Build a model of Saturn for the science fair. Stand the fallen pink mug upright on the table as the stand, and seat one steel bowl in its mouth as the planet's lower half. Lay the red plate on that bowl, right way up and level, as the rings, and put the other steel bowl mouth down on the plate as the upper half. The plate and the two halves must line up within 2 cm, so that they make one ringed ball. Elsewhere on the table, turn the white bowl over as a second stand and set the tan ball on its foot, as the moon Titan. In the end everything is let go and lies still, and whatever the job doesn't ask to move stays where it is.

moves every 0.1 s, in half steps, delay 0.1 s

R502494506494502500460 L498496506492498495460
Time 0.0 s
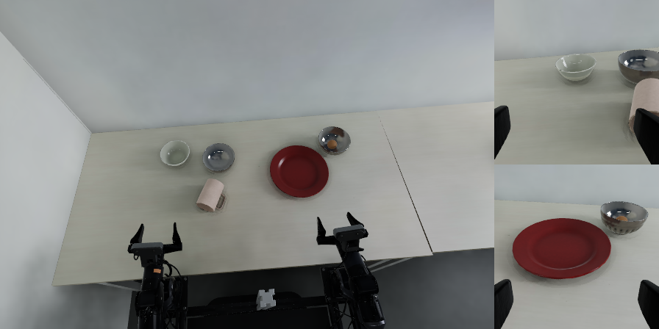C561 R572726324485533593599499516093 L424722315490523597599512508092

R503486512486504499460 L495492514487496489460
R506478528478506499466 L490486527477490480460
R509468543476508496485 L485476541474486472474
R512472555476510496495 L483478553474482466487
R514478563478510499500 L482482561474480464500
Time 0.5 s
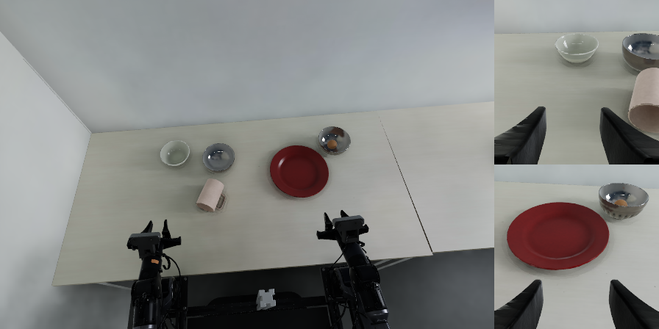C561 R573725329489548587599499513052 L422722320488542590599503511040

R516486569480510499500 L480490569476478464500
R515490571482510499500 L479492573476476464500
R517492575484510499500 L479498577476476464500
R519492577484510499500 L479502581476476466500
R521498582484510499500 L479510581476476466500
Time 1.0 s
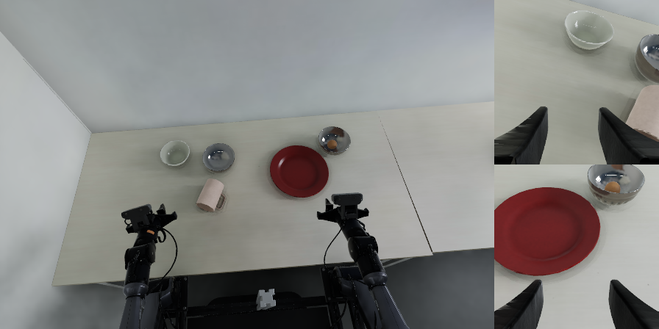C561 R576725341495563578600500506052 L418723333488562577595484527040

R523502586484508499500 L481516583474474462500
R522506588484508499500 L481520583474472462500
R524508588486508499500 L482522585474472462500
R516504561492506501500 L488516557484480475500
R518508559490506499500 L488514559486478475500
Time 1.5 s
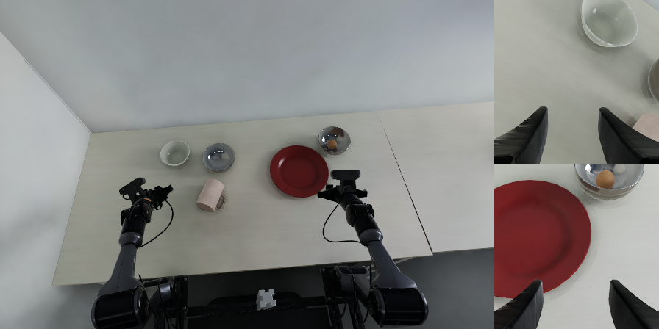C561 R580729357500573568600500501052 L415728349493578562583471547040

R520510567488506501500 L488518565482476473500
R516508557490506501500 L488514555485480477500
R520512559490506501500 L488518559486480475500
R522516566488506501500 L488522567484476471500
R520512557490504501500 L490518557486480475500
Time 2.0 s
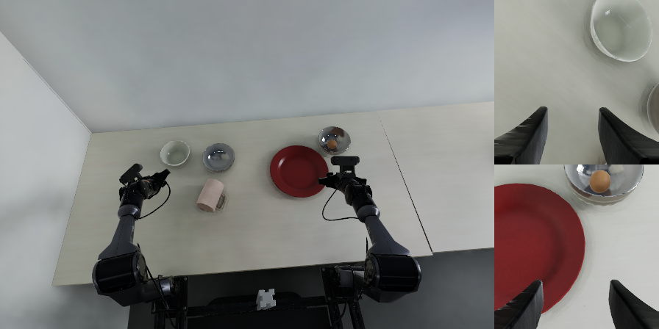C561 R583732370501579561600500498052 L412733362498586551570465562040

R520514561490504501500 L490520559486478475500
R522518568490504501500 L488522565484476473500
R518514557492504501500 L490518557486478475500
R520516557492504503500 L490520557486478475500
R520516557492504503500 L490520555488480475500
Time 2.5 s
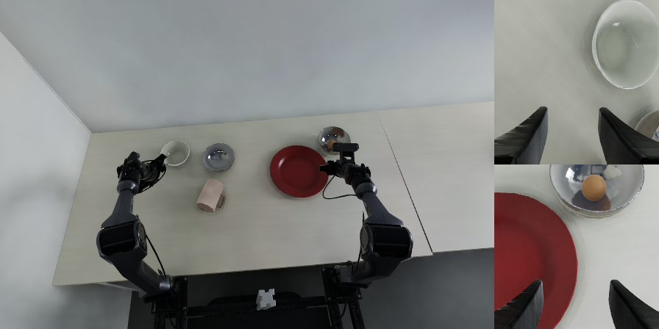C561 R586736380502583556600501495052 L410737373505591542556463574040

R520516557492504503500 L490520555488480475500
R514510539496504502500 L494512536491484483500
R512508533496502502500 L496510530493486486500
R512506531 L496508528495488486500
R514506531496502502500 L496508530495488488500
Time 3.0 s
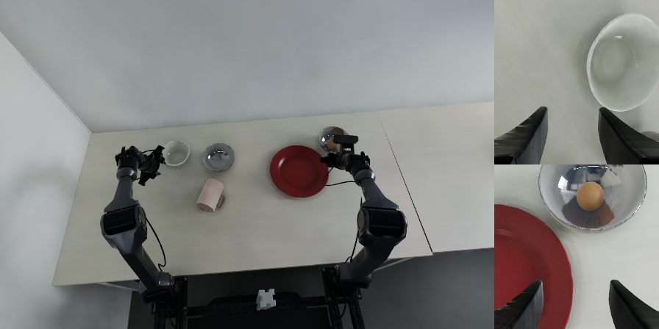C561 R588739389501585552600502494052 L409741382511592537543462582040

R512506527 L496508526495490488500
R511504523 L497506522495490490500
R511504521498502500500 L497504520497492490500
R511502521 L497504518497492490500
R511502521 L499502518497492490500
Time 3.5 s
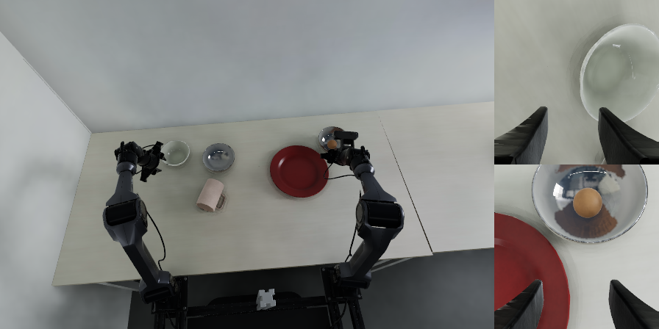C561 R589741393501586551600503493052 L408743386515593534537463585040

R511502519498502500500 L499502516497492492500
R509500513 L499500512498494494500
R507498508 L500498506
R508498505 L500498504
R508498505 L500498504
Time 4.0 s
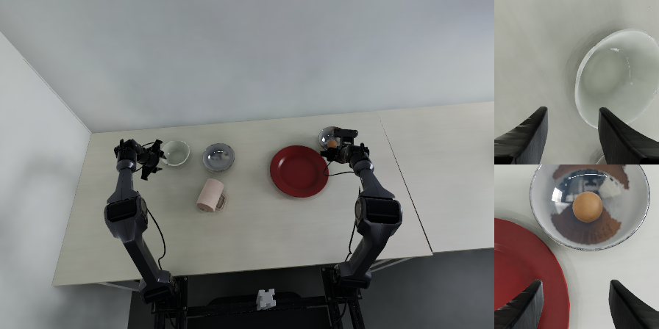C561 R589741395501587550600503493052 L408744387516593533535463586040

R508498505 L500496504
R508498505 L500496504
R508498505
R506498502
hold
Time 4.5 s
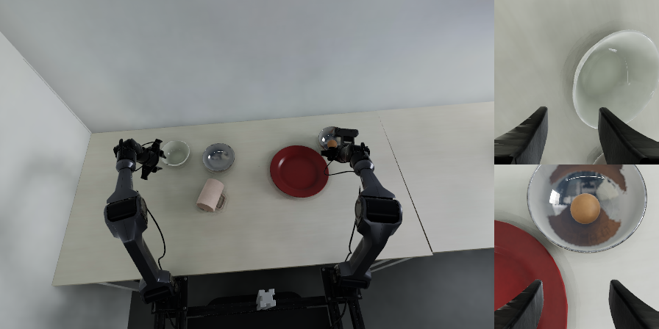C561 R590741395502587550600503492052 L408743388516593534534463586040

hold
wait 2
L503526512
L507546522
L507548522
L508544525
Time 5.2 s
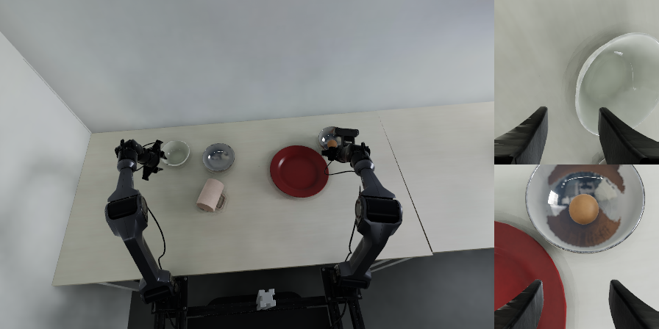C561 R591741395502587550600502492052 L408750389517593532532464588040

L512536525
L513532523
L513526521
L509518519
L509514517
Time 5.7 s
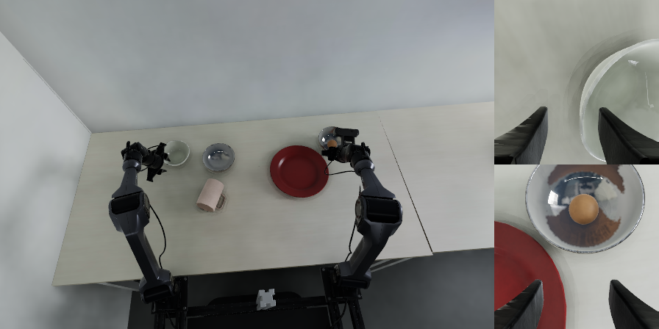C561 R591741395502587550600502492052 L409756391517593532532464588040

L509512517
L509512515
L509514515
L509514515
L509510515
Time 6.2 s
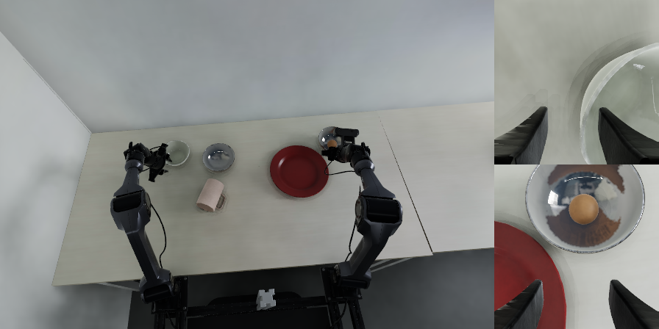C561 R591741395502587550600502492052 L409760393517593532532464588040

L507504512
L507498510
L507496508
L507496508
L506496506
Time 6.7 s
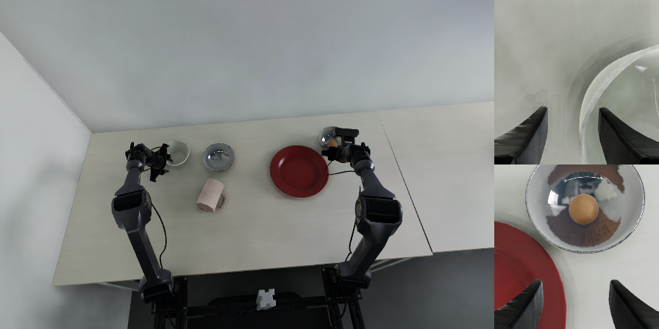C561 R591741395502587550600502492052 L410760394517593533532463587040

L504498504
hold
hold
hold
L500498500500502500460
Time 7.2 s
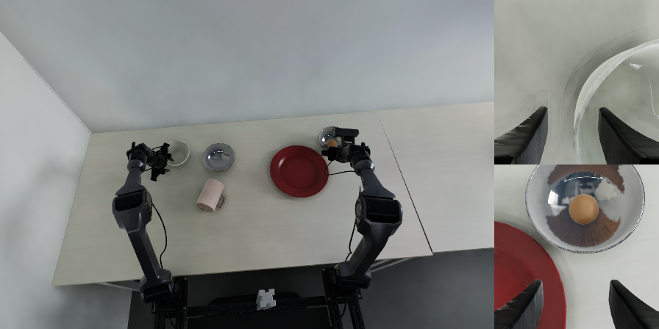C561 R591741395502587550600502492052 L410760394516593533533463587032

L500500500500502500460
L500500500500502500475
L500500498500500500495
hold
hold
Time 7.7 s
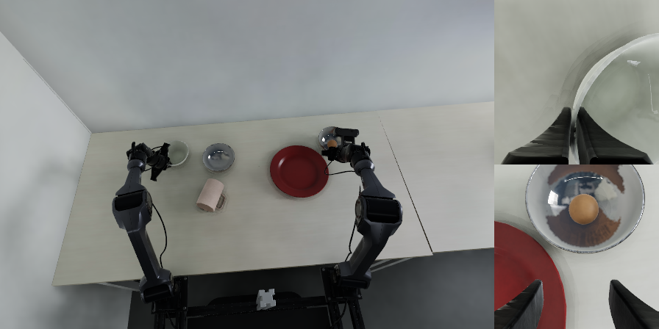C561 R591741395502587550600502492052 L411760394516593534533463587004

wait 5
L500488498
L500476500
L500454498
L500434498
L513416515511512509496
L526410530521522517496
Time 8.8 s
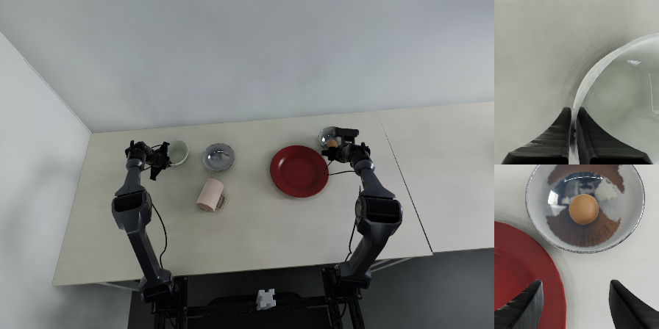C561 R591741395502587550600502492052 L412752394517592534535462585004

L540422539529530524496
L545434543532536526496
L545444545534536526496
L543454543532536528496
L543458541532534528496
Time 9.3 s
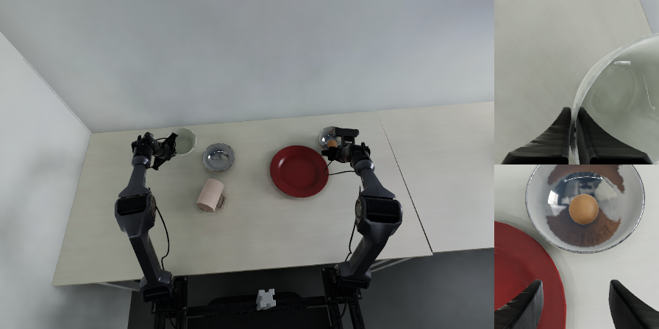C561 R591741395502587550600502492052 L421743401514587547557454568004

L545456541532534528496
L545454541534534528496
L545454541534534530496
L547456541536534530496
L549456541536532530496
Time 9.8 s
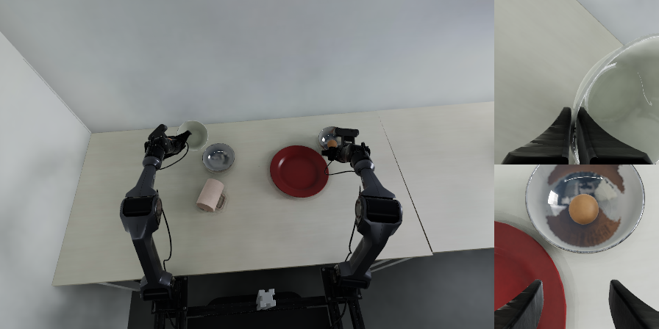C561 R591741395502587550600502492052 L431738408512579561579455542004

L550458539534532530496
L552458537534532530496
L554458538536530532496
L554458538536530532496
L556458536536528532496
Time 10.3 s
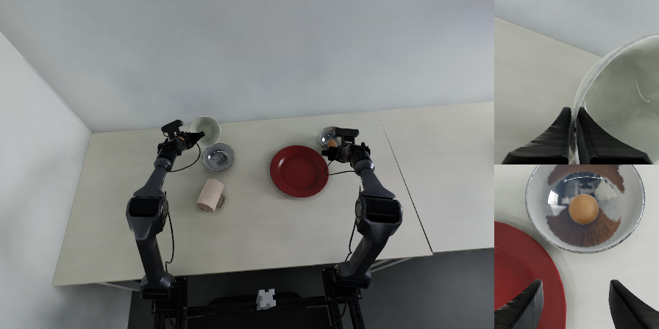C561 R591741395502587550600502492052 L442734415513567573593466514004

L556460536536528532496
L556466534536528534496
L556472534534528534496
L558478532534526534496
L558480530532524532496
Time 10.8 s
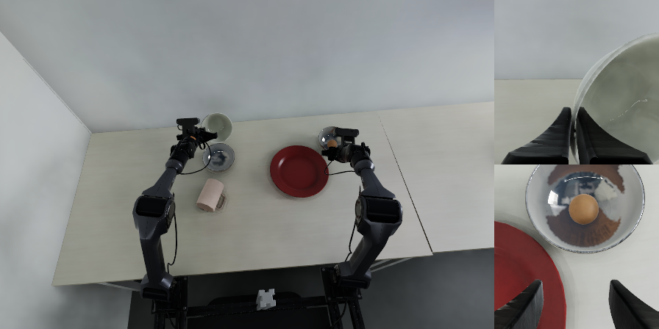C561 R591741395502587550600502492052 L454729421516553583599488488004

L558480530534522534496
L558478528534520534496
L558478528536520534496
L558476526536520536496
L558476526536520538496
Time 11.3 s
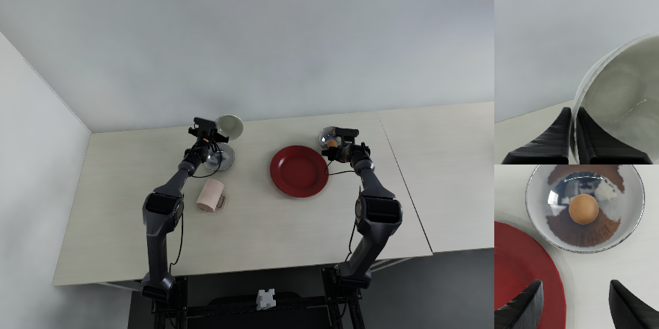C561 R591741395502587550600502492052 L465728425519541589595515473004

L561476524536520538496
L561474524538518539496
L561474522538516537496
L561476520540516539496
L561476518538516539496
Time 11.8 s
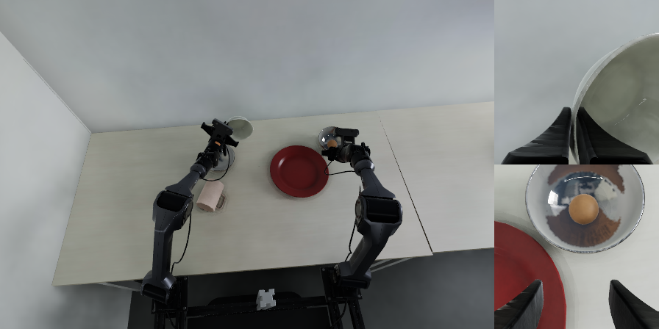C561 R591741395502587550600502492052 L477729428523529593582546466004

L561476516538514537496
L561476516540514539496
L561476514540514539496
L563476510540512539496
L562476508540512537496
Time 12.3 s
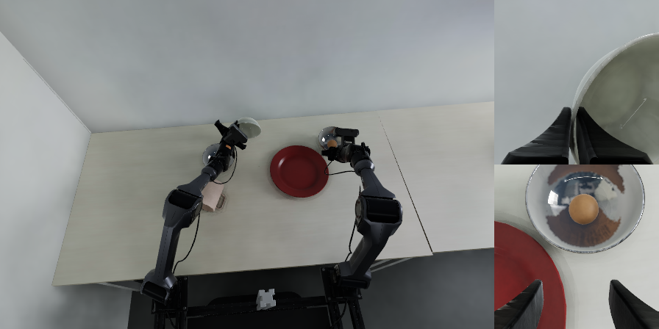C561 R591741395502587550600502492052 L488730430527516595562572470004

L564476506540512537496
L562476506540510537496
L562478504542510537496
L562478500542510537496
L562480498542510537496
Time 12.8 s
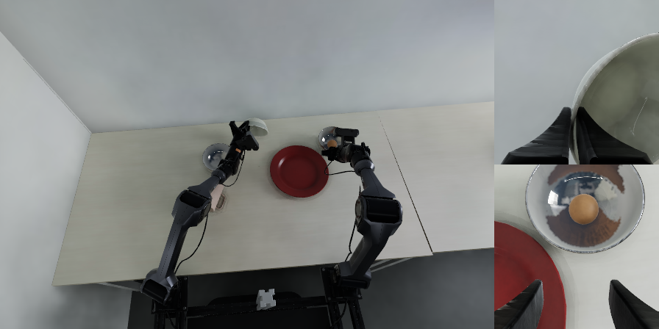C561 R591741395502587550600502492052 L500731431533503594538591484004

L562482496542510537496
L560484496542508537496
L557494494538508533496
L549502493534506528496
L541504493531506524496
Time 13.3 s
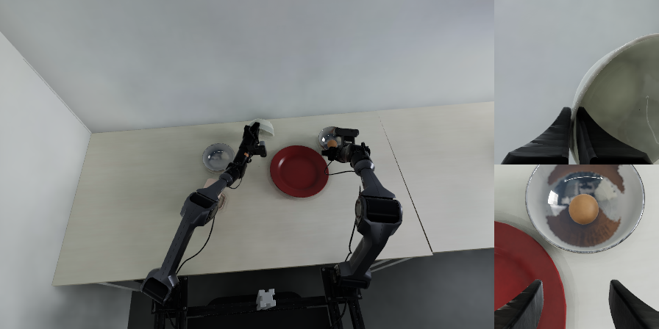C561 R591741395502587550600502492052 L511735430540492591512599503004

L528494494523504514496
L516490497516504505496
L510488499512502499496
L508490499510502499496
L506494498508502499496
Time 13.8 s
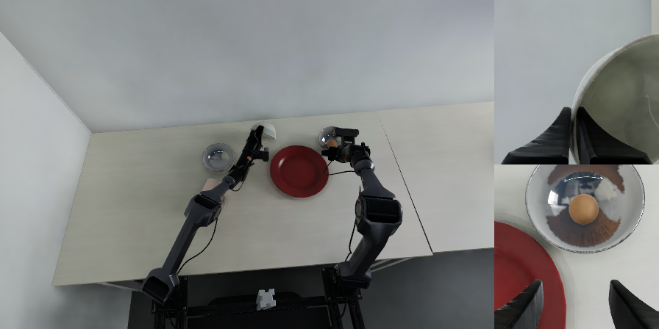C561 R591741395502587550600502492052 L514739430542489590506599510004

L506496498506502498496
L506500498506502498496
L506506498
L506508500
L506506498
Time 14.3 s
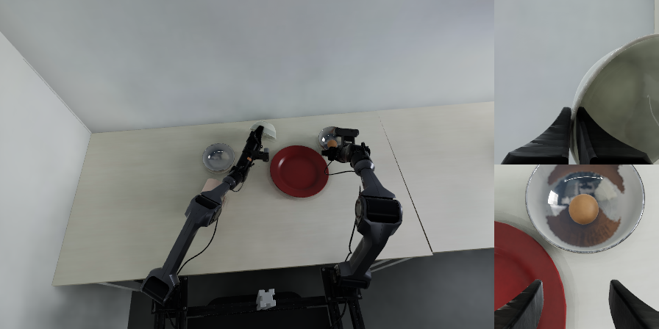C561 R591741395502587550600502492052 L514739430542486590507599512004

L506506498
L506506498
L506506498
L506506498
L506506498
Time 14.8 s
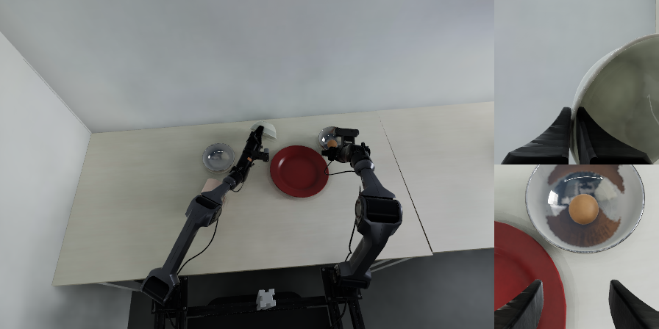C561 R591741395502587550600502492052 L514739430542485590506599513004

L504504498
L504504500
L502504500
L502504500
hold
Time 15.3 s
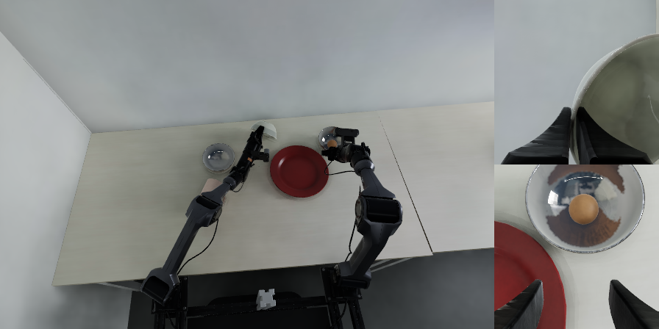C561 R591741395502587550600502492052 L514739430542485589506599514004

hold
L497504488484502505540
L491504477471502510540
L488502471463502516540
L486484471465500518540
L486484475467500518527
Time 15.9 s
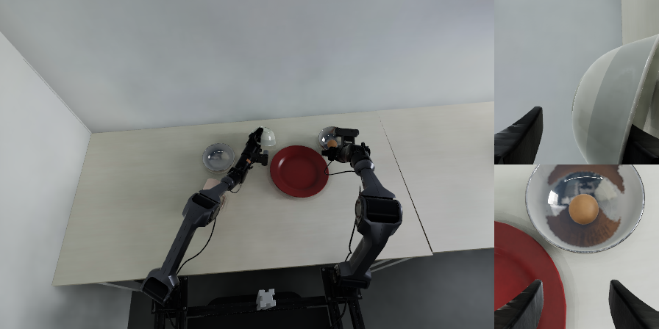C561 R591741395502587550600502492052 L513744425544510589497599490069

L485490477467502518511
L485512479467502518500
L485530481465502520500
L483542483465500520500
L483546485465500520500
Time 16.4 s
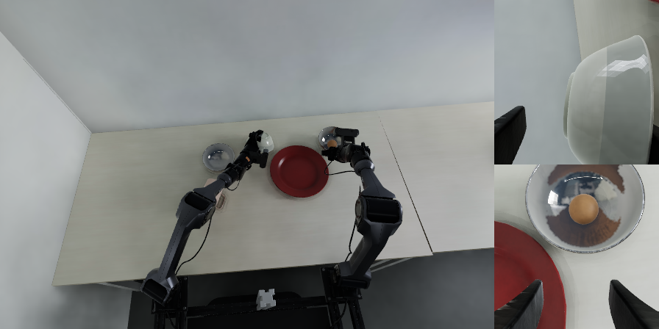C561 R591741395502587550600502492052 L511751420543536583485593467075

L485542489467500520500
L486534495469500518500
L481514487481500511500
L474506472490498505500
L468494462
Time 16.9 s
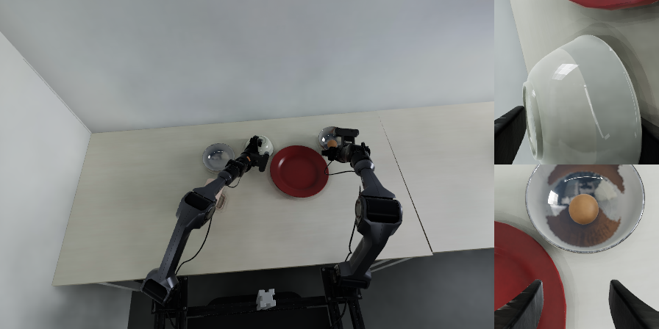C561 R591741395502587550600502492052 L510759415539556573475583450075

L467490460
L472488470
L472468468
L468448464
L475450476
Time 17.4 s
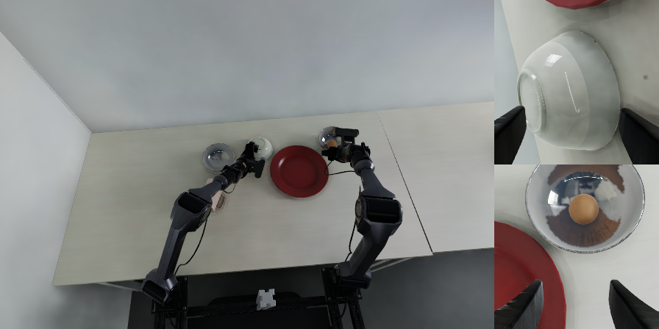C561 R591741395502587550600502492052 L504758406537559572475581447075

L486456493506500498500
L492470503506500498500
L492480505
L490482505
L490482505
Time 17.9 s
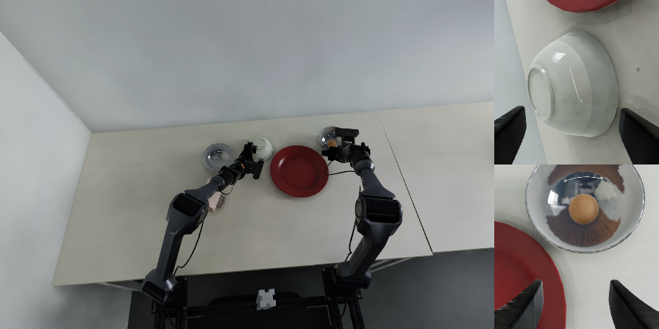C561 R591741395502587550600502492052 L504755405538558572474581448075

L494484504
L494486504
L496492504
L498498502
hold
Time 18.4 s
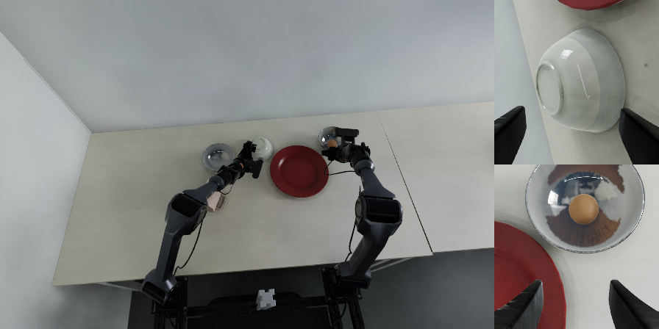C561 R591741395502587550600502492052 L503753406538557573475582449075

hold
hold
R500500504 L495472492502500500524
R501500508 L489444485502500500524
R501500508 L491448487502500500512
R501500510498500500500 L480452473493492492500
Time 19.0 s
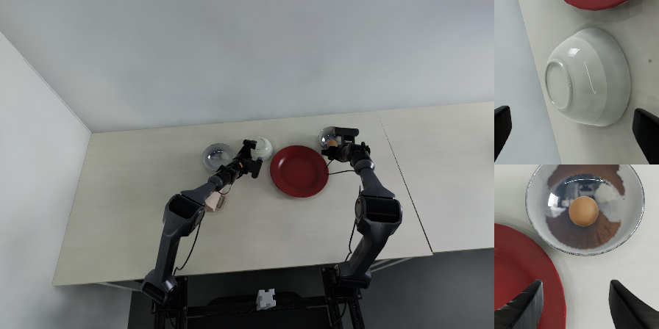C561 R591741396502586550600502492052 L503745404539555574475584452098

R503502514496502502500 L467464454481486487500
R503502512 L467478454477484486500
R503502512 L461486453473480480500
R503502512496500500500 L455494449471476476500
R505500514 L450504441468470472500
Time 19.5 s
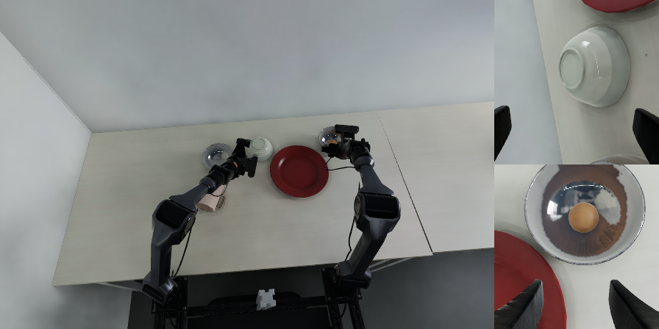C561 R591741400501587549600503492052 L495738395536560572490579439098

R505500514496502500500 L450506439466468472500
R505502514496502500500 L450508439466468472500
R505502514 L450508439466468472500
R503502514496500498500 L452510439466466472500
R503502512496500500500 L452512437466466472500
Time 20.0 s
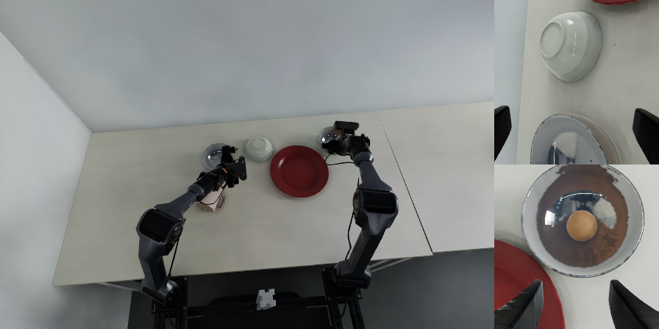C561 R592741403502588547600502491052 L484738383532567567518565426098

R503502512496502500500 L452512437468464474500
R503500512 L452512435468464474500
R503502514496502500500 L452512435470464474500
R503500514 L452512435469464476500
R503502514496500498500 L454514435469462476500
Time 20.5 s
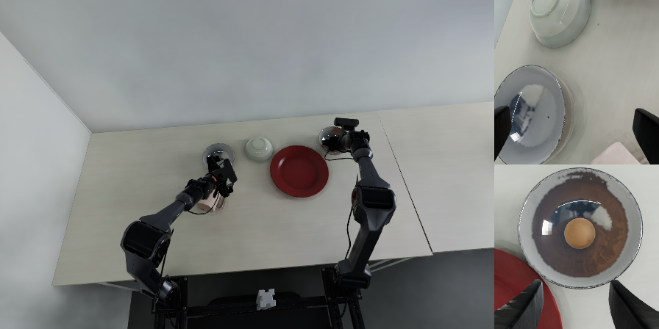C561 R593740406502589545599502490052 L475738372529573562543548423098

R501502512 L454514435469462476500
R501502512496502500500 L454514433469462478500
R501502512 L454512433471464478500
R499502514496502500500 L454512431471462478500
R499502514 L454514431471462478500
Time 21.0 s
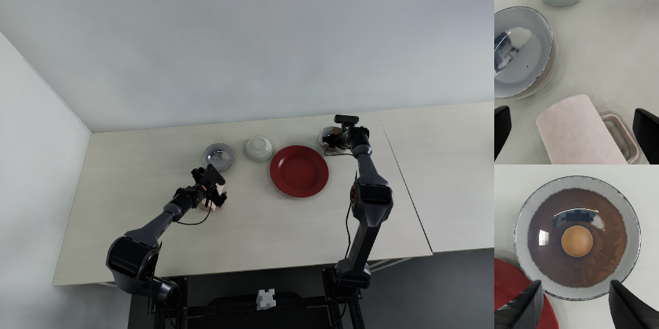C561 R594741409503590544599502489052 L464738358524580555570525433098

R499504514496500498500 L456514431471460478500
R499506512 L458514431471460478500
R497504508 L473512450479472485500
R495506508496500500500 L477512454481474487500
R495506508 L479510457481474487500
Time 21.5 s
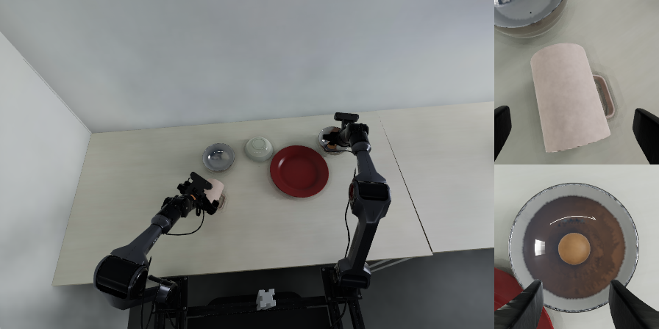C561 R595741412504591542599501488052 L457739348522584550585509448098

R495508508 L477510454481474487500
R496506504 L484510465485482491500
R496508504 L486510469486484493500
R496508504 L490510473488486493500
R496508506498500500500 L488510473488486493500
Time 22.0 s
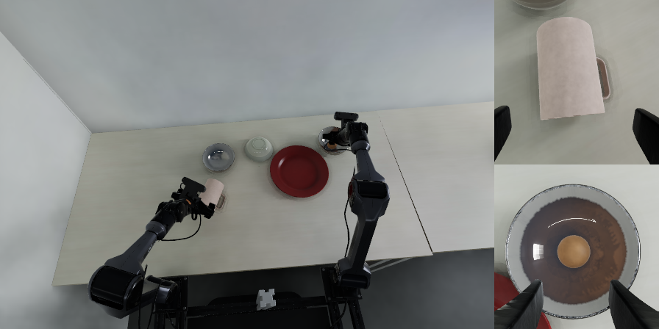C561 R595743413504591541599501488052 L453739343521586547591501459098

R496508506 L488510473488488493500
R496506506 L490508475488488493500
R494506504 L492508475488488493500
R494506504 L494508476488488493500
R494506502498498498500 L495510478490490495500
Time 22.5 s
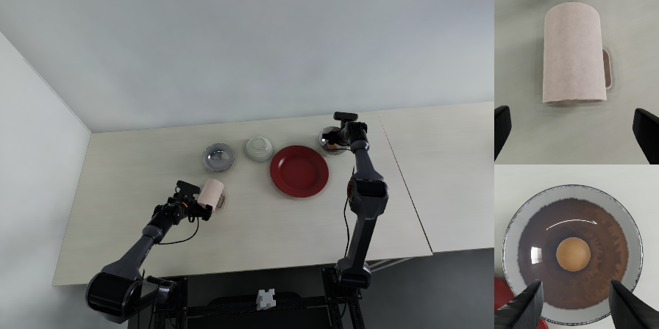C561 R595744414504591541599501488052 L451740340520587546594497466098

R494504502 L499510484490494497500
R494502500 L501508488492496497500
R494500500 L501508490494500500500
R492500499 L501506492
R492500499 L501506492
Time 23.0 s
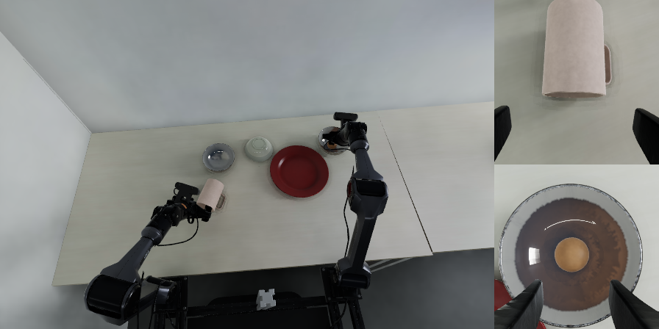C561 R595745414505591540599500488052 L451740339520587545594495467098

R494500500 L500506494
R496500500 L500504496
hold
hold
hold
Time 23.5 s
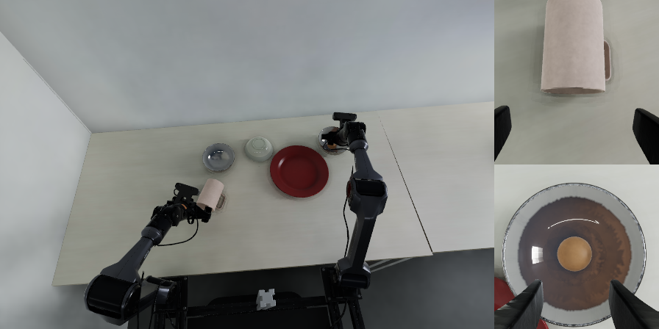C561 R594745414505591540599500489052 L451740338520588544594495467098

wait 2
R501526516
R502548528
R504554530
R504554528
R504542528
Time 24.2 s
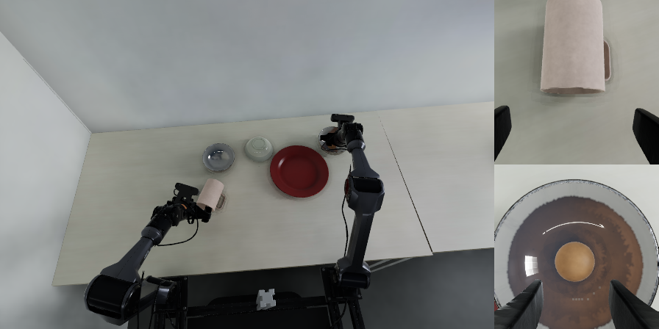C561 R595753417504592538599500489052 L451740338520588544594495468098

R502534528
R502526524
R501518518
R501514516
R501512514
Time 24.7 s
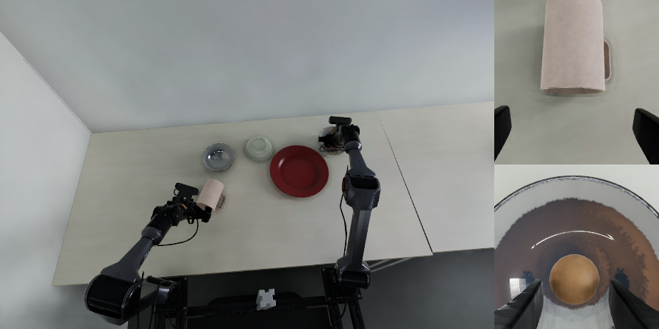C561 R595760420504592539599500488052 L451741338520588543594495468098

R501514514
R501514514
R501514516
R501510514
R501504510
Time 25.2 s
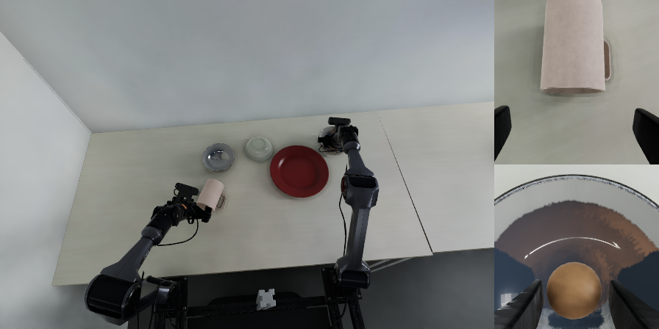C561 R595763422504592539599500489052 L451741338520588543594495468098

R501500508
R500498506
R500498506
R500498506
R500498504
R500500502
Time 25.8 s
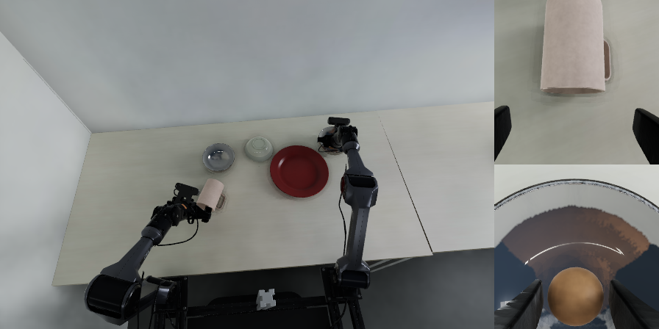C561 R595763422505592540599500489052 L451741338520588543594495468098

hold
hold
hold
hold
R500502498500500502482
R500502500500500502482
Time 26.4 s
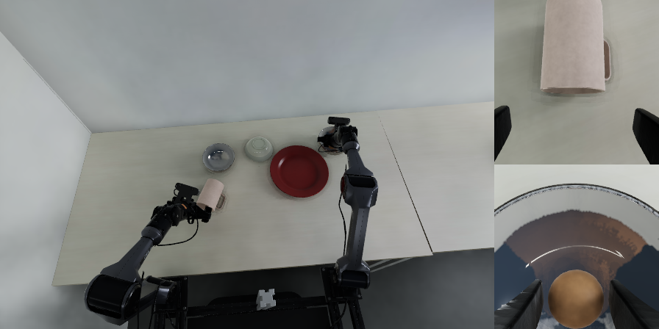C561 R595763423505591540599500489043 L451741338520588543594495468098

R500502500500500500491
hold
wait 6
R499486492
R497472486
R496450474
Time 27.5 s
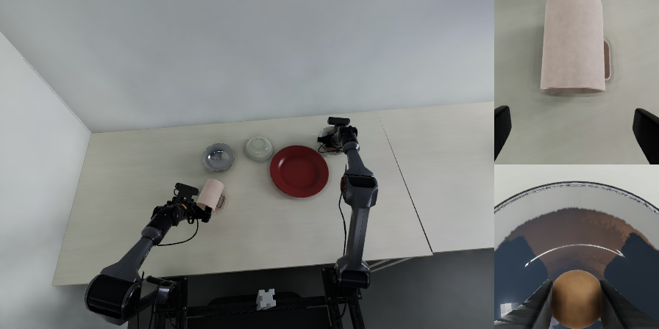C561 R595763422505592540599500489035 L451741338520588543594495468098

R496426468
R478396471502498500500
R464374474506494500500
R441394482506490502500
R421424489506486502500
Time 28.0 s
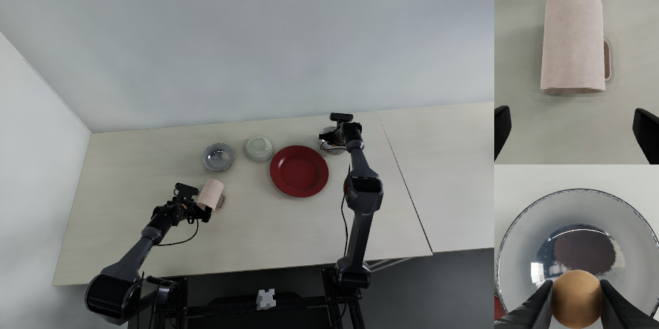C561 R590744417503590543600500492035 L451741338520588543594495468098

R412450492504486502500
R436470494500490502500
R436480496500490502500
R432482500502488502500
R418482505504486502500
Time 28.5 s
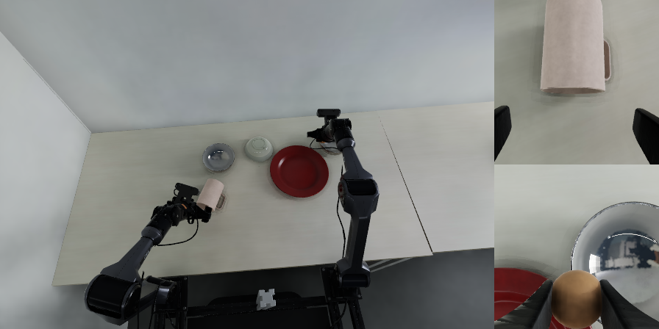C561 R577742417499590543600501500035 L451741338520588543594495468098

R433480506506490502500
R429484507506490502500
R425490509506488504500
R417490511506486504500
R437494510506490502500
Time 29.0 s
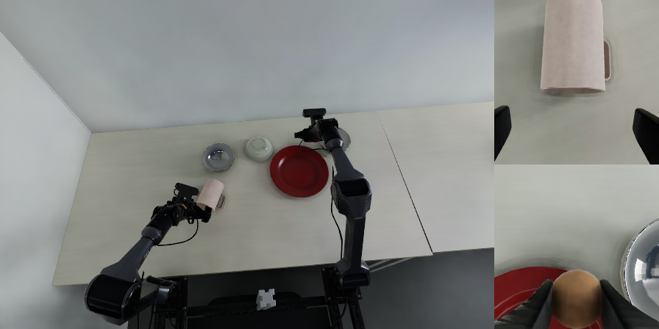C561 R560741418494589545599502510035 L451741338520588543594495468098

R431496510506488502500
R423498509506488502500
R415498511508486505500
R435498508506490502500
R431498508508488503500
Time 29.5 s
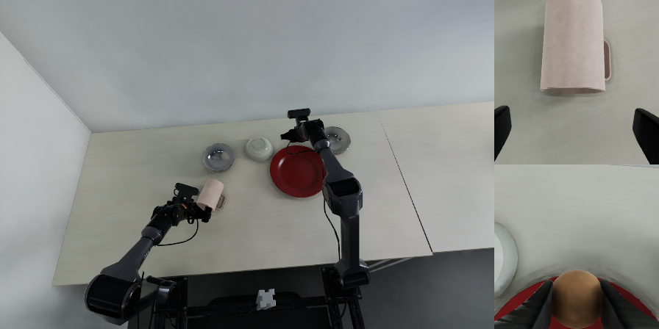C561 R546742418489588546598502519035 L451741338520588543594495468098

R425498507508488505500
R415498509508486505500
R435494508508490505500
R431496506508490505500
R424496505508488505500
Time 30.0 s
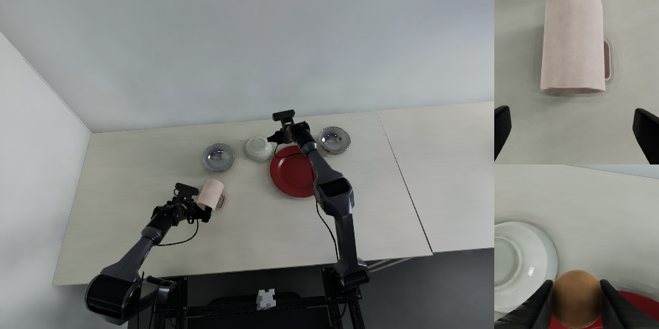C561 R531744419483586548596503528035 L451741338520588543594495468098

R419498507510488505500
R435498506508490503500
R440496504508490503500
R448496505508492505500
R456494505508494505500
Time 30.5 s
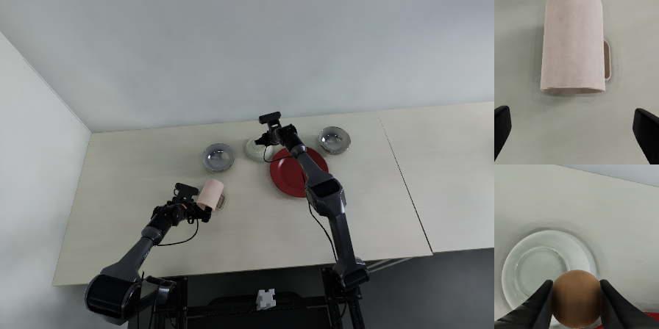C561 R519745419479584549594503535035 L451741338520588543594495468098

R462494506506494502500
R468492506506494502500
R472492504504496502500
R476492502504496502500
R478492503
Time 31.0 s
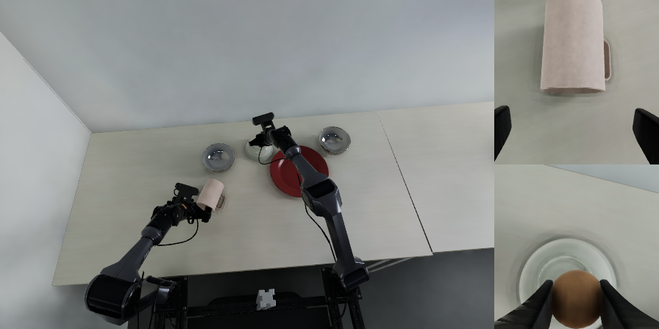C561 R513746419476583551592503538035 L451741338520588543594495468098

R478494503504496502500
R478494503504496502500
R484492503
R488490503
R492488503
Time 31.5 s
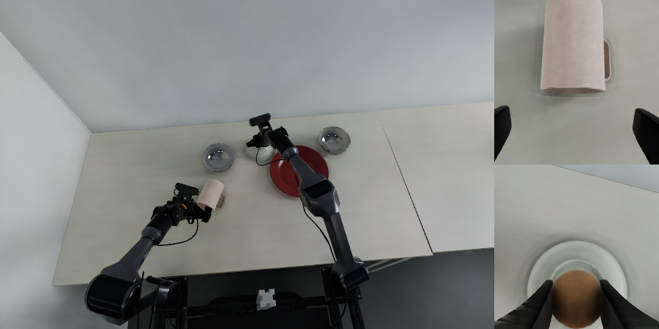C561 R511747419475583550592503540035 L451741338520588543594495468098

R494488504
R494488504
R494488504
R496490504
R496494502
hold
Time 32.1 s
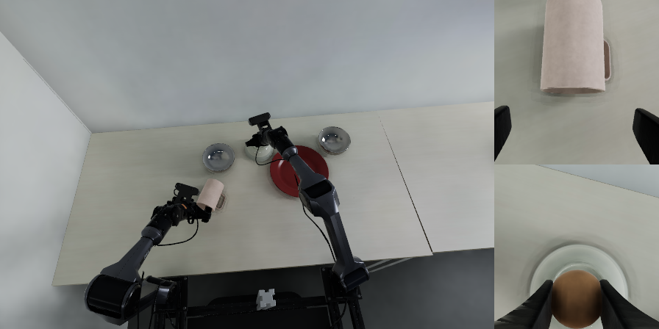C561 R510746419474582551592504540035 L451741338520588543594495468098

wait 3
R500510504
R500516506
R502520506
R502520506502500500500
R502514504
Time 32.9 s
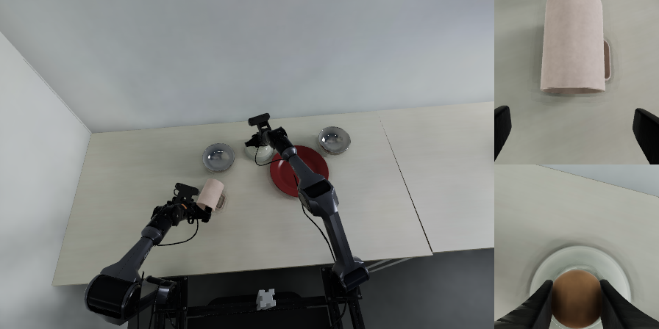C561 R509748420474581552592504540035 L451741338520588543594495468098

R504516502
R504520498
R504522498
R504518498
R506514496
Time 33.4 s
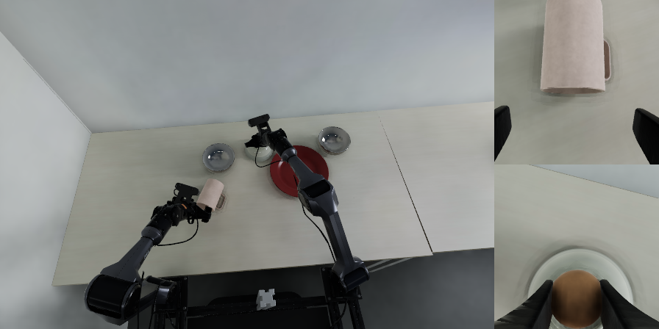C561 R509750421473580553592504540035 L451741338520588543594495468098

R506512496
R504510496
R504506498
R504506498
R504506498
R504506498
R504504498
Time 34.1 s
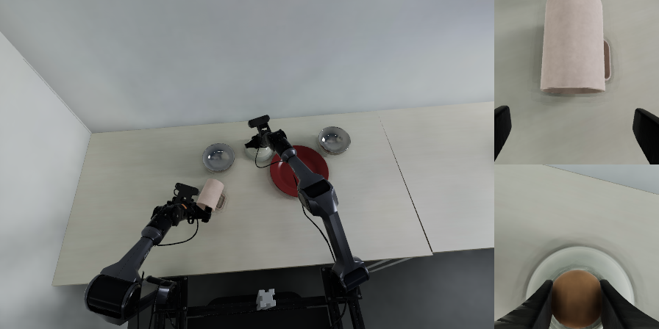C561 R509751420474581552592504540035 L451741338520588543594495468098

hold
hold
hold
hold
R502500500500502498522
R502500500500502498522
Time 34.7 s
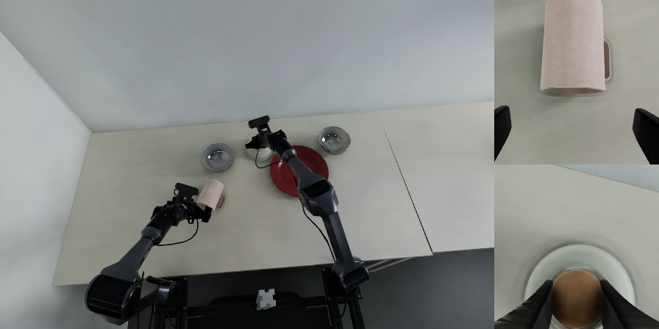C561 R509751420474581552592504540045 L451741338520588543594495468098

R502484496500502500511
R505470490
R507446482
R509420479
R529414480498510502500 L500498500498500498500
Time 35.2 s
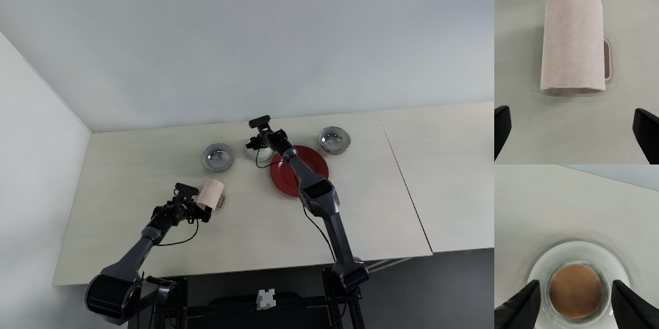C561 R511746418474582552592503540056 L451741338520588543594495468098

R551424479494520504500
R555448484492522503500
R571470489490528503500 L500498502
R583482489488534503500 L500498504
R569488492490530501500 L500496504
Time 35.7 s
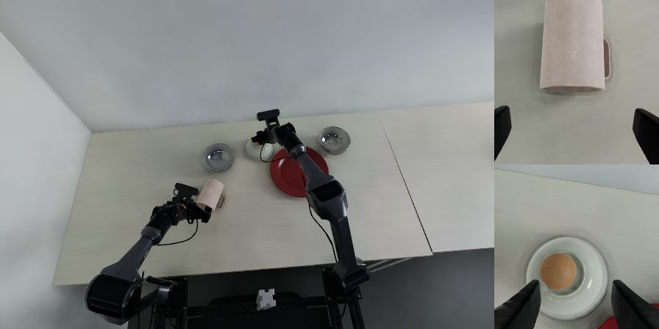C561 R522736415481584550597508523056 L451741338521588543594494468098

R575490493492534503500 L500496502
R579492491492536503500
R565492492494530504500
R571492493494534504500
R579492491494536504500 L500498502
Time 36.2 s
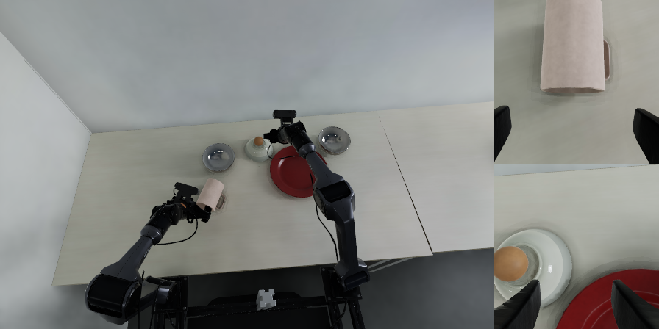C561 R534737414489586549599510503056 L451740338521588542594493468098

R565494492494530504500
R573494491494534504500 L500500502498500500500
R579496489494538504500
R565496488494530504500
R573496489496534504500 L500500500
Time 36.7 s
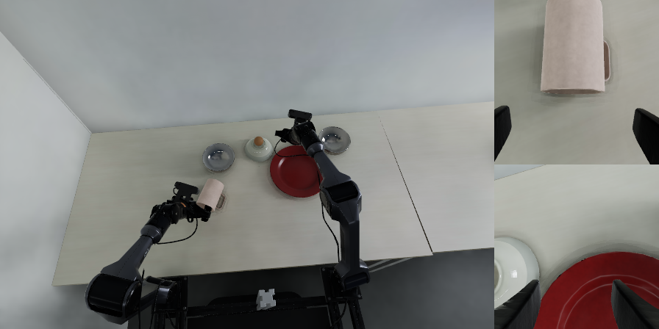C561 R548737412498589546597513479056 L451740338521588542594493468098

R579496487496536504500
R565494488496532502500
R571496487496534502500
R579498483496538504500
R565496486496530502500
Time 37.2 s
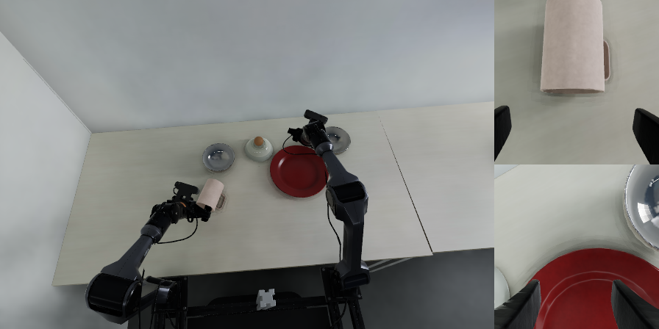C561 R563738409507590542588514456056 L451740338521588542594493468098

R573496485496534502500
R579496483496536502500
R565496484498532502500
R573498483498534502500 L500500502
R577498481498538502500 L500498502498500498500
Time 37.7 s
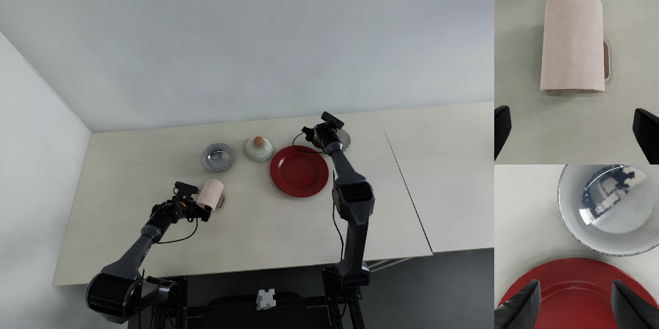C561 R575739407513591538578514439056 L451740339521588542594493468098

R565498482498532502500
R569498480498532502500
R565498480498532502500
R563496482500532502500
R547494485500522500500
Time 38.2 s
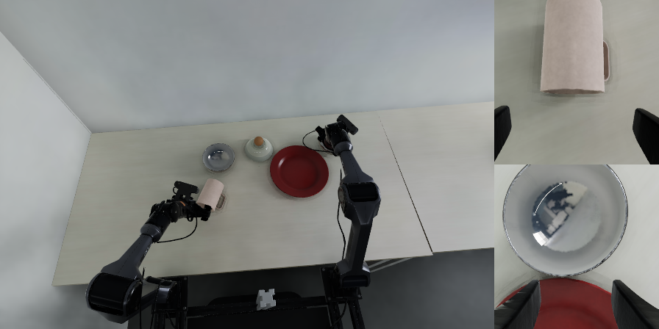C561 R588741404519592533560516422056 L451740339522589541594492468098

R539494486500518500500
R535494486498516498500
R535494488498516498500
R533496488498516498500
R529496490500514500500
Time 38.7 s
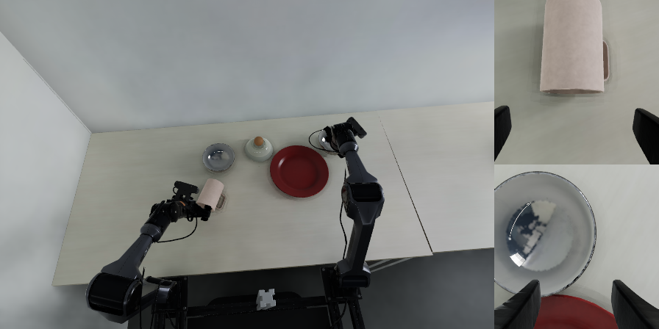C561 R594741402522592531554515417056 L451740339522589541594492468098

R527496492500512500500
R527496490500512500500
R527496490500512498500
R523496491498510498500
R516494495500506498500
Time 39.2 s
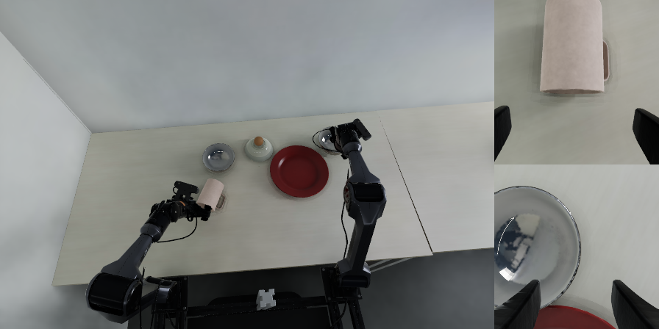C561 R597741401524593530548516413056 L451740339522589541594492468098

R510492495
R508492497
R506492496
R508492497
R506492498
R504494498
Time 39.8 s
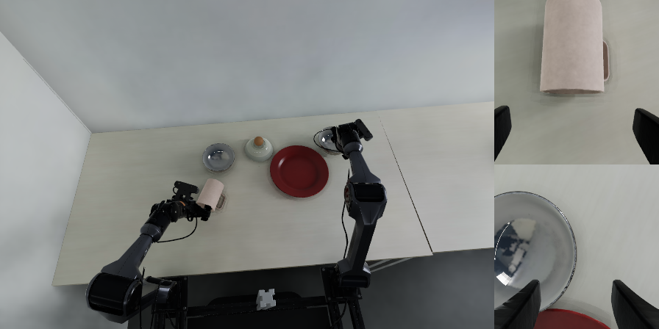C561 R599741401524592530547516413056 L451740339522589541594492468098

R502498498
hold
hold
hold
R500498500500500500484 L507526514
R500498500500500500484 L512552527
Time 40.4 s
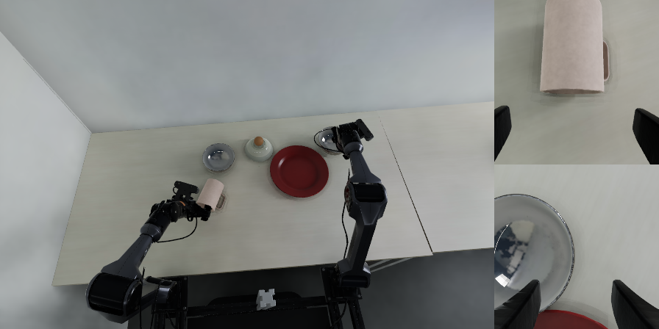C561 R599741401525592529546515413048 L451741339522589540594492468098

R500498500500500500492 L516560533
L516558531
L517554523
L513548517
L511540511
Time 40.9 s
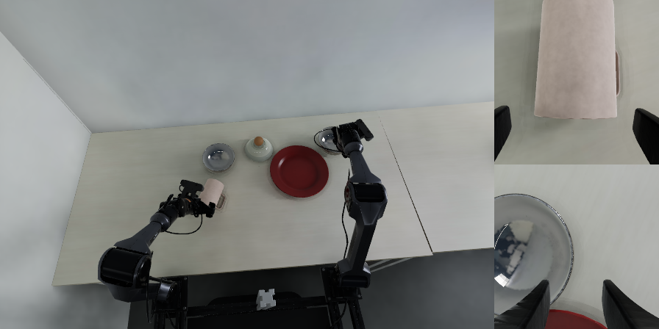C561 R599741401525592529546515413041 L454753346522589541595491469098

L508530507
L508524503
L506522500
L506522500
L506522500
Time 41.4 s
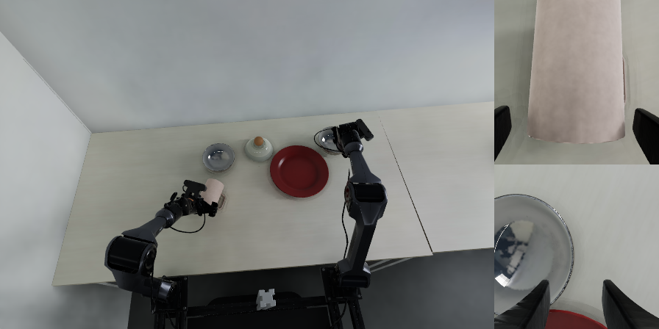C561 R599741401525592529546515413041 L455756348522589541595491469098

L506520500
L506520500
L504514498
L502508498
L502504496
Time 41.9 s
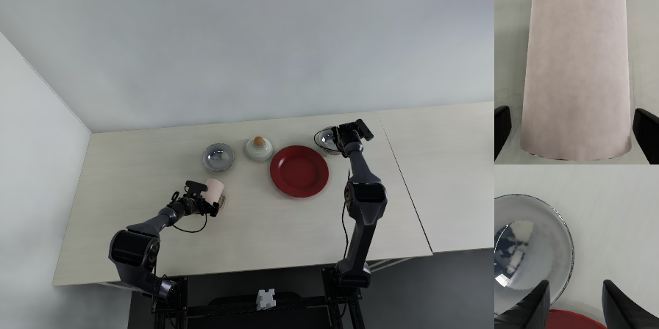C561 R599741401525592529546515413041 L455759349522589541594491469098

L500504496
L500504496
L500504496
L500504494
L500504494
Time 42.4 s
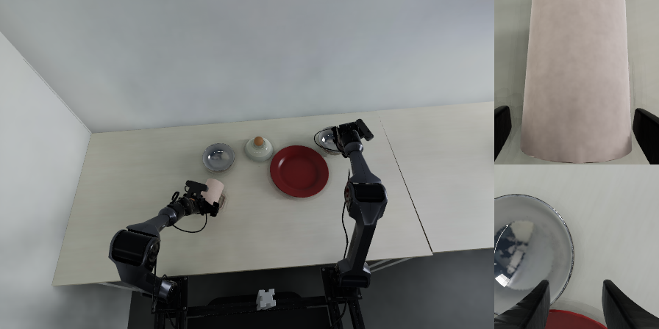C561 R599741401525592529546515413041 L455759348522588541594492468098

L500502496
hold
hold
hold
L500500500500500500460
L500500500500500500460
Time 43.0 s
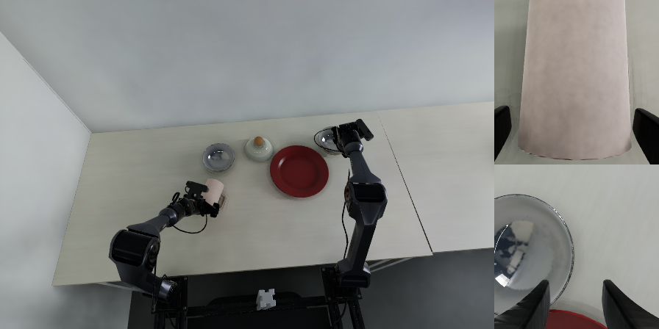C561 R599741401525592529546515413041 L455760348522589541594492468084

L500500500498500500460
L500500500500500500460
L500500500500500500460
L500500500500500500460
hold
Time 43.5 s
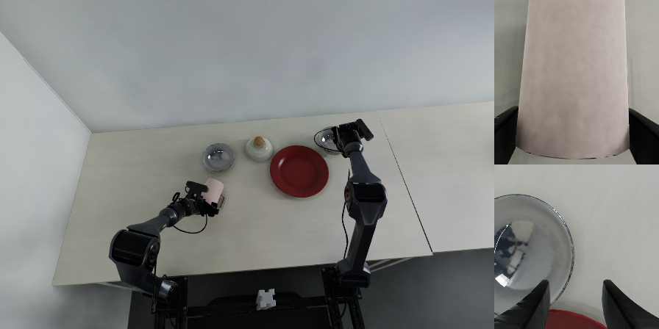C561 R599741401525592529546515413041 L455760348522589541594492468080

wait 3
L500488500
L500478500
L500456500
L502434502
L524424504495490490490
L546422501485480481490
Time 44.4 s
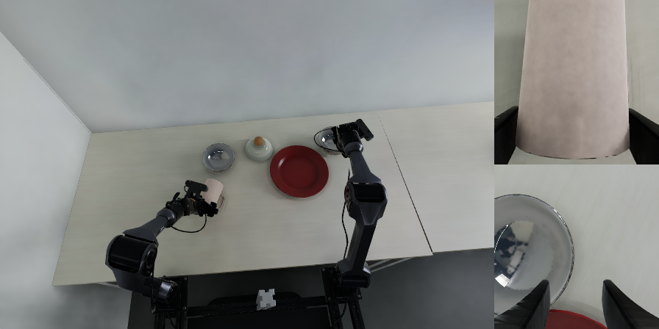C561 R599741401525592529546515413041 L456754347521590538595491469080

L564438496478474475490
L571450491474472470490
L571460491472472470490
L573466491470472470490
L577470489468472470490
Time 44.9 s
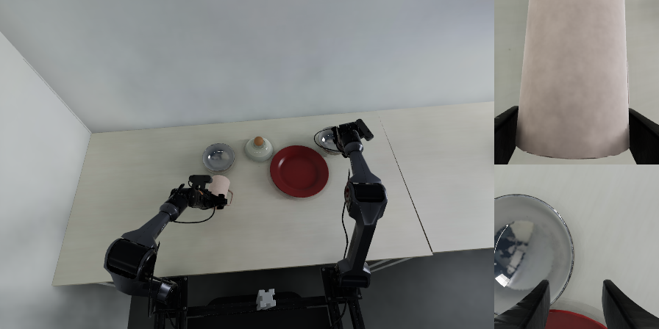C561 R599741401525592529546515413041 L469745345531591526595471491080

L579472489468472470490
L579472489468472470490
L579472489468472470490
L579472489466472470490
L579470489466472470490
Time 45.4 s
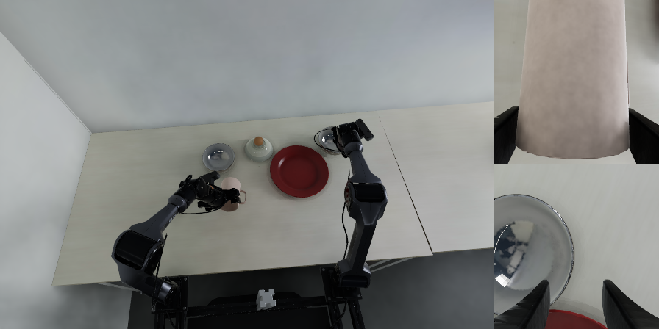C561 R599741401525592529546515413041 L485741342545589512586454521080

L579470489464472472490
L581468489464472472490
L581466489464474472490
L581466489464474472490
L579468489462474473490
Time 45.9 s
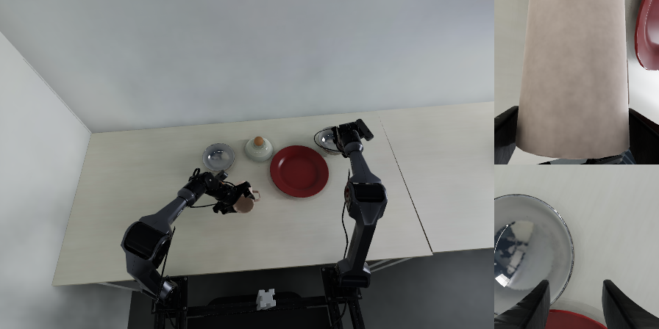C561 R599741401525592529546515413041 L498738340557582502573449546080

L579468489462476473490
L579468489462476473490
L579468489462476473490
L579468489460476475490
L579470489458478475490
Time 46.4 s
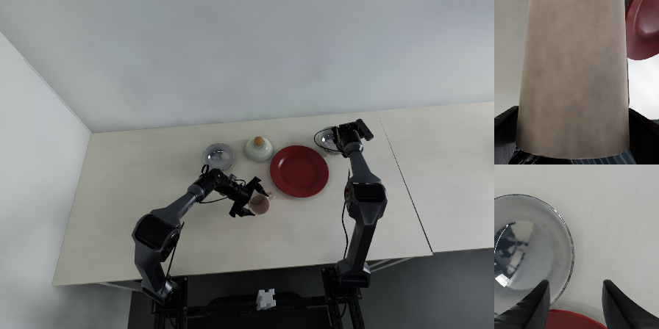C561 R599741401525592529546515413041 L512735338568573493554455571080

L579472491458478475490
L579474491458478475490
L579474491457478477490
L579474491457480477490
L579478491457480477490
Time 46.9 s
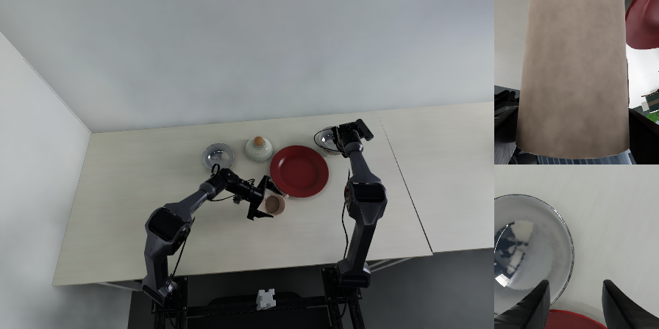C561 R599741401525592529546515413041 L527734337578561487536474590080

L579482493457480477490
L570494495459482479490
L560502498465484484490
L550506499473486486490
L540502501481490489490
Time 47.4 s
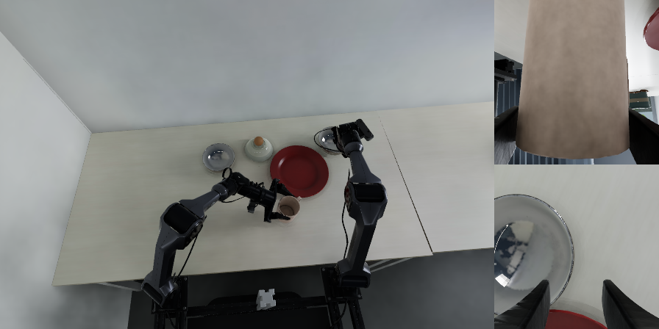C561 R599741401525592529546515413041 L539738335585549483522496597080

L526500504491494489490
L516500505497496492490
L512500507500498494490
L508500505502500494490
L508502503
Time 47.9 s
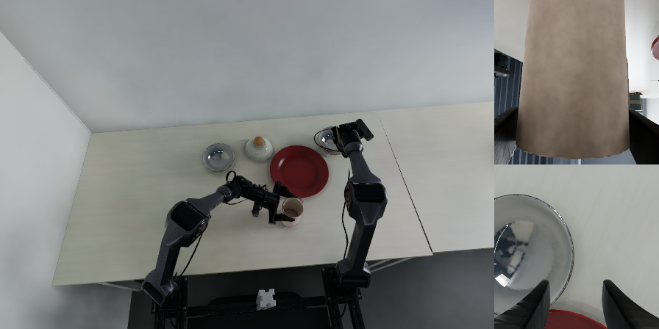C561 R599741401525592529546515413041 L541742335587547483519501598080

L508502501
L506502500
L506500500
L504496500
L504496498
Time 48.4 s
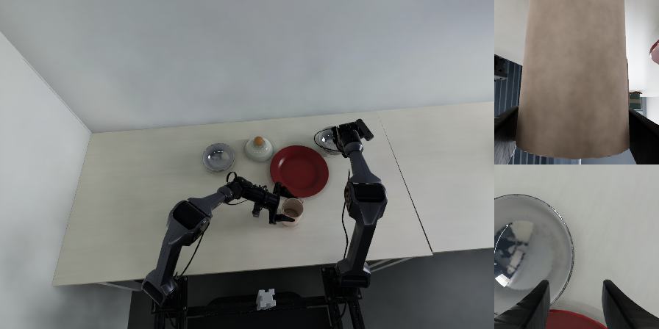C561 R599741401525592529546515413041 L542743336587546484519499598080

L504498498
L504498498
L502496498
L502496498
L502498496
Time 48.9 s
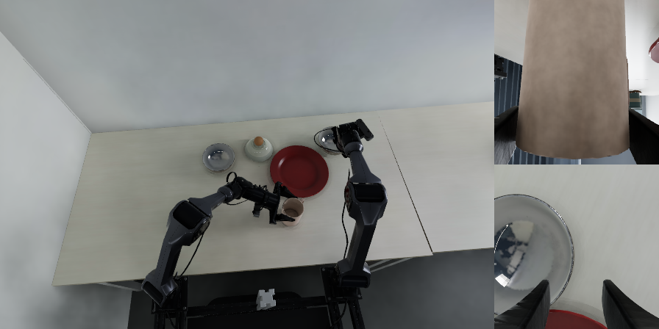C561 R599741401525592529546515413041 L542743336588546484518499598080

L502498496
hold
hold
hold
L500500498498500500520
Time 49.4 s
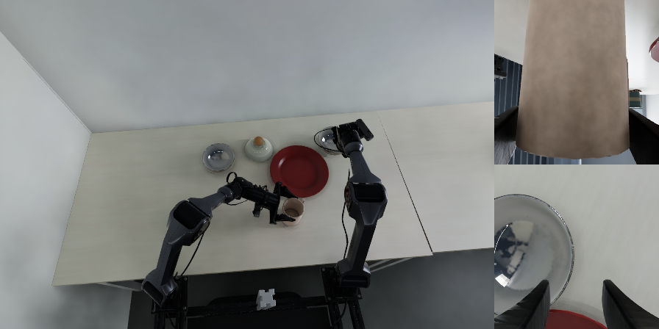C561 R599741401525592529546515413041 L542743336588545484519499598080

R500500502 L500500498498500500520
L494492498498500500516
L490486499
R500502500 L478468505
R500502500 L469448508
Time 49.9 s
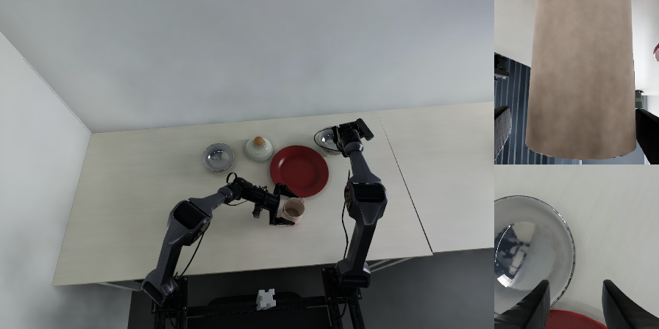C561 R599740401525592529546515413041 L542742335588545482520500598099

R502500500 L459426511
L453416513
L463436510
L454450523512500503500
R500502502 L442458536526502504500
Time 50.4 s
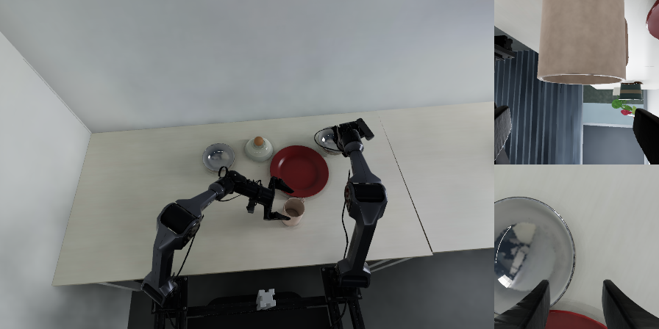C561 R599740401525592529546515413041 L536730336588544483520499598099

L452468535524500504500
L453480543532502502500
R500504500 L453494549540504503500
L448502557550506503500
R500502500 L444506565554504505500
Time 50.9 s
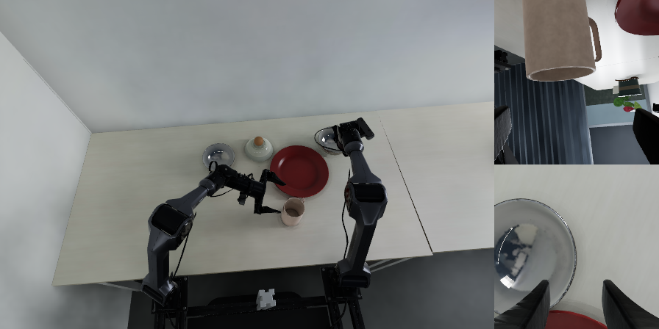C561 R599739401525592530546516413041 L527728343587548489523480595099

L444510567556504506500
L443514568556504508500
R500500502 L443516568556504508500
L445518569555504510500
R500500502500498500500 L443522570554504509500
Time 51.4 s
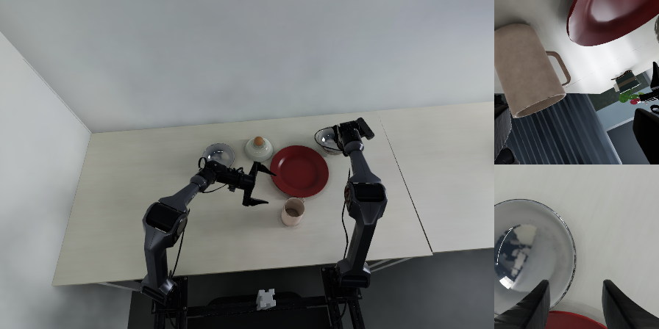C561 R599739402525592529546515413041 L517731355586552502530447579099

L443524570554504509500
R500498502 L446524567549502511500
L452522561543500511500
L460518554536500508500
L471512538524498506500
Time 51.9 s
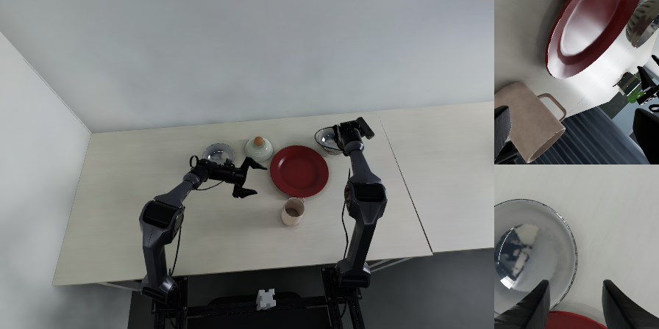C561 R599739402525592530547515413041 L509735364584553513536429561099

L474510534520498505500
L476506533518498505500
L474508532518498505500
L476506535516496505500
L476504535516496505500
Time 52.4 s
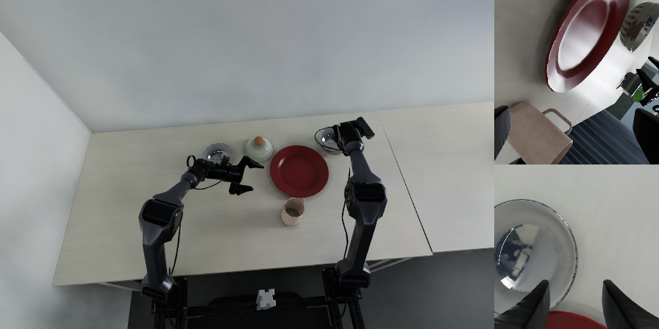C561 R599739402525592530547515413041 L506737367583553516539424553099

L478504533516496505500
L478502533518496505500
L480500531514496503500
L482498525510494503500
L485498521506494502500
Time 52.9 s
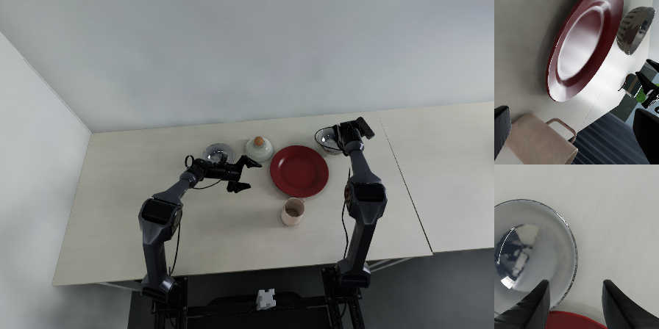C561 R599739402525592530547515413041 L505738370582553519540421547099

L487498519506494502500
L487498517506494502500
L487498517506494502500
L489498515
L493498510
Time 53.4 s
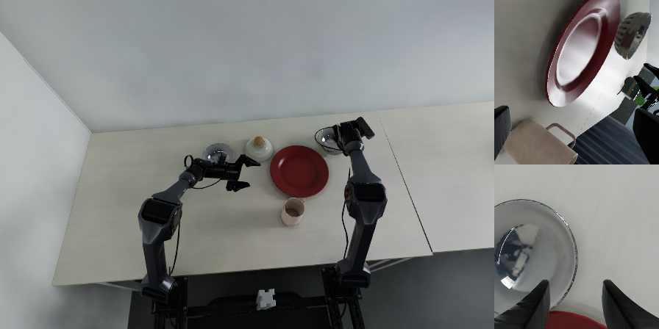C561 R599739402525592530547515413040 L503738372582554522540421546099

L498496504
L500496502
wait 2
R507526508
R513550515500498502500
R515556519
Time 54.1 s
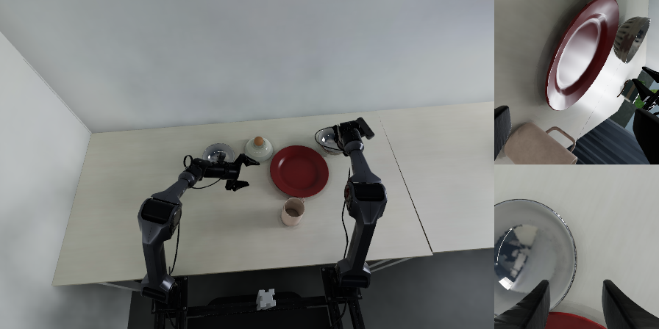C561 R600742402525592529547515413040 L503738372581554522540421547099

R513554519
R509546517
R507540514
R507532512
R505524510
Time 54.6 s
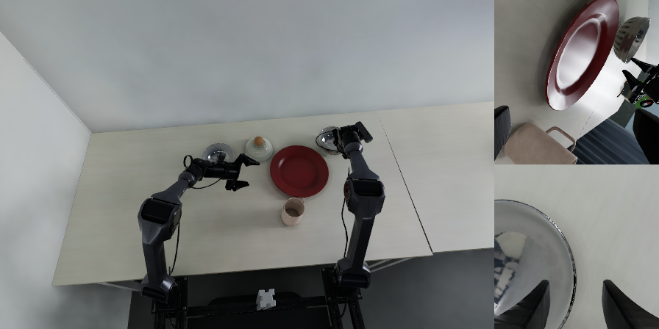C561 R602751405524593529547515413040 L503738372581554522540421547099

R503518510
R503514510
R505514510
R505514512
R505514512
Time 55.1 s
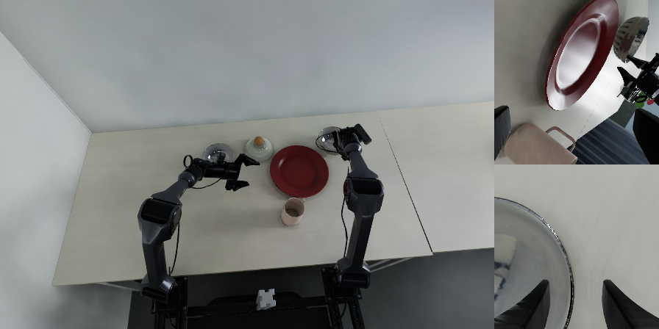C561 R603756406523593528547514413040 L503738372581554522540421546099

R505508512
R503502510
R501496508
R501494508
R501496508
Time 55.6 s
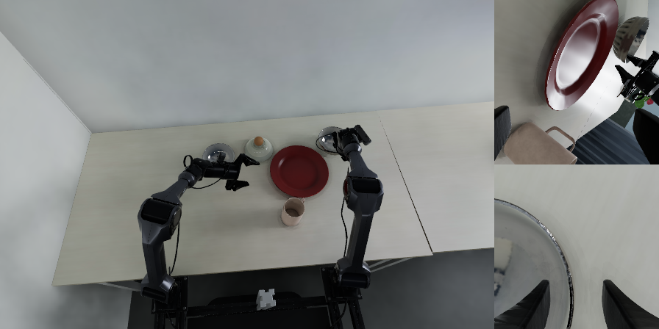C561 R604757406523593528547515413040 L503738372581554522540421546099

R502496506
R502496504
hold
hold
hold
R500500500500500498460
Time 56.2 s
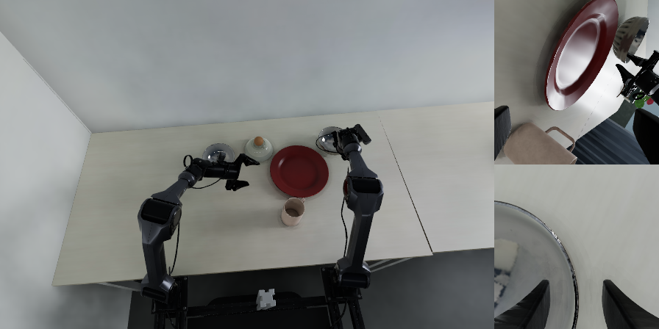C561 R604757407523593529547516413040 L503738372581554522540421546099

R500500500500500500460
R500500500500500500475
R498500500500500500495
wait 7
R498488500
R498476500
R498456498
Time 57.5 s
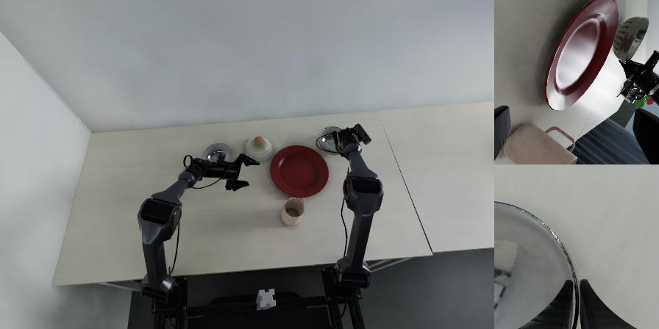C561 R604756407524593529547515413004 L503738372581554522540421546099

R498434500
R477410478500486500497
R455392455500474500497
R442402440500466500497
R436424436500464502497
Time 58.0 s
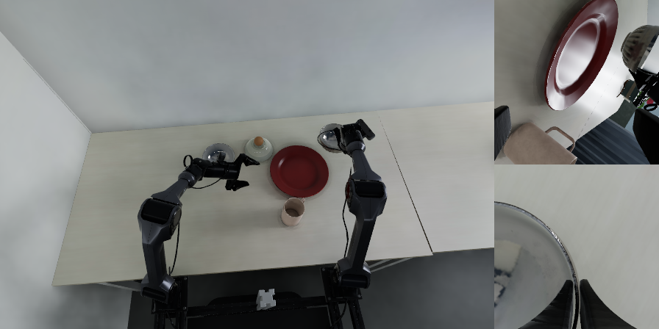C561 R601742402522593530555514418004 L503738372581554522540421546099

R436444436498466502497
R455464457500476502497
R457464459502474500497
R455460453502472500497
R446456442502466500497
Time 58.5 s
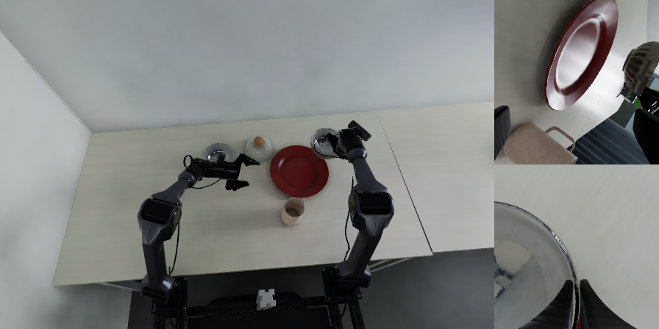C561 R591734390516594531570511429004 L503738372581554522540421546099

R456462461504476502497
R455464459504474500497
R453464453504472500497
R448462441504466500497
R442460436504464500497
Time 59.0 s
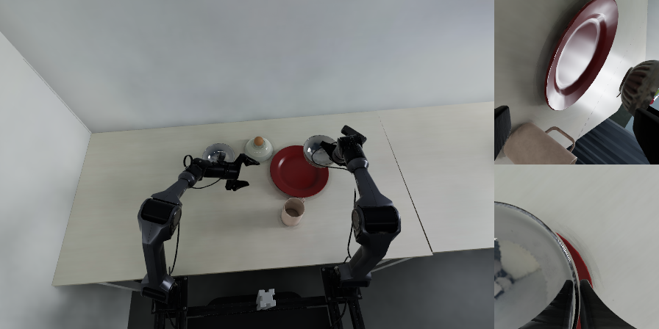C561 R582727378510594533583511446004 L503738372581554522540421546099

R440460434504464500497
R444462436504464500497
R446464432502464498497
R447468428502464498497
R450472431500466498497
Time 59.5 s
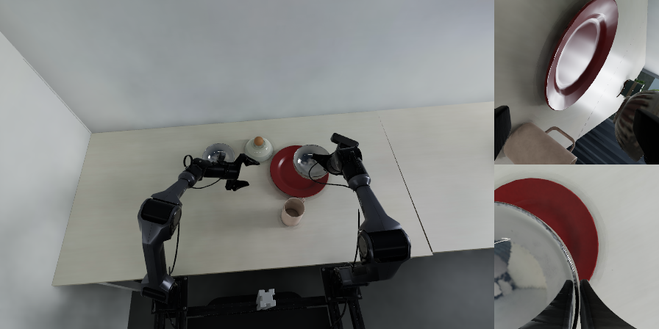C561 R573721366503593537593510465004 L503738372581554522540421546099

R452476429500464496497
R451478427500462494497
R458482435500466496497
R464488438500468494497
R468492442499470492497
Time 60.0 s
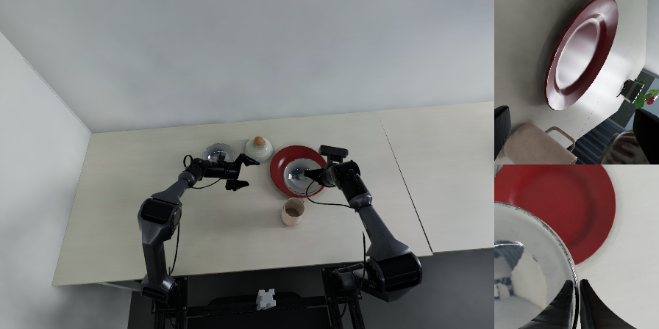C561 R563717352498593537599506490004 L503738372581554522540421546099

R469496446499470492497
R480496461500478494497
R488502469501482492497
R490506473501484492497
R492508473499484492497
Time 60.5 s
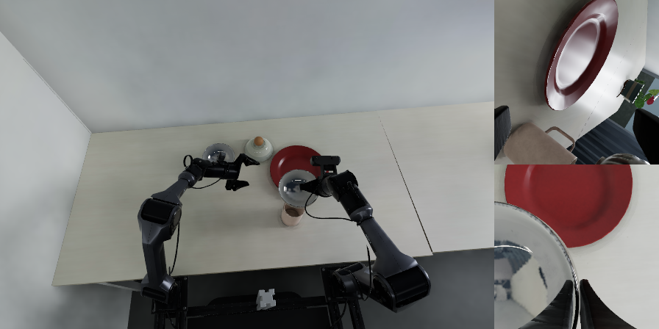C561 R560717346497593536600502503004 L503738372581554522540421546099

R493506478498486494497
R493504480500486494497
R493504480500488494497
R493504480500488494497
R495504484500488494497
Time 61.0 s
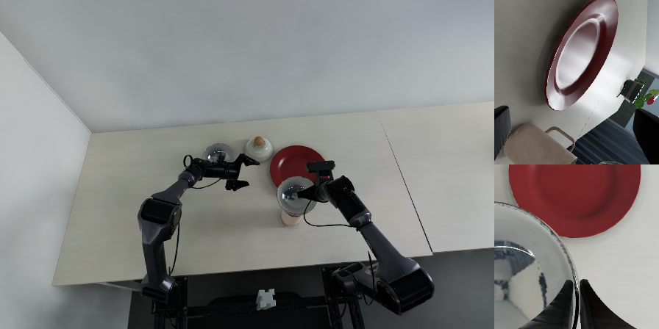C561 R558719342498594535599498511004 L503738372581554522540421546099

R497502488500492496497
R501500492
R500498494
R500498496
R500498496
R500498496
R500498496
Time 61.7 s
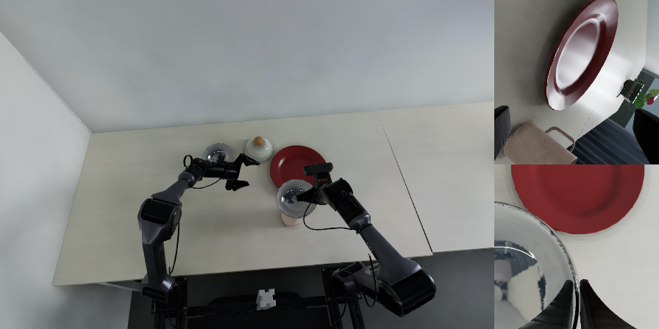C561 R558719341498594535599497514004 L503738372581554522540421546099

hold
hold
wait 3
R500516498498500498497
R498530498
R498526500
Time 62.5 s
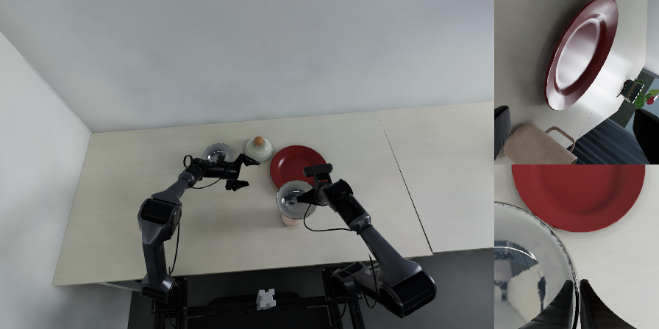C561 R558721339499594534599495516004 L503738372581554522540421546099

R496526506
R495524508
R495522508
R492516507
R490514503
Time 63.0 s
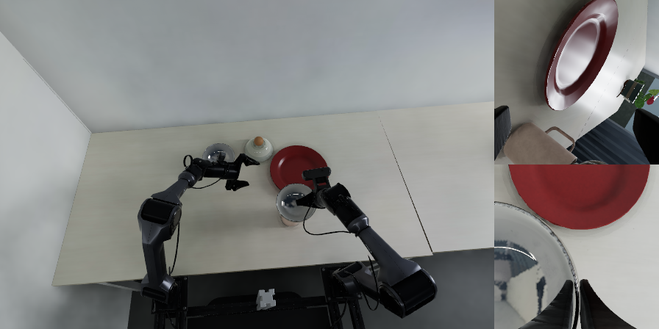C561 R557724340498594535599496516004 L503738372581554522540421546099

R490514501496502504497
R492516501495502508497
R494518504495502514497
R496520504495502520497
R498518502495500522497
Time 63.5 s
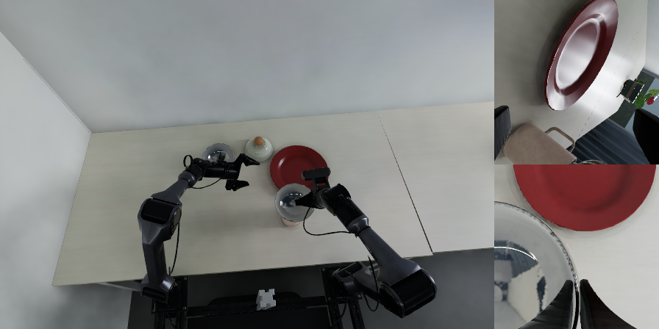C561 R557725340494594535599501516004 L503738372581554522540421546099

R498516502495500522497
R498514500495500520497
R500512500495500518497
R500508500495502512497
R500504500497502508497
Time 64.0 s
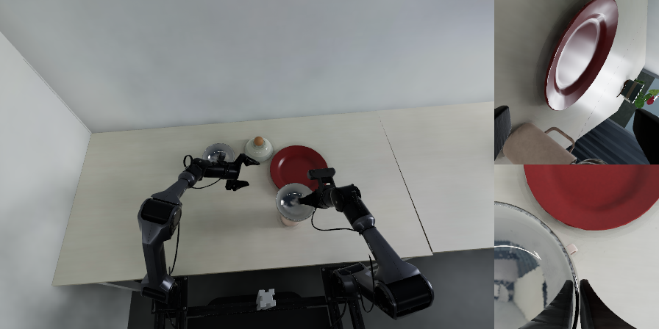C561 R557727340483593532598512516004 L503738372581554522540421546099

hold
hold
hold
hold
hold
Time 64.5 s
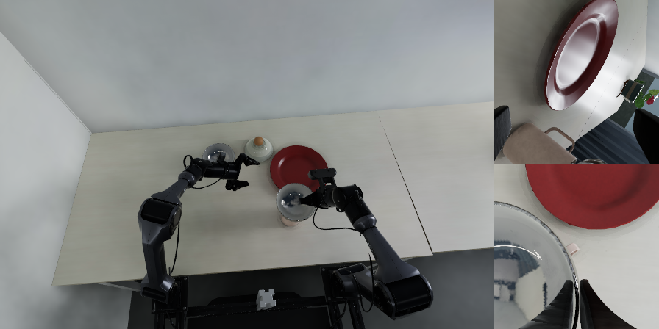C561 R557727340482593532598514515004 L503738372581554522540421546099

hold
R498500500500500500529
R498500502500500500529
R498500502500500500520
hold
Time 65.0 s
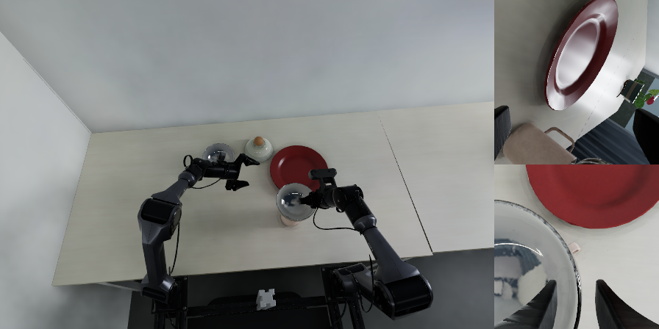C561 R557727340481593531598514515032 L503738372581554522540421546099

hold
hold
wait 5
R502488496500500500538 L504502502502502500500
R507476490500500500538 L506502502504504500500
R509460483498500500523 L508504505506504500500
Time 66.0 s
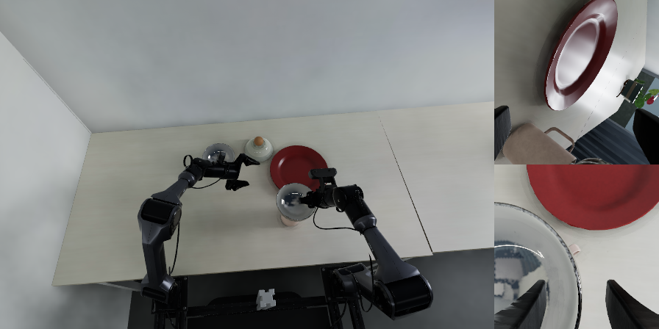C561 R557726340481593532598515515065 L503738373581553523540420545099

R514448475498500500505 L510508505506504500500
R516438469 L510512505506504500500
R518434465 L512516505506506500500
R503434490501506508500 L516518505506506502500
R487434517505510520500 L520520507508508503500
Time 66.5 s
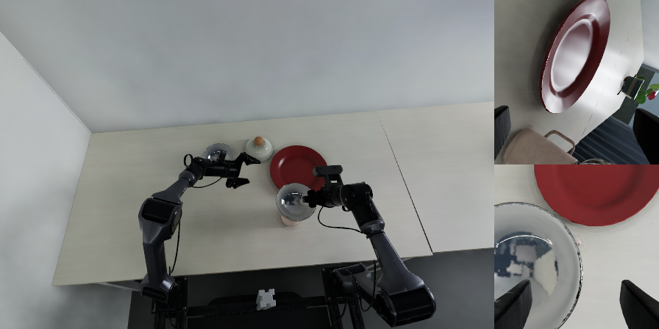C561 R558713338479592533598517514070 L504738374582552523542417538099

R482450523507510520500 L518518505506506502500
R474460534502512526500 L518518505508506501500
R467466544498516530500 L516518505508506501500
R471470544496514528500 L516518505506504500500
R467468550496514530500 L516518505506504502500
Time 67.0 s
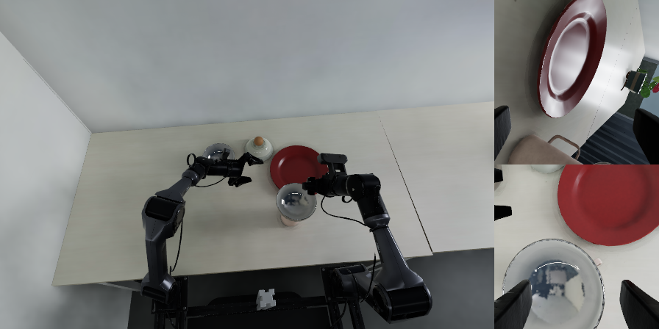C561 R552704346466586538594534506070 L507739376583551523544415530099

R464464558496516534500 L516518505506504502500
R469468552498514530500 L514516505506504502500
R468466554498514532500 L516518505506506500500
R466462560498514534500 L516518505508506501500
R471468552496512530500 L514518503506504500500
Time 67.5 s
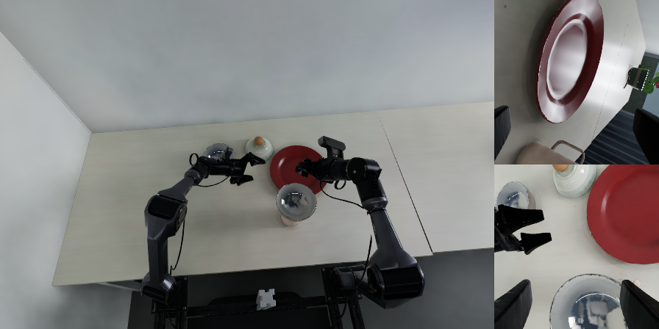C561 R546698356454579540586551497070 L509740377583550524545414524099

R470466554496514532500 L516518501506504502500
R468462558496514536500 L516518503506506502500
R473466552498512532500 L514518503504504502500
R472464556498512534500 L514520503506504500500
R470460560496512536500 L516520503506506500500
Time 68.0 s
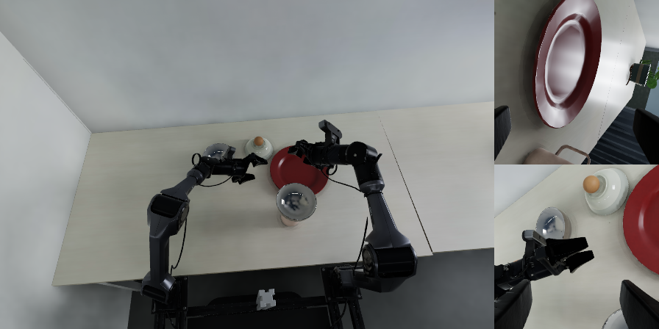C561 R539692368441569543572568489070 L510741378584550524546413518099

R475464552496510530500 L516520503504506500500
R475464552496510532500 L516522503504504500500
R475464552498510532500 L516524501504504500500
R477464551498510530500 L516524501504504500500
R486474535499508520500 L512520501
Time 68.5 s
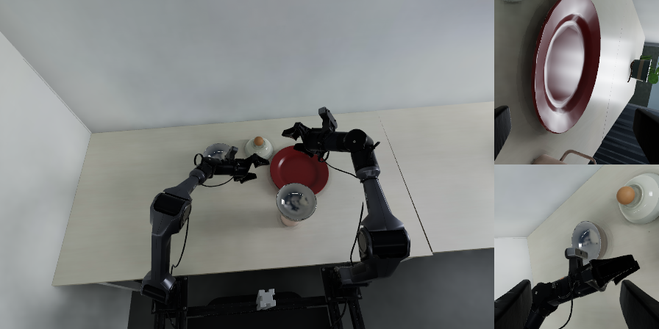C561 R533685379431556546555582483070 L513743379584548523547412512099

R490478527497506518500 L510522501500504498500
R490480525497506516500 L510524501
R488480525499504516500 L510526501
R491482521499504514500 L510522497
R491484517499504512500 L510520497
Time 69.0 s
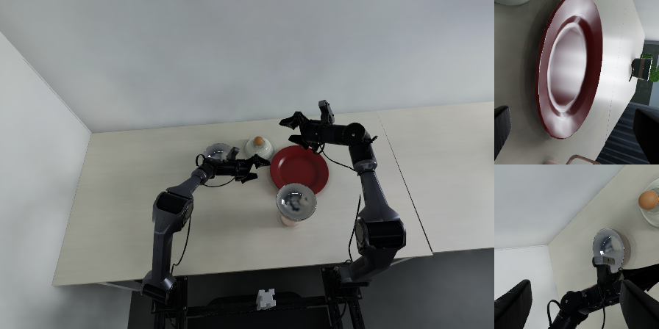C561 R530682385428550548546586479070 L513746380585548524547412510099

R493486516499504512500 L510518495496504498500
R493486514499502512500 L510518495
R491486513499502510500 L510518493496504496500
R491488511499502510500 L510516493498504496500
R495490508500500506500 L508514493
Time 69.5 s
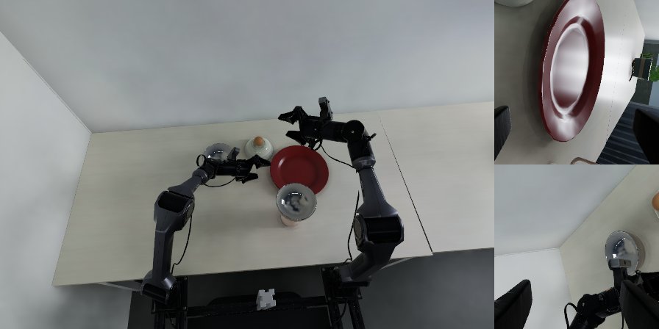C561 R529680388426545550540589477070 L514747381585547523546412510099

R496494502 L507512492
R498496500 L507512490
R496496496 L507512490
R496496496 L507512490
R498498496 L505510492
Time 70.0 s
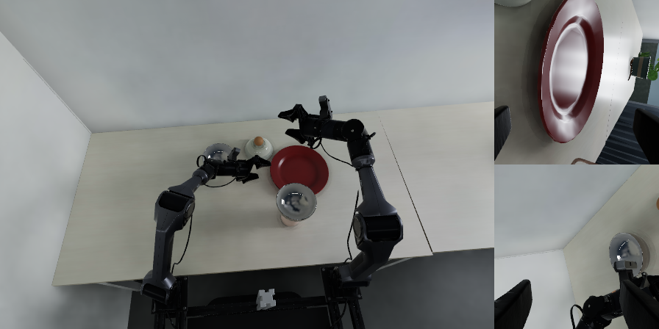C561 R529679389426545550539589478070 L514748381586546523545411510099

R498498496 L504506494
L504504496
L502502496
hold
hold
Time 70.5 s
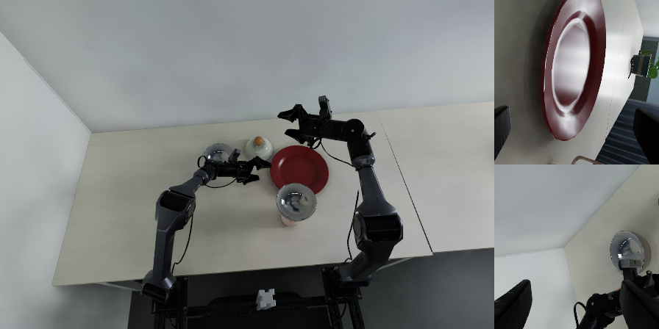C561 R529679388425545549539590478070 L515749380586546522545411510099

hold
R500500500500500500512 L526514506
R500500500500500500512 L549526511
R500500500500500500506 L559528514
L555522518
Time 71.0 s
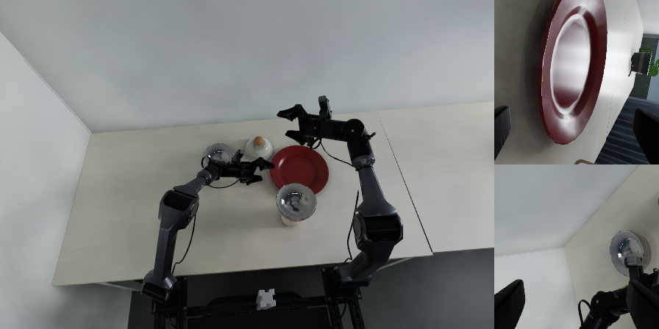C561 R529679388425545549539589477081 L522753380587546519545411509099

L547514521
L539508523
L531506520
L519506515
L515504515
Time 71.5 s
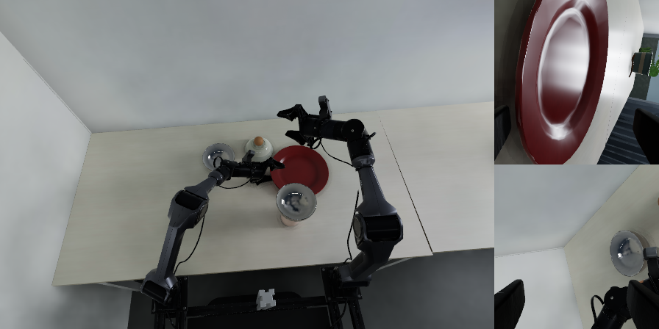C561 R529679388425545549539589477081 L530754382587545520544411510099

L511504515
L513502513
L513502513
L515502513
L513502513
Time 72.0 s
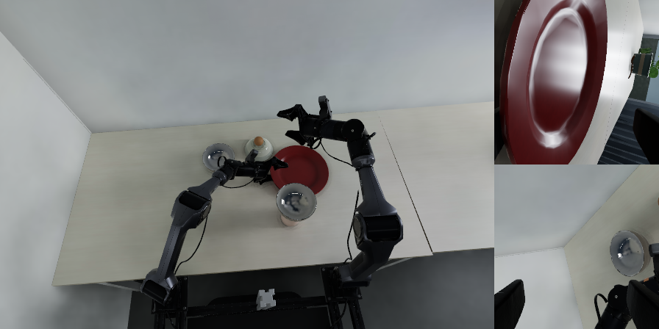C561 R529679388425545549539589477081 L533755383587545520544411510099

L507502510
L501502510
L497500510
L497500510
L497500510
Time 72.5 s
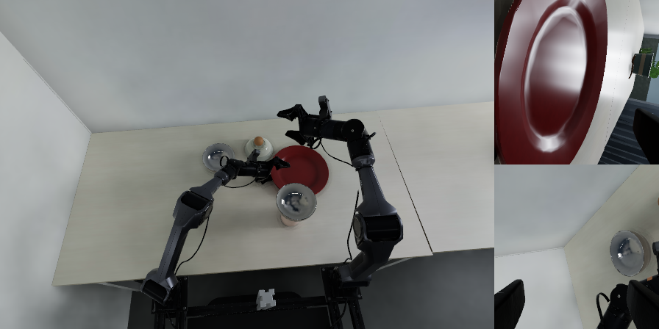C561 R529679388425545549539589477081 L534755383587545520544411511099

L497500510
L497500508
L498500504
hold
hold
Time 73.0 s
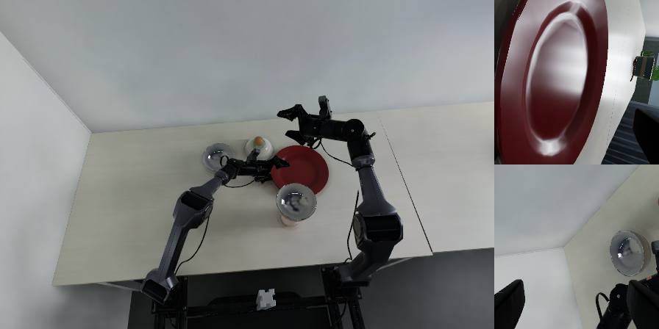C561 R529679388425545549539589477081 L534755384586546522545411510099

hold
hold
L498500500500500500460
L494500500500500500460
L492498497500500500460
L490498497500500500460
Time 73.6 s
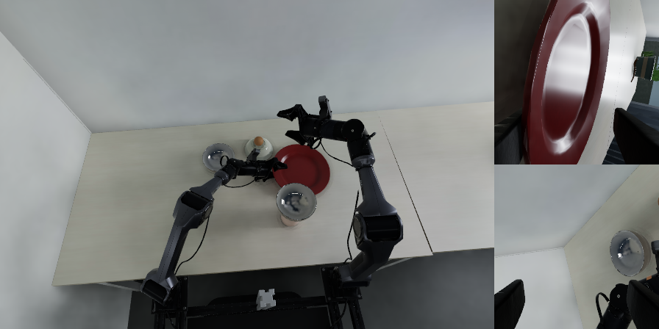C561 R529679388425545549539590477081 L534756384586547521546412511044

L488496497500500498460
L488492501500500498464
L488486501502500498480
L488482501502500496494
L486482501502500496494
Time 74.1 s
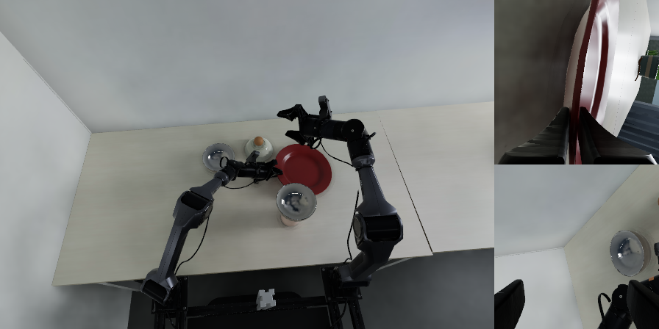C561 R529679388425545549539590477081 L533758383585548521547412511007

L486482503502500496494
L488480503
L492480503
L494480504
L494480504
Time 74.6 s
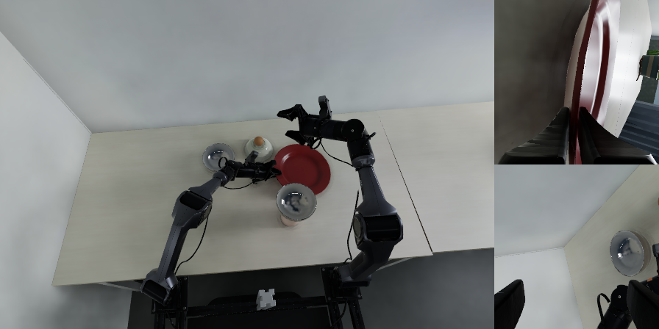C561 R529679388425545549539590477081 L531758383585549521547413511007

L494480504
L496480502
L500482502
L504482500
L506484498
L504488498
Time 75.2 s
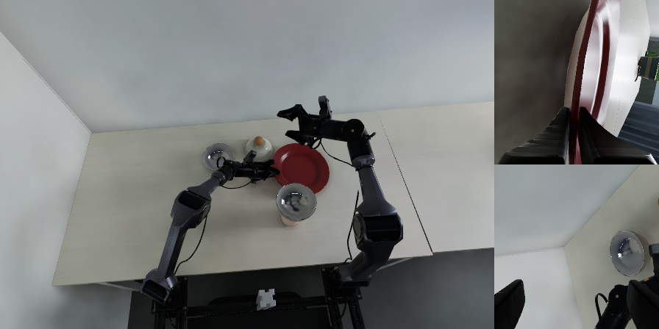C561 R529679388425545549539590477081 L530757383585548521546412511007

L504492500
hold
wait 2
L502486500
L502474502
L500454502
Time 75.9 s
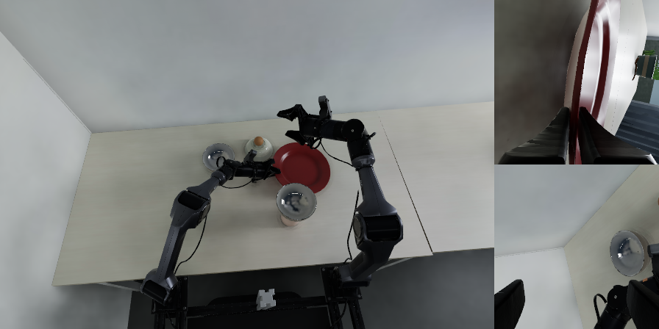C561 R529679388425545549539590477081 L531754383586547521546412511007

L500440500
L496412504500496494494
L492390507501490490494
L486372503499486484494
L476368496497484482494
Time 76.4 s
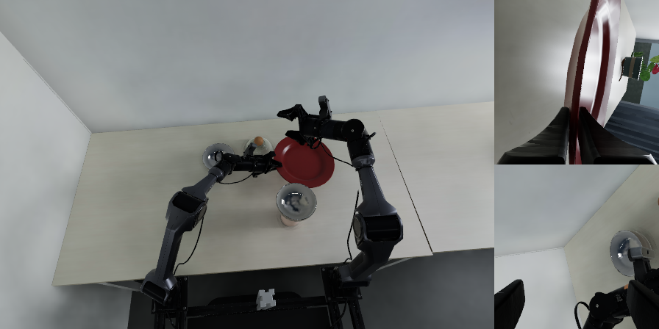C561 R529679388425545549539590477081 L531736384588542524540409511007

L468386468495490482494
L466402444495496484494
L469432426497504490494
L473452422498508496494
L475468422500510498494
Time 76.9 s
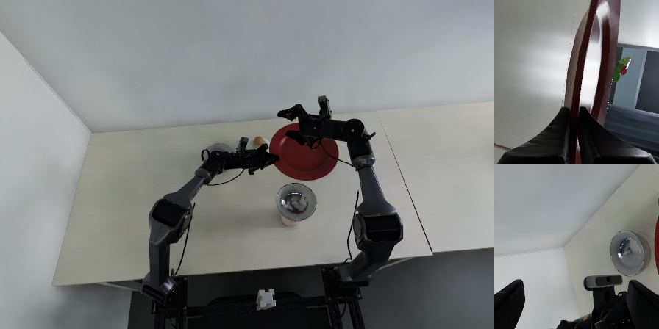C561 R529679388425545549539590477081 L525714373591533525531406513007

L475480420500512500494
L475488420500512500494
L475492418500512500494
L475498416500512502494
L475502416500514502494
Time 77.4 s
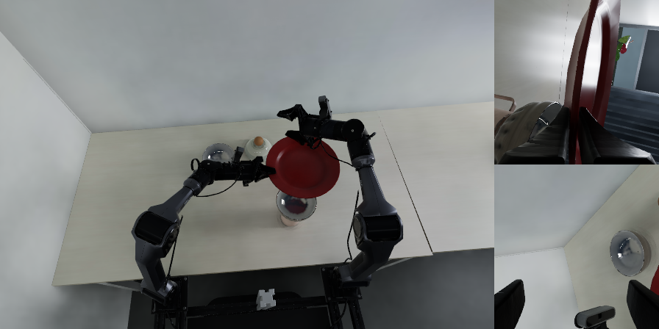C561 R529679388425545549539590477081 L520709354593533516532406509007

L477506422500514502494
L484508443500510502494
L485514453500508504494
L487518459500506504494
L487520459498506504494
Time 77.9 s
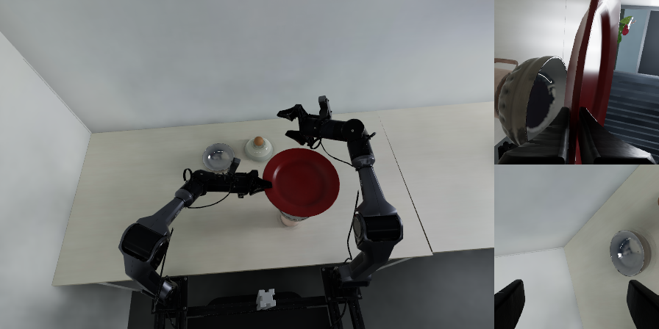C561 R529679388425545549539590477081 L517708343594533511532406506007

L488520463498508504494
L492518469498506504494
L492518473500506504494
L493518478500504504494
L493518478500504504494
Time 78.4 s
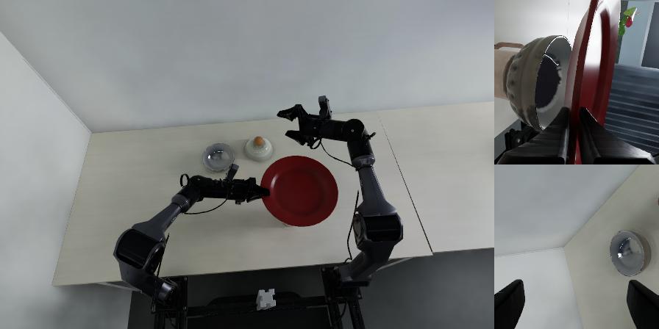C561 R529679388425545549539590477081 L515709338594533508533406505007

L493518478498504504494
L493516480498504504494
L495516484
L497514488
L499514492
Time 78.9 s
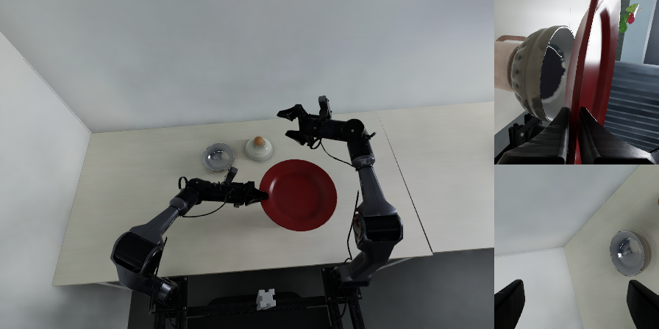C561 R529679388425545549539590477081 L514710335594534507534406504007

L498514494
L498514494
L498514494
L500512494
L500508496
L500506498
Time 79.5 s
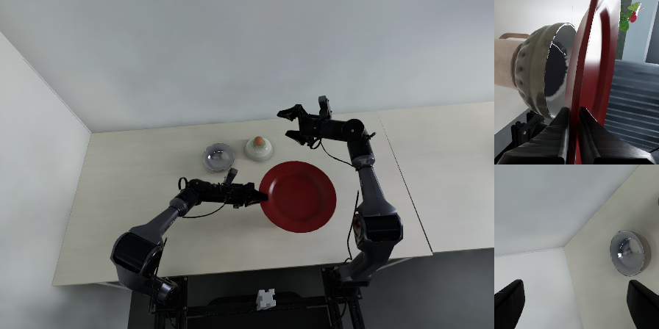C561 R529679388425545549539590477081 L514711335593535506535406505007

L500504500
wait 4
L502514500498500500494
L502522498496500502494
L502526498
L502522498494500500494
L504518498
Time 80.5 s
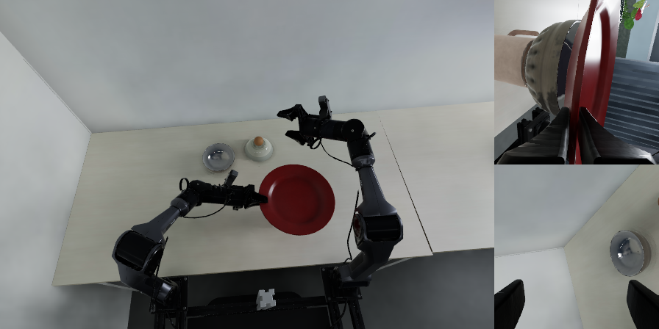C561 R529679388425545549539590477081 L514715334593537505537407506007

L504510498
L504510500
L504512500
L504510500
L504506498
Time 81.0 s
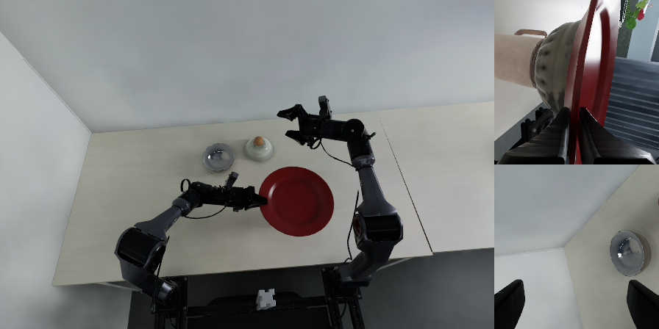C561 R529679388425545549539590477081 L514718334593537504536407506007

hold
hold
hold
hold
hold
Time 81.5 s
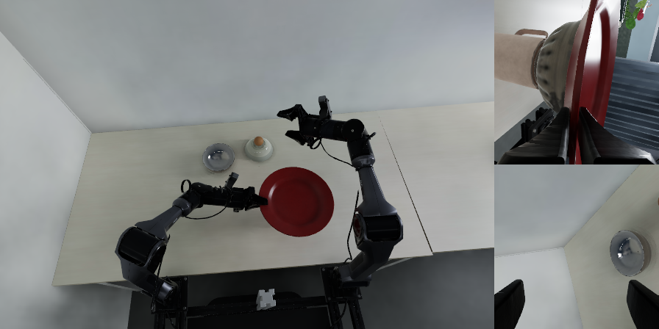C561 R529679388425545549538590477081 L514718334593536504536407507007

hold
hold
hold
L500500502500500502537
L498502500500500502537
L490502501500500502527
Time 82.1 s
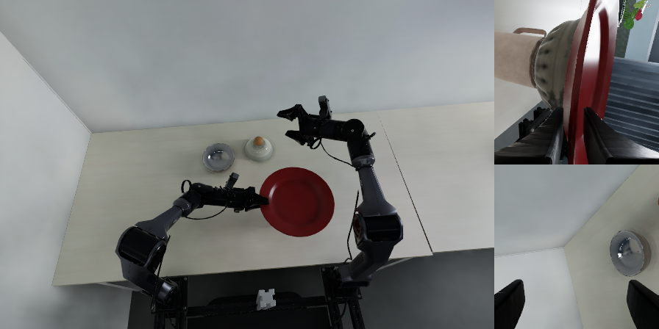C561 R529679388425545549538590477081 L515718333594535504535407507039

L482500503500500502508
L466494502
L450492503
L432486498500498506500
L420482495500498506500
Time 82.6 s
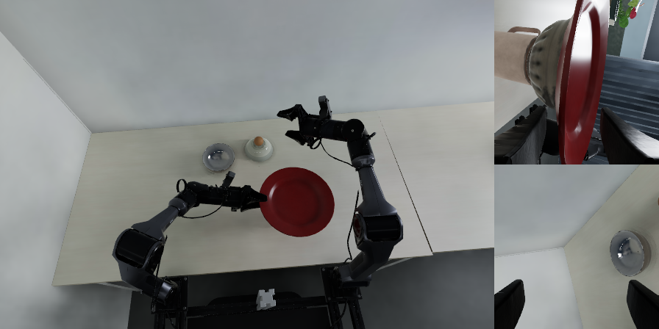C561 R529679388425545549538590477081 L509714334594533504533406507043

L419494507507502518500
L422508521512504531500
L436526536519508541500
L445532549525508544500
L454538555527510546500
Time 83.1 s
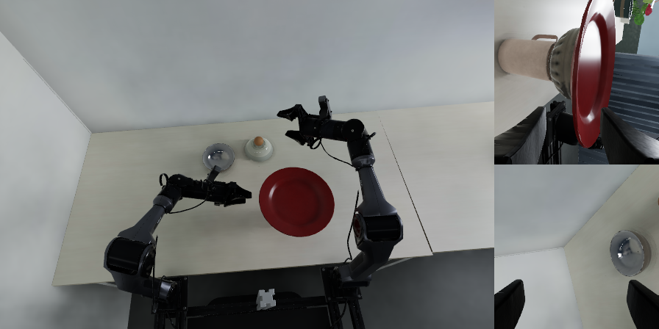C561 R529679388425545549538590477081 L497712337589546503546411496043

L460546562525510546500
L459550570525508548500
L461550574527508548500
L463548572529508546500
L465548572529508546500
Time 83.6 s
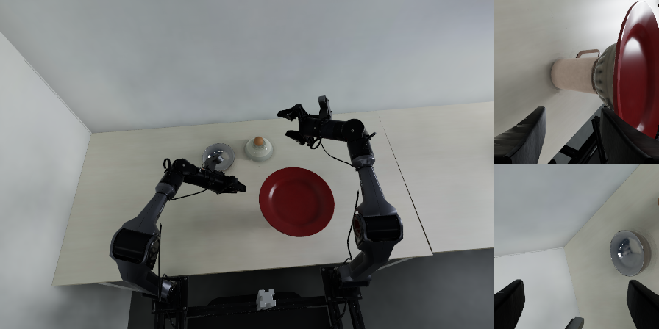C561 R529679388425545549538590477081 L491719348573568504566429475043

L465546574529508546500
L465544578529508546500
L465542578529510546500
L465540578531510546500
L467538578531510544500
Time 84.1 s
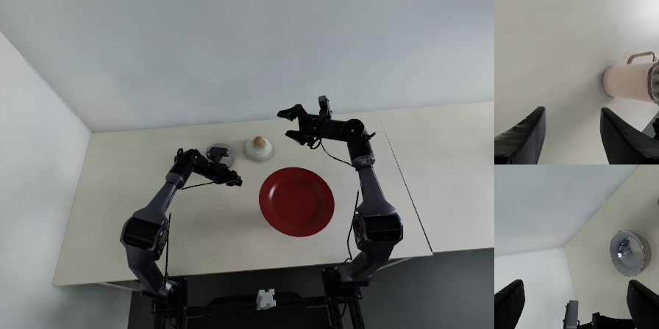C561 R529679388425545549538590477081 L486726359553585509578456456043

L467536580531510544500
L467534582531510544500
L467532584531510544500
L469528580531510542500
L473524572528508536500
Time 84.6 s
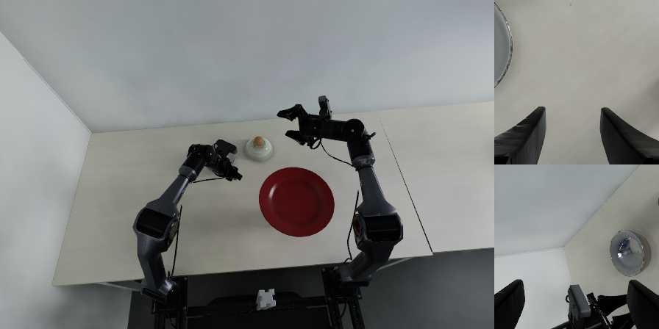C561 R529679388425545549538590477081 L481734371527594519580489441043

L476518565526508530500
L483510551521504519500
L485506547519502515500
L487504545517502515500
L489502543517502515500
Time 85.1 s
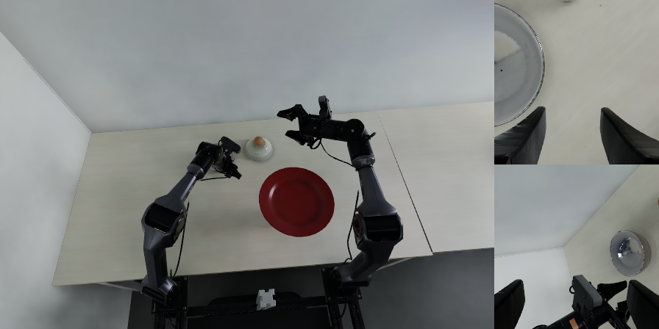C561 R529679388425545549538590477081 L479736376517595524577502437043

L489502543517502515500
L487502539517502513500
L487504539517502513500
L489502539515502511500
L492500536513500509500
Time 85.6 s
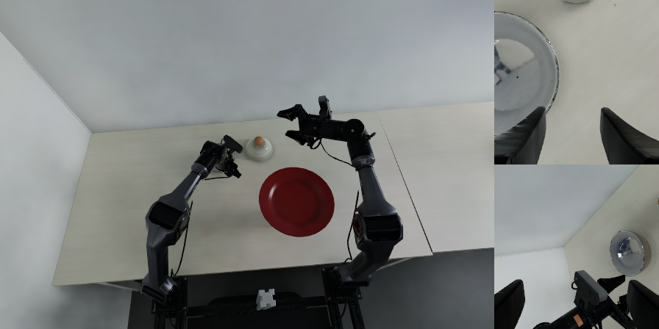C561 R529679388425545549538590477081 L478738380510596528575511434043

L494496530514500505500
L494496524512498503500
L496496524512498503500
L497496522510498503500
L495496522510498503500
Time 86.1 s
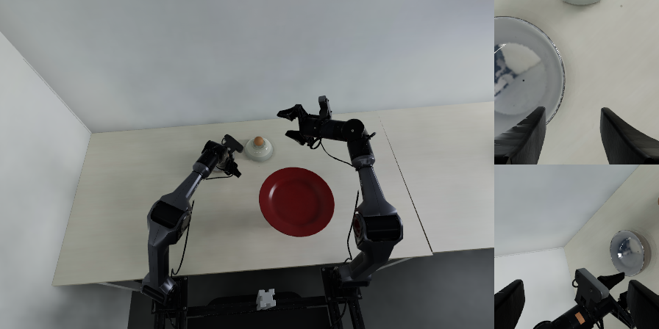C561 R529679388425545549538590477081 L478738382509595530574514435043

L497496518508498501500
L497498514
L497498508
L498500504
hold
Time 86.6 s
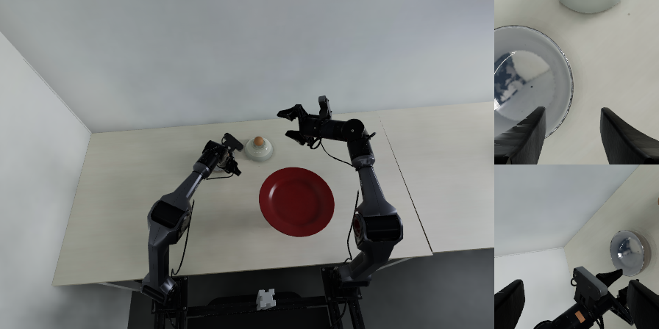C561 R529679388425545549538590477081 L477738383508594533575516435043

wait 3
L501526510
L503548520
L503554520
L501552518
L499542516
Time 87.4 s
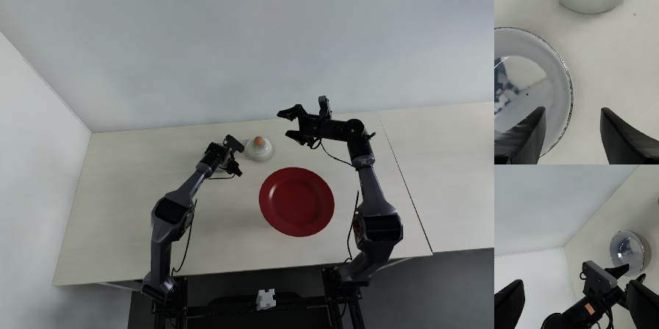C561 R529679388425545549538590477081 L479746387509594533574516435043

L499538512
L499532510
L499524508
L498518506
L498516506
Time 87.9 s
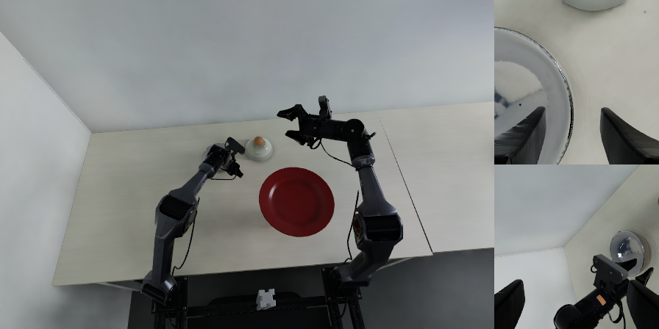C561 R529679388425545549538590477081 L479752388509594533574516435043

L497516508
L497516508
L497516508
L498510506
L498504504
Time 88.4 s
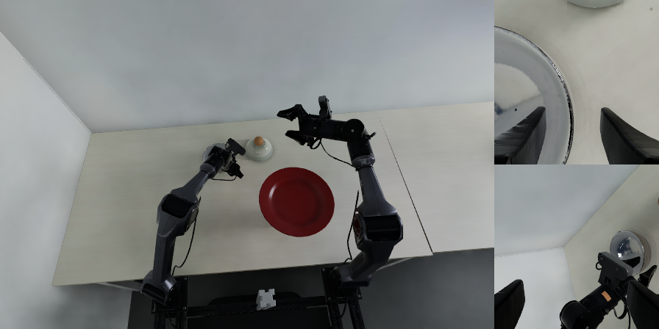C561 R529679388425545549538590477081 L479755389508594532574516435043

L498500504
L498498502
L498500502
hold
hold
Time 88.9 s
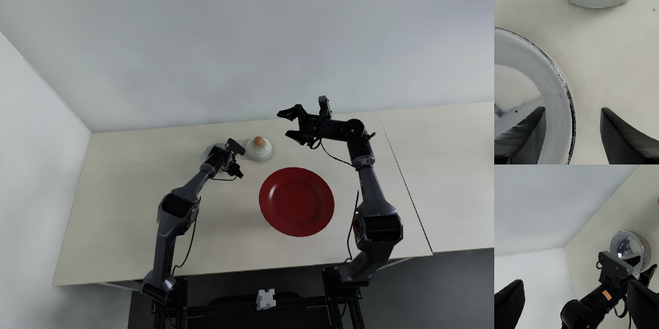C561 R529679388425545549538590477081 L479755390508594533575516435043

hold
L498500500500502500460
L498500500500502500460
L500500500500502502471
L502500498500500500492
hold
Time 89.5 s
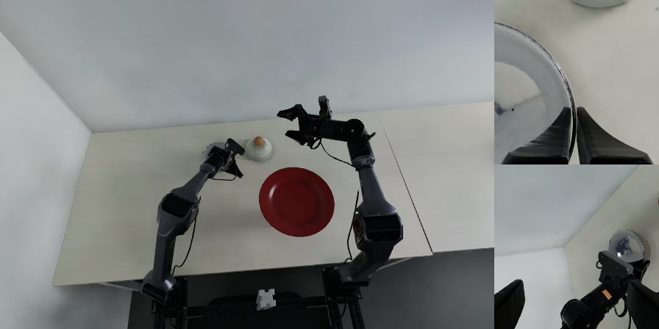C561 R529679388425545549538590477081 L479756390508594533575516435004

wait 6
R502504500498502502500 L498488500
R502508500496502506500 L498476500
R504512500493502508500 L498456500
R504516500491504509500 L500436500
R506520500491504509500 L508412501501496488496
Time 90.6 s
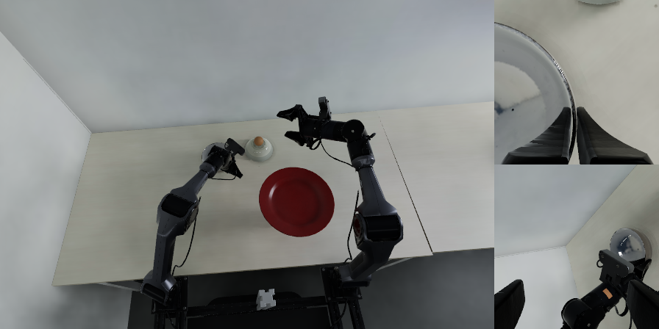C561 R528680388424543548535590475081 L478753389507595532575516436004

R508522501489504511500 L516398501502492474496
R508516503493504508500 L516422499502494476496
R508514503493504508500 L518432499498490470496
R508516503493504508500 L524434498496488464496
R508518503491504509500 L526428498495486456496
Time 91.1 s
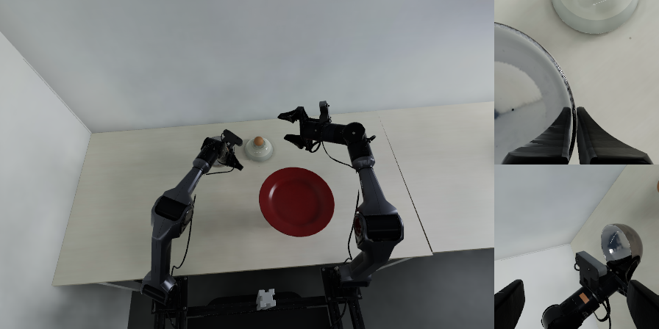C561 R529683388422541547529590469081 L481740389520593532580503441004

R508520503491504509500 L530422500497484452496
R508520503491504509500 L530420500497486452496
R508522503489504509500 L532420500497486450496
R506522502489504509500 L532422500497486450496
R506524502489504509500 L532422500495486450496
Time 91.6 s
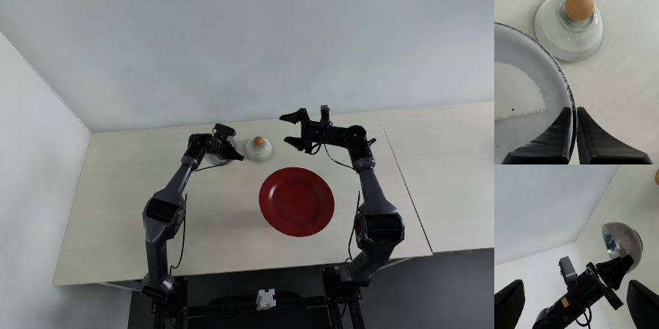C561 R530685388420539546523590464081 L486727389544584532584474452004

R506524500489504509500 L532424500495486450496
R506524500489504509500 L530426500493486451496
R506524500490504507500 L530426502493486451496
R506524502490504507500 L530424502493486449496
R506524502489504509500 L528424502493484449496
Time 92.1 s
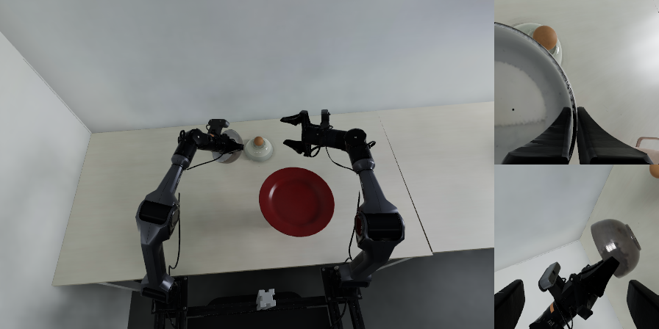C561 R530688387419537546517589458081 L491715390564568534576447462004

R508524503489504509500 L530422502493484447496
R506524500489502509500 L528420504493484447496
R506524500491502509500 L528418506491484447496
R504524500491502509500 L526416506491486449496
R502524500489502509500 L524416506491486449496
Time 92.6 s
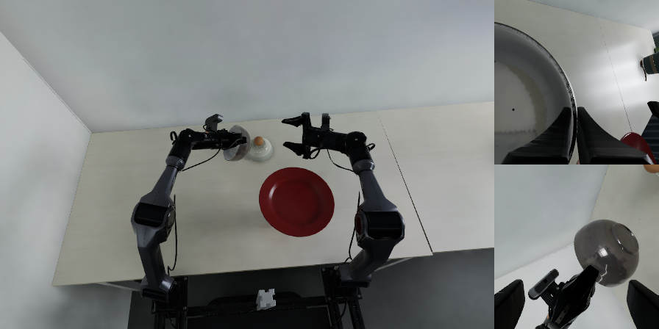C561 R530692388418534546510587452081 L497702390580545539557421476004

R498526502489502509500 L524416504491486447496
R494526504489502509500 L522416503491486447496
R481532511489502509500 L522416503491488449496
R471534516489502509500 L520420501493490453496
R471530514492502507500 L516436499496494466496
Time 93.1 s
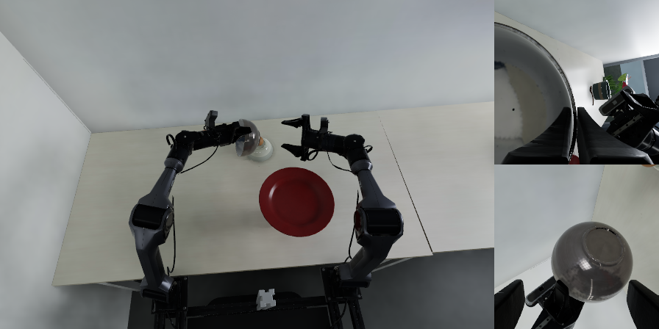C561 R529695389417532546504585447081 L500690392586525545534407486004

R471524514496502504500 L510456497499498478496
R475518512 L510470493501500488496
R477516513 L509478491502502494496
R479512513 L509480491502502494496
R481510513 L509480491502502494496
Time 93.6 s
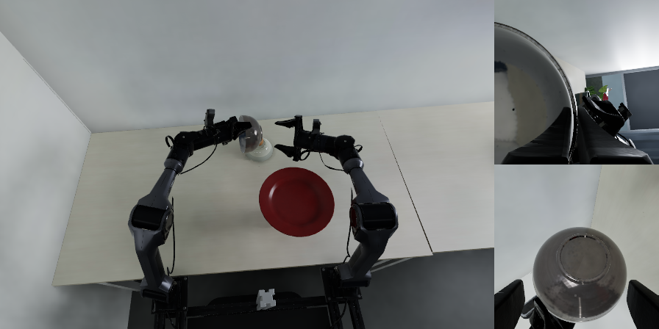C561 R524699391417532545502584445081 L500688393586520548528405489004

R481508511 L509480491502504494496
R483508511 L508482493502502496496
R483506511 L506486494
R487504509 L504490496
R492504505 L502494498
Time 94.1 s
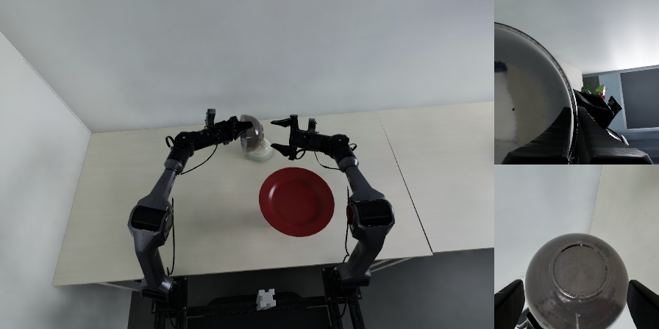C561 R521700393417532545502584446081 L502686392586518547526404488004

R496502502
R496502502
hold
hold
hold
hold
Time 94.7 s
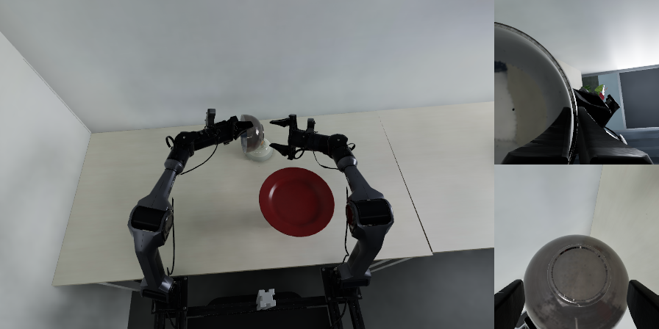C561 R520700393417532546502584445081 L502685392586518547526404488004

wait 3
R488508507498500504500
R477512513498498506500
R473516516497498508500
R475514514498500506500
R481510511
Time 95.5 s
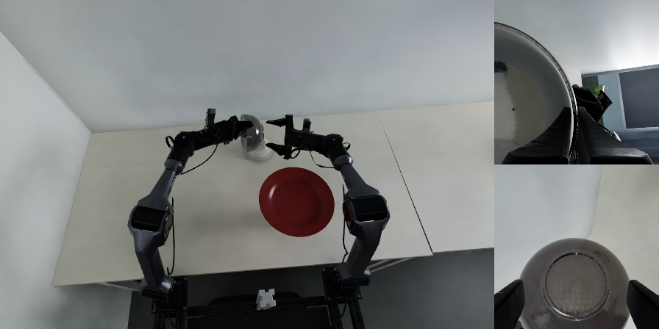C561 R516703396416530545500583444081 L502685392586517547526404488004

R484504507
R484500503500500502500
R482498501
R482498501
R484498501
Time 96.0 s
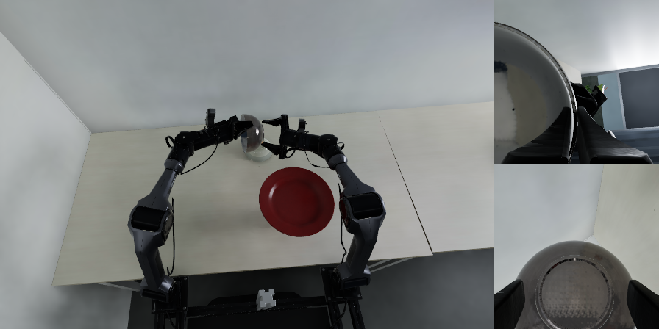C561 R512704397415529545499583444081 L502685392586517547526404488004

R490500501
hold
hold
hold
hold
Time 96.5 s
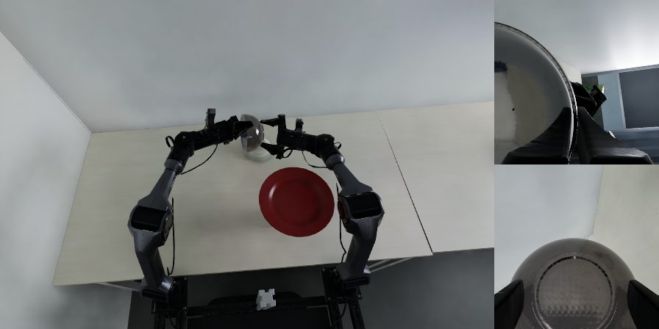C561 R511704397415529545499583444081 L502685392586517547526404488004

R500498498500500502460
R500498498500500500460
R500500496500498500460
R500500496500498500460
R498500496500498500460
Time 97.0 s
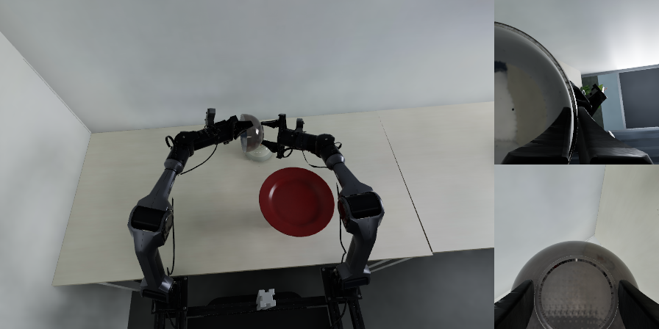C561 R511704397416529545498583444065 L501685392586517547526404488004

R498500496500498500460
R502502496
R508502497
R510502499
R514502499
R514502499
R512502499
R510502499
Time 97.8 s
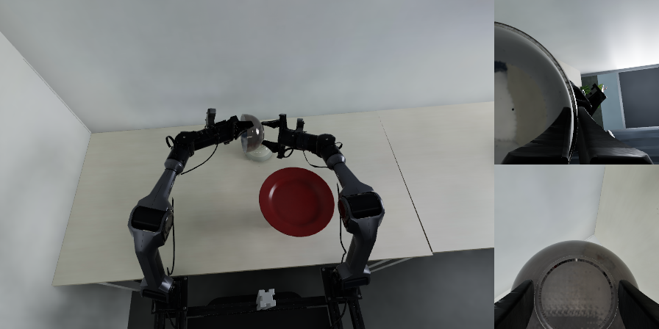C561 R512704397415528545498583444065 L502685392587517547526404488004

R510504501
R510504501
R508502501
R508502501 L496502502
R506502502 L498502502
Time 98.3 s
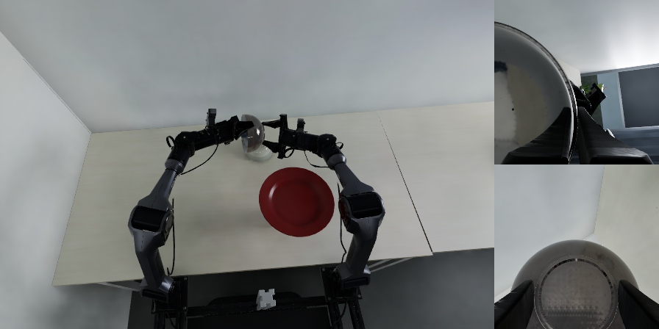C561 R512704397415528544498583444065 L502685392587517547526404488004

R504502502
R504502502
R504502502
R504502502
R504502502
R504502502
R504502502
R504502502
R502502502
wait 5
L496502502500500500518
R502498502 L494502502500500500518
R502498502 L484500495500500500512
R490488497 L481498485
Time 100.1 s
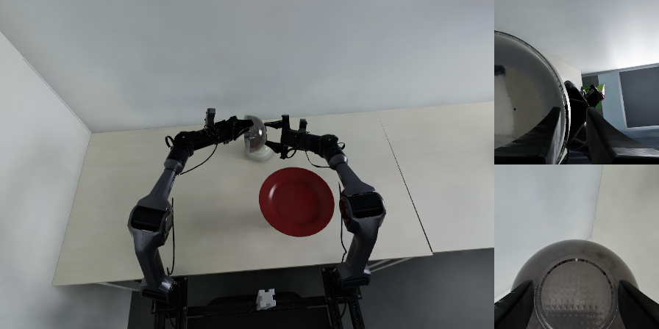C561 R515706398417531546500584445065 L500684392586517548527405486020

R490486497498496506490 L468498472
R496486500497496508490 L456498465494502498500
R507476488506492498490 L454500465494502498500
R512460475515488489490 L456500467494502498500
R511446457525482480490 L472502474494502498500
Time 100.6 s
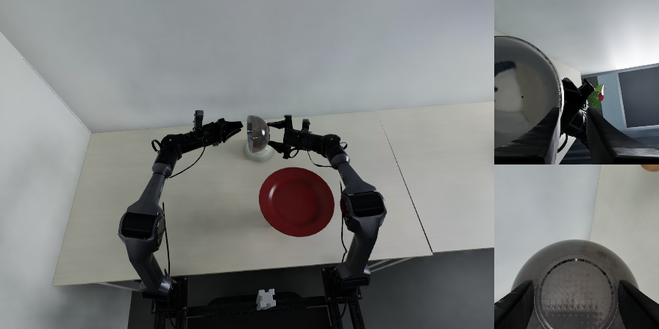C561 R519707398418533546504584446065 L490682387586516548526405485020

R510432445530480474490 L483504483494502498500
R508428436532478472490 L497506490494502498500
R506432434532480472490 L501508492494502498500
R506438434530480470490 L504510494494502498500
R506440434530480470490 L506508494494502498500
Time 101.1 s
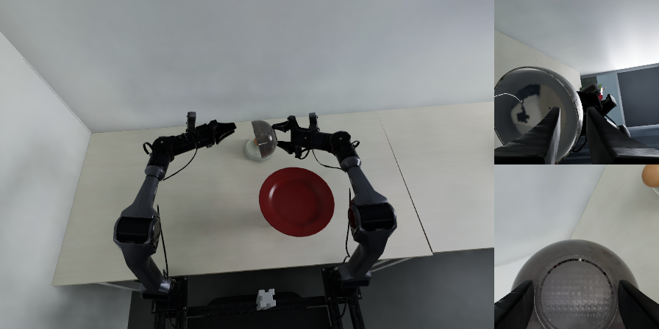C561 R524696388421543544532590469065 L487681386586516548526405485020

R504442432530480470490 L508508495494502498500
R504444432530482470490 L510508497494502498500
R504448432530482470490 L512510497494502500500
R502452432530482468490 L512508497494502500500
R500458432528480468490 L512510499494502498500
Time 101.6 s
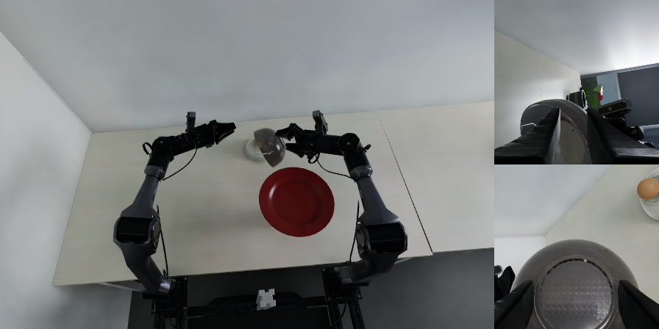C561 R529689378427551545553584490065 L487681386586516548526405485020

R498462432528480468490 L514510501494502498500
R497468430526480468490 L516510501494502500500
R499472430526480466490 L518510501494502500500
R500478432526480466490 L520510501494502500500
R502480434526482466490 L520512503
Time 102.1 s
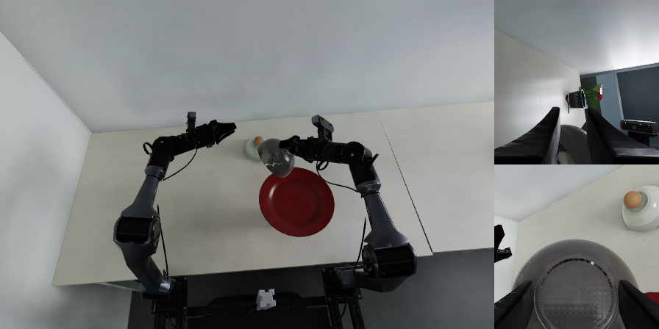C561 R532685366436561547573567512065 L488681386586516548526405485020

R502484434526482466490 L518512505
R504486434526480468490 L518514507
R506490436526480466490 L517516509
R506492436526480466490 L517516509
R506498436526480466490 L517516509
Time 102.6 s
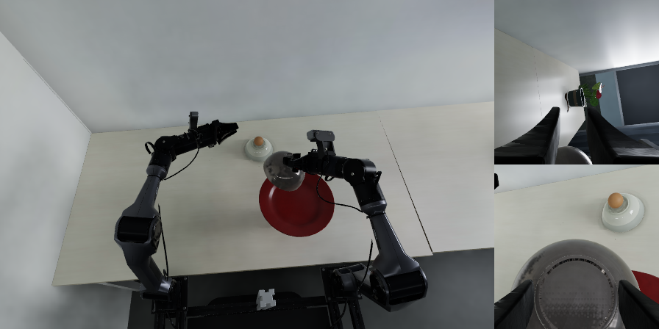C561 R536686353448569550585540534065 L489681386587516547526405485020

R508500438526480468490 L517514509
R510510441526478468490 L517514509
R510516445526478470490 L516514507
R504508462519484479490 L514514507
R502508474515488487490 L514514507
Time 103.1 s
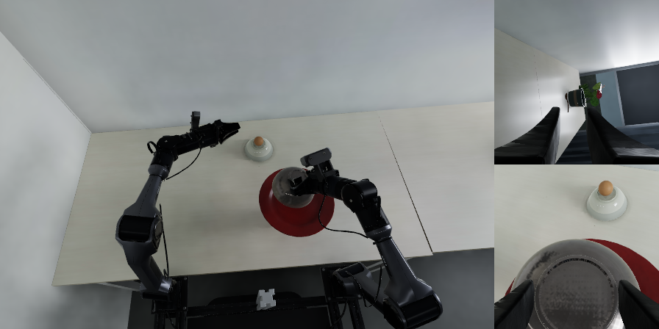C561 R539691342457574552586515549065 L490681386587516547526405485020

R497508480510492493490 L514514507
R495510482510492495490 L514514507
R493508484508492497490 L514514507
R493502488508494497490 L510512505
R493498490508494499490 L506508504
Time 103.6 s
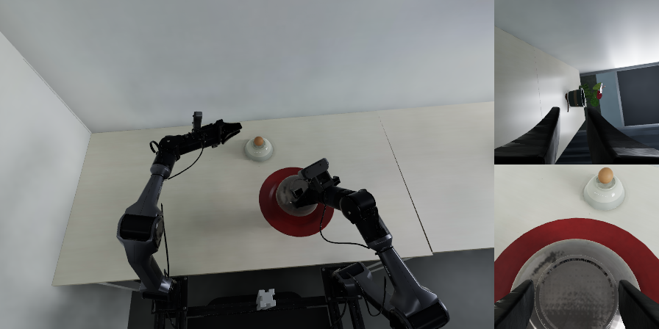C561 R541697338460576551584507554065 L492683387587517547525404487020

R493496492508496501490 L502504502
R491496491508496501490
R491496491508496501490
R490494493508496501490
R490488497508498505490
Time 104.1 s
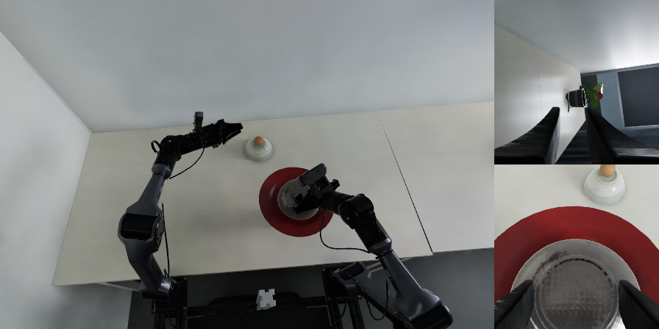C561 R542700336462577551582503557065 L492683387587517547526404488020

R488484499506500506490
R488480499506500506490
R488480499506500506490
R488480501506500506490
R488480501506500506490
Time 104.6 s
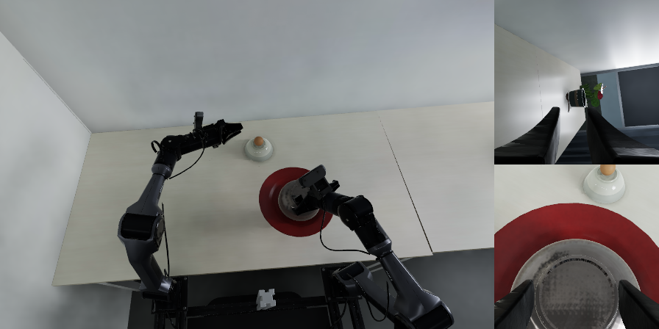C561 R541700336461576552582502557065 L492683387587517547526404488020

R490482501506500506490
R494484502
R496488502
R498494500
hold
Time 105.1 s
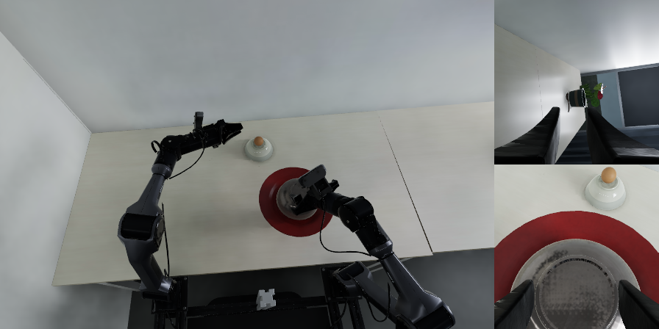C561 R540698336460574554582503557065 L492683387587517547526404488020

hold
hold
hold
R498508502498500498490 L500500500500502500540
R498516504 L500500500500502500540
R496520504496500496490 L500500500500500500540
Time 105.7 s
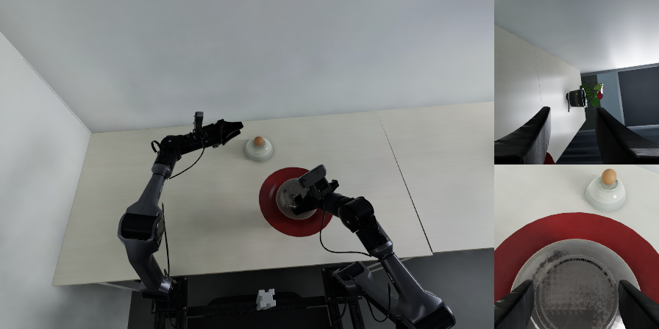C561 R540698336459574554582503557065 L492683387587517547526404487061

R498526506496500494490 L500500498500500500540
R500528504494500494490 L500500498500500500532
R500532504494500496490 L500500498500500498514
R500534502494500496490
R500532502496500496490
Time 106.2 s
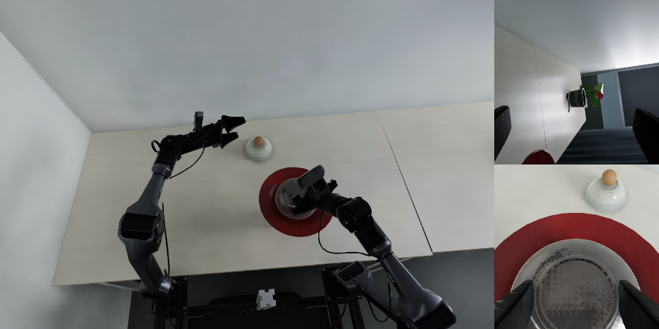C561 R540700337460574554582502557065 L492683387587517547526404487098

R500526502
R502520502
R502518502
R502518500
R502518500494500498490
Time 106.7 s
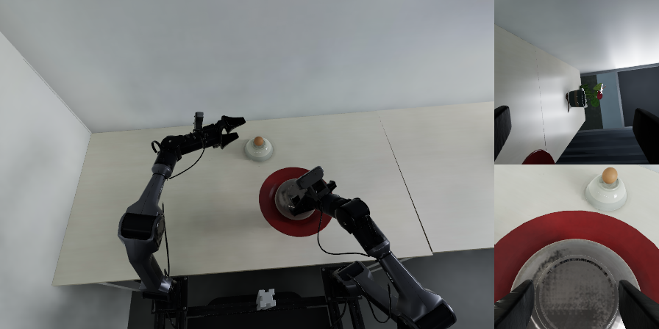C561 R539701337460574554582502557065 L492683387587517547525404487098

R502514500
R500510500
R500506500
R500504500
hold
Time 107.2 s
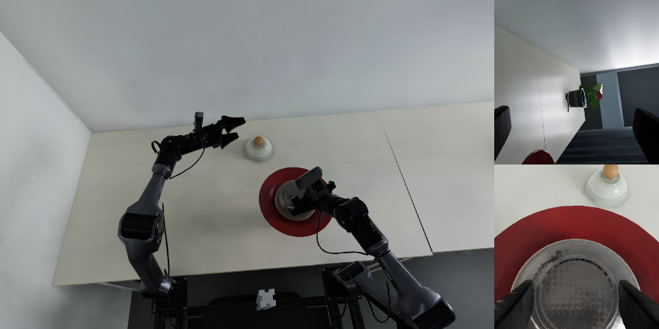C561 R539703337461575553582502557065 L492683387587517547525404487098

hold
hold
hold
R500502498500500500523
R502502498500500498523
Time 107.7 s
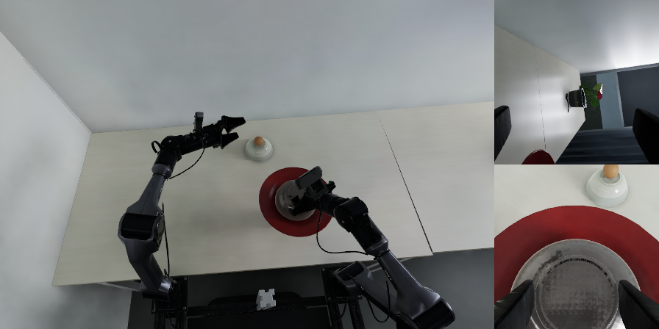C561 R539703337461575553582502557068 L492683387587517547525404487098

R502498498500500498519
R502492496
R502478494
R505466490
R511448485
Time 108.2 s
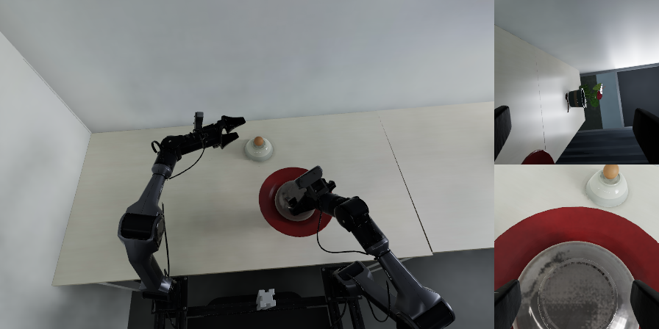C561 R539700337461575553582502558087 L492683387587517547525404487098

R517436479
R520420475
R522408471504500500500
R511410483516500507500
R500416494525500512500
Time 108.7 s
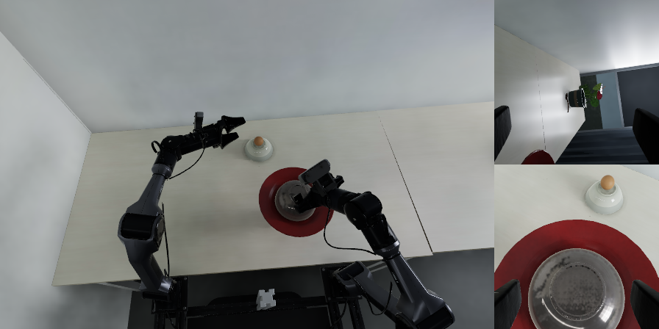C561 R542685334460574554582501558087 L492683387587517547525404487098

R496446498521500509500
R498466500514502507500
R502482498508502503500
R504488498
R502488498
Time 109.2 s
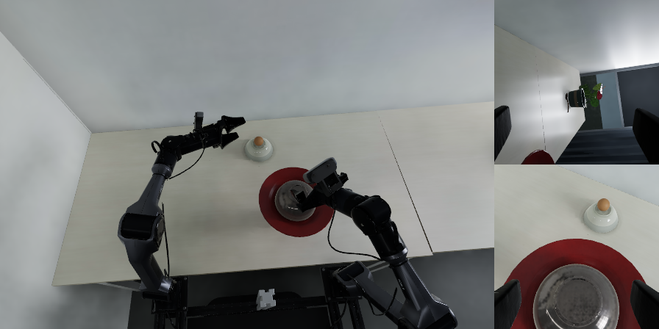C561 R541679334458568560582500558087 L492683387587517547525404487098

R502488498
R502490498
R502492500
R500496500
hold
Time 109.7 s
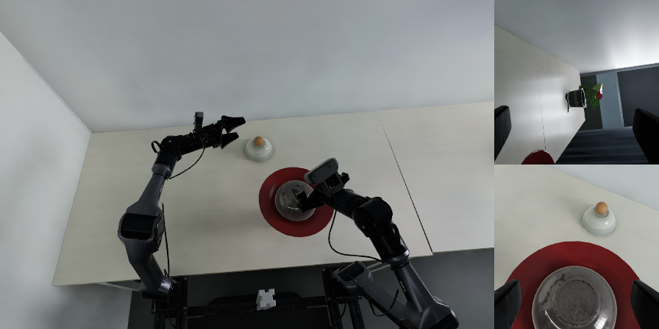C561 R541678334458567561582499558087 L492683387587517547525404487098

hold
hold
hold
hold
hold
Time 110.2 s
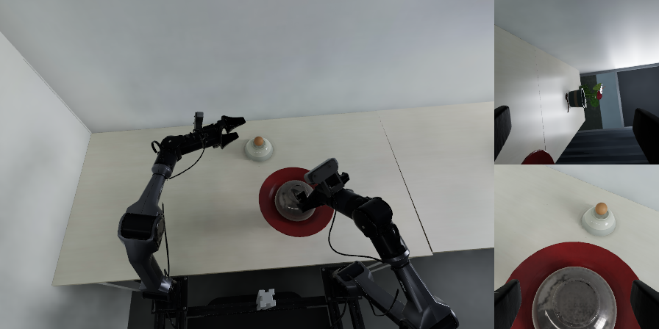C561 R541678334458567561582499558087 L492683387587517547525404487098

hold
hold
hold
hold
hold
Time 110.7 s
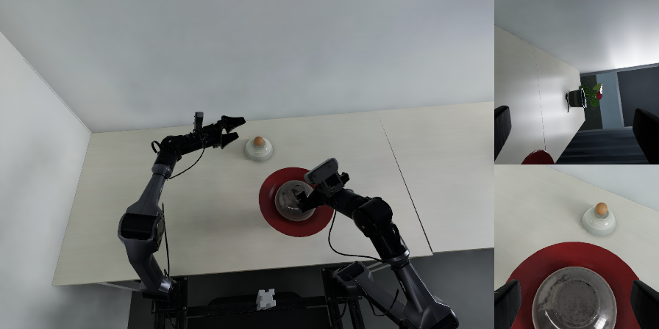C561 R541678334458567561582499558087 L492683387587517547525404487098

hold
hold
hold
hold
hold
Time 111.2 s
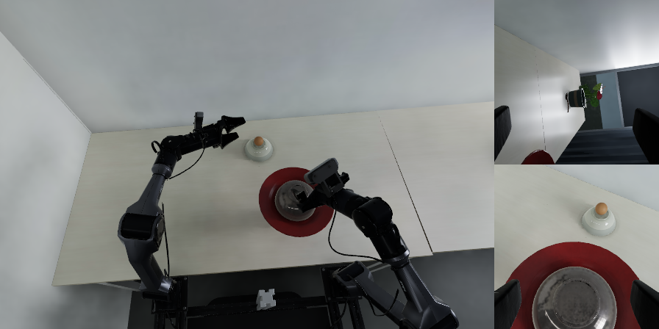C561 R541678334458567561582499558087 L492683387587517547525404487098

done
